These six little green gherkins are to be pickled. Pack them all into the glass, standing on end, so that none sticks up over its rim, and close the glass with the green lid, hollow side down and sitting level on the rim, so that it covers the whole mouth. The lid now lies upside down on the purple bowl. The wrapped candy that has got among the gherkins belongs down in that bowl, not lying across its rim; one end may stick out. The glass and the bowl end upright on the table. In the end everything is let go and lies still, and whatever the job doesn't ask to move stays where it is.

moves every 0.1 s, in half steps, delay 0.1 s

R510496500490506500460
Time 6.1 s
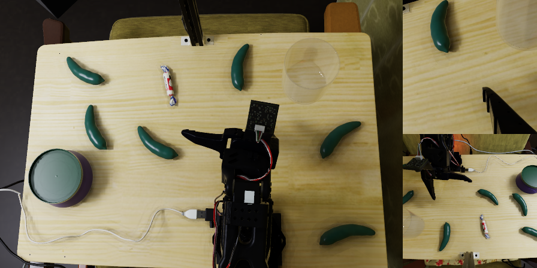C577 R504662290509571570598507481113

R522494501484512500460
R544496503482520495460
R560502502482522491460
R570506496480526491460
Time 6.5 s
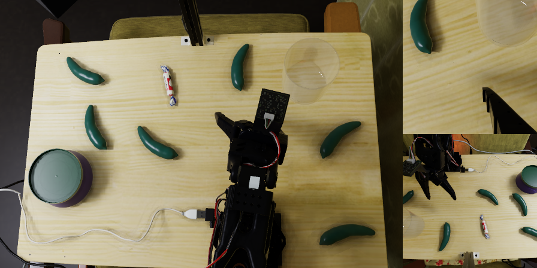C577 R509662290516579559596502472067

R572508490480526493471
R567506480482524495486
R557504476484520494500
R547504479488516496500
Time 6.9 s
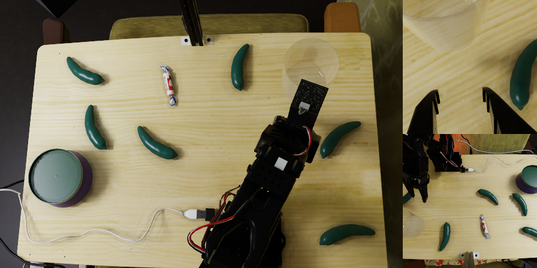C577 R522664287528585544590492457033

R528504487494510498500
R517502481496506496500
R515502478496504494500
R515502478496506496500
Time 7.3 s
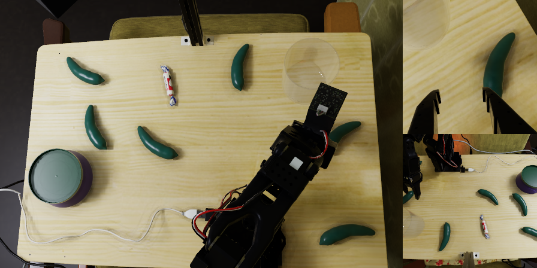C577 R528664284532587537587488453032

R511502480496504496500
R509502482496504496500
R507502482
R507502482498504496500
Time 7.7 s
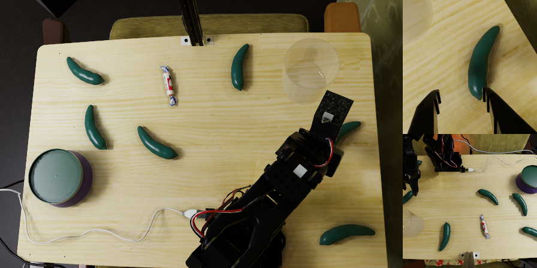C577 R530665281534587534586485452032

R510502484498504496500
R508502488
R504502492
R502500496
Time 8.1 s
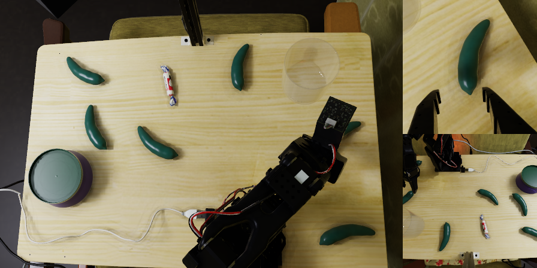C577 R531665278536587532585483451032

R502500496
R502500496
R504500496
hold
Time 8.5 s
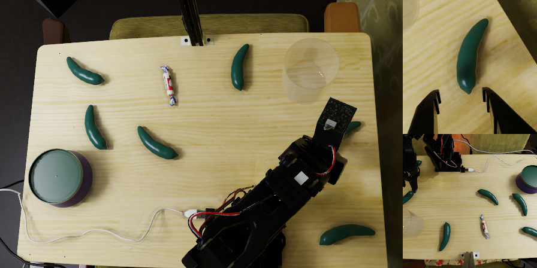C577 R531665278537587532585483451032

hold
hold
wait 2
R502512504
R506522504
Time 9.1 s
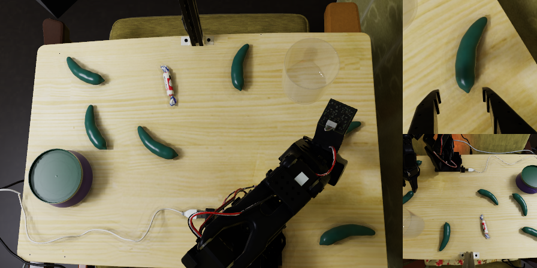C577 R531665278537587533585482450032

R504524504
R502522502
R500516502
R502514504
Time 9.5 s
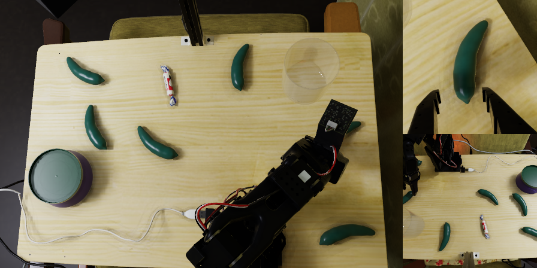C577 R533669279538586533585482450032

R504514504500500502500
R506514506
R506514506
R502508504
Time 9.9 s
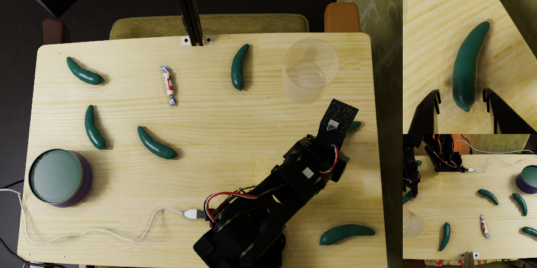C577 R534671280538586533585482450032

hold
hold
hold
R500500502500500500468
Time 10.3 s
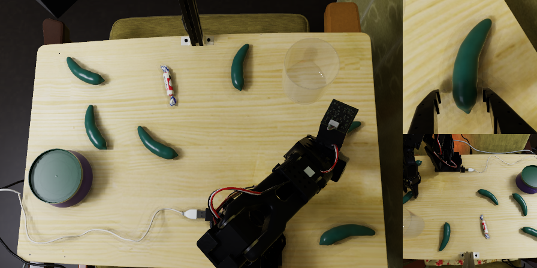C577 R534672280537587532585482450032

R500500500502500500468
R500500500500500500479
R500500500500500500483
R500500500500500500483
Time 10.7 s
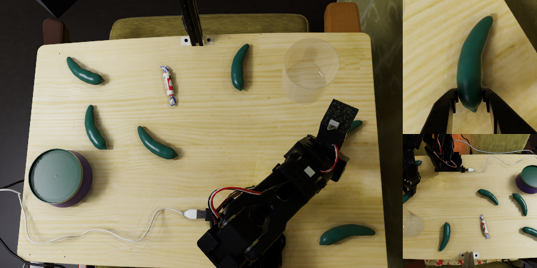C577 R534672280537587533585482450018

R500502500500500500483
R500470502502502500490
R498440502504506502490
R502426512514518502490
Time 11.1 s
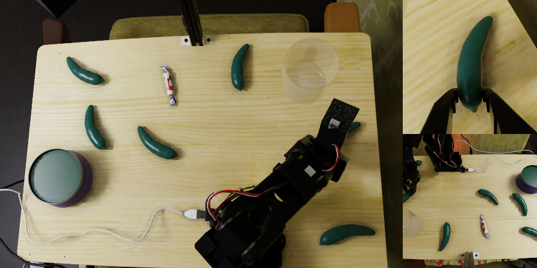C577 R533669279535588531585484450018

R503432520520528507490
R503444522522530509490
R503452520522530509490
R503454518520530509490
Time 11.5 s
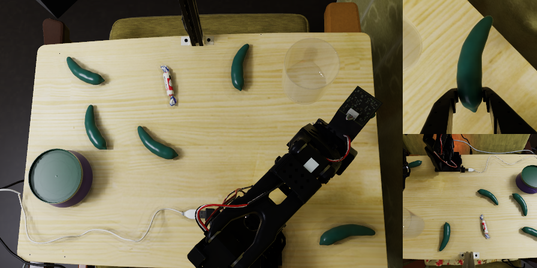C577 R534657283536587534573496432018

R503454518520530511490
R503456520522530511490
R501462518520530513490
R501468518520530515490
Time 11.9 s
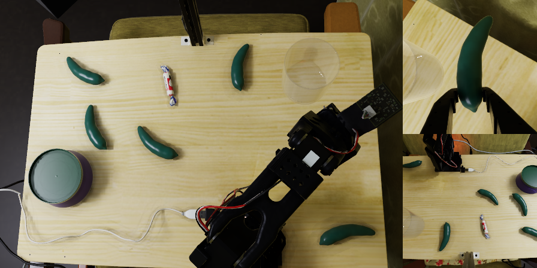C577 R534648286539583540555513418018

R501472518520530515490
R501476518520528515490
R501478518520528515490
R501480518518528515490
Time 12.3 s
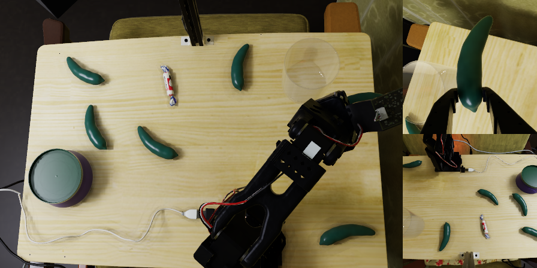C577 R535642290539581544533532411018

R501480518519528517490
R499484518521528517490
R499484518521528517490
R501484518521528517490
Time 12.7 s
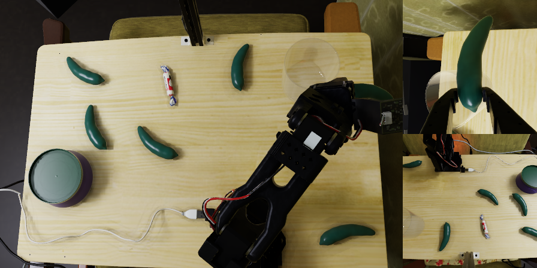C577 R535638293538580547509547412018

R503484518521528517490
R501486520521526517490
R499488520521526517490
R499488518521526519490
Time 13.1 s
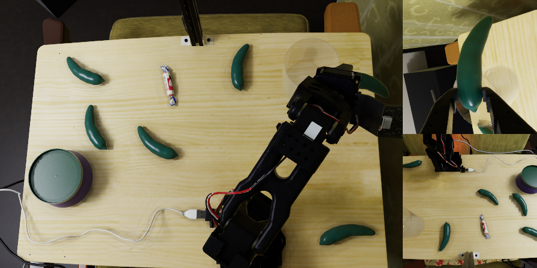C577 R535636297538578551484559421018

R501488518521526519490
R499488520521526519490
R499490520521526519490
R499490520521524519490
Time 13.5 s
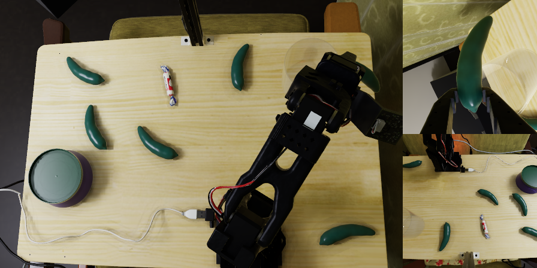C577 R535634300537576554460565436018

R499490520521526521490
R497490520521526521490
R497490520521524521490
R497490520521524521490
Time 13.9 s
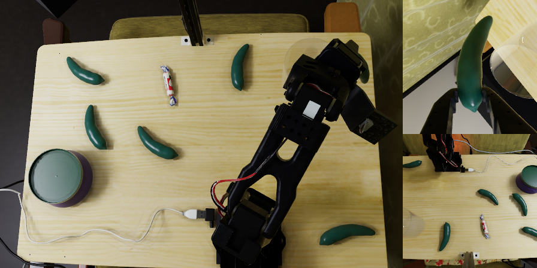C577 R534632304536573558439565455018

R497492520519524523490
R497490520519524523490
R497492520521524523490
R495492520521524523490
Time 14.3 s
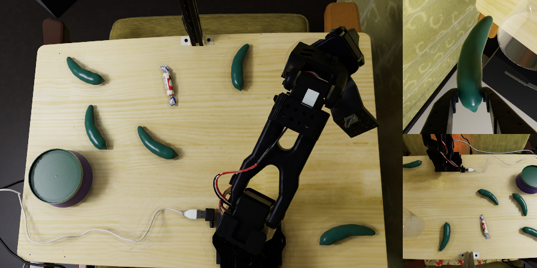C577 R534630308534571562422558477018

R493492522519522523490
R493492522519522525490
R495496520517522524490
R496496512512512514490
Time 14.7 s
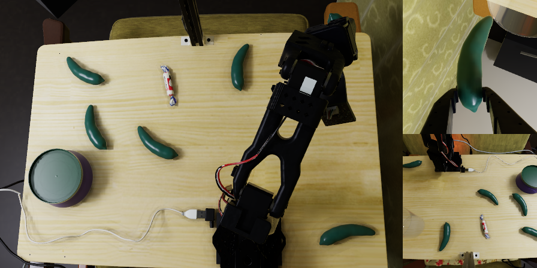C577 R533629312532569565410544499018

R496504506506506508490
R496510506506506508490
R496514506506508510490
R496514506506508510490
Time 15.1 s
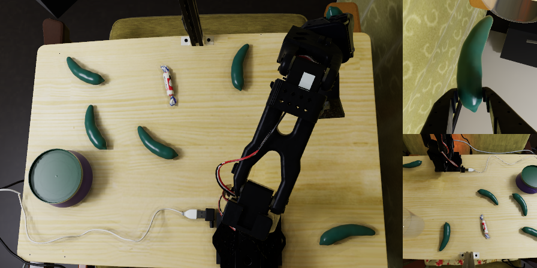C577 R533630314532567567408537507018

R496510504504506508490
R496504502
hold
hold
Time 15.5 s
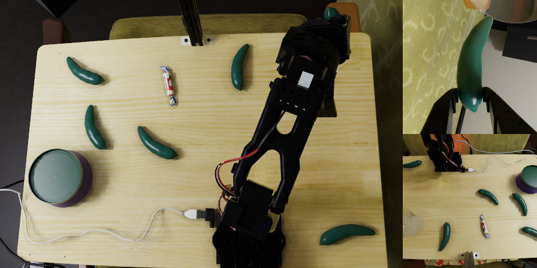C577 R532632314531567567406533511018

hold
R500522492504506504490
R502544484506512508490
R501554482502510506490
R504548486
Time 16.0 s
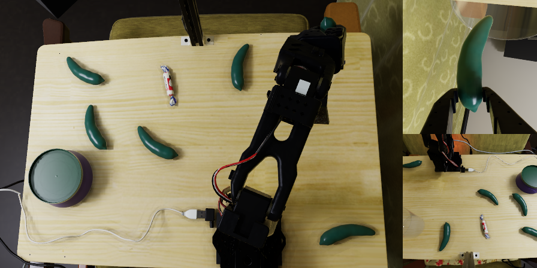C577 R532638313531567567406529515018

R504540488
R504530492
R504522494
R504518494
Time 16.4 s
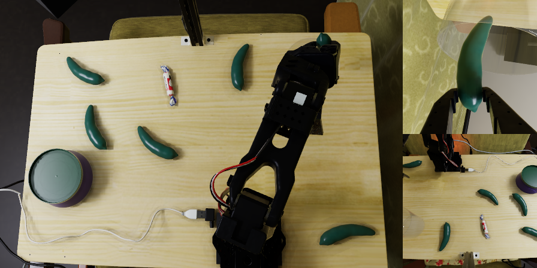C577 R532646312532567567406529516018

R504514494
R504512496500502500490
R504514494
R504514496
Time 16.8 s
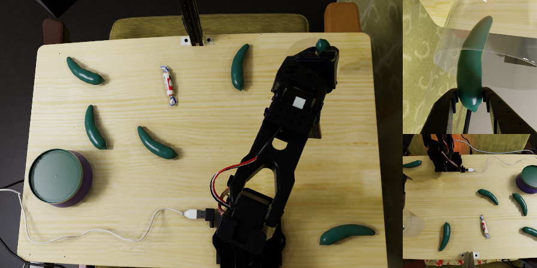C577 R532649311532567567406529516018

R502516494
R502510496
R504504496
R504502498
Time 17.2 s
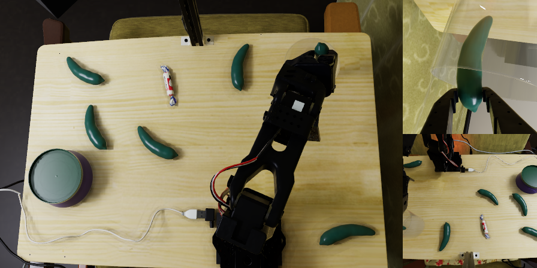C577 R532651311532567567406529516018

hold
hold
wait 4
R502498500500502500514
R500500500500500500514
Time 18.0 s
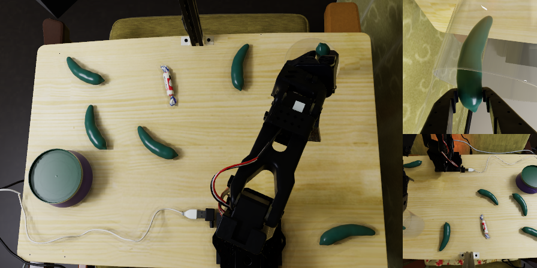C577 R532651311533567567406529517019

R500500500500500500513
hold
hold
hold
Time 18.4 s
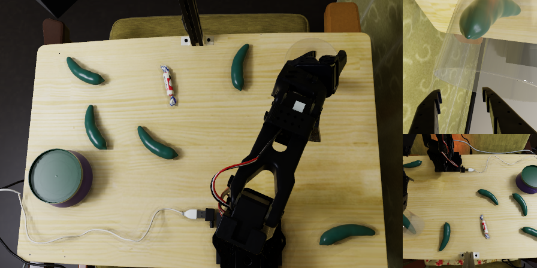C577 R532651311533567567406529517032

hold
hold
hold
R494472498
R488444496502496500500
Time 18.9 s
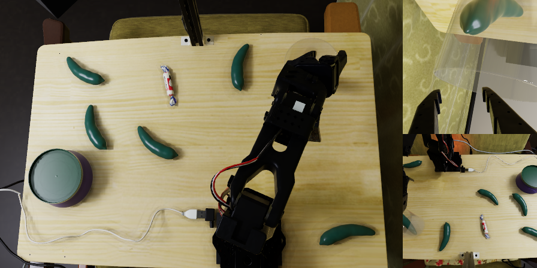C577 R532651310532568566406528517032

R474428501502492502500
R460432499498490506500
R442470504492486512500
R434510504488484514500
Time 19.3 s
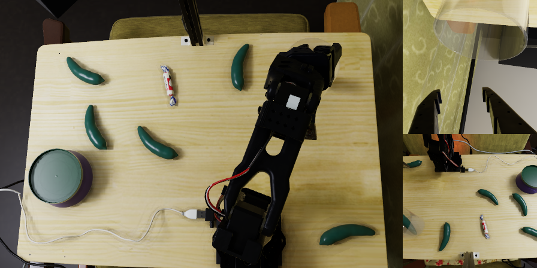C577 R527640309527571565404525512032

R446522504486486512500
R450528499486486510500
R442538498486486510500
R438544496484484510500
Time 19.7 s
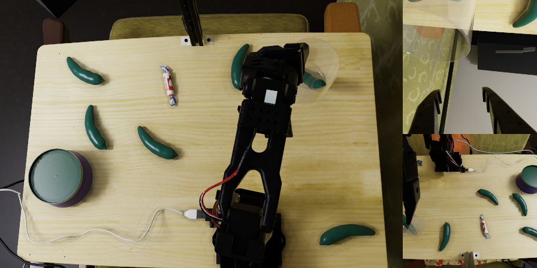C577 R515644310514578561401517501032

R446548494484486508500
R454552491484488508500
R462550489484490506500
R472534493490492504500
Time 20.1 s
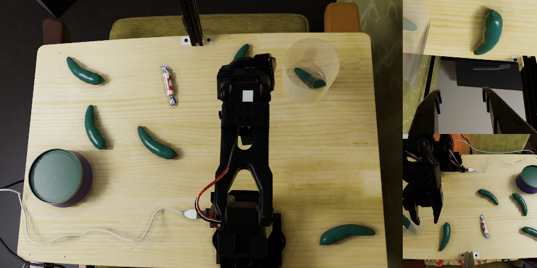C577 R505653308504584554401511492032

R482532495494496502500
R486532496494496502500
R488532494494496500500
R490526496496496500500
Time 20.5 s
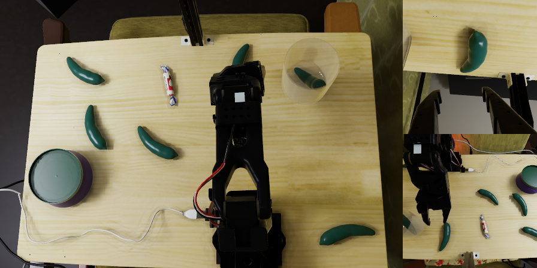C577 R502659308502586551401509489032

R492522494494498500500
R492518496
R492518496496498500500
R492518496
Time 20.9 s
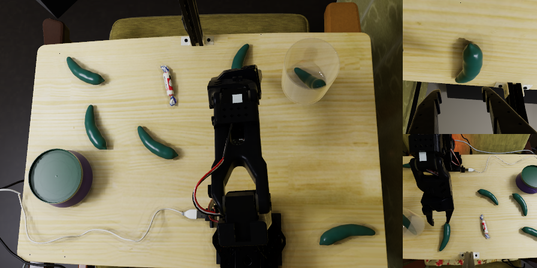C577 R501662307501587550401508488032

R492518496496498500500
R494512498
R496506498
R496504498
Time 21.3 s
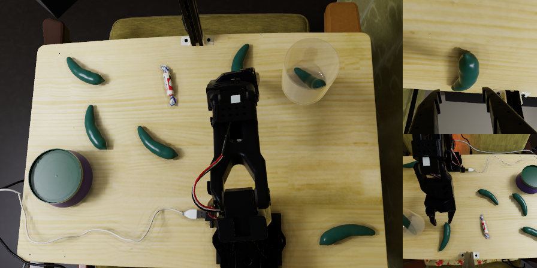C577 R500665307500587548401507487032

R496504498
R496502498
R498504498
hold
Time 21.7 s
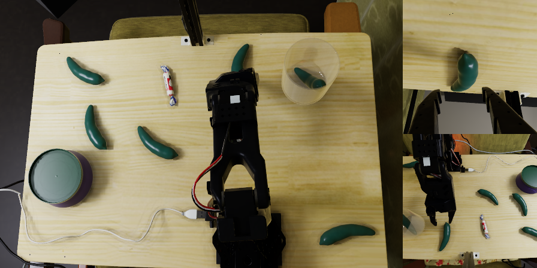C577 R500665307500588548401507487032

hold
hold
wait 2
R498512502500498500500
R498522506500496498500
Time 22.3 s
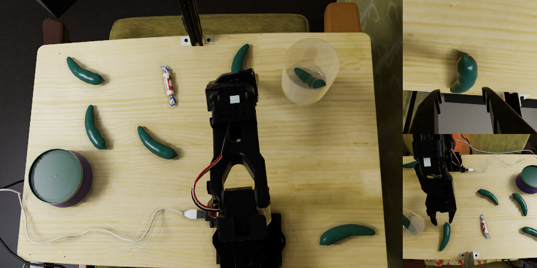C577 R500665307500588548401507486032

R500524504
R500518504
R500512502
R500510504
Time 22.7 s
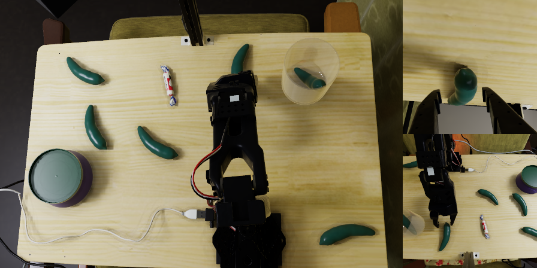C577 R500670308500588548401507486032

R500510508502498498500
R498510512
R498508512504498500500
R500502508
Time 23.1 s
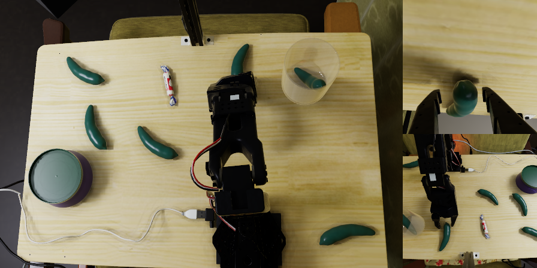C577 R500673308500588547401507486032

R500498506
R500498504
R500496502
R500496502
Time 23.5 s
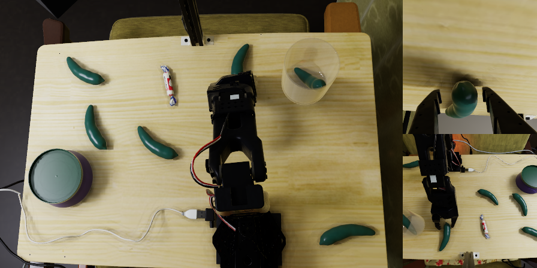C577 R500673309499588548401507486032

R500496504
R500498502
hold
R500498502500498500468
R500498502500500500468
R500498502500500500479
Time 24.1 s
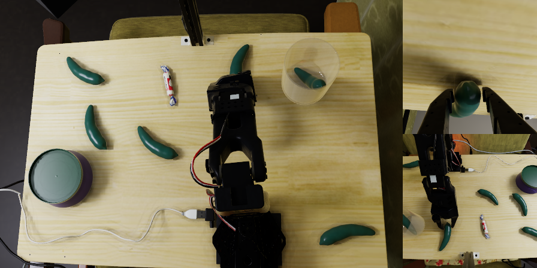C577 R500673309499588548401508485020

R500500500500500500482
R500500500500500500482
R500500500500500500482
R504470498
R508438500500500498490
R508432506506484490490
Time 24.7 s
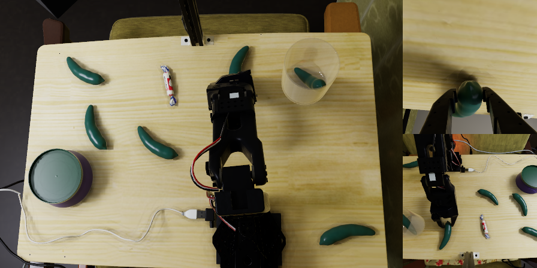C577 R500670308500589546402508484019

R508442506509472482490
R508454504507470480490
R508458506507470480490
R510462504507470480490
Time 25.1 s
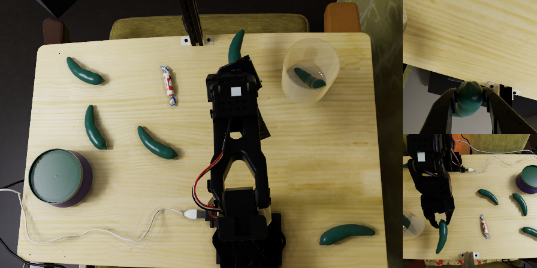C577 R501659309501587549409521465019

R510464504507472480490
R508464504507472480490
R508464504507470478490
R508466504505470478490
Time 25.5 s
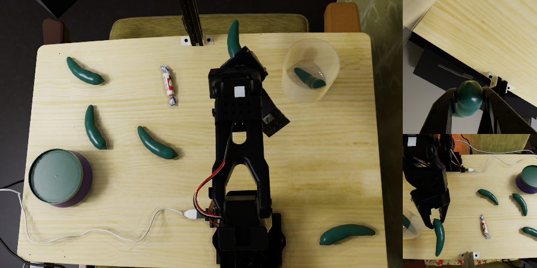C577 R502653310502585553423535447019

R508470504505472478490
R508472504507472478490
R508474502505472476490
R508476502505472476490
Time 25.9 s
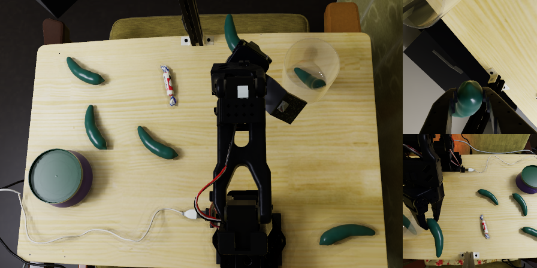C577 R504647311504582556444548433019

R508476504505472476490
R508478502505474476490
R508478502505474476490
R508480502505474476490
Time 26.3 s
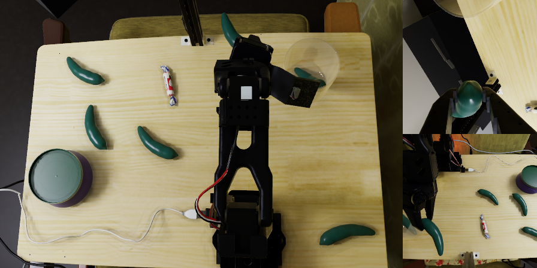C577 R505643312505580560469558425019

R508482502505474474490
R508484502503474474490
R508484504503474474490
R510484504505474474490
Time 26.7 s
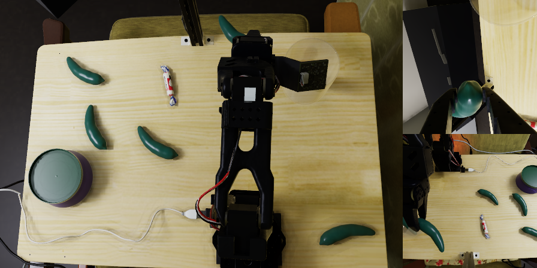C577 R506640312507577563497563423019

R510486504505476474490
R508486504505476474490
R508484504505476472490
R508486504505476472490
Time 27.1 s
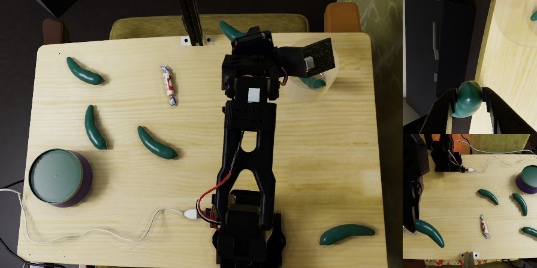C577 R507639313509575565525562425019

R510488502503476472490
R510488502503476472490
R510488504503476472490
R510488504503476470490
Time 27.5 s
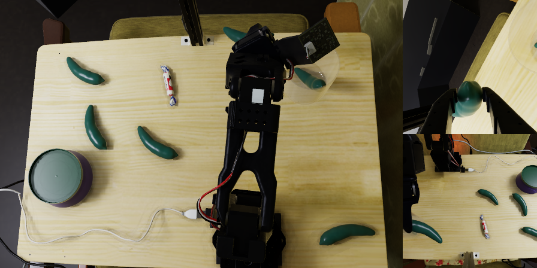C577 R509637313511573568551554433019

R510488504503478470490
R510490504503478472490
R510490502503478470490
R510492502501478470490
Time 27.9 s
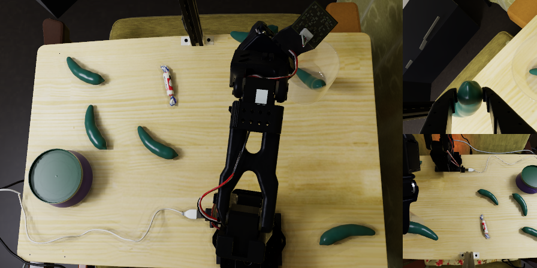C577 R510635314514569571573542445019

R510492502501478470490
R510492502499478470490
R512492504499480470490
R512494504499480470490
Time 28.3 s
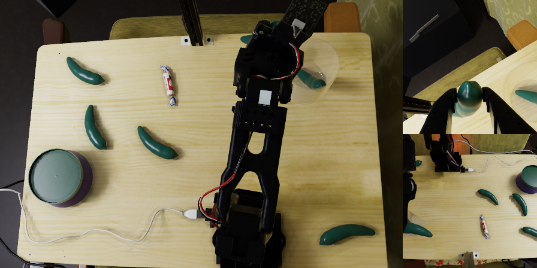C577 R512634314516566573588523459019

R512494502499480468490
R512492502499480468490
R512492502499480468490
R512492502499480468490
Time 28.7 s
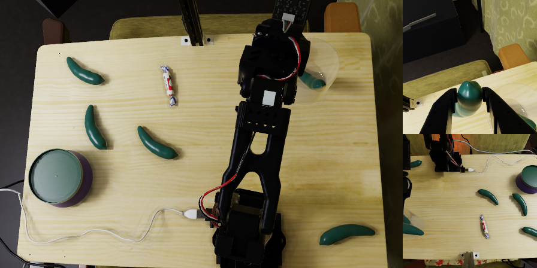C577 R514633315519563575597502475019

R512494502497482468490
R512494502497482468490
R514494502497482468490
R514498500497482468490
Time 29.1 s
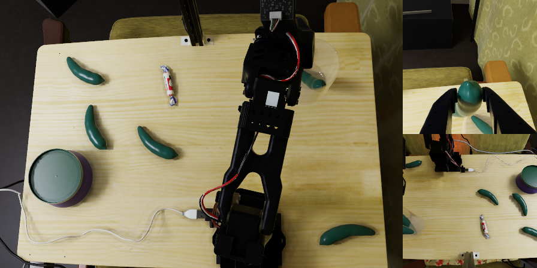C577 R516631315521560577597478490019

R512500500495482468490
R510508500497488476490
R510514500500492484490
R508518498498494488490
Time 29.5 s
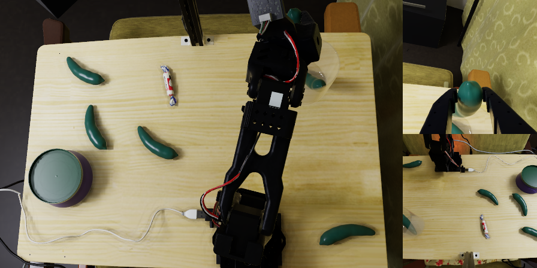C577 R518632316524556579591459502019

R506514498498494488490
R504508498500498494490
R502502498
hold
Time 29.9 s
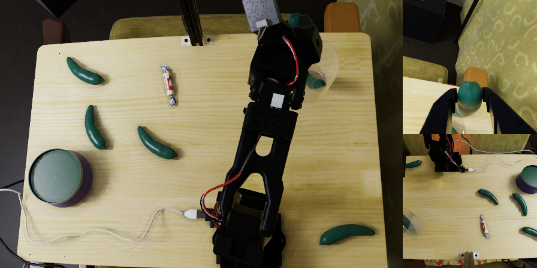C577 R518634316524556579588454506019

hold
hold
hold
hold
hold
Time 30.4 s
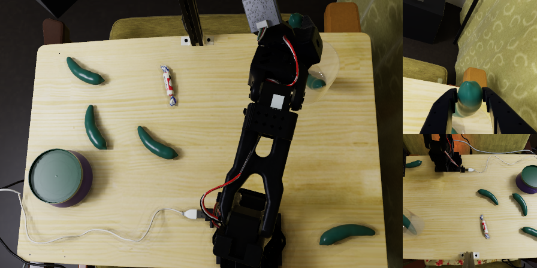C577 R518634315524556579588454506019

R504522496498500496490
R506538494500498494490
R504534494
R502528496498500498490
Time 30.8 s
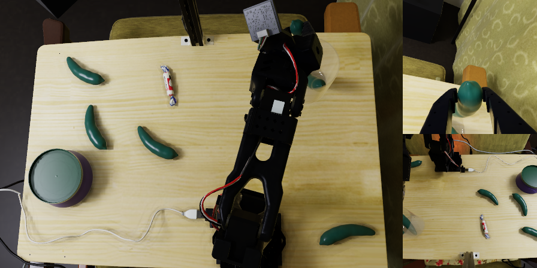C577 R519639315525555580587452505019

R504526496500498496490
R504528496
R502522496498500498490
R502512498
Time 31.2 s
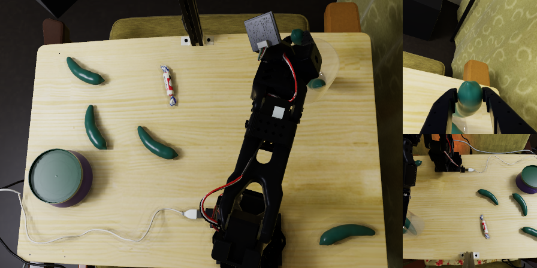C577 R520643314526554580587450505019

R502512498
R502514498
R502518498496498498490
R502518498
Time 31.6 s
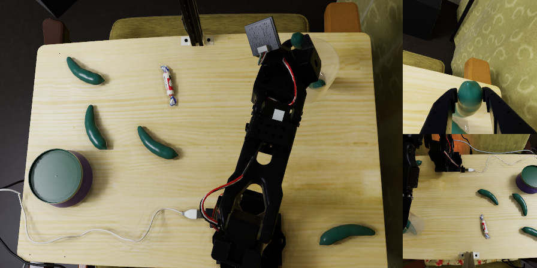C577 R520645314527554580586449505019

R502514498
R500510498
R500506500
R500506500
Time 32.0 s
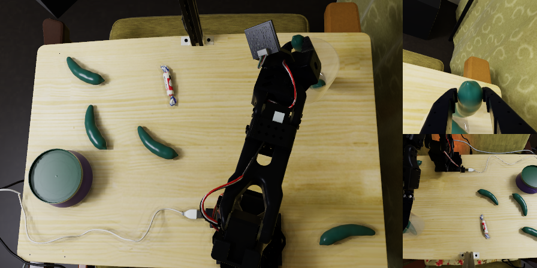C577 R520646314527553580586449505019

R500506500
R500506500
R500504500
hold
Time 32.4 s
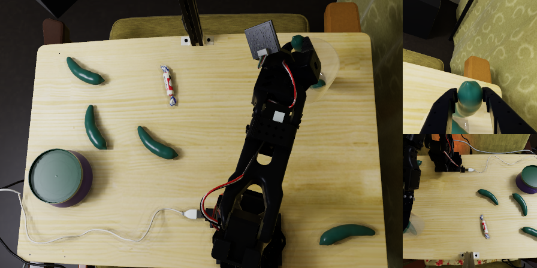C577 R520647314527554580586449506019

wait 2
R506502494488506506490
R514502488476512513490
R518500487474514515490
R518504487474512513490
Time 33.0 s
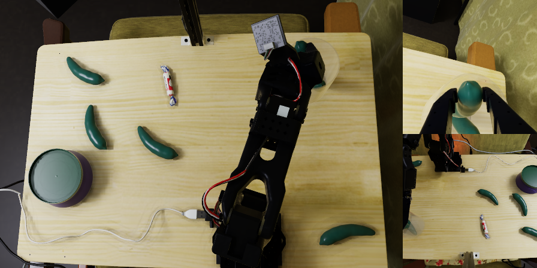C577 R522649311527565571588454509019

R518508485472510511490
R518508485470508511490
R508506496482492499490
R500504508494478486490
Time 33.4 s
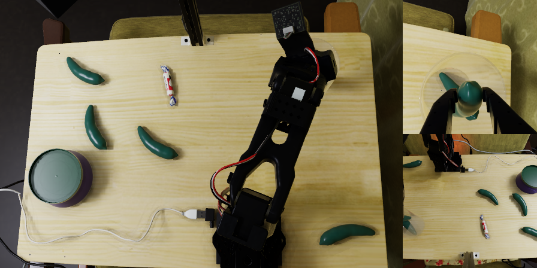C577 R525651308525580555592462513019

R498504512498476484490
R498506512498476484490
R498502514499476482490
R498500514499476482490
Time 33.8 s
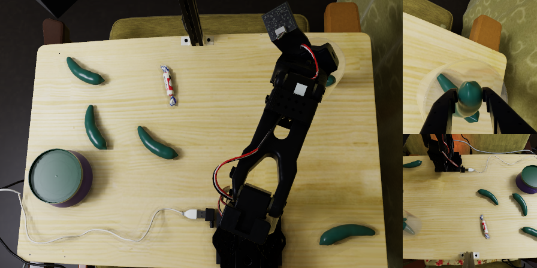C577 R526652310526578556583452528019

R500502514495476482490
R498506512494476484490
R500500510504498498490
R498496504512520514490
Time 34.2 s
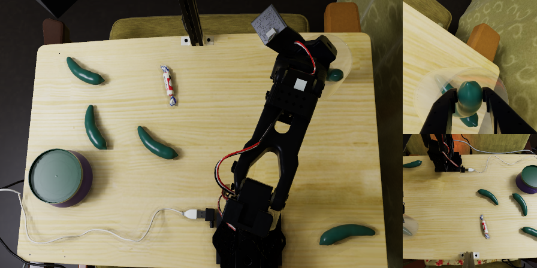C577 R526652312526577558573445541019

R500496504513530522490
R502496506513528520490
R502494504511528520490
R500496504509528520490
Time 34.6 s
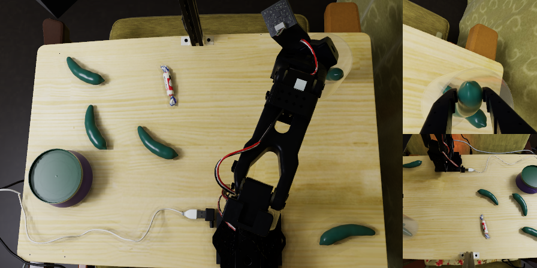C577 R526652313526576559585453523019

R500496500511526520490
R500496498513526518490
R500496496513526518490
R500494496511526518490
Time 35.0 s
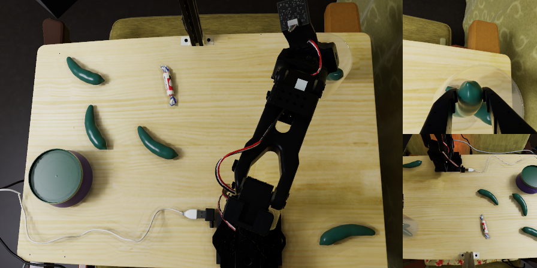C577 R526653313526576559594465503019

R500494494509524518490
R500498492507526520490
R500498494507526520490
R498498494507526520490
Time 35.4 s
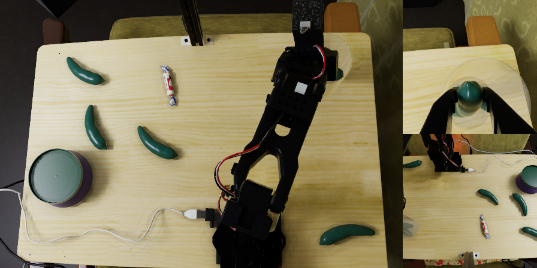C577 R527652312527577558596478485019

R498498496507526520490
R500498496505526520490
R500498498502516512490
R500496500502504504490
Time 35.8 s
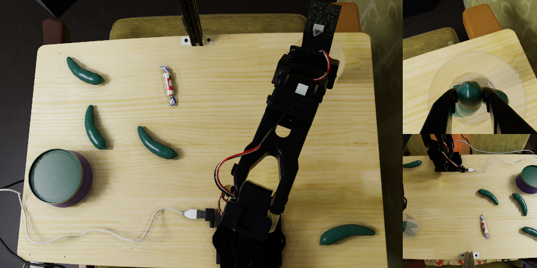C577 R526653311526579556594491468019

hold
R500496500
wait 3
R500494500506490490490
R500488502511480478490
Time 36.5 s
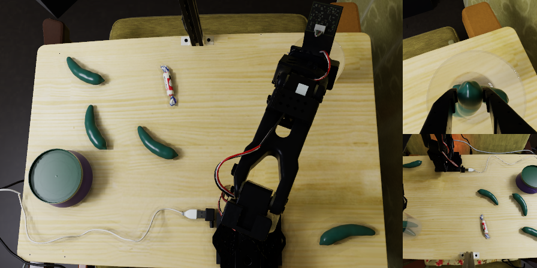C577 R526653311526579556594492468019

R500488502513478472490
R500492500511480474490
R500494500509480474490
R500492502509480472490
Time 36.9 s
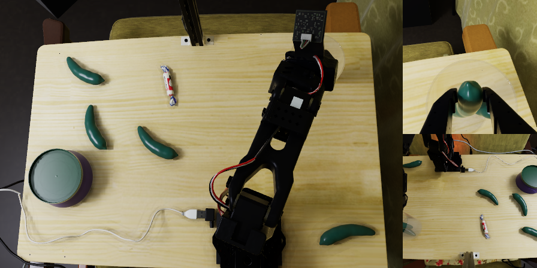C577 R527650312531568566595477480019

R500494502507480472490
R498494502507482472490
R498496502507482472490
R498496502505482472490
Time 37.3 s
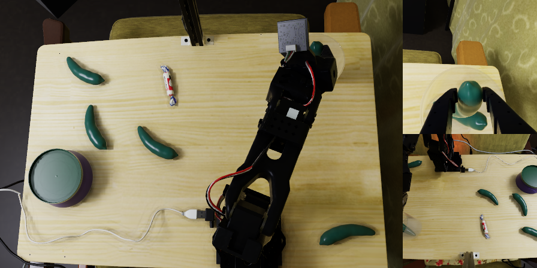C577 R527649312534558574591459490019

R498498500503484472490
R498496502505484472490
R498498502503484472490
R498502502501484472490
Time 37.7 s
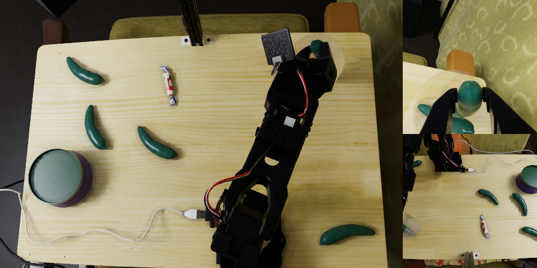C577 R527649312536548580582442498019

R498504502501486470490
R498506500501486470490
R504510498494498492490
R510512498488508514490
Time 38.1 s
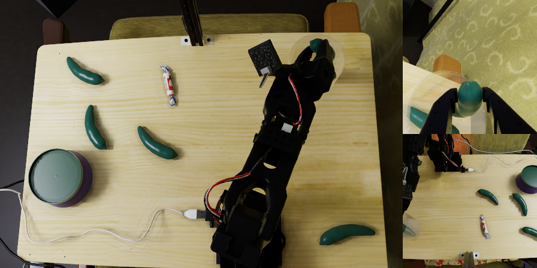C577 R528649312537540584569428504019

R514510500487512520490
R514512500487512518490
R512514500485510518490
R512514500485512518490
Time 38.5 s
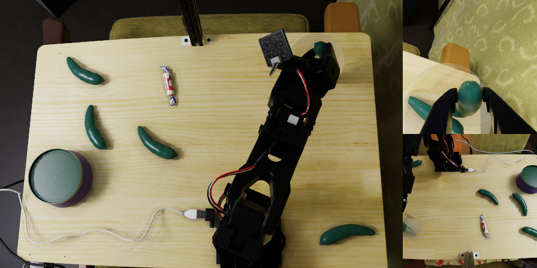C577 R529651312537553577578437506019

R508512500485510518490
R504512498480508517490
R502510496480506517490
R502510496480508517490
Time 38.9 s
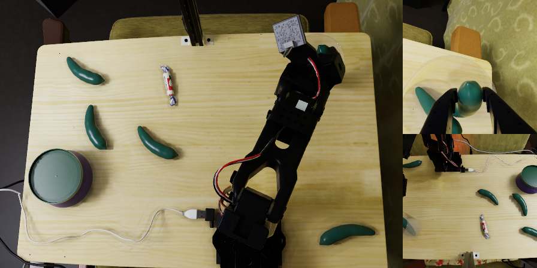C577 R530653312534567566586449508019

R504512496480508517490
R504512496480508515490
R502514496480508515490
R502514498480508515490
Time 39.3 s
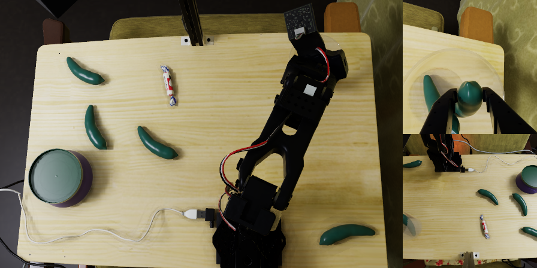C577 R530656311529579554591460510019

R496500498494508510490
R490486498510510506490
R486482496514510504490
R488480496514510504490
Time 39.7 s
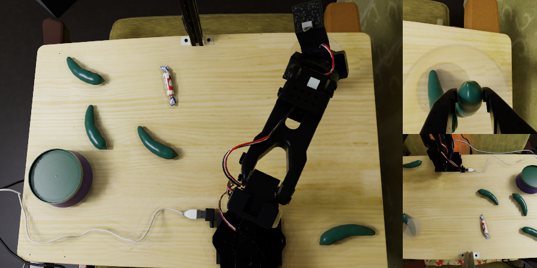C577 R530656310527583550595468503019

R488482496512508504490
R488482496514508504490
R494496506508508506490
R500508516504508508490
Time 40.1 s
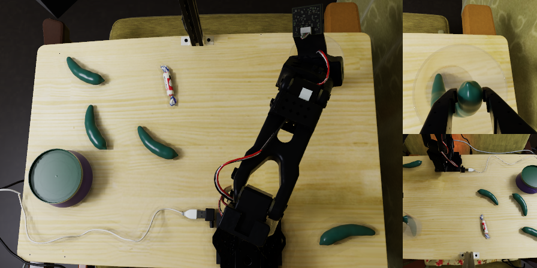C577 R528652309528579555595471493019

R503514518500510510490
R503516518500510510490
R502516516500508508490
R502514514500506506490
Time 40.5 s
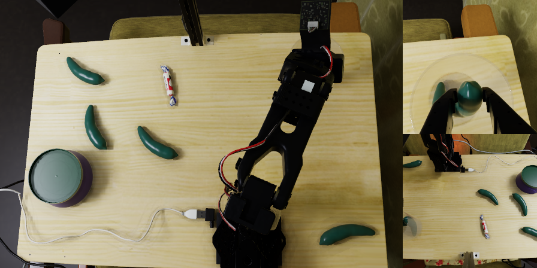C577 R529655311527580553596477485019

R500510512500504504490
R500510512500504504490
R500512512500506506490
R502512512500506506490
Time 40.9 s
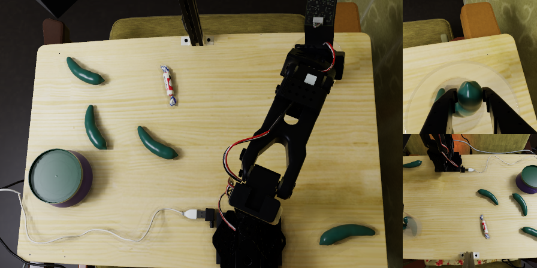C577 R529657313526581552596481481019

R500508510
R498502506
R498502504
R498500504
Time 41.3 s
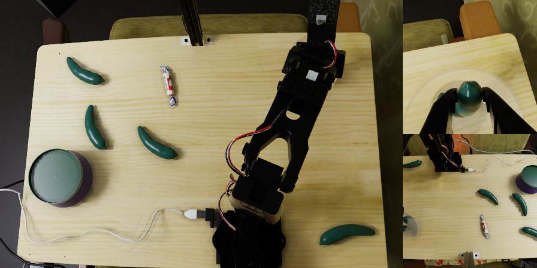C577 R530658314526582551596483479019

R498500504
R496502504
hold
hold
hold
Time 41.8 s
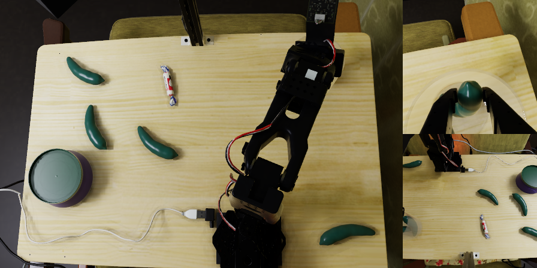C577 R529658315525582552596483479019

hold
R502500500500500500514
R500500500500500500509
R500498500500500500507
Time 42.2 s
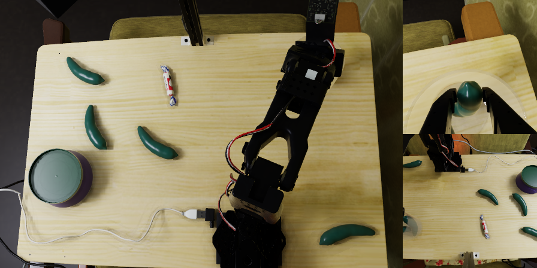C577 R529658315525582552596483479023

hold
hold
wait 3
R500484488
R499464478500504500500
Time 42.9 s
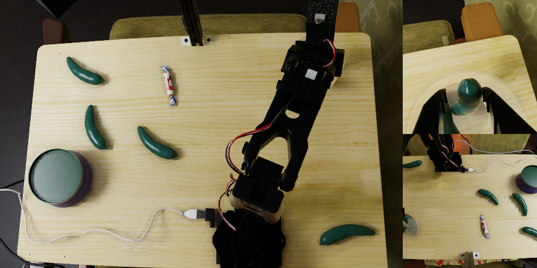C577 R529658314525582551596483479027

R505442460498506500500
R512428448496508498500
R528448443496516498500
R538478439492520498500
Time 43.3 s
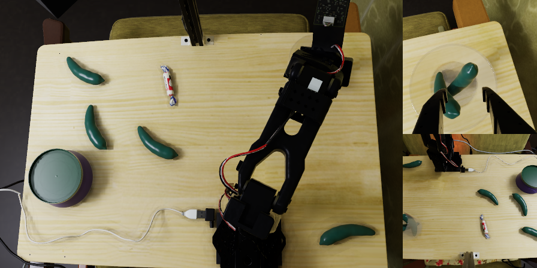C577 R530648306527584546595484474027

R540494437488520500500
R534498435490522502500
R528504429490524504500
R526504431490522502500
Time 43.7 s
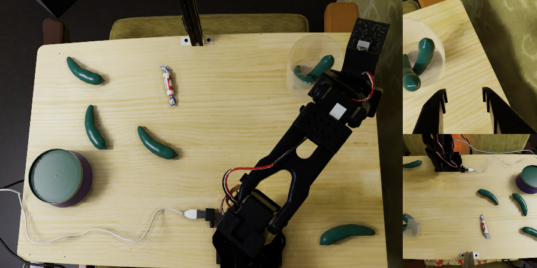C577 R538646294533587537590482460027

R520506429488522504500
R514508426488524506500
R510508432490522506500
R502512434492522506500
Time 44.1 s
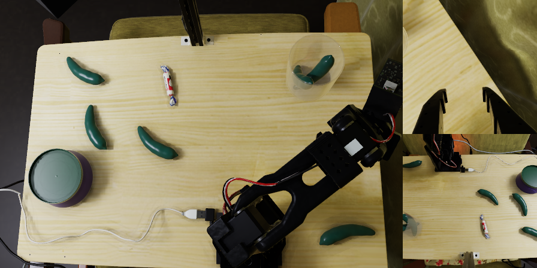C577 R543647280535590524583482447027

R496518430492524508500
R494518436492522508500
R490524440492522508500
R486530436494524508500
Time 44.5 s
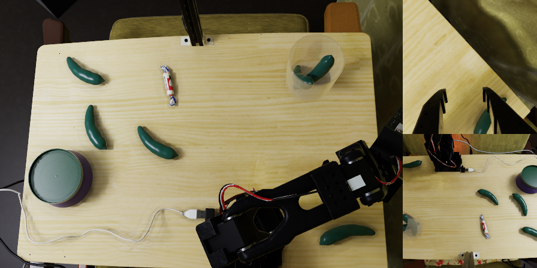C577 R542650267534593514574483435027

R486528444494522508500
R478532449496522510500
R475536453496522510500
R477532459496518508500
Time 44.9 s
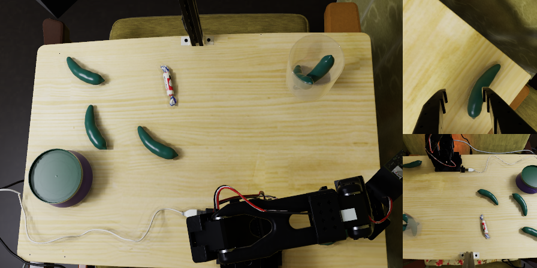C577 R539657255527596505563486424027

R487518476498510504500
R485516482498510504500
R483518480498510504500
R483518480498510504500
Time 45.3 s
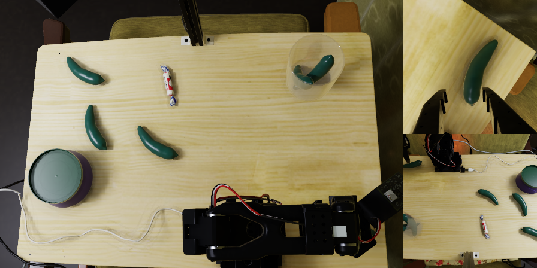C577 R535661250523597501556488418027

R488514486500508502500
R490510488500506502500
R492510490500504502500
R492510490500504502500
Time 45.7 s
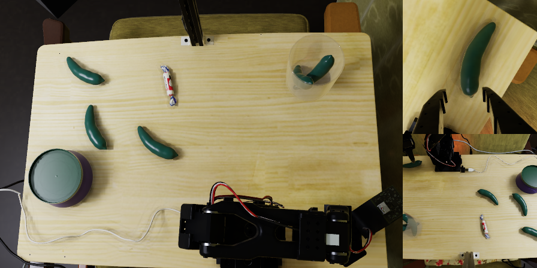C577 R533664248521598500552489415027

R492510490500504502500
R492508490500506500500
R494506492
R498502496
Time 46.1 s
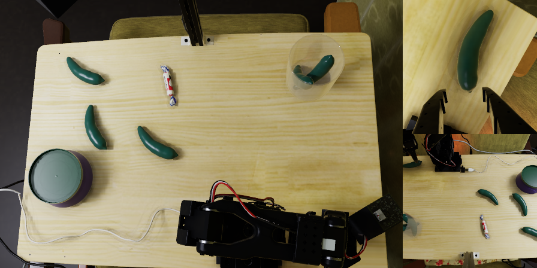C577 R531665246519598499549490413027

hold
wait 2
R500514498500500500505
R500524498500500500505
R496526498
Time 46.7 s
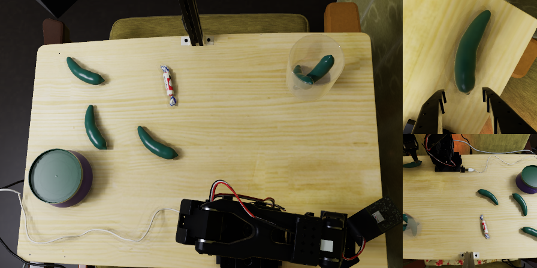C577 R532667245521598499548488413029

R496522498
R496516500
R498514500
R498516500
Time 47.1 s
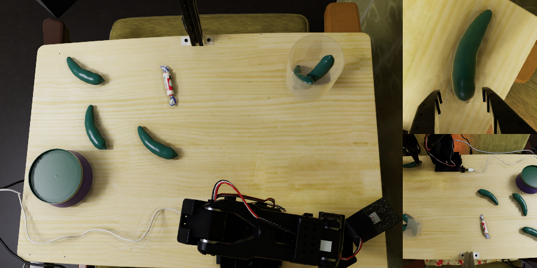C577 R532670245522597498548488413031

R498518500500502504500
R498518500
R496512500
R494506500
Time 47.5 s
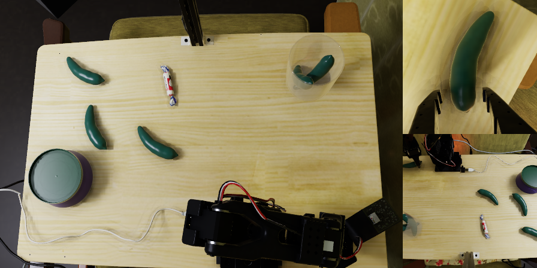C577 R533673245522598498548488413031

R496502500
R496502500
R496502500
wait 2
R498502500500500502469
R498502500500500502469
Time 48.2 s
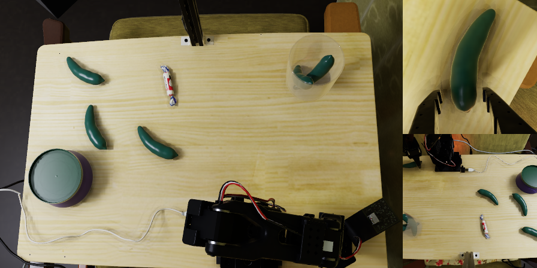C577 R533673245522598498548488413026

R500500500500500500479
R500500500500500500482
R500502500500500500482
R500502500500500500482
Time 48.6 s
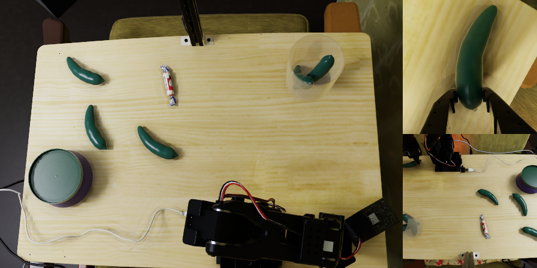C577 R532673245521598498548488413019

R502470502
R504442502500500498490
R510420510502512486490
R513412520507526478490
R509416524509530478490
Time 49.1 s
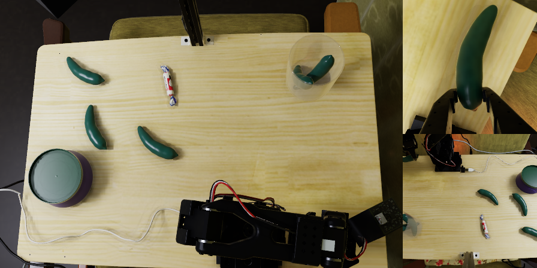C577 R531663246520598499541491409019

R507422524513530478490
R507438520513524474490
R505450518511518470490
R502460514511514466490
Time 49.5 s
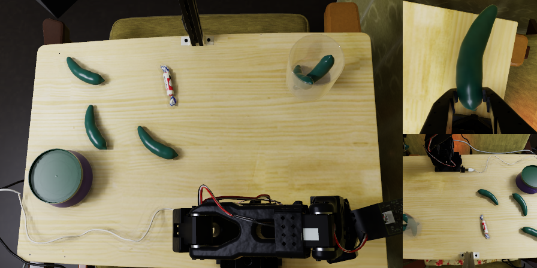C577 R532649251533594502520495402019

R504462512513512462490
R504466512513512470490
R502468514515510476490
R502466516519512477490
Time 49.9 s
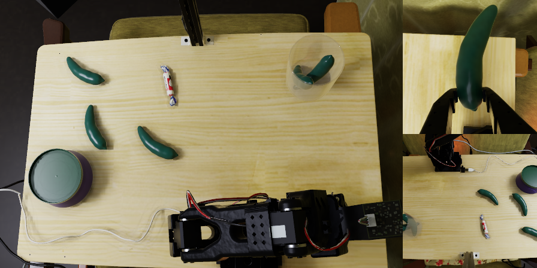C577 R533643253551586505509501400019

R505462518523514479490
R505466520526516487490
R505468522528516493490
R505472522526514497490
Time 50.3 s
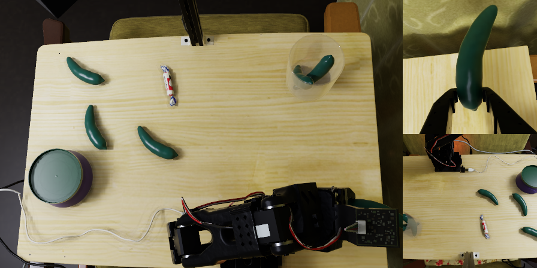C577 R534637257561578513498518402019

R505476522524512501490
R505480522522512503490
R505482520522512505490
R505484522522514507490
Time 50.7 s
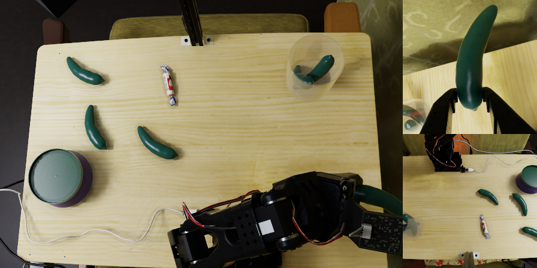C577 R535633261561577520487534407019

R505486524522514509490
R505488524522514511490
R505486524520514511490
R505488526522512507490
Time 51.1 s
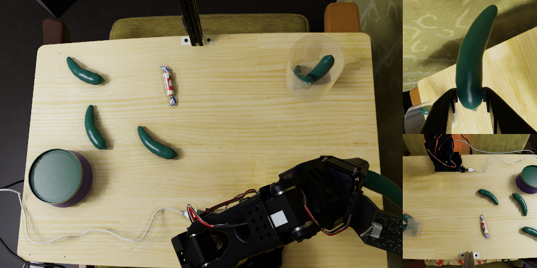C577 R536630265557578525473547416019

R507490528522512505490
R505488530528514503490
R505486534534516503490
R503484536536516503490
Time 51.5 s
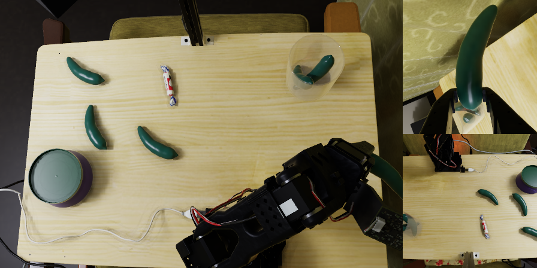C577 R537629270556576533460559430019

R501486536534514505490
R499488536534512507490
R499490536534512507490
R497494536534512511490
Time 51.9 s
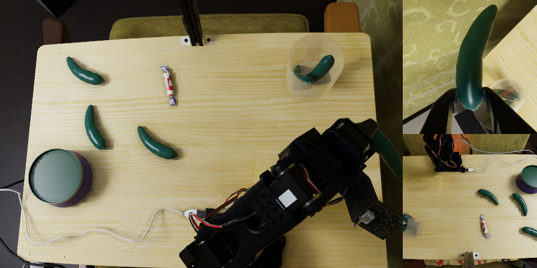C577 R538626278557569545450573452019

R497494538534512513490
R497496540534510513490
R495498540534508515490
R493500540533508517490
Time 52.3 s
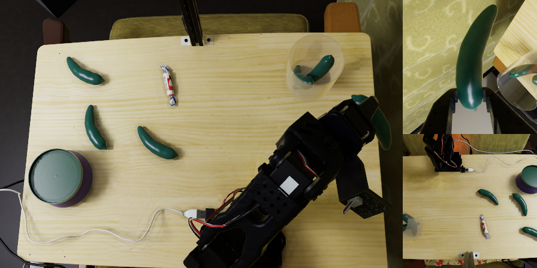C577 R538625285556561556439576477019

R491500542533506517490
R491504544533506519490
R491508546533506521490
R489510548531504521490
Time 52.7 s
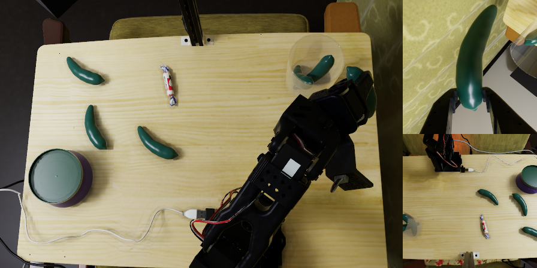C577 R537626294551554567428570499019

R489514548529504523490
R487516548529502525490
R483518549529502525490
R483516547527500523490
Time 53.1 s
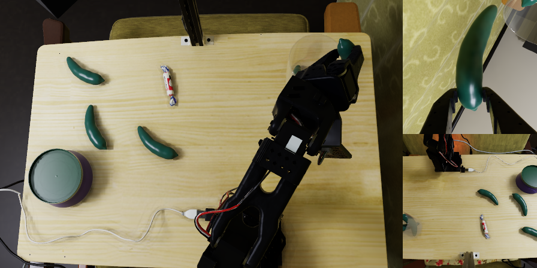C577 R535628304545547576418554516019

R483512539521500519490
R485510530517500518490
R491504518510500510490
R492502514508498508490
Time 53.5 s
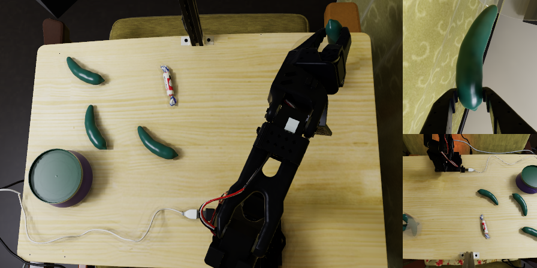C577 R532631311540542582411540523019

R490502516508498508490
R489504518508498508490
R490502516508498508490
R490500516508498508490
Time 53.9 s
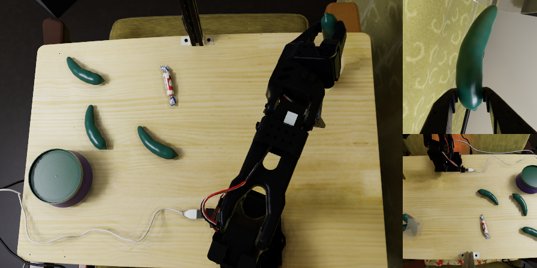C577 R531632313537540584409534525019

R490500514510498508490
R490498514510498508490
R492500508504498504490
R494498504
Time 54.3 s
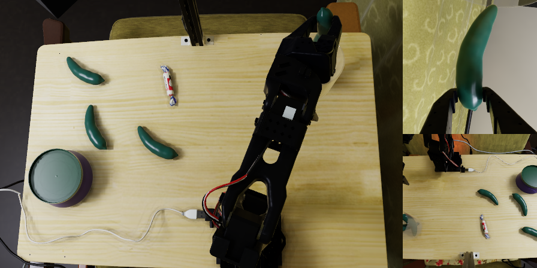C577 R530633316535538585408528526019

R496494502
R496494504
R496494504
R496496502
R498496502
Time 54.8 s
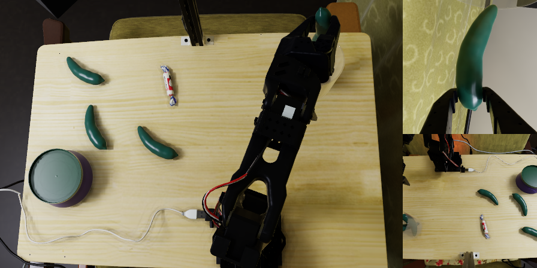C577 R530633316535538585407527525019

R498496502
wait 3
R500522498
R498544496
R498554492498498498490
R498546494
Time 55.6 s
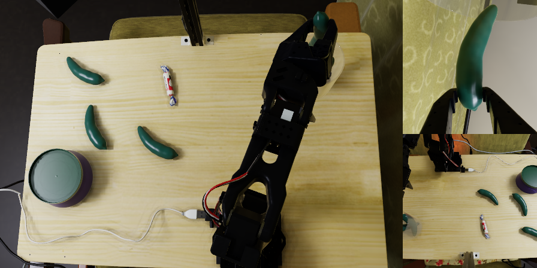C577 R530637316535535587407528526019

R498540496
R500524498
R500520496
R500518496
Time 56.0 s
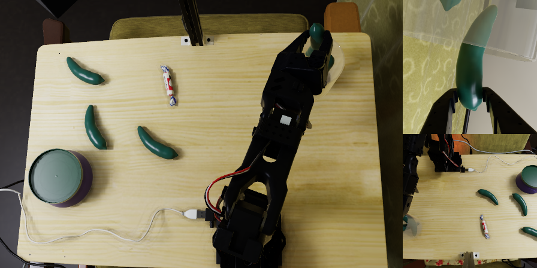C577 R529643315535536587407528526019

R500522496
R500520498
R500518498498498498490
R500518496
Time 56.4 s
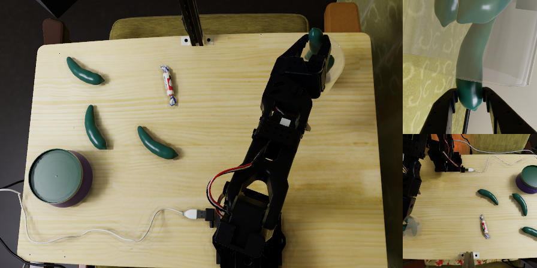C577 R529647315535535587407528526019

R498518496
R500510498
R500506498
hold
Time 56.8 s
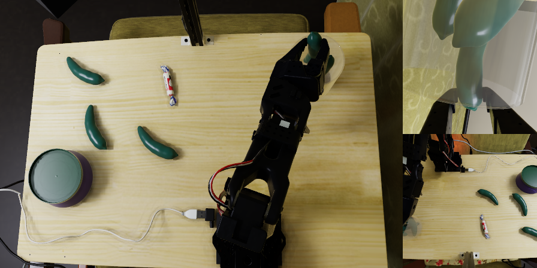C577 R529649315535535587407528526019

hold
hold
hold
hold
hold
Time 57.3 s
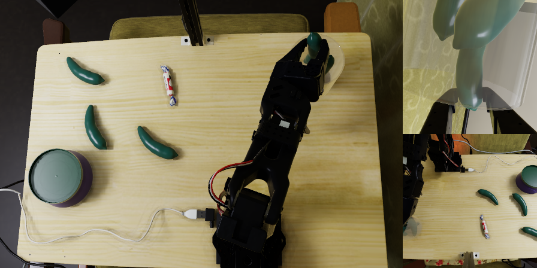C577 R529649315535536587407528525019

hold
R500500500498500500514
R500500500498500500509
R500500500500500500507
hold
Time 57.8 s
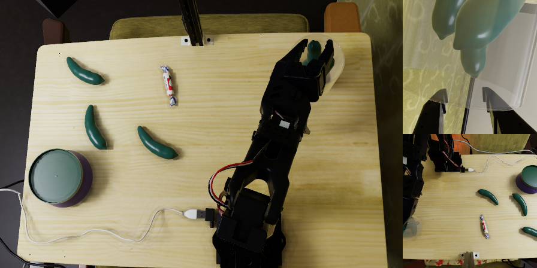C577 R529649315535536587408529525027

hold
hold
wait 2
R496470494
R492440490504498498500
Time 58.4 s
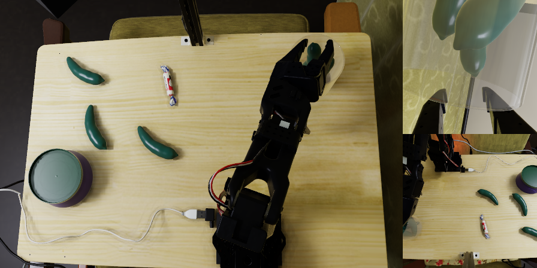C577 R529650314534539586407529524027

R474432491504492496500
R456448491496484498500
R440480498492474496500
R432504502492468494500
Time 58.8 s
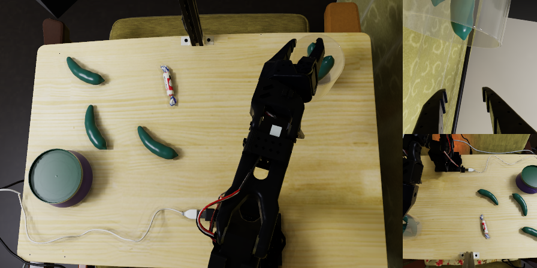C577 R523641312528542586406530516027

R452512499492478498500
R454516499490478498500
R440522504488470496500
R458518501490480496500
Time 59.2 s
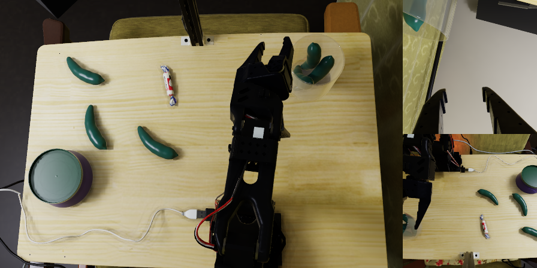C577 R511643313513547588406533496027

R456514505492478496500
R438514510492470494500
R454512509494478496500
R456512509494478494500
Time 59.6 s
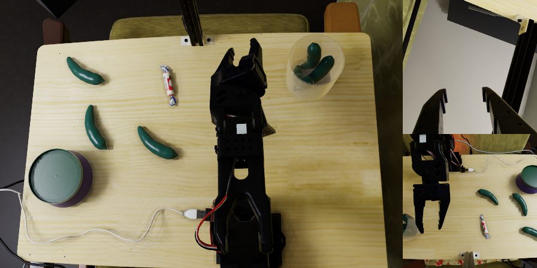C577 R501646313499552585409535478027

R440518510492470492500
R452512507494478496500
R452512505494478496500
R438518504492472494500
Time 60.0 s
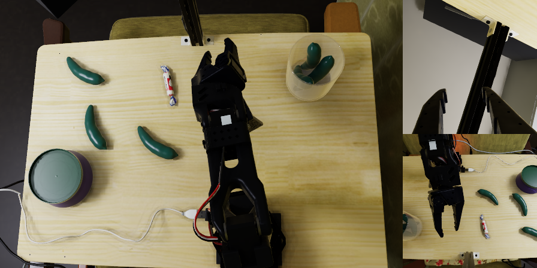C577 R492650315488557581415536461027

R452514501494478494500
R454514499494478494500
R440518498492472492500
R452516497494478494500
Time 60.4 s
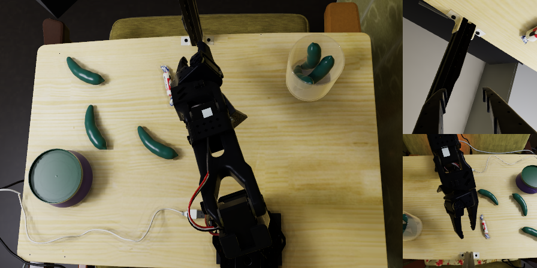C577 R481653315477563574425537445027

R452514497494478494500
R436518494492472492500
R444514494494476494500
R448512496496478494500
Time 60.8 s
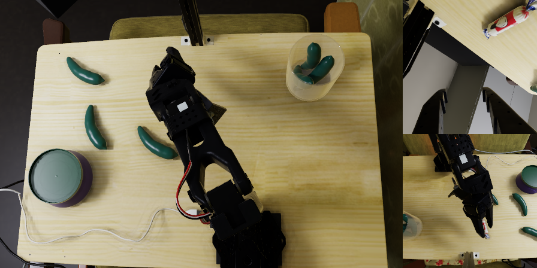C577 R470657314468567567437538432027

R436516496494474492500
R440516496494476492500
R440514496496478494500
R438514494496478494500
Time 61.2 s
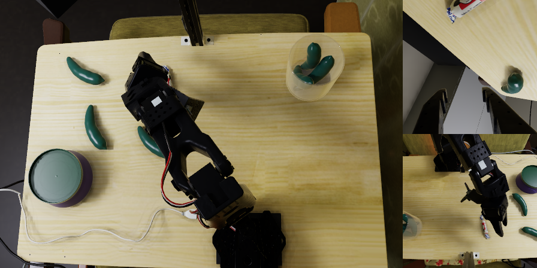C577 R458660313462572558451537421027

R442512494498480494500
R468504497500488496500
R474504495498490496500
R470506495498490496500
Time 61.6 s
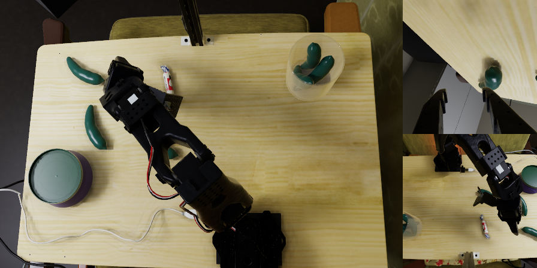C577 R449662312458575552462537415027

R468506493498490498500
R476504495500492498500
R480504495500492498500
R484504496500494498500
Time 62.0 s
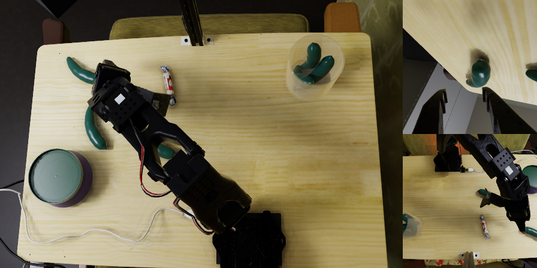C577 R444663311456576548468537413027

R484504496498494498500
R484502496500494498500
R484502496500494498500
R488502496
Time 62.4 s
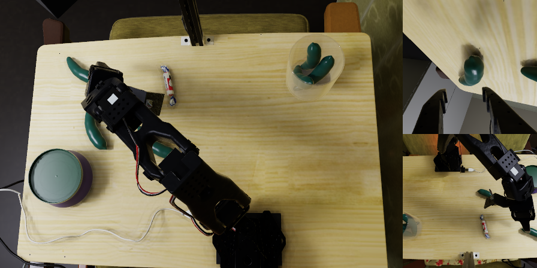C577 R441664310456577546471537412027

R494500498
hold
hold
hold
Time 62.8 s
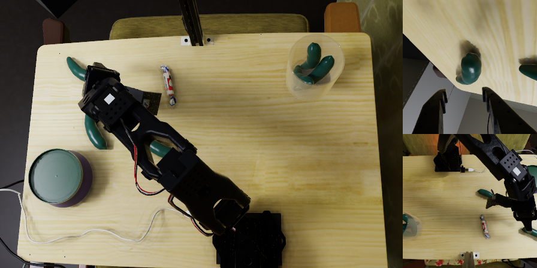C577 R440664310456577546472537411027

R494512502500500500505
R492522504500500502505
R490522506
R490516506
R494508504
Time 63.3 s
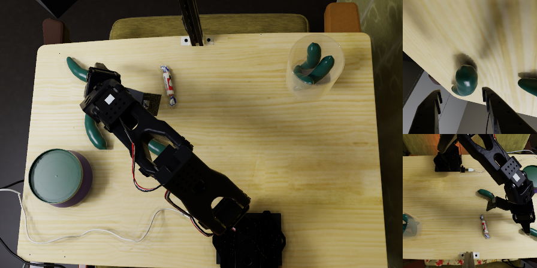C577 R439669311456578545473536411031

R494508502
R492510504
R494512506
R492510506
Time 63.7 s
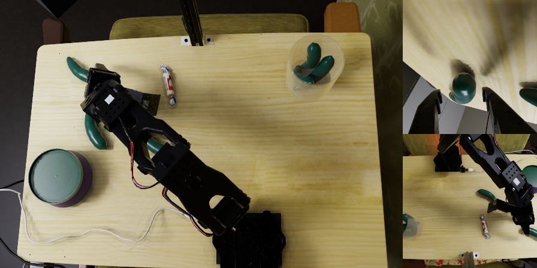C577 R438671312456578545473536411031

R494506504
R496504502
hold
hold
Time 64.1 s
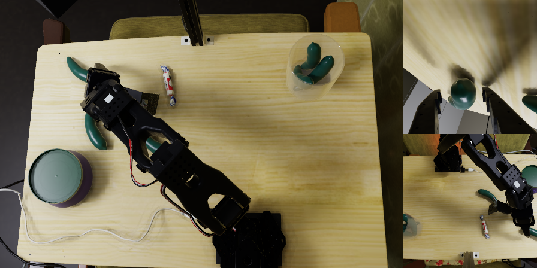C577 R438672312456578545473536411031

hold
hold
hold
hold
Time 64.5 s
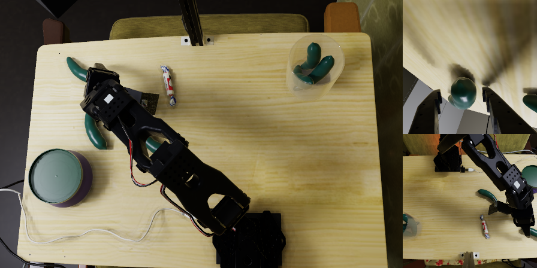C577 R437672312456577545473537411031

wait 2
R500500500500500498469
R500500500500498498469
R500500500500500500479
R502502500500500500482
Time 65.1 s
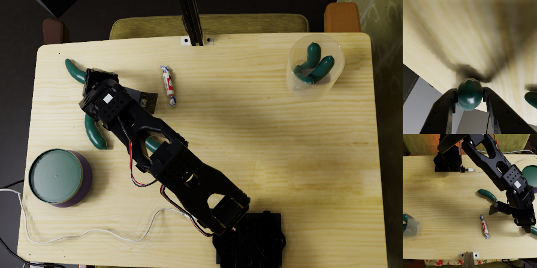C577 R437672313455577546473537411019

R502500500500500498482
R502500500500500498482
R506470502
R508438502
R526412493504500498490
R544402485508496496490
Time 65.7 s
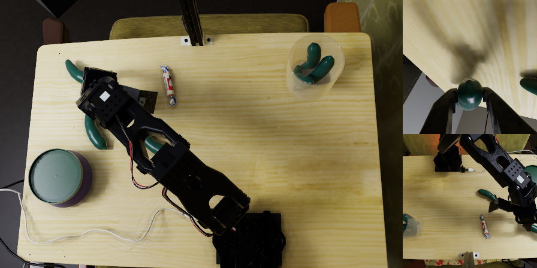C577 R438666311457579544474536410019

R559406478510494492490
R561408472510494492490
R567414478516490488490
R574424490519488481490
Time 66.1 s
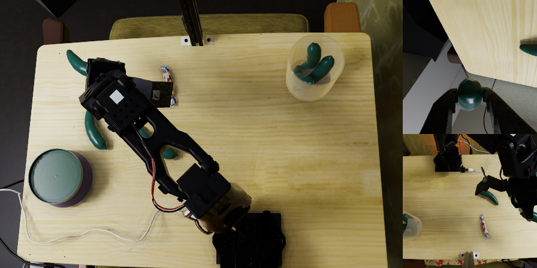C577 R449646307459578548482544412019

R572446502521486477490
R566460508523484475490
R560476510521484473490
R558484512519486473490
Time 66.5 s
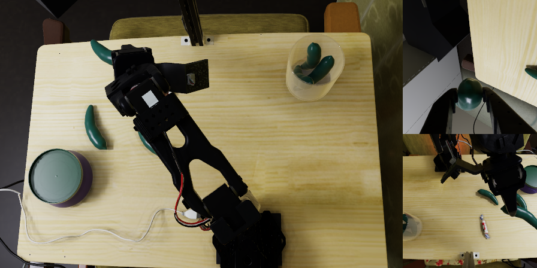C577 R463636307467577555501559419019

R556490512517486471490
R556490510517486469490
R556492506515484470490
R556492504515486468490
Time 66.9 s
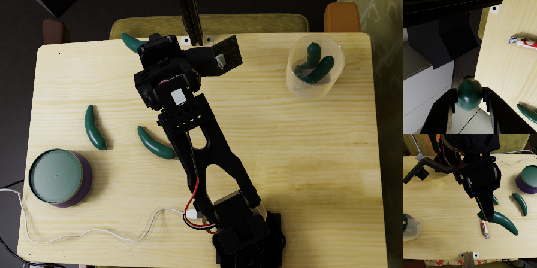C577 R474634310476575561524566429019

R556492502513486468490
R554492500511486468490
R554492498511486468490
R554492496509486466490
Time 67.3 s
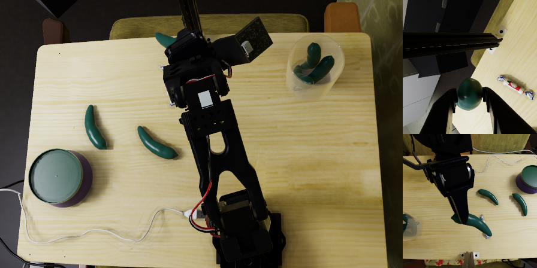C577 R485633311487574566548563439019

R552492494507488466490
R552492492507488466490
R552492488505486466490
R550492487503488464490
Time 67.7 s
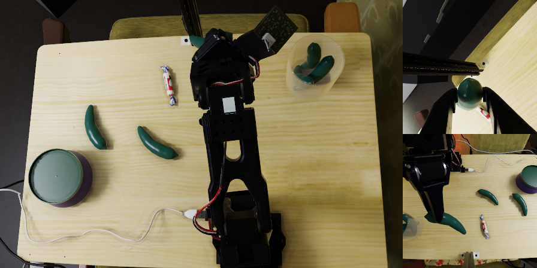C577 R496632310498573569569551448019

R548492485501488466490
R548492485501488464490
R548492485499488464490
R548494485497488464490
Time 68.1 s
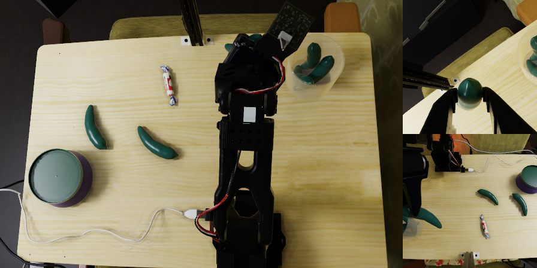C577 R505630308509571569585531457019

R548494489497488464490
R548492495499488464490
R554498510497490466490
R555504520493492470490
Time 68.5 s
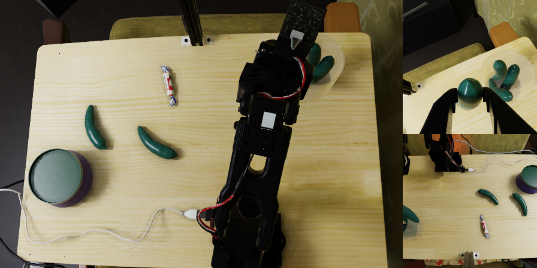C577 R515630306521570569594506465019

R539506517495494480490
R529504517500498488490
R525506519498498492490
R523506519498498492490
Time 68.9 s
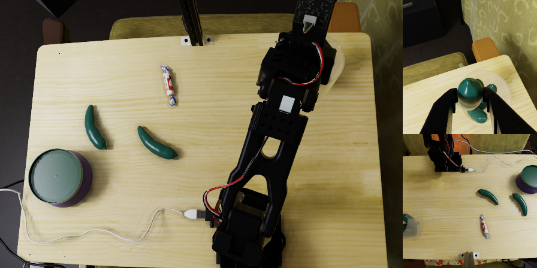C577 R522632310527569567595493469019

R518502515500498494490
R516502512500500494490
R516502512
R514502510500500496490
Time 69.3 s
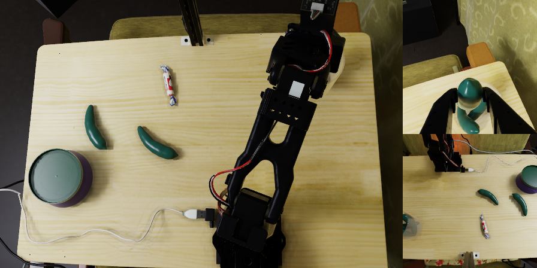C577 R525633313529569567595489470019

R512500510500498494490
R512500510
R510500508
R508498504
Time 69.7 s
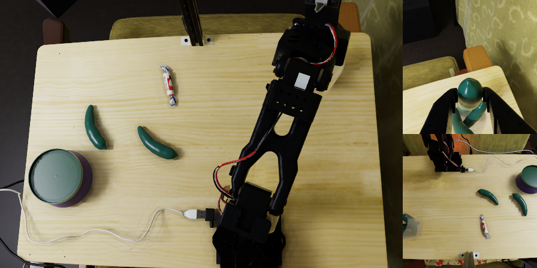C577 R527634315530569566595487471019

R506498500
R504498500
hold
hold
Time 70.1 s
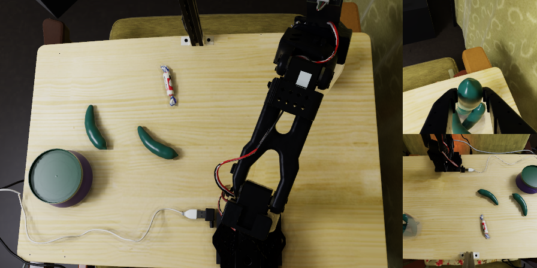C577 R527633315530568567595486471019

hold
hold
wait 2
R502508494496504504490
R502516488494508508490
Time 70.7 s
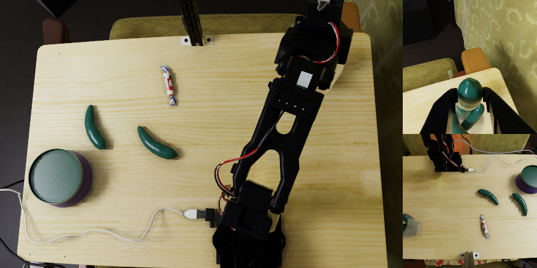C577 R528633315531568567595486471019

R498532492498504506490
R492548498
R490550498
R490548498500498502490
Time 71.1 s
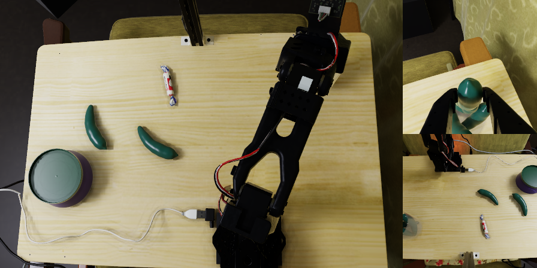C577 R528641314530570564594487469019

R494536496494506510490
R500522496489514518490
R502518498485516520490
R502520498485516520490
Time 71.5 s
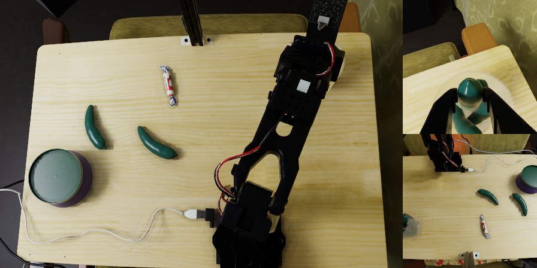C577 R528648314528575559593493465019

R502518498485518520490
R502518498485518520490
R502518500485518518490
R502520498483516519490
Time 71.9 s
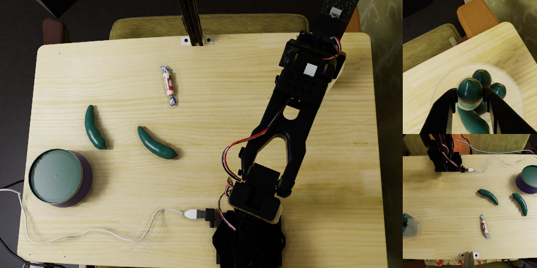C577 R528652313523585547589501455019

R502518498482516517490
R502516498484516514490
R500516498486512512490
R500516496486512510490
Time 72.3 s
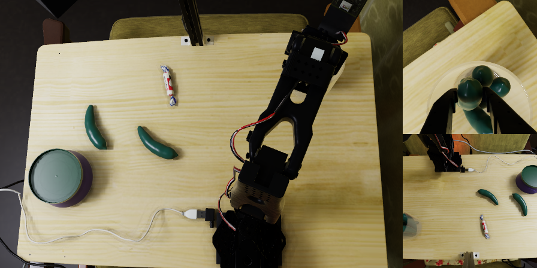C577 R528655313518592535584504446019

R500516496484512512490
R500520496482512513490
R500516498488508508490
R498512498494504504490
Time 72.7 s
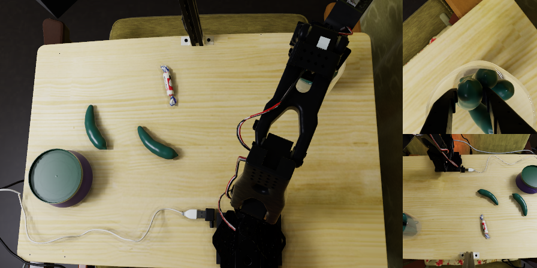C577 R529656314515595528580505440019

R496512496494502504490
R496512494494502504490
R496512494494502504490
R496512494494502504490
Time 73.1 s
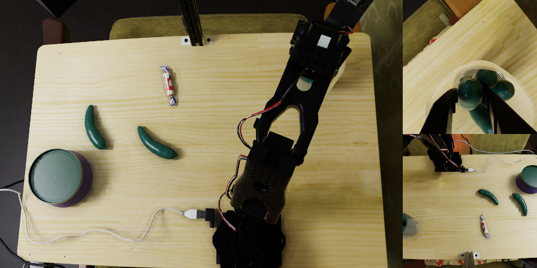C577 R529656314515595528579505439019

R496508496
R498508496
R498508496
R500506496
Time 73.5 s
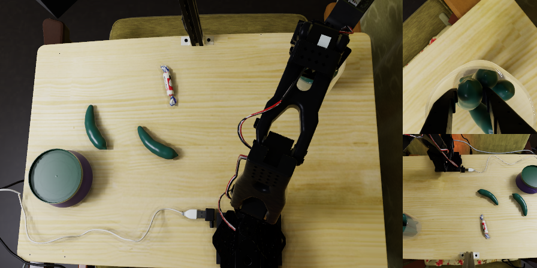C577 R529656314515595527579506438019

R498506498
R498504498
hold
R500504498
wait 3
R500502498498500500514
R500502500500500500509
R500502500500500500508
R504478512512500494500
R504478510512500496500
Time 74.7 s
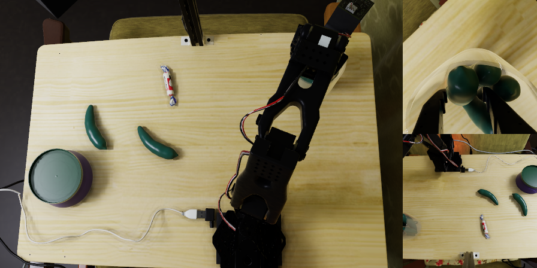C577 R528662311511598518578503438027

R504484508508500496500
R502490504
R500494504
R500472496504500498500
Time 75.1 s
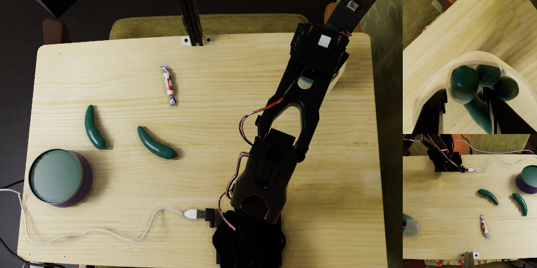C577 R528660312512597521578504438027

R500448490
R482438489504490496500
R464444485500480496500
R445468480500468496500
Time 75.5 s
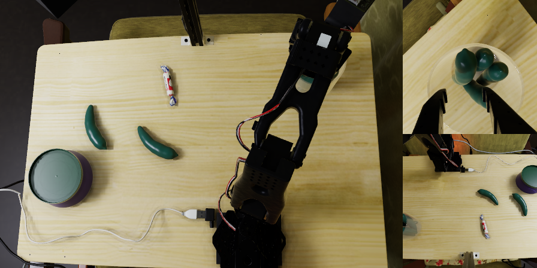C577 R526651310512597523580504440027

R435492476500462494500
R459506483498476498500
R461506481498476498500
R449504473500466496500
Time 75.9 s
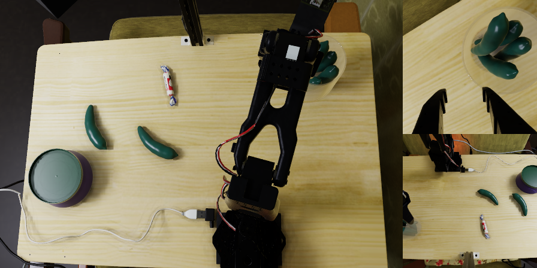C577 R516647306510596526590502457027

R441504470500458494500
R445508470498460494500
R449508471500460496500
R451508473500460494500
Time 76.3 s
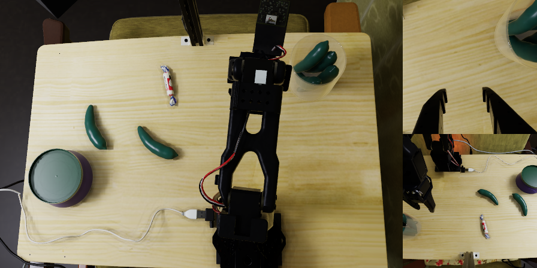C577 R505648301506595529598499482027

R455510473500460494500
R457510473500458494500
R459510473502460494500
R459510473502460496500
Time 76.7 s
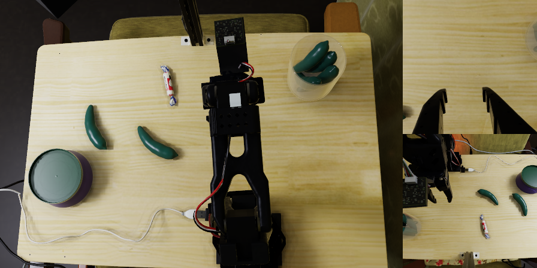C577 R496650295501595531599495510027

R463510473502460494500
R465510473502458494500
R469510471502460494500
R469512471502460496500
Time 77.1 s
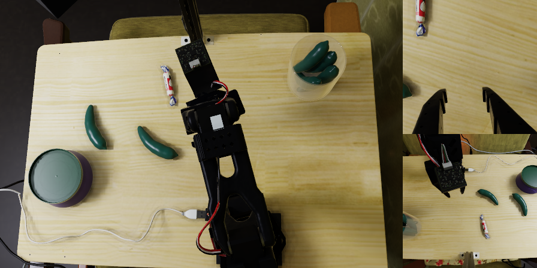C577 R489651290495595532592492538027

R469514473502460496500
R471516473502460496500
R473518473502460496500
R473520475502460496500
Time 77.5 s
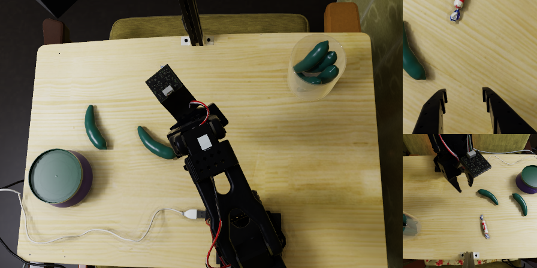C577 R483654284489594532578488561027

R473524477502458496500
R473526479502460494500
R473528483502464496500
R478528485502468496500
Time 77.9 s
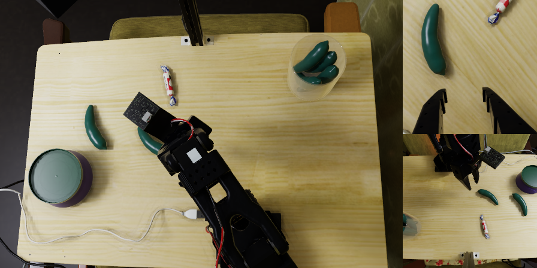C577 R477658280482593531558485580027

R484526486500474496500
R492516490498484496500
R494514492498488496500
R492516492500486496500
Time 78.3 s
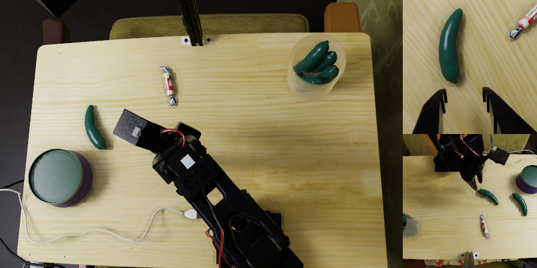C577 R474661279478593531546482587027

R492516490500484496500
R492516490498486496500
R492516492498486496500
R494516492498486496500
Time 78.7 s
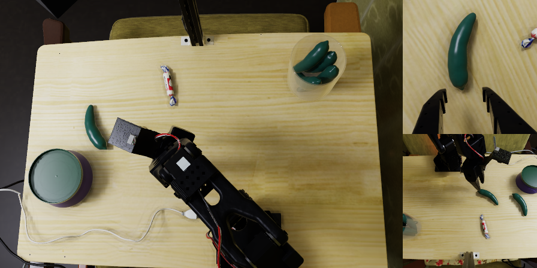C577 R471663278476592530539481590027

R496512492498490496500
R500508494498494496500
R502506496
R502506496
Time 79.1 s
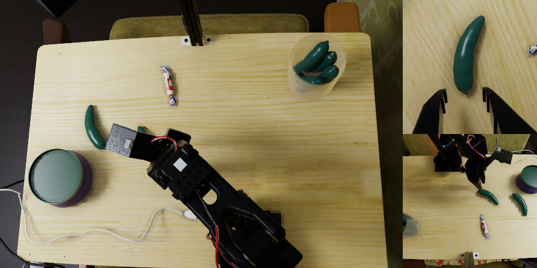C577 R470665277475592529534480592027

R502506496
R502504496
hold
hold
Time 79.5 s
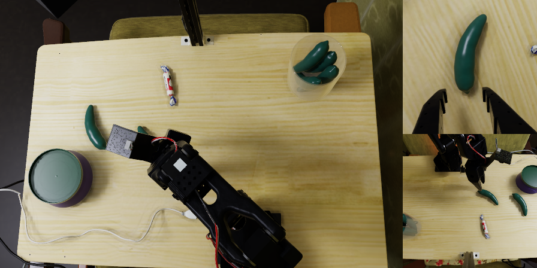C577 R471665277475593528534481592027

R500514500498500498505
R498524502498500498505
R498524502
R500518502
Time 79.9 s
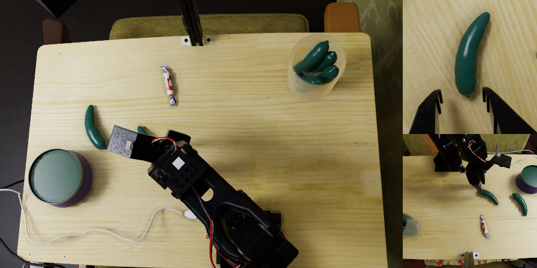C577 R470668277476593528533481592031

R500510502
R500510502
R498514504
R498514504
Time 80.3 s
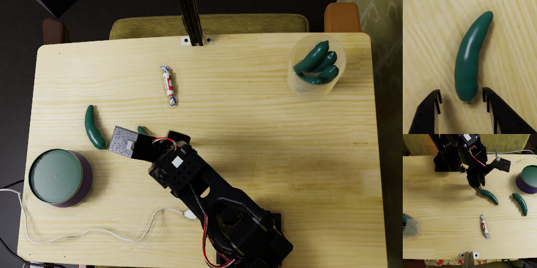C577 R470671278476593528533481593032

R498512504
R498506502
hold
hold
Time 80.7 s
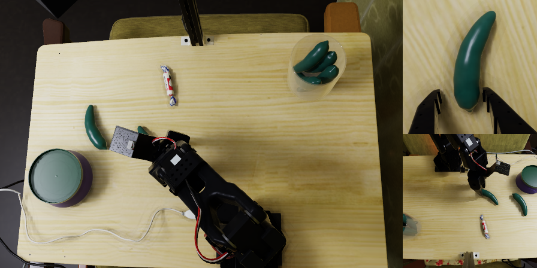C577 R469673278477593527533481593032

hold
R500500500500500500469
R500500500500500500469
R500500500500500500479
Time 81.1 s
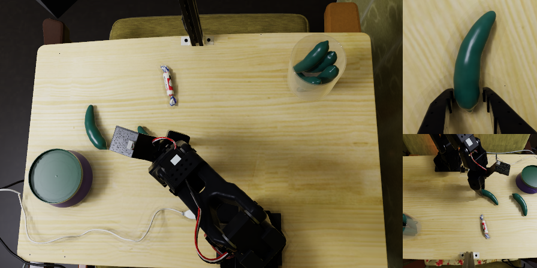C577 R469673278477593527533481593020

R500500500500500500482
R500500500500500500482
R500500500500500500482
R500470504502502502490
R498442506502504504490
R496438514502520510490
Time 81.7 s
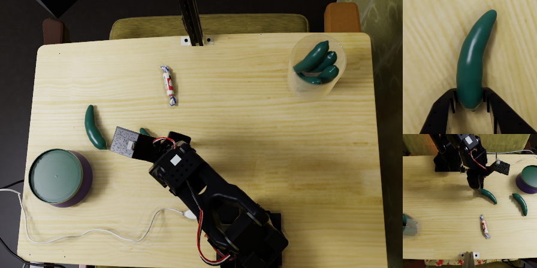C577 R470671277479594525532483593019

R497446522502534514490
R503456524500540514490
R503462524500540516490
R503468522498540514490
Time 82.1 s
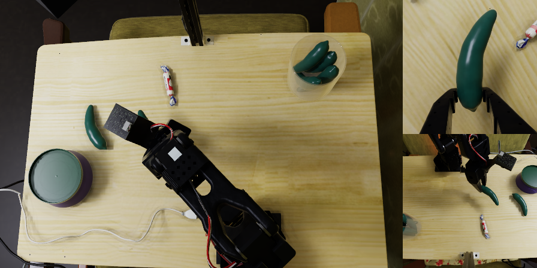C577 R470661280478593529552486584019

R505470522498540514490
R507470522498540514490
R509470522498540514490
R509470522498540514490
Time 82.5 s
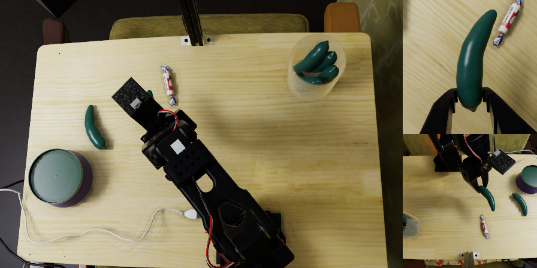C577 R471656284478592534574494566019

R509470522498540514490
R509472522498540514490
R509472522498538514490
R511474522498538516490
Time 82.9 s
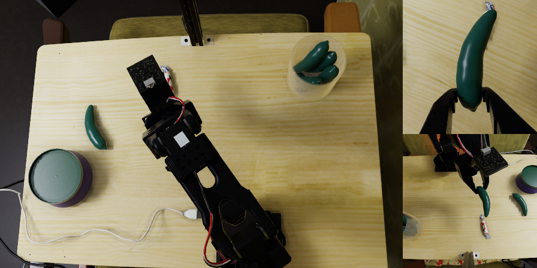C577 R472650288478590538590503544019

R513476522498540516490
R513476520498538516490
R513476520498538516490
R515478522498538516490
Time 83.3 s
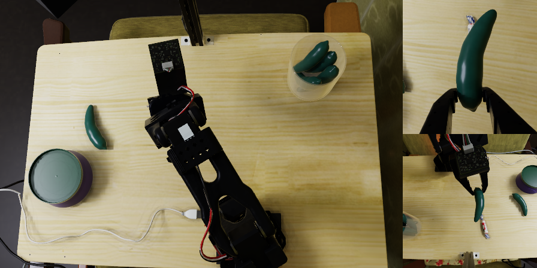C577 R474645292480588543597514518019

R515482522498538516490
R517484520498538516490
R517484520498538516490
R519484519500540516490
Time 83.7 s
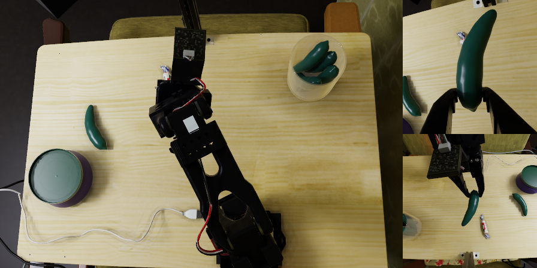C577 R477642296482587547597525492019

R519484519501538518490
R519486519501538518490
R519486521503538518490
R519488519503538518490
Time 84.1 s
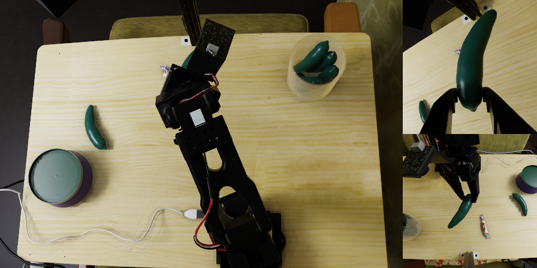C577 R480640300484585551587536467019

R521488519501536518490
R521490519503538518490
R523490519503538518490
R523490519503536518490
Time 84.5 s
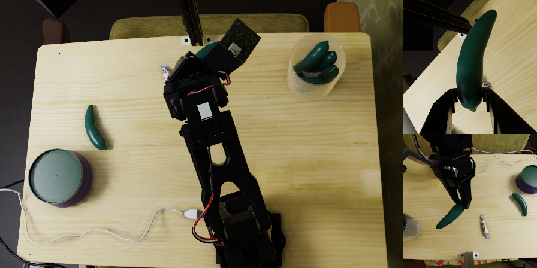C577 R484638303487583554571546446019

R523492517503538518490
R525492517505538520490
R525492517505538520490
R527492517503536520490
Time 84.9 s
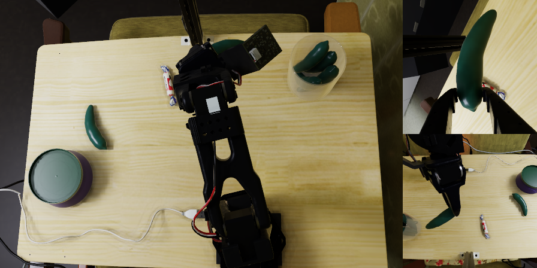C577 R488637307491581558548554431019

R526490515505536518490
R526490515505538520490
R526492515505536520490
R528490515507536520490
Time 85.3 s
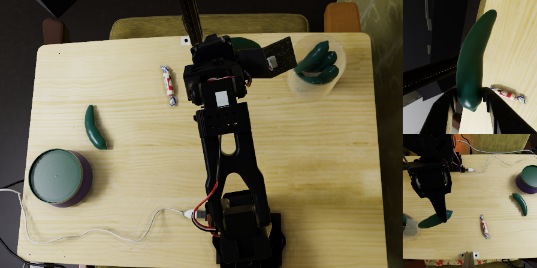C577 R493636309495580560521560423019

R528490515507536520490
R528490513507536520490
R528490513507536520490
R530490513507536522490
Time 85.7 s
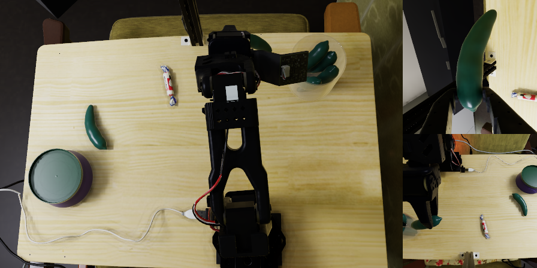C577 R498635312499577563493563423019

R530492513507536522490
R530490511509536520490
R530490509509534520490
R530490509509536520490
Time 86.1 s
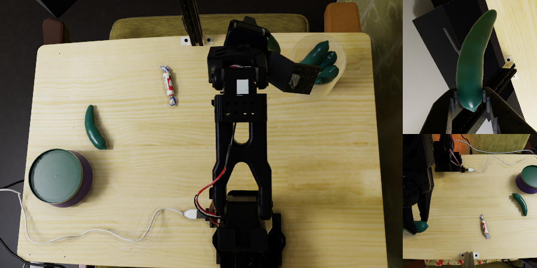C577 R504634314504575566465563430019

R530492509509536522490
R532490509511536520490
R532490509511534520490
R534490507511534520490
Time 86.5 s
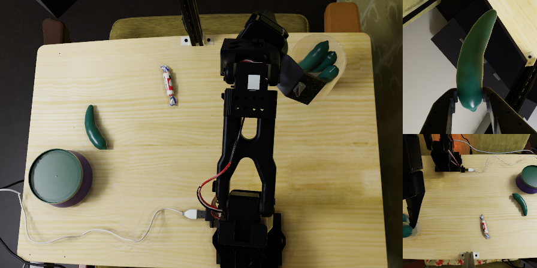C577 R509633316509573568440559445019

R534490507511534522490
R532490505511534522490
R532490505513534522490
R534492505513534522490
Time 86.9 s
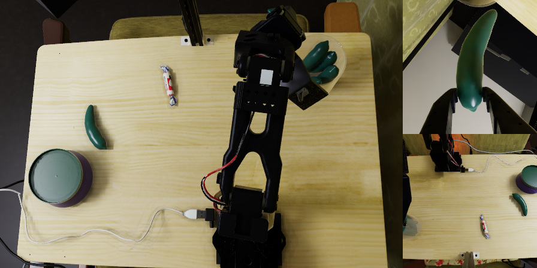C577 R515632317515571569421551465019

R534492503513534522490
R534490503513534522490
R536492503513534520490
R534494501513532520490
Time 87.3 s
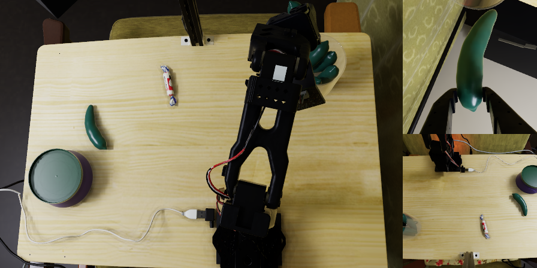C577 R522631318521568570409539489019

R530496499513528518490
R522494499510520512490
R516500500506514508490
R514506500506512506490
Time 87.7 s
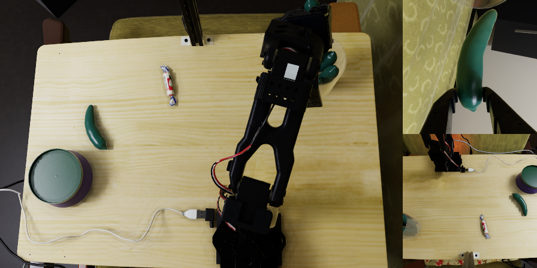C577 R526630318525566571405530507019

R514510498504512506490
R512512496504512506490
R512510496504512506490
R510508496502508506490
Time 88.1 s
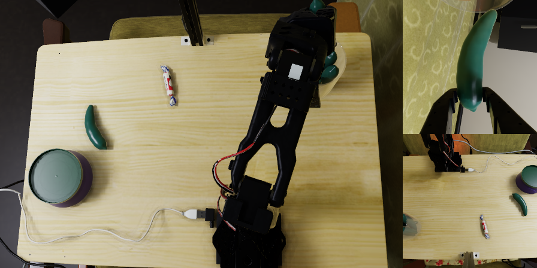C577 R528633318527566571404525513019

R508500498502506502490
R504498498
R504496498
R504498498
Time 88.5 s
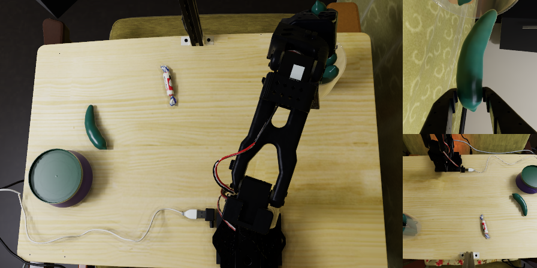C577 R529634318527566570404524515019

R504496498
R504496498
hold
hold
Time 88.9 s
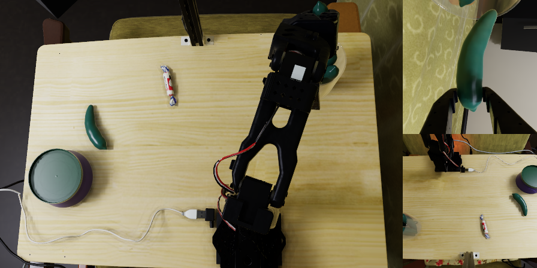C577 R529634318528566570404523516019

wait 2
R498520496500500502490
R496542494500502504490
R496554490
R494550490498502504490
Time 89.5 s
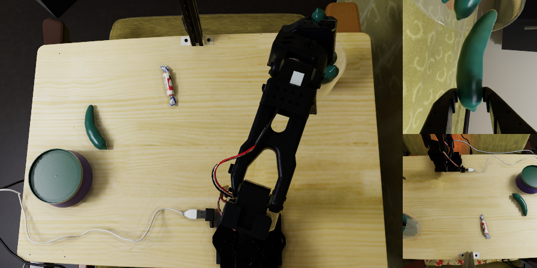C577 R529639317528565570404522518019

R494534492
R496528494
R496526496498500502490
R496530494
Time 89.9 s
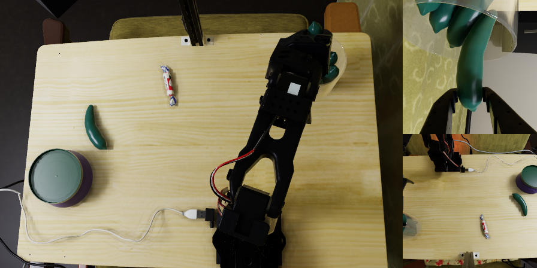C577 R529645316528566570404520519019

R496524496
R496522496
R504514498496508510490
R508508500494516516490
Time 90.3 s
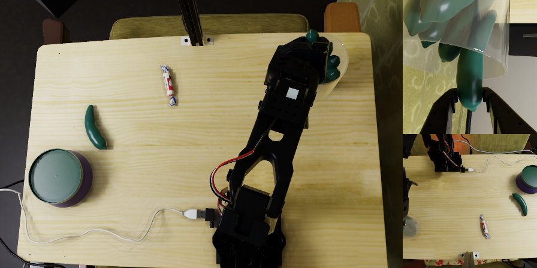C577 R528649315528566569404519520019

R510506500495518518490
R508508500495518518490
R508510500493518518490
R508508500493518518490
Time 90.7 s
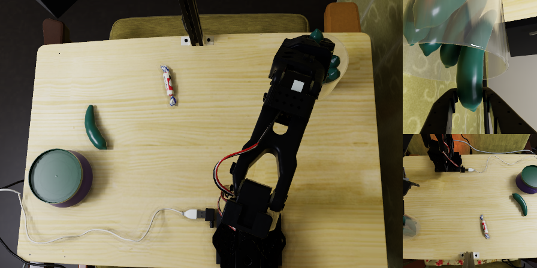C577 R530649315528571565406507532019

R504508500494510512490
R500506500
R498506500
R498506500
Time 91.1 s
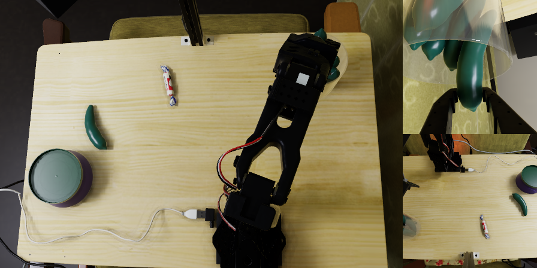C577 R531649315527574561408502538019

R498506500
R498506500
R500504500
hold
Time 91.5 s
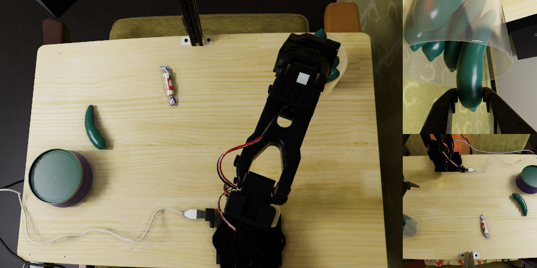C577 R531650315527574561408502539019

hold
R498502500498500500514
R498502500498500500509
R500504498498500500507
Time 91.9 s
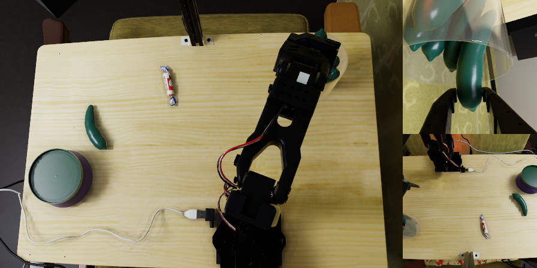C577 R531650315527575560408502539023

hold
hold
hold
hold
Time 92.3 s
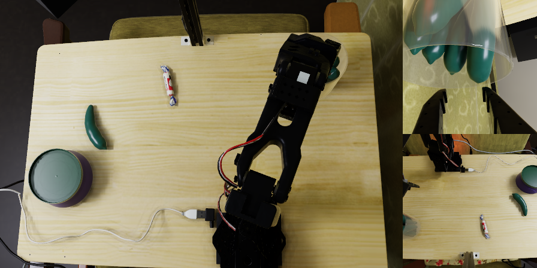C577 R531650315527575560408502539027

hold
R504470498502502500500
R506440496504504498500
R486432496504498500500
R468434497504492500500
R446468496504484502500
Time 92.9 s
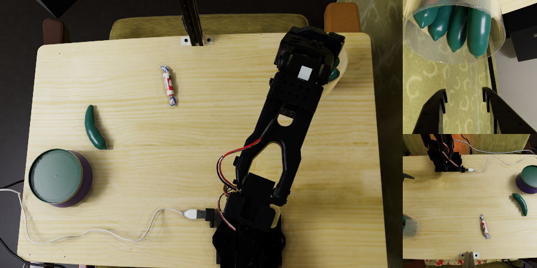C577 R530642313525577559408502538027

R432498496504480504500
R428518492498478506500
R430520490498478506500
R430520488500476506500
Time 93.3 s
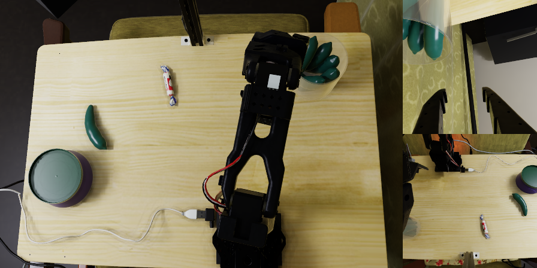C577 R516641312515577562403499525027

R432520486500476506500
R432520486498476506500
R432520488498474506500
R434520488498476506500
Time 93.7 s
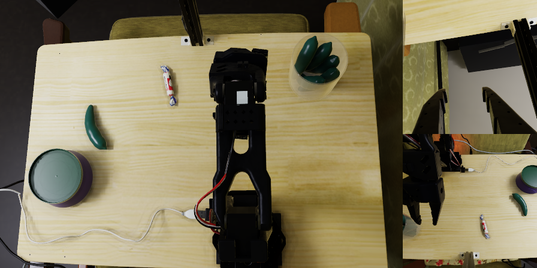C577 R502645310501578562400495508027

R434520486496476506500
R434520484496474504500
R437520484498476504500
R439522480496476504500
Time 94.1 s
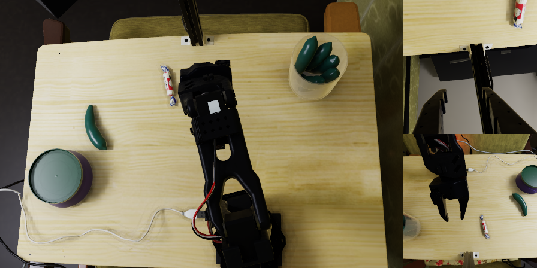C577 R488650307488580559401492490027

R437524474494476504500
R441522474494476504500
R443522472494476504500
R441524466494476504500
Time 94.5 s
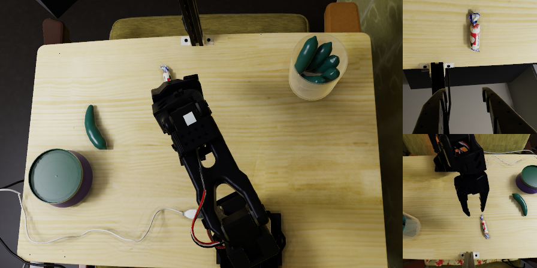C577 R476653302475581554404488474027

R445524468494476502500
R443524470494476502500
R439522468494476502500
R445520470494478502500
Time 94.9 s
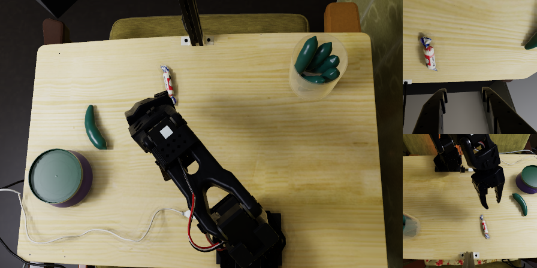C577 R464658296464581546411485458027

R445518472494480502500
R445518472494480502500
R451516473496482502500
R472508485498490502500
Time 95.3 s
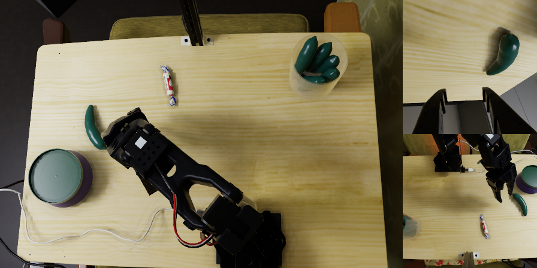C577 R454662289458583537418482446027

R478506487498492502500
R476508485498492500500
R476508485498492500500
R480506487498494500500
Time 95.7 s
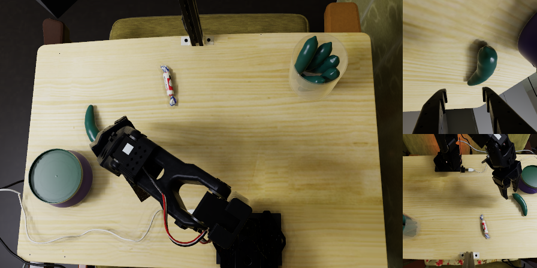C577 R449663286456584532421481441027

R484504488498494500500
R484504490
R486506490500496502500
R486504492500494502500
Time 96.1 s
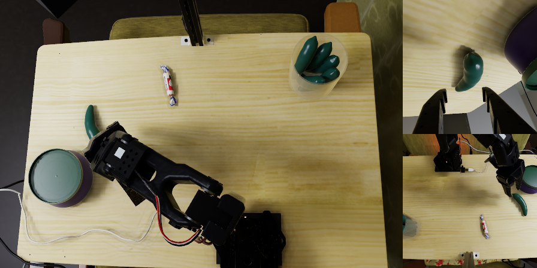C577 R446664284454584530424480439027

R488504490
R492504494
R496502498
hold
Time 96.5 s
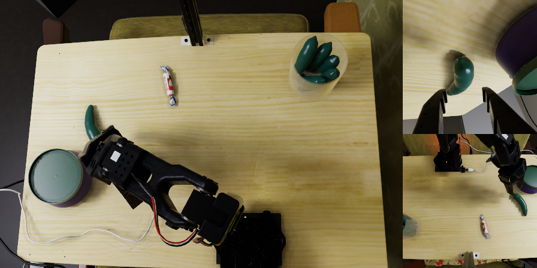C577 R444665283453584529425480437027

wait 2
R494512502500498500505
R492522504500498500505
R492524502
R494518502
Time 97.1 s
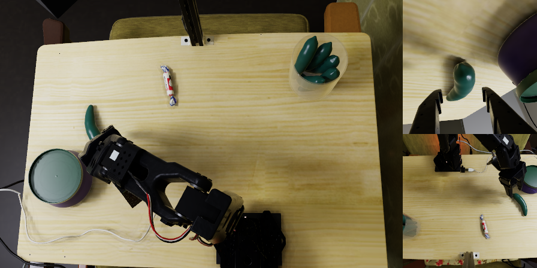C577 R443668283453584529425480437031

R496512502502498498500
R496510502
R494512502
R492512504
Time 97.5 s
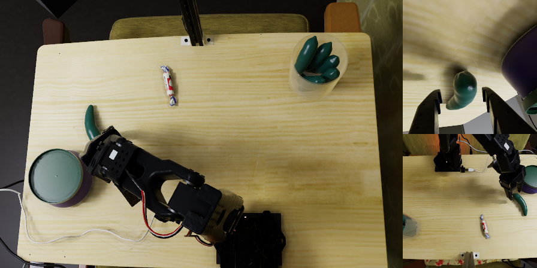C577 R442671284454584528425480437031

R492512504
R496508502
hold
hold
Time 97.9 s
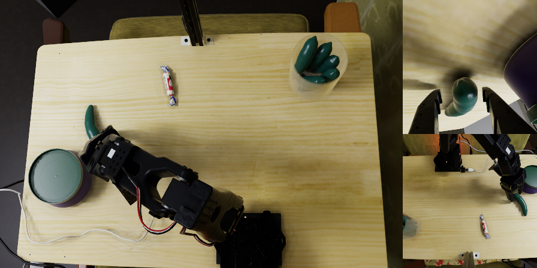C577 R441672285454584528425480437031

hold
hold
R500500500500498500469
R500500500500498500469
R500502500500500500479
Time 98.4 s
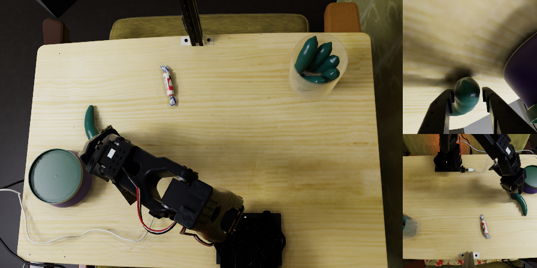C577 R441672285453584529425480437020

R500500500500500500482
R500500500500500500482
R500500498500500500482
R502468502
R504436502
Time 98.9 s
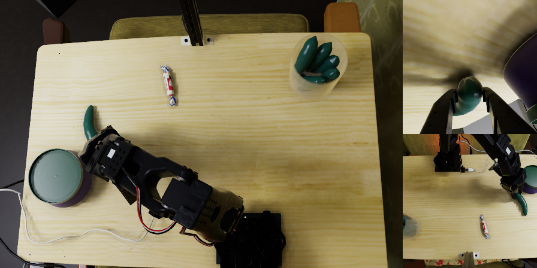C577 R441672284454584528425480437019

R528410501508496498490
R550400499512492496490
R562400496516490496490
R562402494516488494490
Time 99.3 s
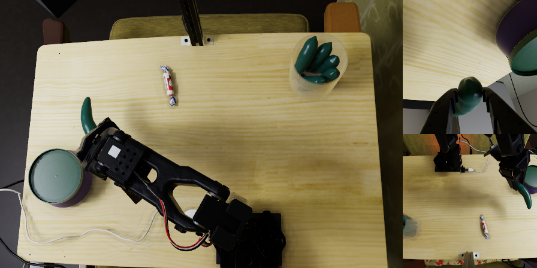C577 R448655283456585530428487431019

R558418506522484489490
R553434518526480487490
R547456523526480483490
R541466527526480483490
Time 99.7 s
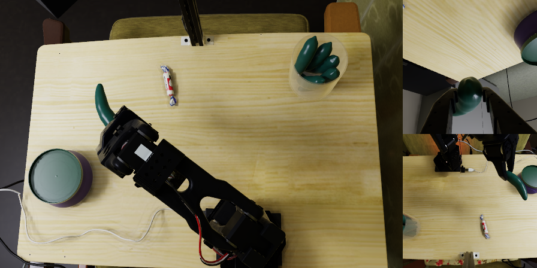C577 R459641285461585535439505421019

R539478527523480479490
R537482527521480479490
R537488527519478477490
R535490529519478477490
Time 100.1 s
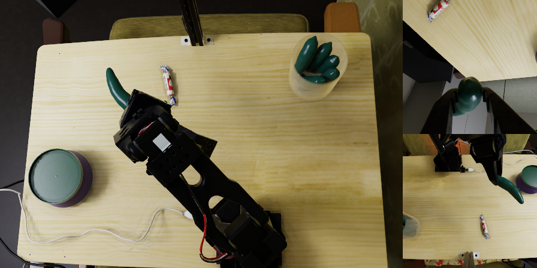C577 R467638291467585542457526414019

R537492527517480475490
R537494525515480476490
R539494523515480474490
R539492521515478474490
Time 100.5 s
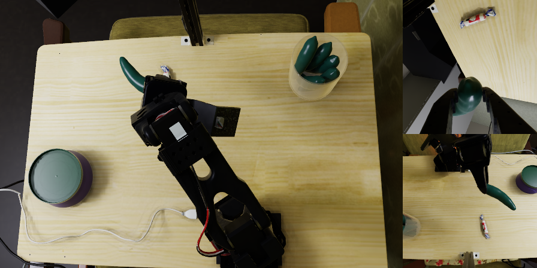C577 R474636296474584548479544413019

R541492519513478474490
R541492519513480472490
R541492517511480472490
R542492515509480472490
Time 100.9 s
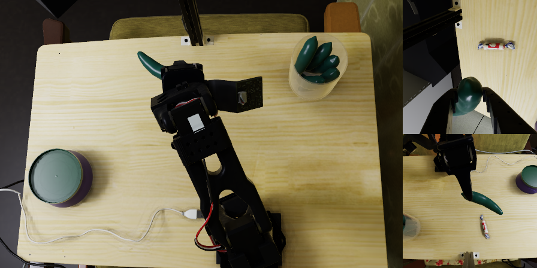C577 R481635300483583553505554416019

R544494513507480470490
R542494513505480470490
R544496511503480470490
R544494511503480470490
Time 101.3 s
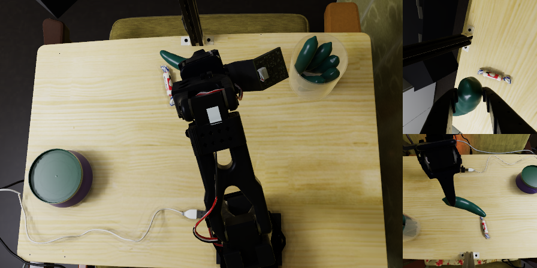C577 R490633303492583556531555423019

R544494509503480470490
R546494507501478470490
R548496503499480468490
R546494501499480470490
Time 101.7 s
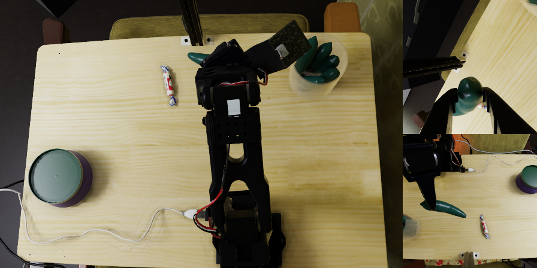C577 R498632305501582557556546431018

R546494501497480470490
R548496501495480470490
R550496501493480470490
R550498501491480470490
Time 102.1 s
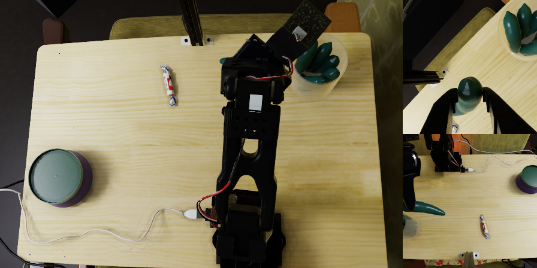C577 R508631305511582556576529442018

R552498504493480470490
R554498508493480470490
R561504520491480472490
R559508528491484476490
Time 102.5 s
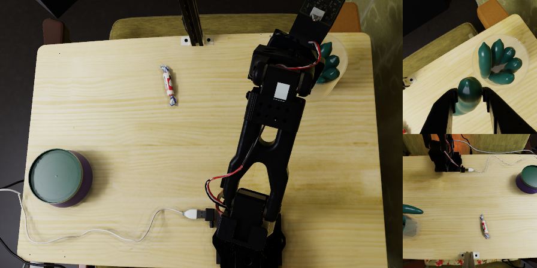C577 R518632306520583553589507455018

R547506523496490484490
R535504519498494488490
R531504519498496492490
R527506517498496494490
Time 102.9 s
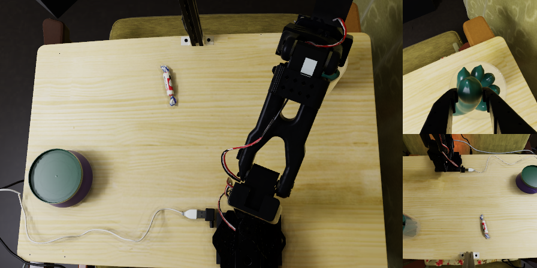C577 R526634311525582551593495463018

R522504511498498494490
R518504509
R516502508498500496490
R514502506
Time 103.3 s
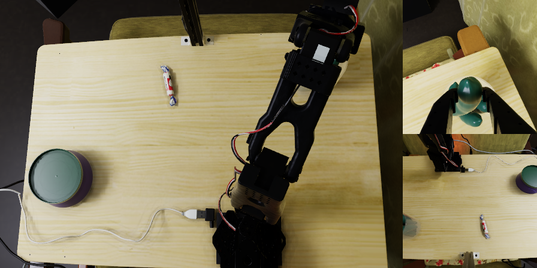C577 R530634315526582551593492465018

R514502506498500496490
R514504506
R512504504498500498490
R508502500
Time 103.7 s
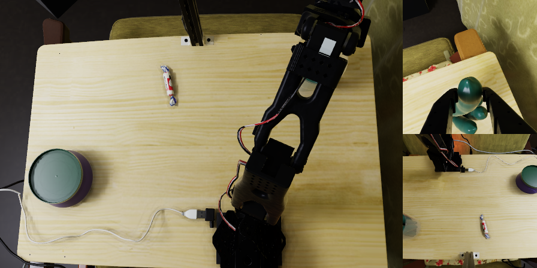C577 R532635316527582551594490467018

R506498498
R504500498
R504500498
R504500498
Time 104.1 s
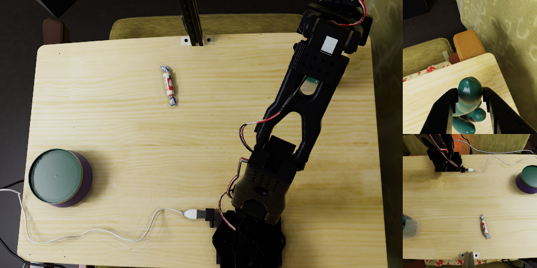C577 R533635317527582551594489467018

R504500498
R502500498
hold
hold
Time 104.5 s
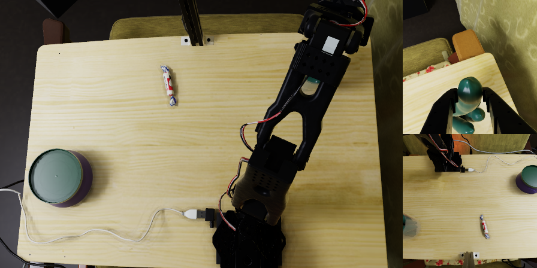C577 R533635317527582551594489467018

R502502494504492492490
R502506490507486482490
R494522488506490490490
R486540490
R486546490
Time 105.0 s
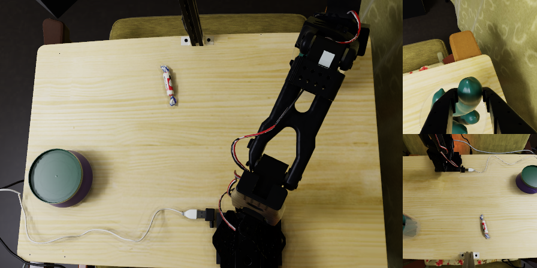C577 R533639315530579554595483472018

R486544490502500502490
R484544492
R486538492
R490524494
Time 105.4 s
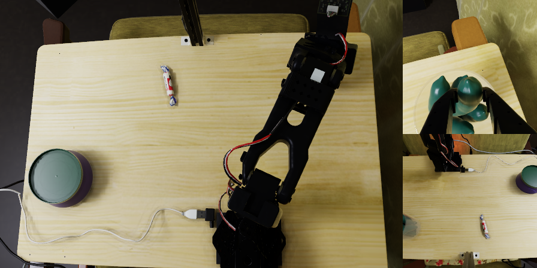C577 R531648313529579554595484473018

R492520496
R492522496498500504490
R494524496496502504490
R494520496
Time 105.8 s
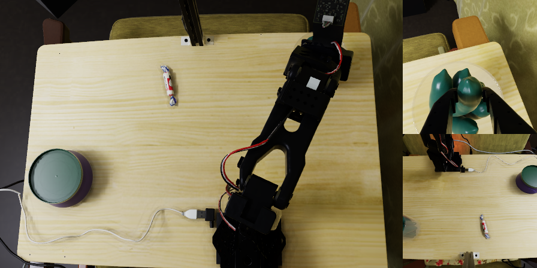C577 R531650313530577557595483472018

R492524494494500504490
R492526492492500506490
R492530492492502506490
R490534490492502506490
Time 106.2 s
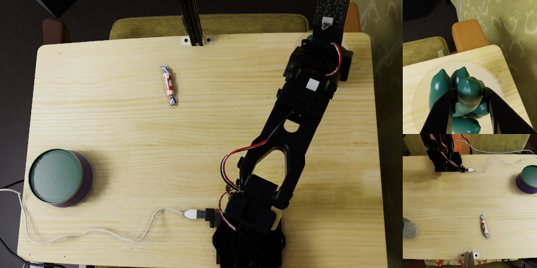C577 R531650313531575559594483471018

R490532488490500508490
R490530488488500508490
R490530488486500508490
R490528488488500508490
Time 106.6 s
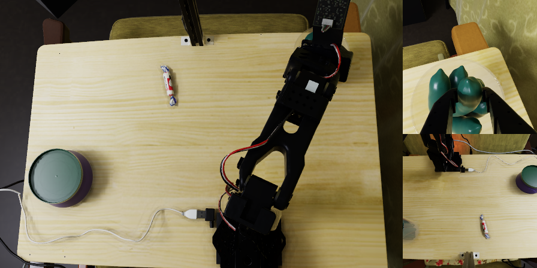C577 R532651314532574560594484470018

R490528488488500508490
R490530488486500506490
R490526490488498506490
R492522490490498504490
R492518492492498504490
R494516494492500504490
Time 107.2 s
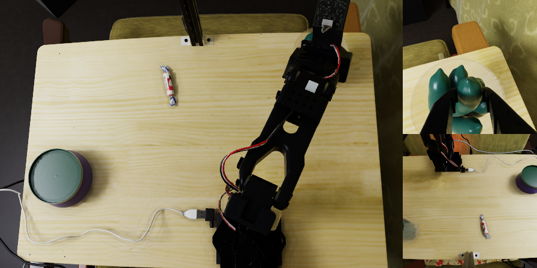C577 R531651314531574560594484470018

R496514494494500504490
R496510494
R498510496
R498508496
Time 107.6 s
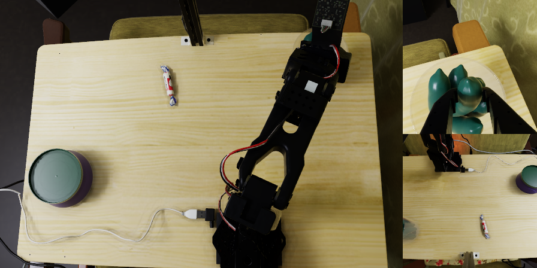C577 R531651314531574559594484470018

R498508496
R498506498
R498506498
R498506496
R498506498
R500504498
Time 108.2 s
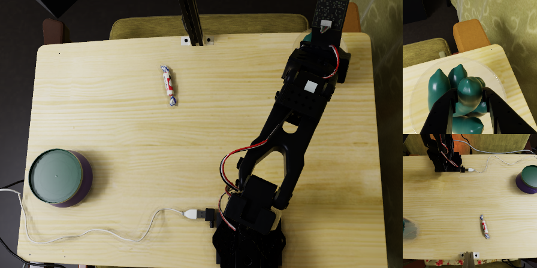C577 R531652313531575559594485470018

R500504498
R500504498
R500504498
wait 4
R500504498
hold
R500502498498500500514
R500502498498500500509
R500504498498500500508
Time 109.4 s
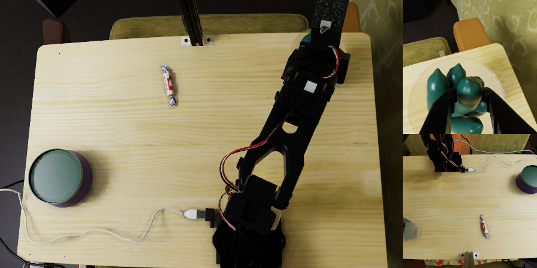C577 R530655312529578556595485472023

R510474514514502494500
R510476512512502494500
R508478512510502496500
R506482510508500496500
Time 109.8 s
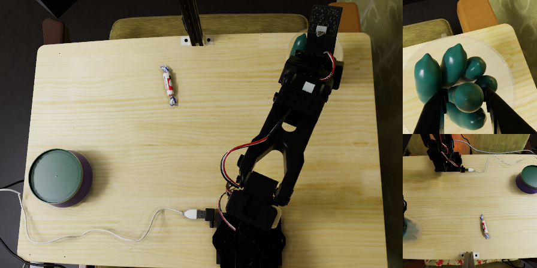C577 R529657311527581552595486473026

R506484508508500496500
R504466498508502496500
R502446488510504496500
R482430489512494494500
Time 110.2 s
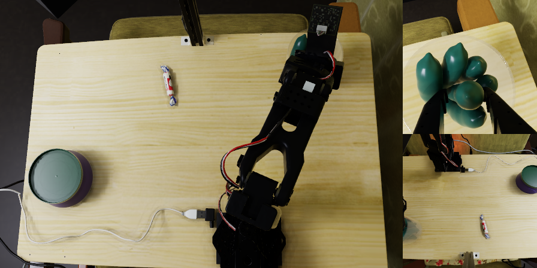C577 R529656310526582551595486473027

R460424495512484494500
R442440512516474494500
R433460522518470493500
R450476517514476496500
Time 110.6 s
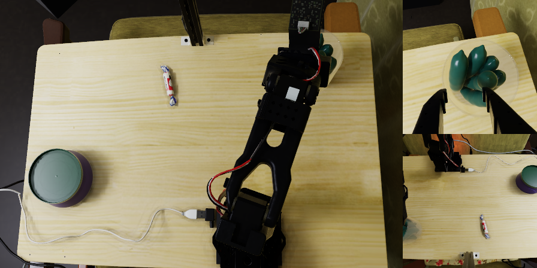C577 R520646309522579557597485483027

R454478513514478496500
R448478512514476496500
R448480510514476498500
R470482507512486498500
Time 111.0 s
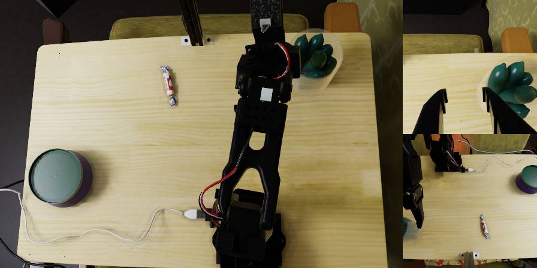C577 R510644312513575564599484498027

R476484503510490498500
R474482503512488500500
R474482503512488500500
R478484503510490500500
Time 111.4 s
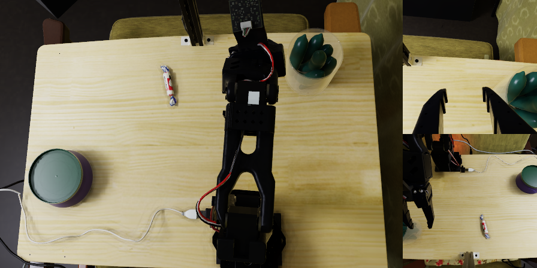C577 R505643312508573568598483506027

R480484503510492500500
R482484503510492500500
R484484502510492500500
R484484502508492500500
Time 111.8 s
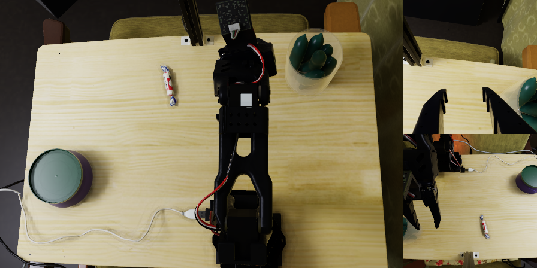C577 R501642312505572570598483511027

R486486502508494500500
R492486502508496500500
R496484502508498500500
R496486502508498500500
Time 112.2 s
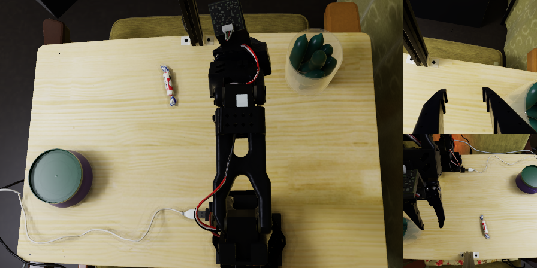C577 R499642312503571570598483514027

R496486502508498500500
R498486502508498500500
R498486502508500500500
R498490500
R498494500
hold
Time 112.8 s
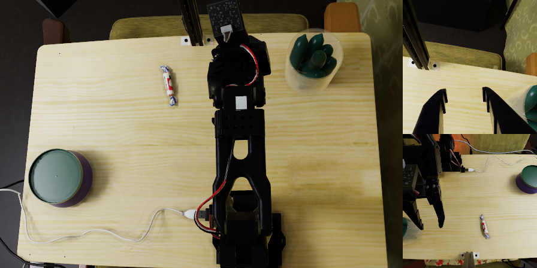C577 R499641312502569572597482514027

hold
hold
R526498503496514502473
R552498504492526504473
R568500502492534506483
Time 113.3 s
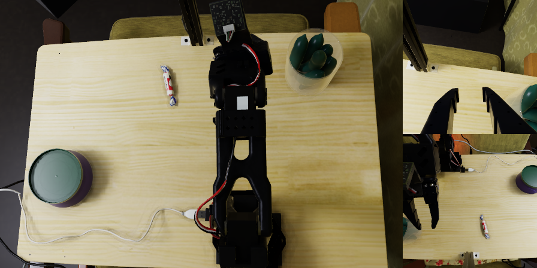C577 R502639313505569572598483509009

R568504498490536508500
R566506494488536508500
R566506492490534508500
R564518490490532508500
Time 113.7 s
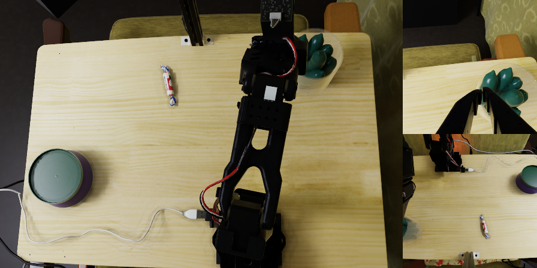C577 R515639312518573566598488486000

R556530488490528508500
R542528489492522506500
R532524491496516504500
R524528491494514504500
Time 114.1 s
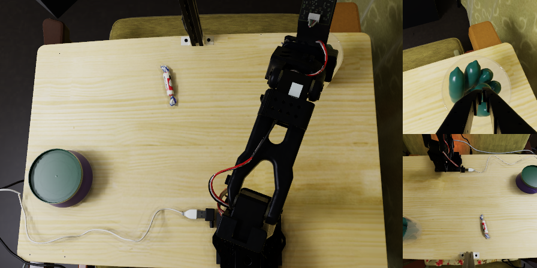C577 R524642311526576560595491470000

R522528489494512504500
R518524491494510504500
R516522492494508504500
R514518494496508504500
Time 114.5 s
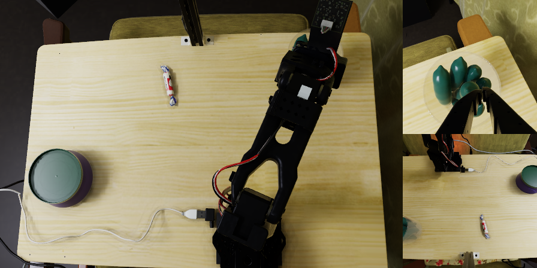C577 R528646310529577557593492464000

R514518494496508504500
R512520494496508504500
R512518494496506504500
R508512496496504502500
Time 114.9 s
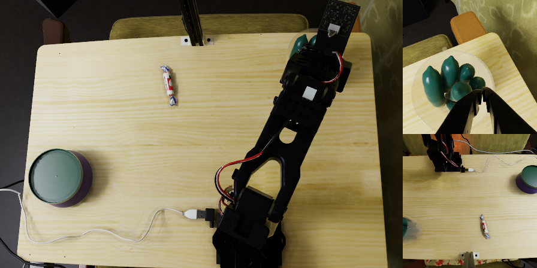C577 R530648309530577556591493460000

R504510496
R504510496
R504508496
R504508496
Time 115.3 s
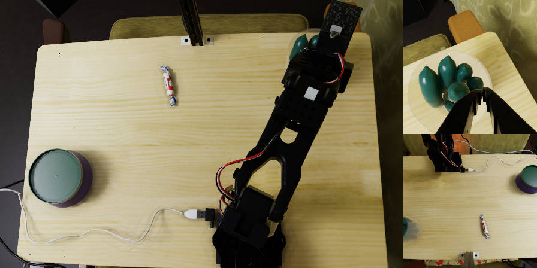C577 R531648309531578555591493459000

R502506498
R500504498
hold
hold
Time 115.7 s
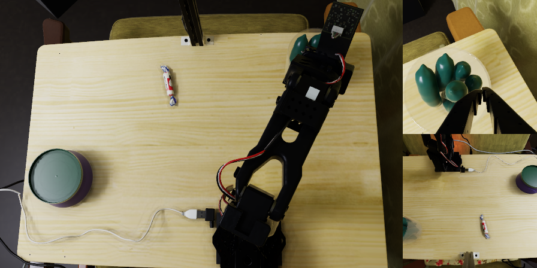C577 R531649309530578554591493459000

hold
R492508506500496500500
R486514510500494500500
R488512508498494500500
R488510506498494500500
R488510508500494500500
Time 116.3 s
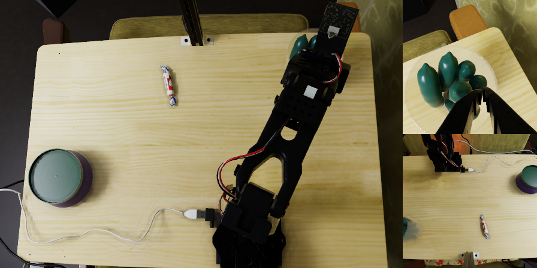C577 R530651310529579554592493461000

R486510508500494500500
R490508504
R488506502502496500500
R486508504502494498500
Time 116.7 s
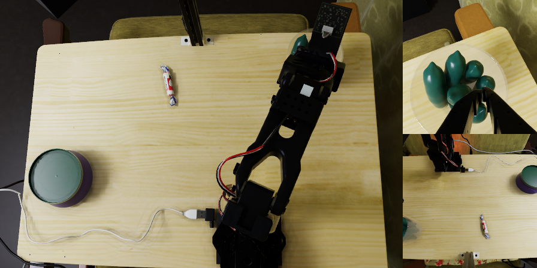C577 R528653311528579555593493463000

R484508504502492498500
R490500502
R494498502
R496498502
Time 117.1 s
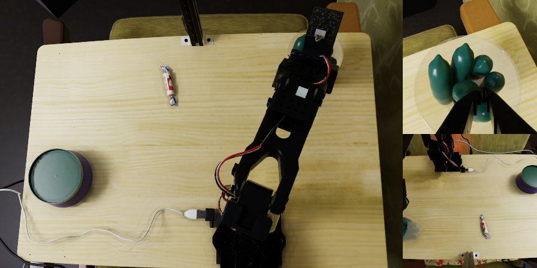C577 R527655311526579555594493465000

R496496502
R496498502
R496496504
R496496502
R498496502
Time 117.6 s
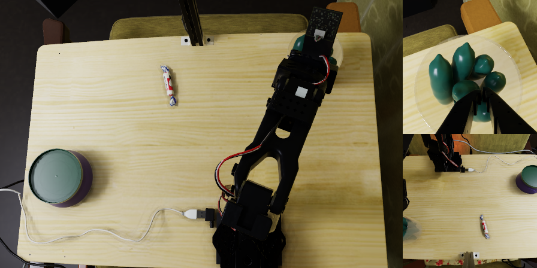C577 R526655311526579555594493466000

hold
hold
hold
R494478492502500500533
R489458482500500500533
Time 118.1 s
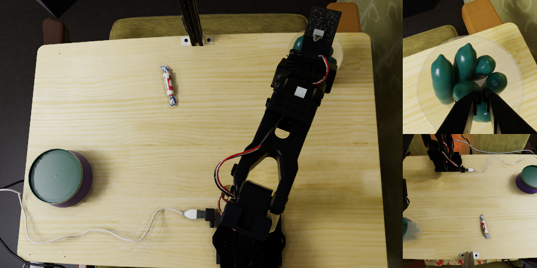C577 R526654311526579556594493466003

R466458493502488498527
R446464508508476496509
R434472514510470496500
R434478514510470496500
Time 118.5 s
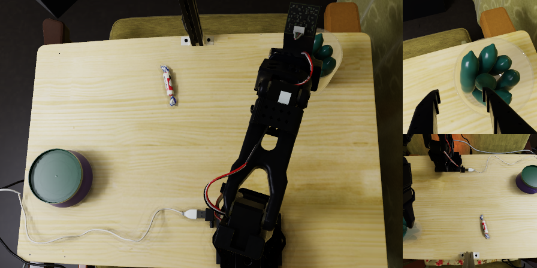C577 R518647310520577561597492477033

R440482510508472498500
R450484505508478498500
R458488503506482500500
R478494503504490500500
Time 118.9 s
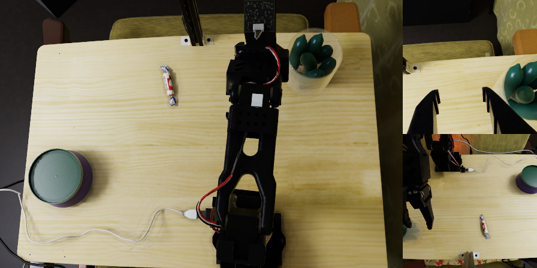C577 R506643312510572568600492495033

R484494500502492498500
R480492501502490500500
R478490501504490500500
R484494500504492500500
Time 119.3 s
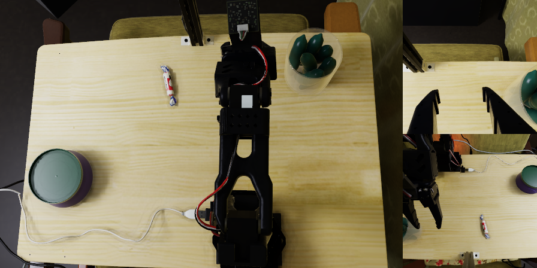C577 R502642312505571570600492502033

R486494500504494500500
R486496498502494500500
R486494500502494500500
R486494500502494500500
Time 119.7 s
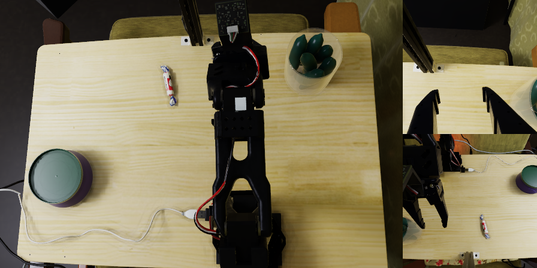C577 R498641312502570572599491506033

R492498500
hold
hold
hold
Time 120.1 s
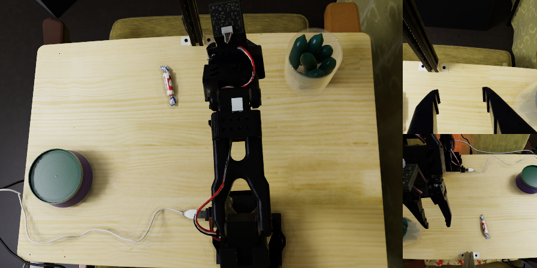C577 R497641312500570572599491508033

R472508499506486500540
R442518496512474502540
R454520493506480502540
R456520489508480502540
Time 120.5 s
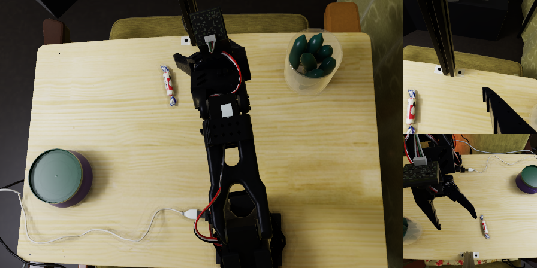C577 R490642312492565576598491519068

R440518488514472504530
R454518489508478502518
R458518487508480502505
R443522480510474504500
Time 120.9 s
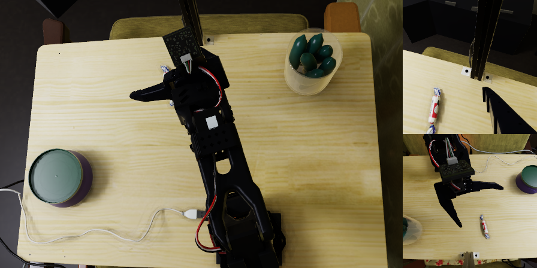C577 R480645310478558578594490533104

R453518481506478504500
R457520479506480504500
R445524474510474506500
R457524475506478504500
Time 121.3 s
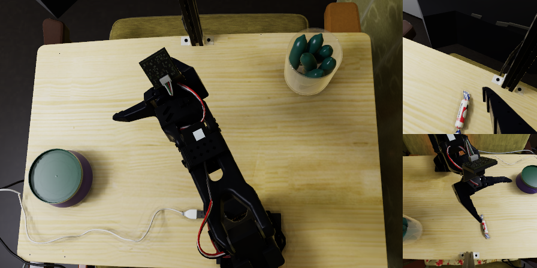C577 R469647306462550578587490549104

R459522473504478504500
R449528465506474506500
R461526471504480504500
R465524467502480504500
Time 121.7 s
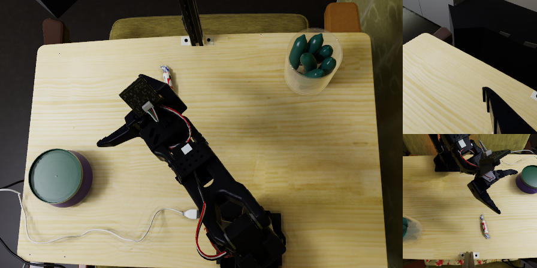C577 R459650301446541573577490563104

R455526459506474506500
R467524465504480504500
R471524463502480504500
R461526453506474508500
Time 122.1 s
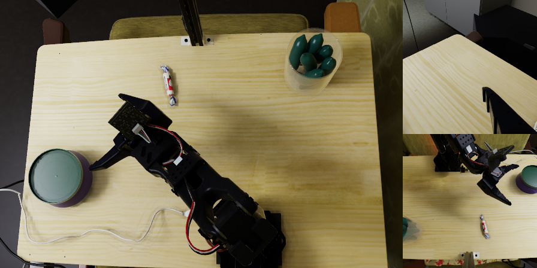C577 R451653294432533566567490574104

R469526461502478504500
R473522461502480504500
R471516459504478510500
R473518459502480506500
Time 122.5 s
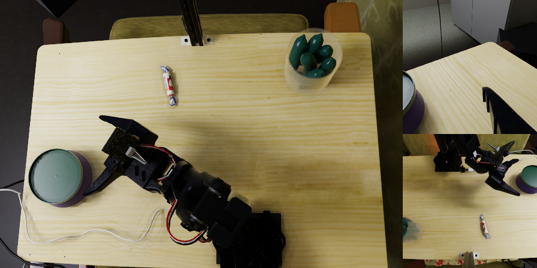C577 R443655285420525555554490583104

R481518469500484504500
R487516472500488504500
R489512478500490504500
R491510482500492502500
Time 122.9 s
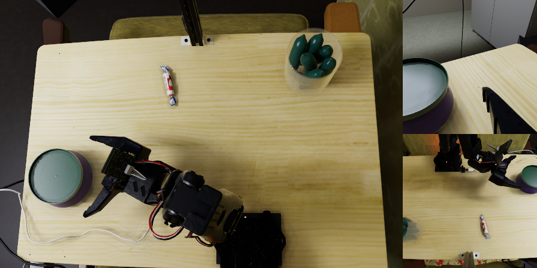C577 R440658279414521546545490589104

R494508484500494502500
R494508486500494502500
R494510488500494502500
R494510488500494500500
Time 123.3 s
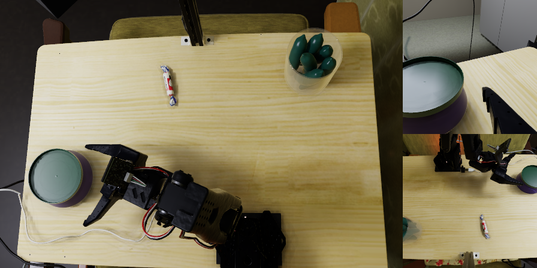C577 R438659275411518541540490591104

R496508488498494500500
R498506494
R500506498
hold
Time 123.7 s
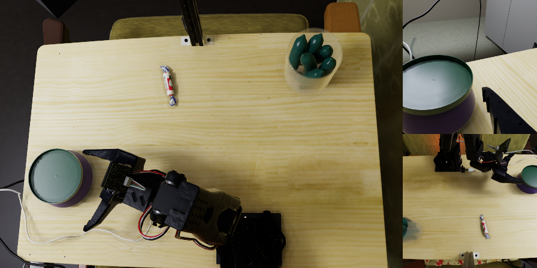C577 R437660274410517539538490592104

hold
hold
hold
hold
hold
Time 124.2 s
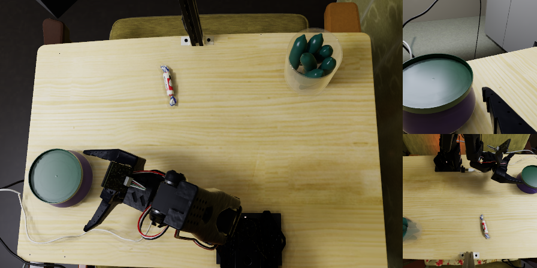C577 R437660274410518539538491592104

hold
R484510506500500512500
R470518511499500520500
R478516507498500514500
R480508507498500510500
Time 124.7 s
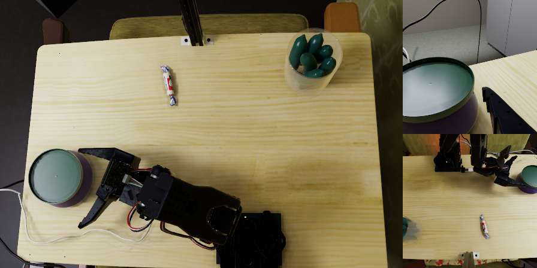C577 R434663275408511539538495592104

R480510507498500508500
R480508507500500506500
R486506504500500504500
R488504504
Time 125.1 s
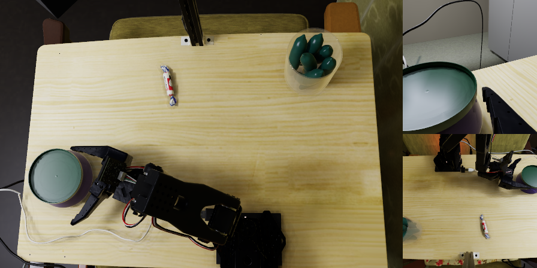C577 R430664276408505538538497592104

R488504504
R486502504
R486502502498500500500
R490502502
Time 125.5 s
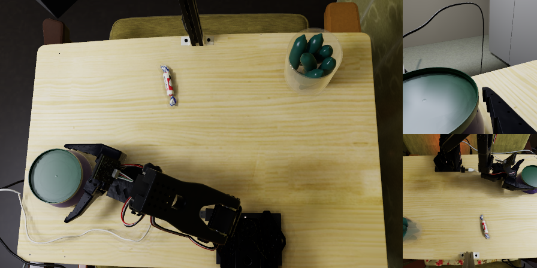C577 R427664277408504538538498592104

R496502502
hold
hold
hold
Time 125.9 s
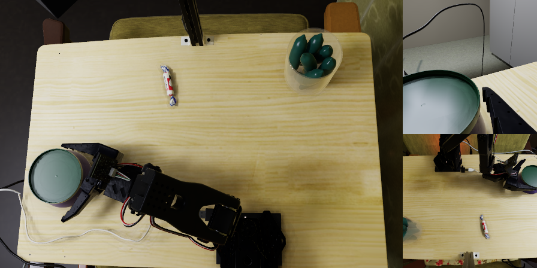C577 R426664277408504538538499592104

R500502500500500498493
R500502500500500500493
R500502500500500500487
R500500500500500500487
R500498500500500500487
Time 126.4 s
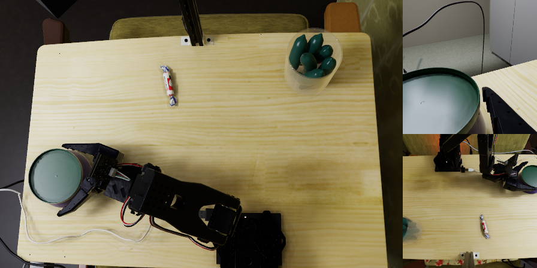C577 R427665277408504538538499592093

R500500500500500500487
R500498500500500500487
R500498502500500500487
R500500502500500500493
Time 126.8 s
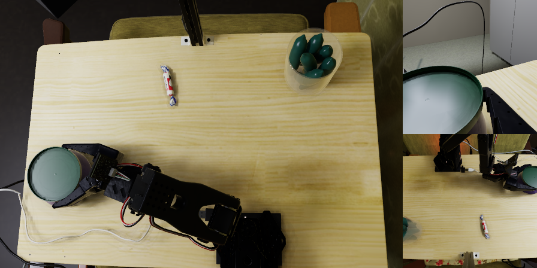C577 R426665277408504538538499593084

R500502500500500500493
R502470502500502500493
R504440504
R516434516488508508490
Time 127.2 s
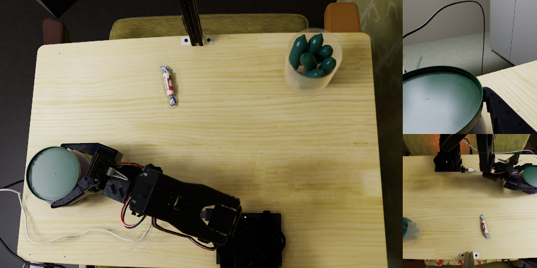C577 R426661277408506538538499593084

R529450527476516511490
R537470535470520513490
R539480533470520517490
R541490531470520517490
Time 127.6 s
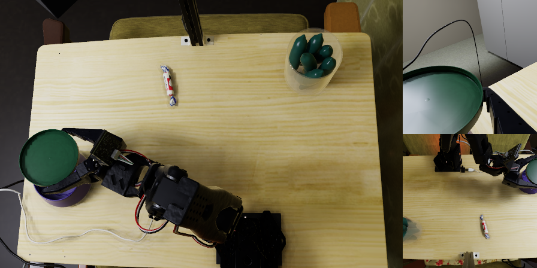C577 R432652282411506546546518587084

R541490531471520519490
R541490529473520519490
R541490525473518519490
R541492525473520519490
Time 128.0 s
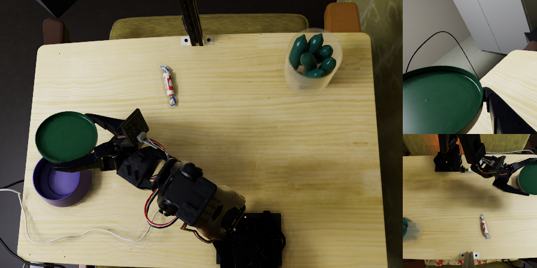C577 R440651288418507556554542573084

R539490525473520521490
R539492523473520521490
R539494523475520521490
R539494523475520523490
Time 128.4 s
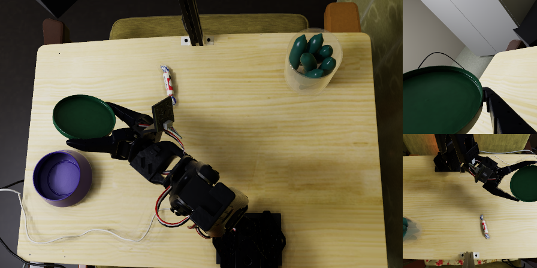C577 R447650293425508565554564554084

R539494523475520523490
R537494523477520523490
R537496523479520525490
R537496521479520527490
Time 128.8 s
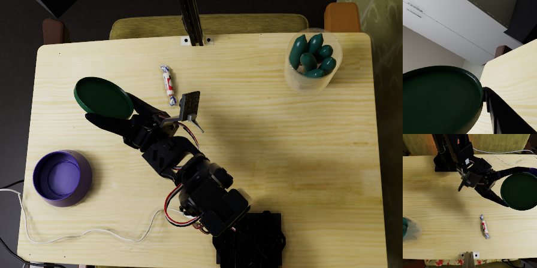C577 R455649298433509574548581533084

R539496521479520527490
R537496521479520527490
R537496521479520527490
R537496519481520527490
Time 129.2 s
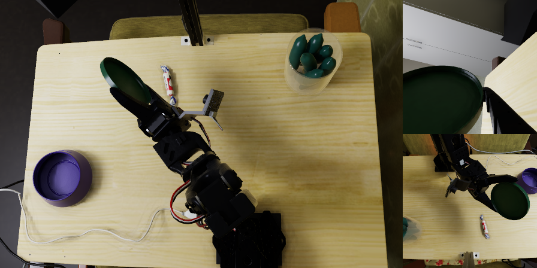C577 R462648302442510581534593513084

R539496517483520529490
R536498515483520529490
R538498515485520528490
R538496515485520530490
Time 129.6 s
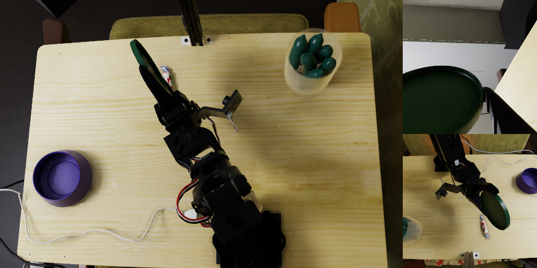C577 R469648306452511587515599495084

R538496513485520530490
R538496511487520530490
R540498511489520530490
R540498511489522530490
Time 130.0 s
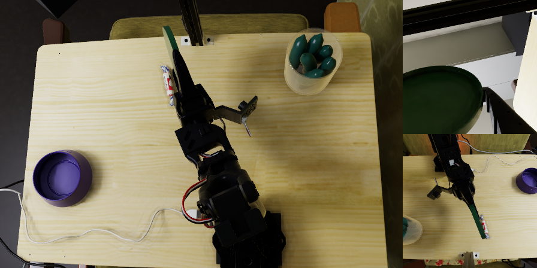C577 R477648309463512592491598484084

R538496509489520532490
R538496505489520532490
R540498505491520532490
R540498505493522532490
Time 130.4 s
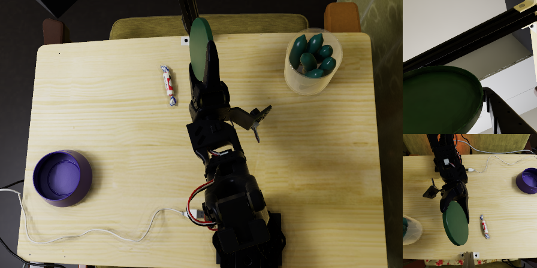C577 R485647310474513596465591478084

R538498505493520532490
R538494507495520532490
R538492509497520532490
R536492509499520532490
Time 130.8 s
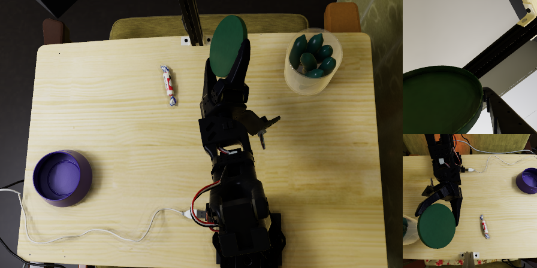C577 R493648312485514598442579480084

R538494507499520534490
R538496507499522534490
R540498507499522532490
R538498507499522532490
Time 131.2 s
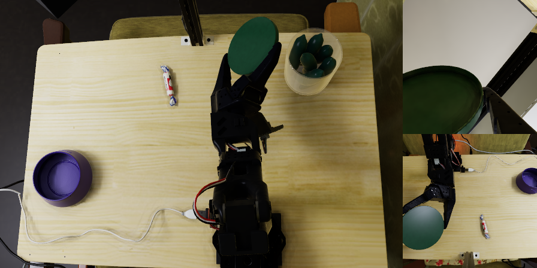C577 R500648313496515599422561488084

R538500507499522532490
R538498509501522532490
R540498509503522534490
R542500507503522532490
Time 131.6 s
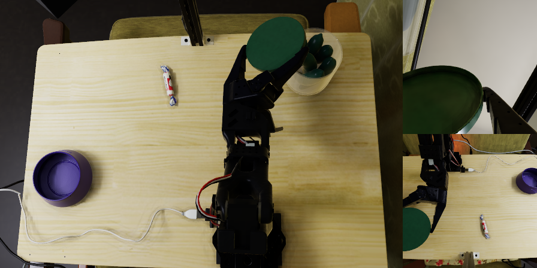C577 R508647314507515599408540501084

R540502505503522532490
R538502505503520530490
R532500503505516524490
R526500503505514520490
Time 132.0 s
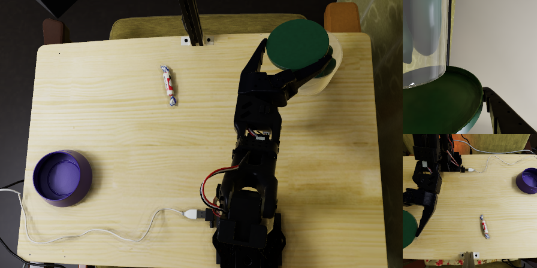C577 R515647315518516597403518515084

R516502502502508510490
R514500500502506508490
R516500500502508510490
R518500501502508512490
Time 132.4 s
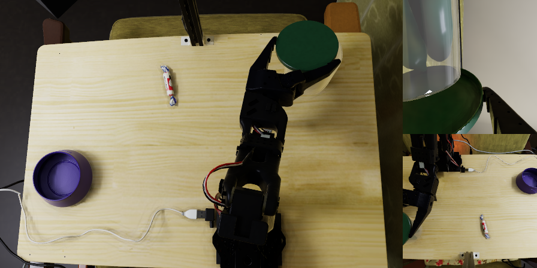C577 R519647316522516596403509521084

R516502502502508514490
R516502502502508514490
R512500502502506508490
R508500500
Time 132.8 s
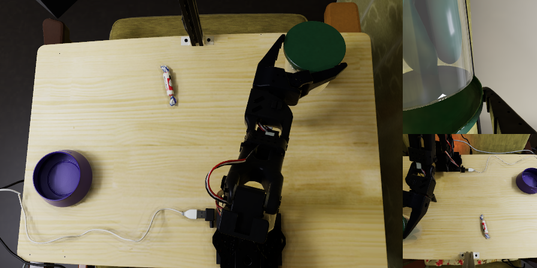C577 R521648316526517595403500526084

hold
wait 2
R504506500500500498490
R502512498
R502514498498500496490
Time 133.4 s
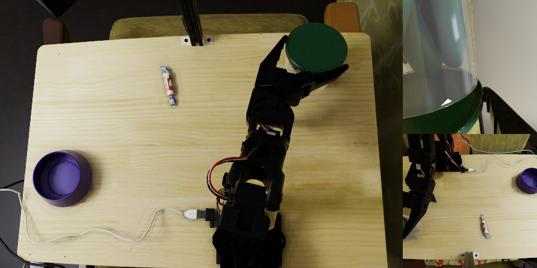C577 R522649316527517595404499527084

R502510498
R498504494
R494502492502498498490
R494502494514498492490
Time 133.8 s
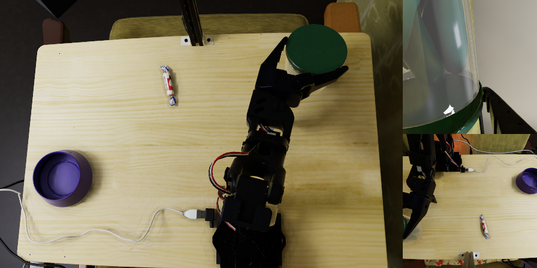C577 R522650315527517595404499527084

R496506498524496487490
R498510498512498492490
R498506500
hold
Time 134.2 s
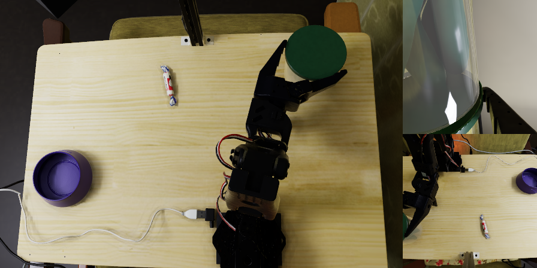C577 R522650315527504596404501527084

hold
R498502500498500498517
R498502500498500498517
R498502500498500500514
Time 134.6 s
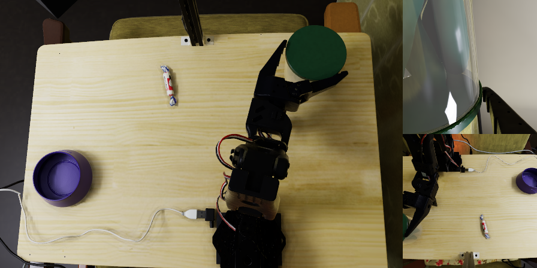C577 R522650315527504596404501527091

hold
hold
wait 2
R494494488500498500500
R485492478
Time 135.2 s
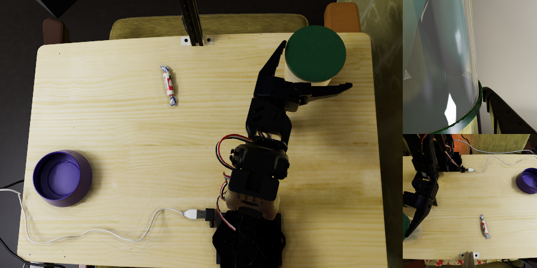C577 R522651314526506596404501526099

R489494482
R489478476
R487458466502500502500
R491472476
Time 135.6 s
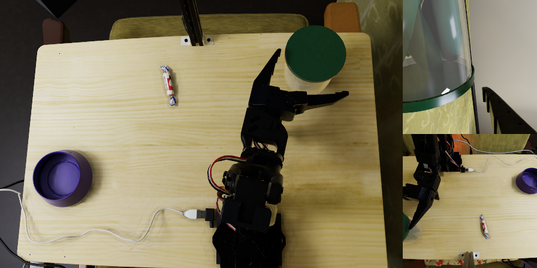C577 R519647310525507597403501525099

R498490492
hold
hold
hold
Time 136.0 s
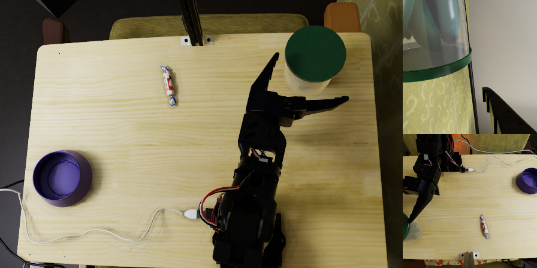C577 R518645308525506597403501525099

hold
hold
hold
hold
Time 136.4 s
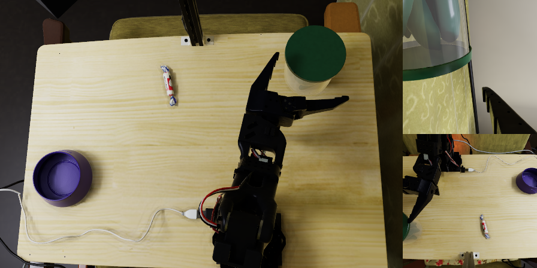C577 R518645308525506597403501525099

R484500506488494506493
R468498515476486511493
R462494517474484513487
R462492517474484513487
R462498513472484509487
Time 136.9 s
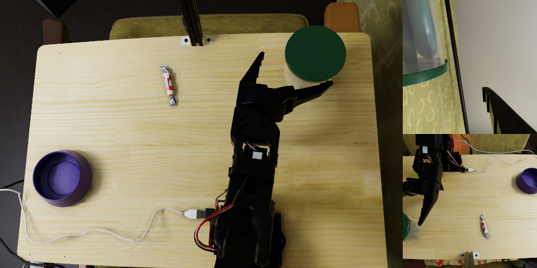C577 R512647310515528595401498516088

R462502513472486509487
R460504511470486509487
R458504511468486507487
R458508509466486505487
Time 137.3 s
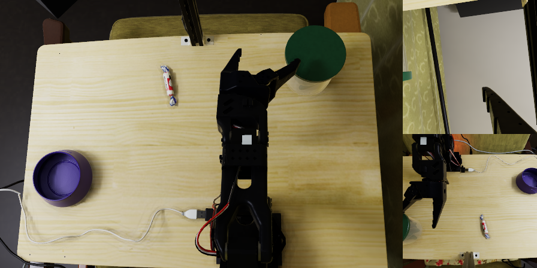C577 R504647312503548588400495506071

R458508507468486505487
R458512505466488503487
R458516505466488501487
R458518503466488499487
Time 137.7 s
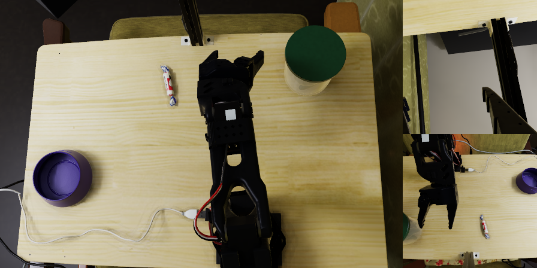C577 R496650312493568573400493497054

R456522501466488499487
R456524501466488497487
R456526499466488495487
R456530495466488493487
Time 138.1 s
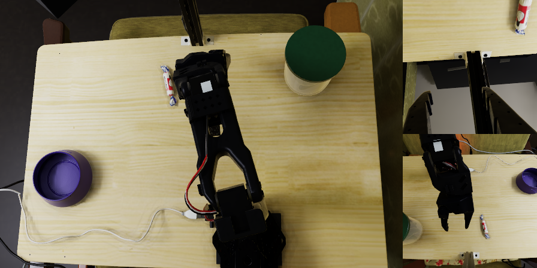C577 R487655312489585552401494490036

R456534493466488493490
R462534493468492491495
R466528495474492493500
R472522497482494493500
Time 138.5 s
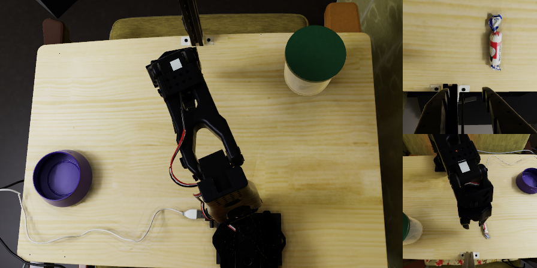C577 R478661310491595530402496483025

R484512498490496496500
R488510498492498496500
R486512498490498496500
R486514496490498496500
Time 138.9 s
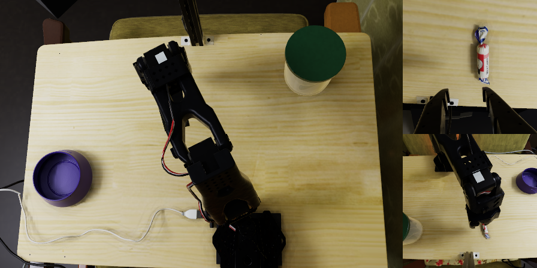C577 R475664309494598521402498480025

R488512498490498496500
R488512498490498496500
R488512498492498496500
R488510498492498496500
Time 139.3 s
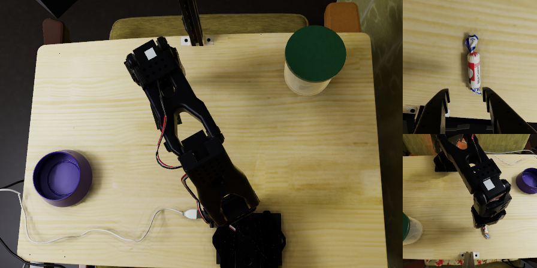C577 R473666308497599514403500478025

R492508498
R498504500
hold
R500504502
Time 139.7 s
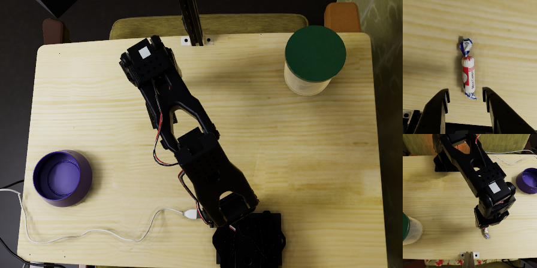C577 R471666308498599511403501477025

R500504502
hold
hold
hold
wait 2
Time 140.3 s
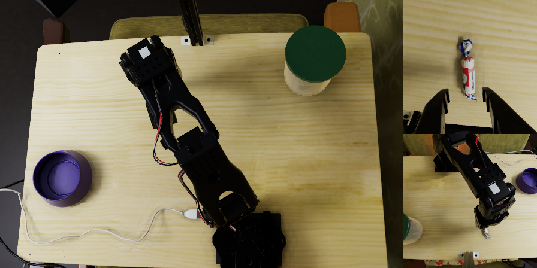C577 R471667308498599511403501477025

R500512500
R502522500
R504524500
R504522498
R502514498
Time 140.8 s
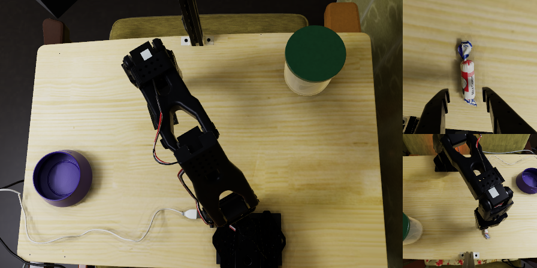C577 R471670308497599512403500477025

R502514498
R502516500
R502518498
R502516498
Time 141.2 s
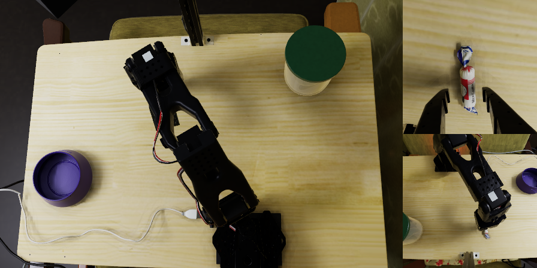C577 R471672309497599512403500477025

R502510498
R502504498
hold
hold
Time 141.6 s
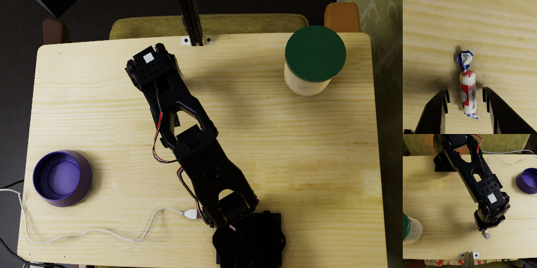C577 R471674309498599511403500477025

hold
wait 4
R500502500500500500495
R500502500500500500495
R500500500500500500489
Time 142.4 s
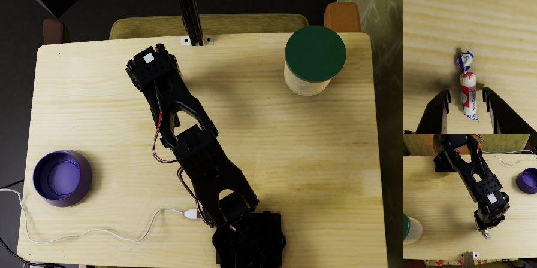C577 R471674308498599511403500477023

R500500500500500500489
R500500500500500500490
R500500500500500500493
R500500500500500500494
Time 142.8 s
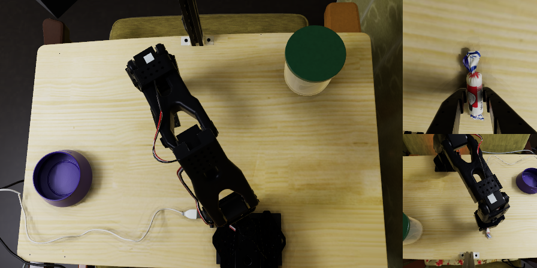C577 R471674308498599511403500477011

R500500500500500500495
R500500500500500500495
R500474502500500500505
R498446504502500502500
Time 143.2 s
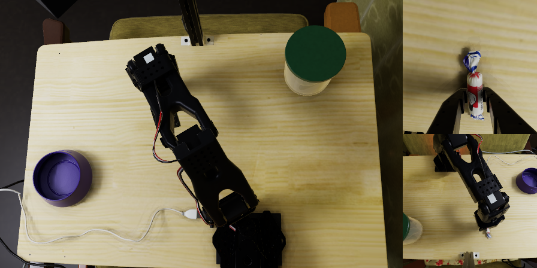C577 R472674308498599510403501477011

R474438501510488506500
R450442495516474510500
R433458482516464510500
R431470476516464510500
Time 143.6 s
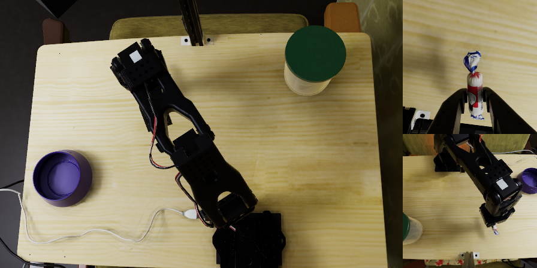C577 R466665307495599513405500468011

R457484483508478506500
R459484481510478508500
R445478474512470510500
R457482479510476508500
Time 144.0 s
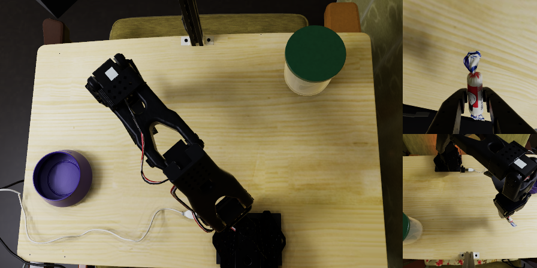C577 R456662302488597519413498451011

R459484477510478508500
R445478470512472514500
R457484473510478510500
R461486471508478510500
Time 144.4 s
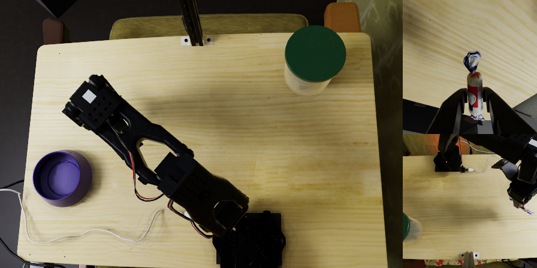C577 R447659297479595522423497437011

R449484461510470512500
R461486469508476510500
R465488467508478510500
R455486455510470514500
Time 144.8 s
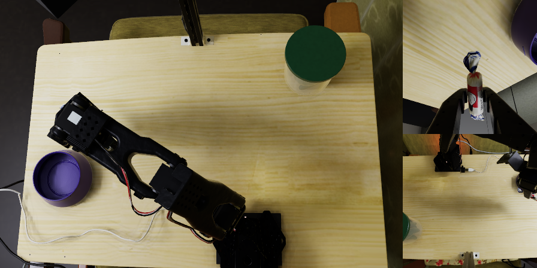C577 R439658291470593523433497426011

R463488463508476510500
R469492465506480510500
R465494459506478512500
R467492457506476512500
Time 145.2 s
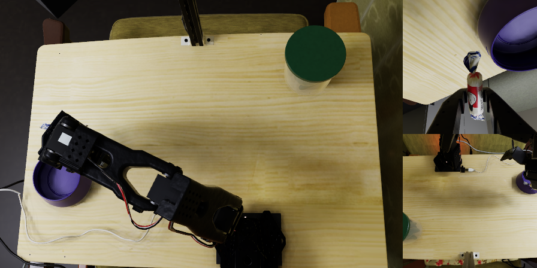C577 R432657284461589521446496416011

R477496467506482510500
R481500473504484510500
R485502476504486506500
R487498480504490506500
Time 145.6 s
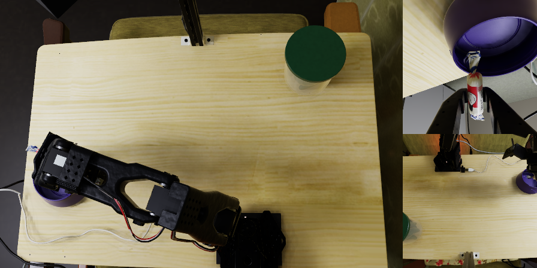C577 R428658277454587519456496410011

R487496482502492506500
R490498484502492506500
R490498484502492506500
R490496484502492506500
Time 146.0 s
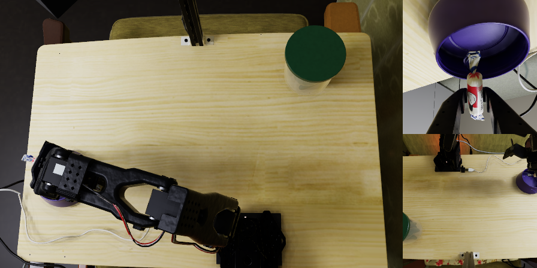C577 R426660274451585518461496408011

R490494486504492506500
R494494492502494504500
R496494496
R496492496
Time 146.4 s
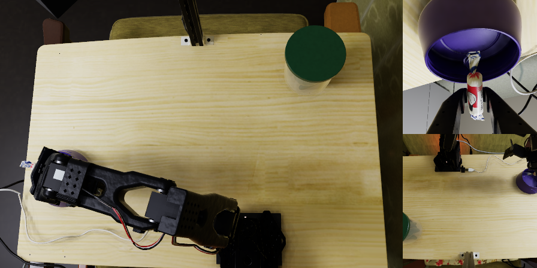C577 R425660273450585517463496407011

R496492498
R496492496
R496492498
R498494498
R498496498
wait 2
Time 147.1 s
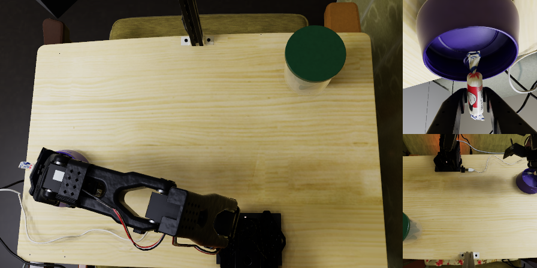C577 R425660272449584516464496407011

hold
R504516498
R508532498
R512538498
R510530498
R506516498
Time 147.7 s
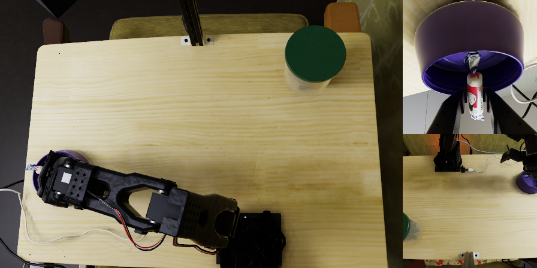C577 R426664272448584517464496407011

R504512498
R502514498
R504518498
R506518498
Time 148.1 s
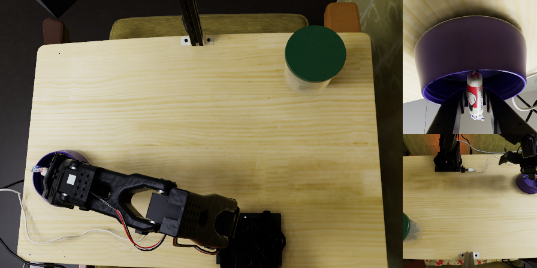C577 R426667272447583517465496407011

R506520498500500496500
R506520500
R504512500
R504510498
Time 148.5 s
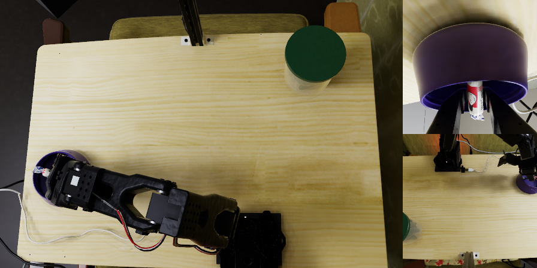C577 R426668272446583517465496406011

R504508498
R504508500
R504508500
R502508498
R502506500
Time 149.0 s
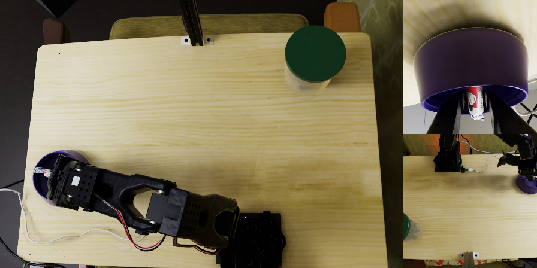C577 R427669272447583517465496406011

hold
hold
hold
R502502500500500500520
R500500500500500500520
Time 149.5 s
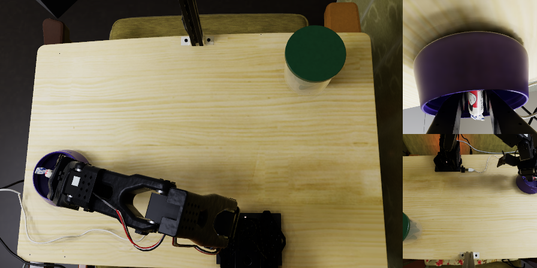C577 R427669271447583516465496406013

R500500500500500500515
hold
hold
hold
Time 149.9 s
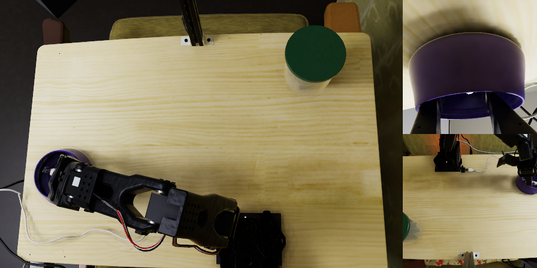C577 R427669271447583516465496406029

hold
R512478504500502500500
R526458503500504500500
R547448521500514502500
R559446542502524502500
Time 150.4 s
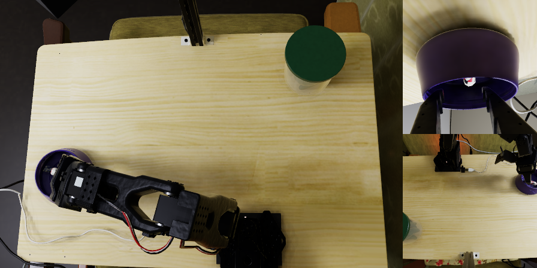C577 R431665272448584517464497407030

R565448546502528502500
R567446540502528502500
R567446534502528502500
R567446532502528504500
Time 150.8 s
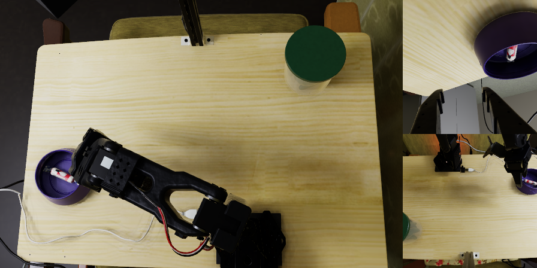C577 R444654280452584527447497415030

R539468517502516502500
R512488506
hold
hold
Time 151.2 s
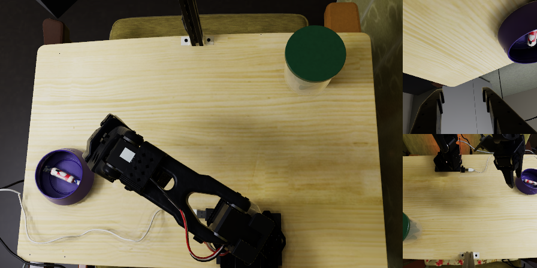C577 R451649283455583532439497421030

hold
hold
hold
hold
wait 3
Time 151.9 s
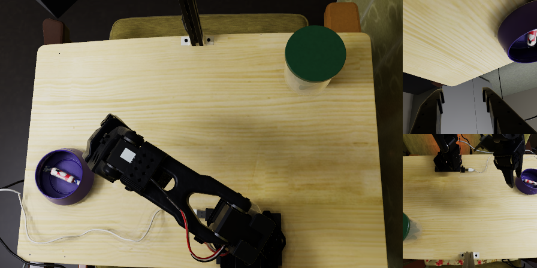C577 R451649283454583532439497421030

hold
hold
hold
hold
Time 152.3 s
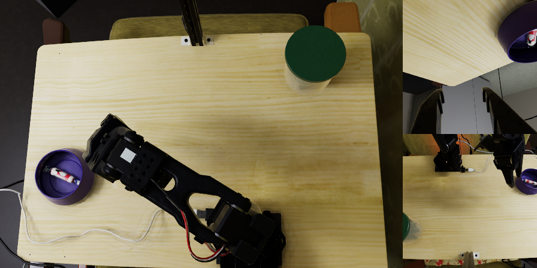C577 R451649283454583532439497421030

done
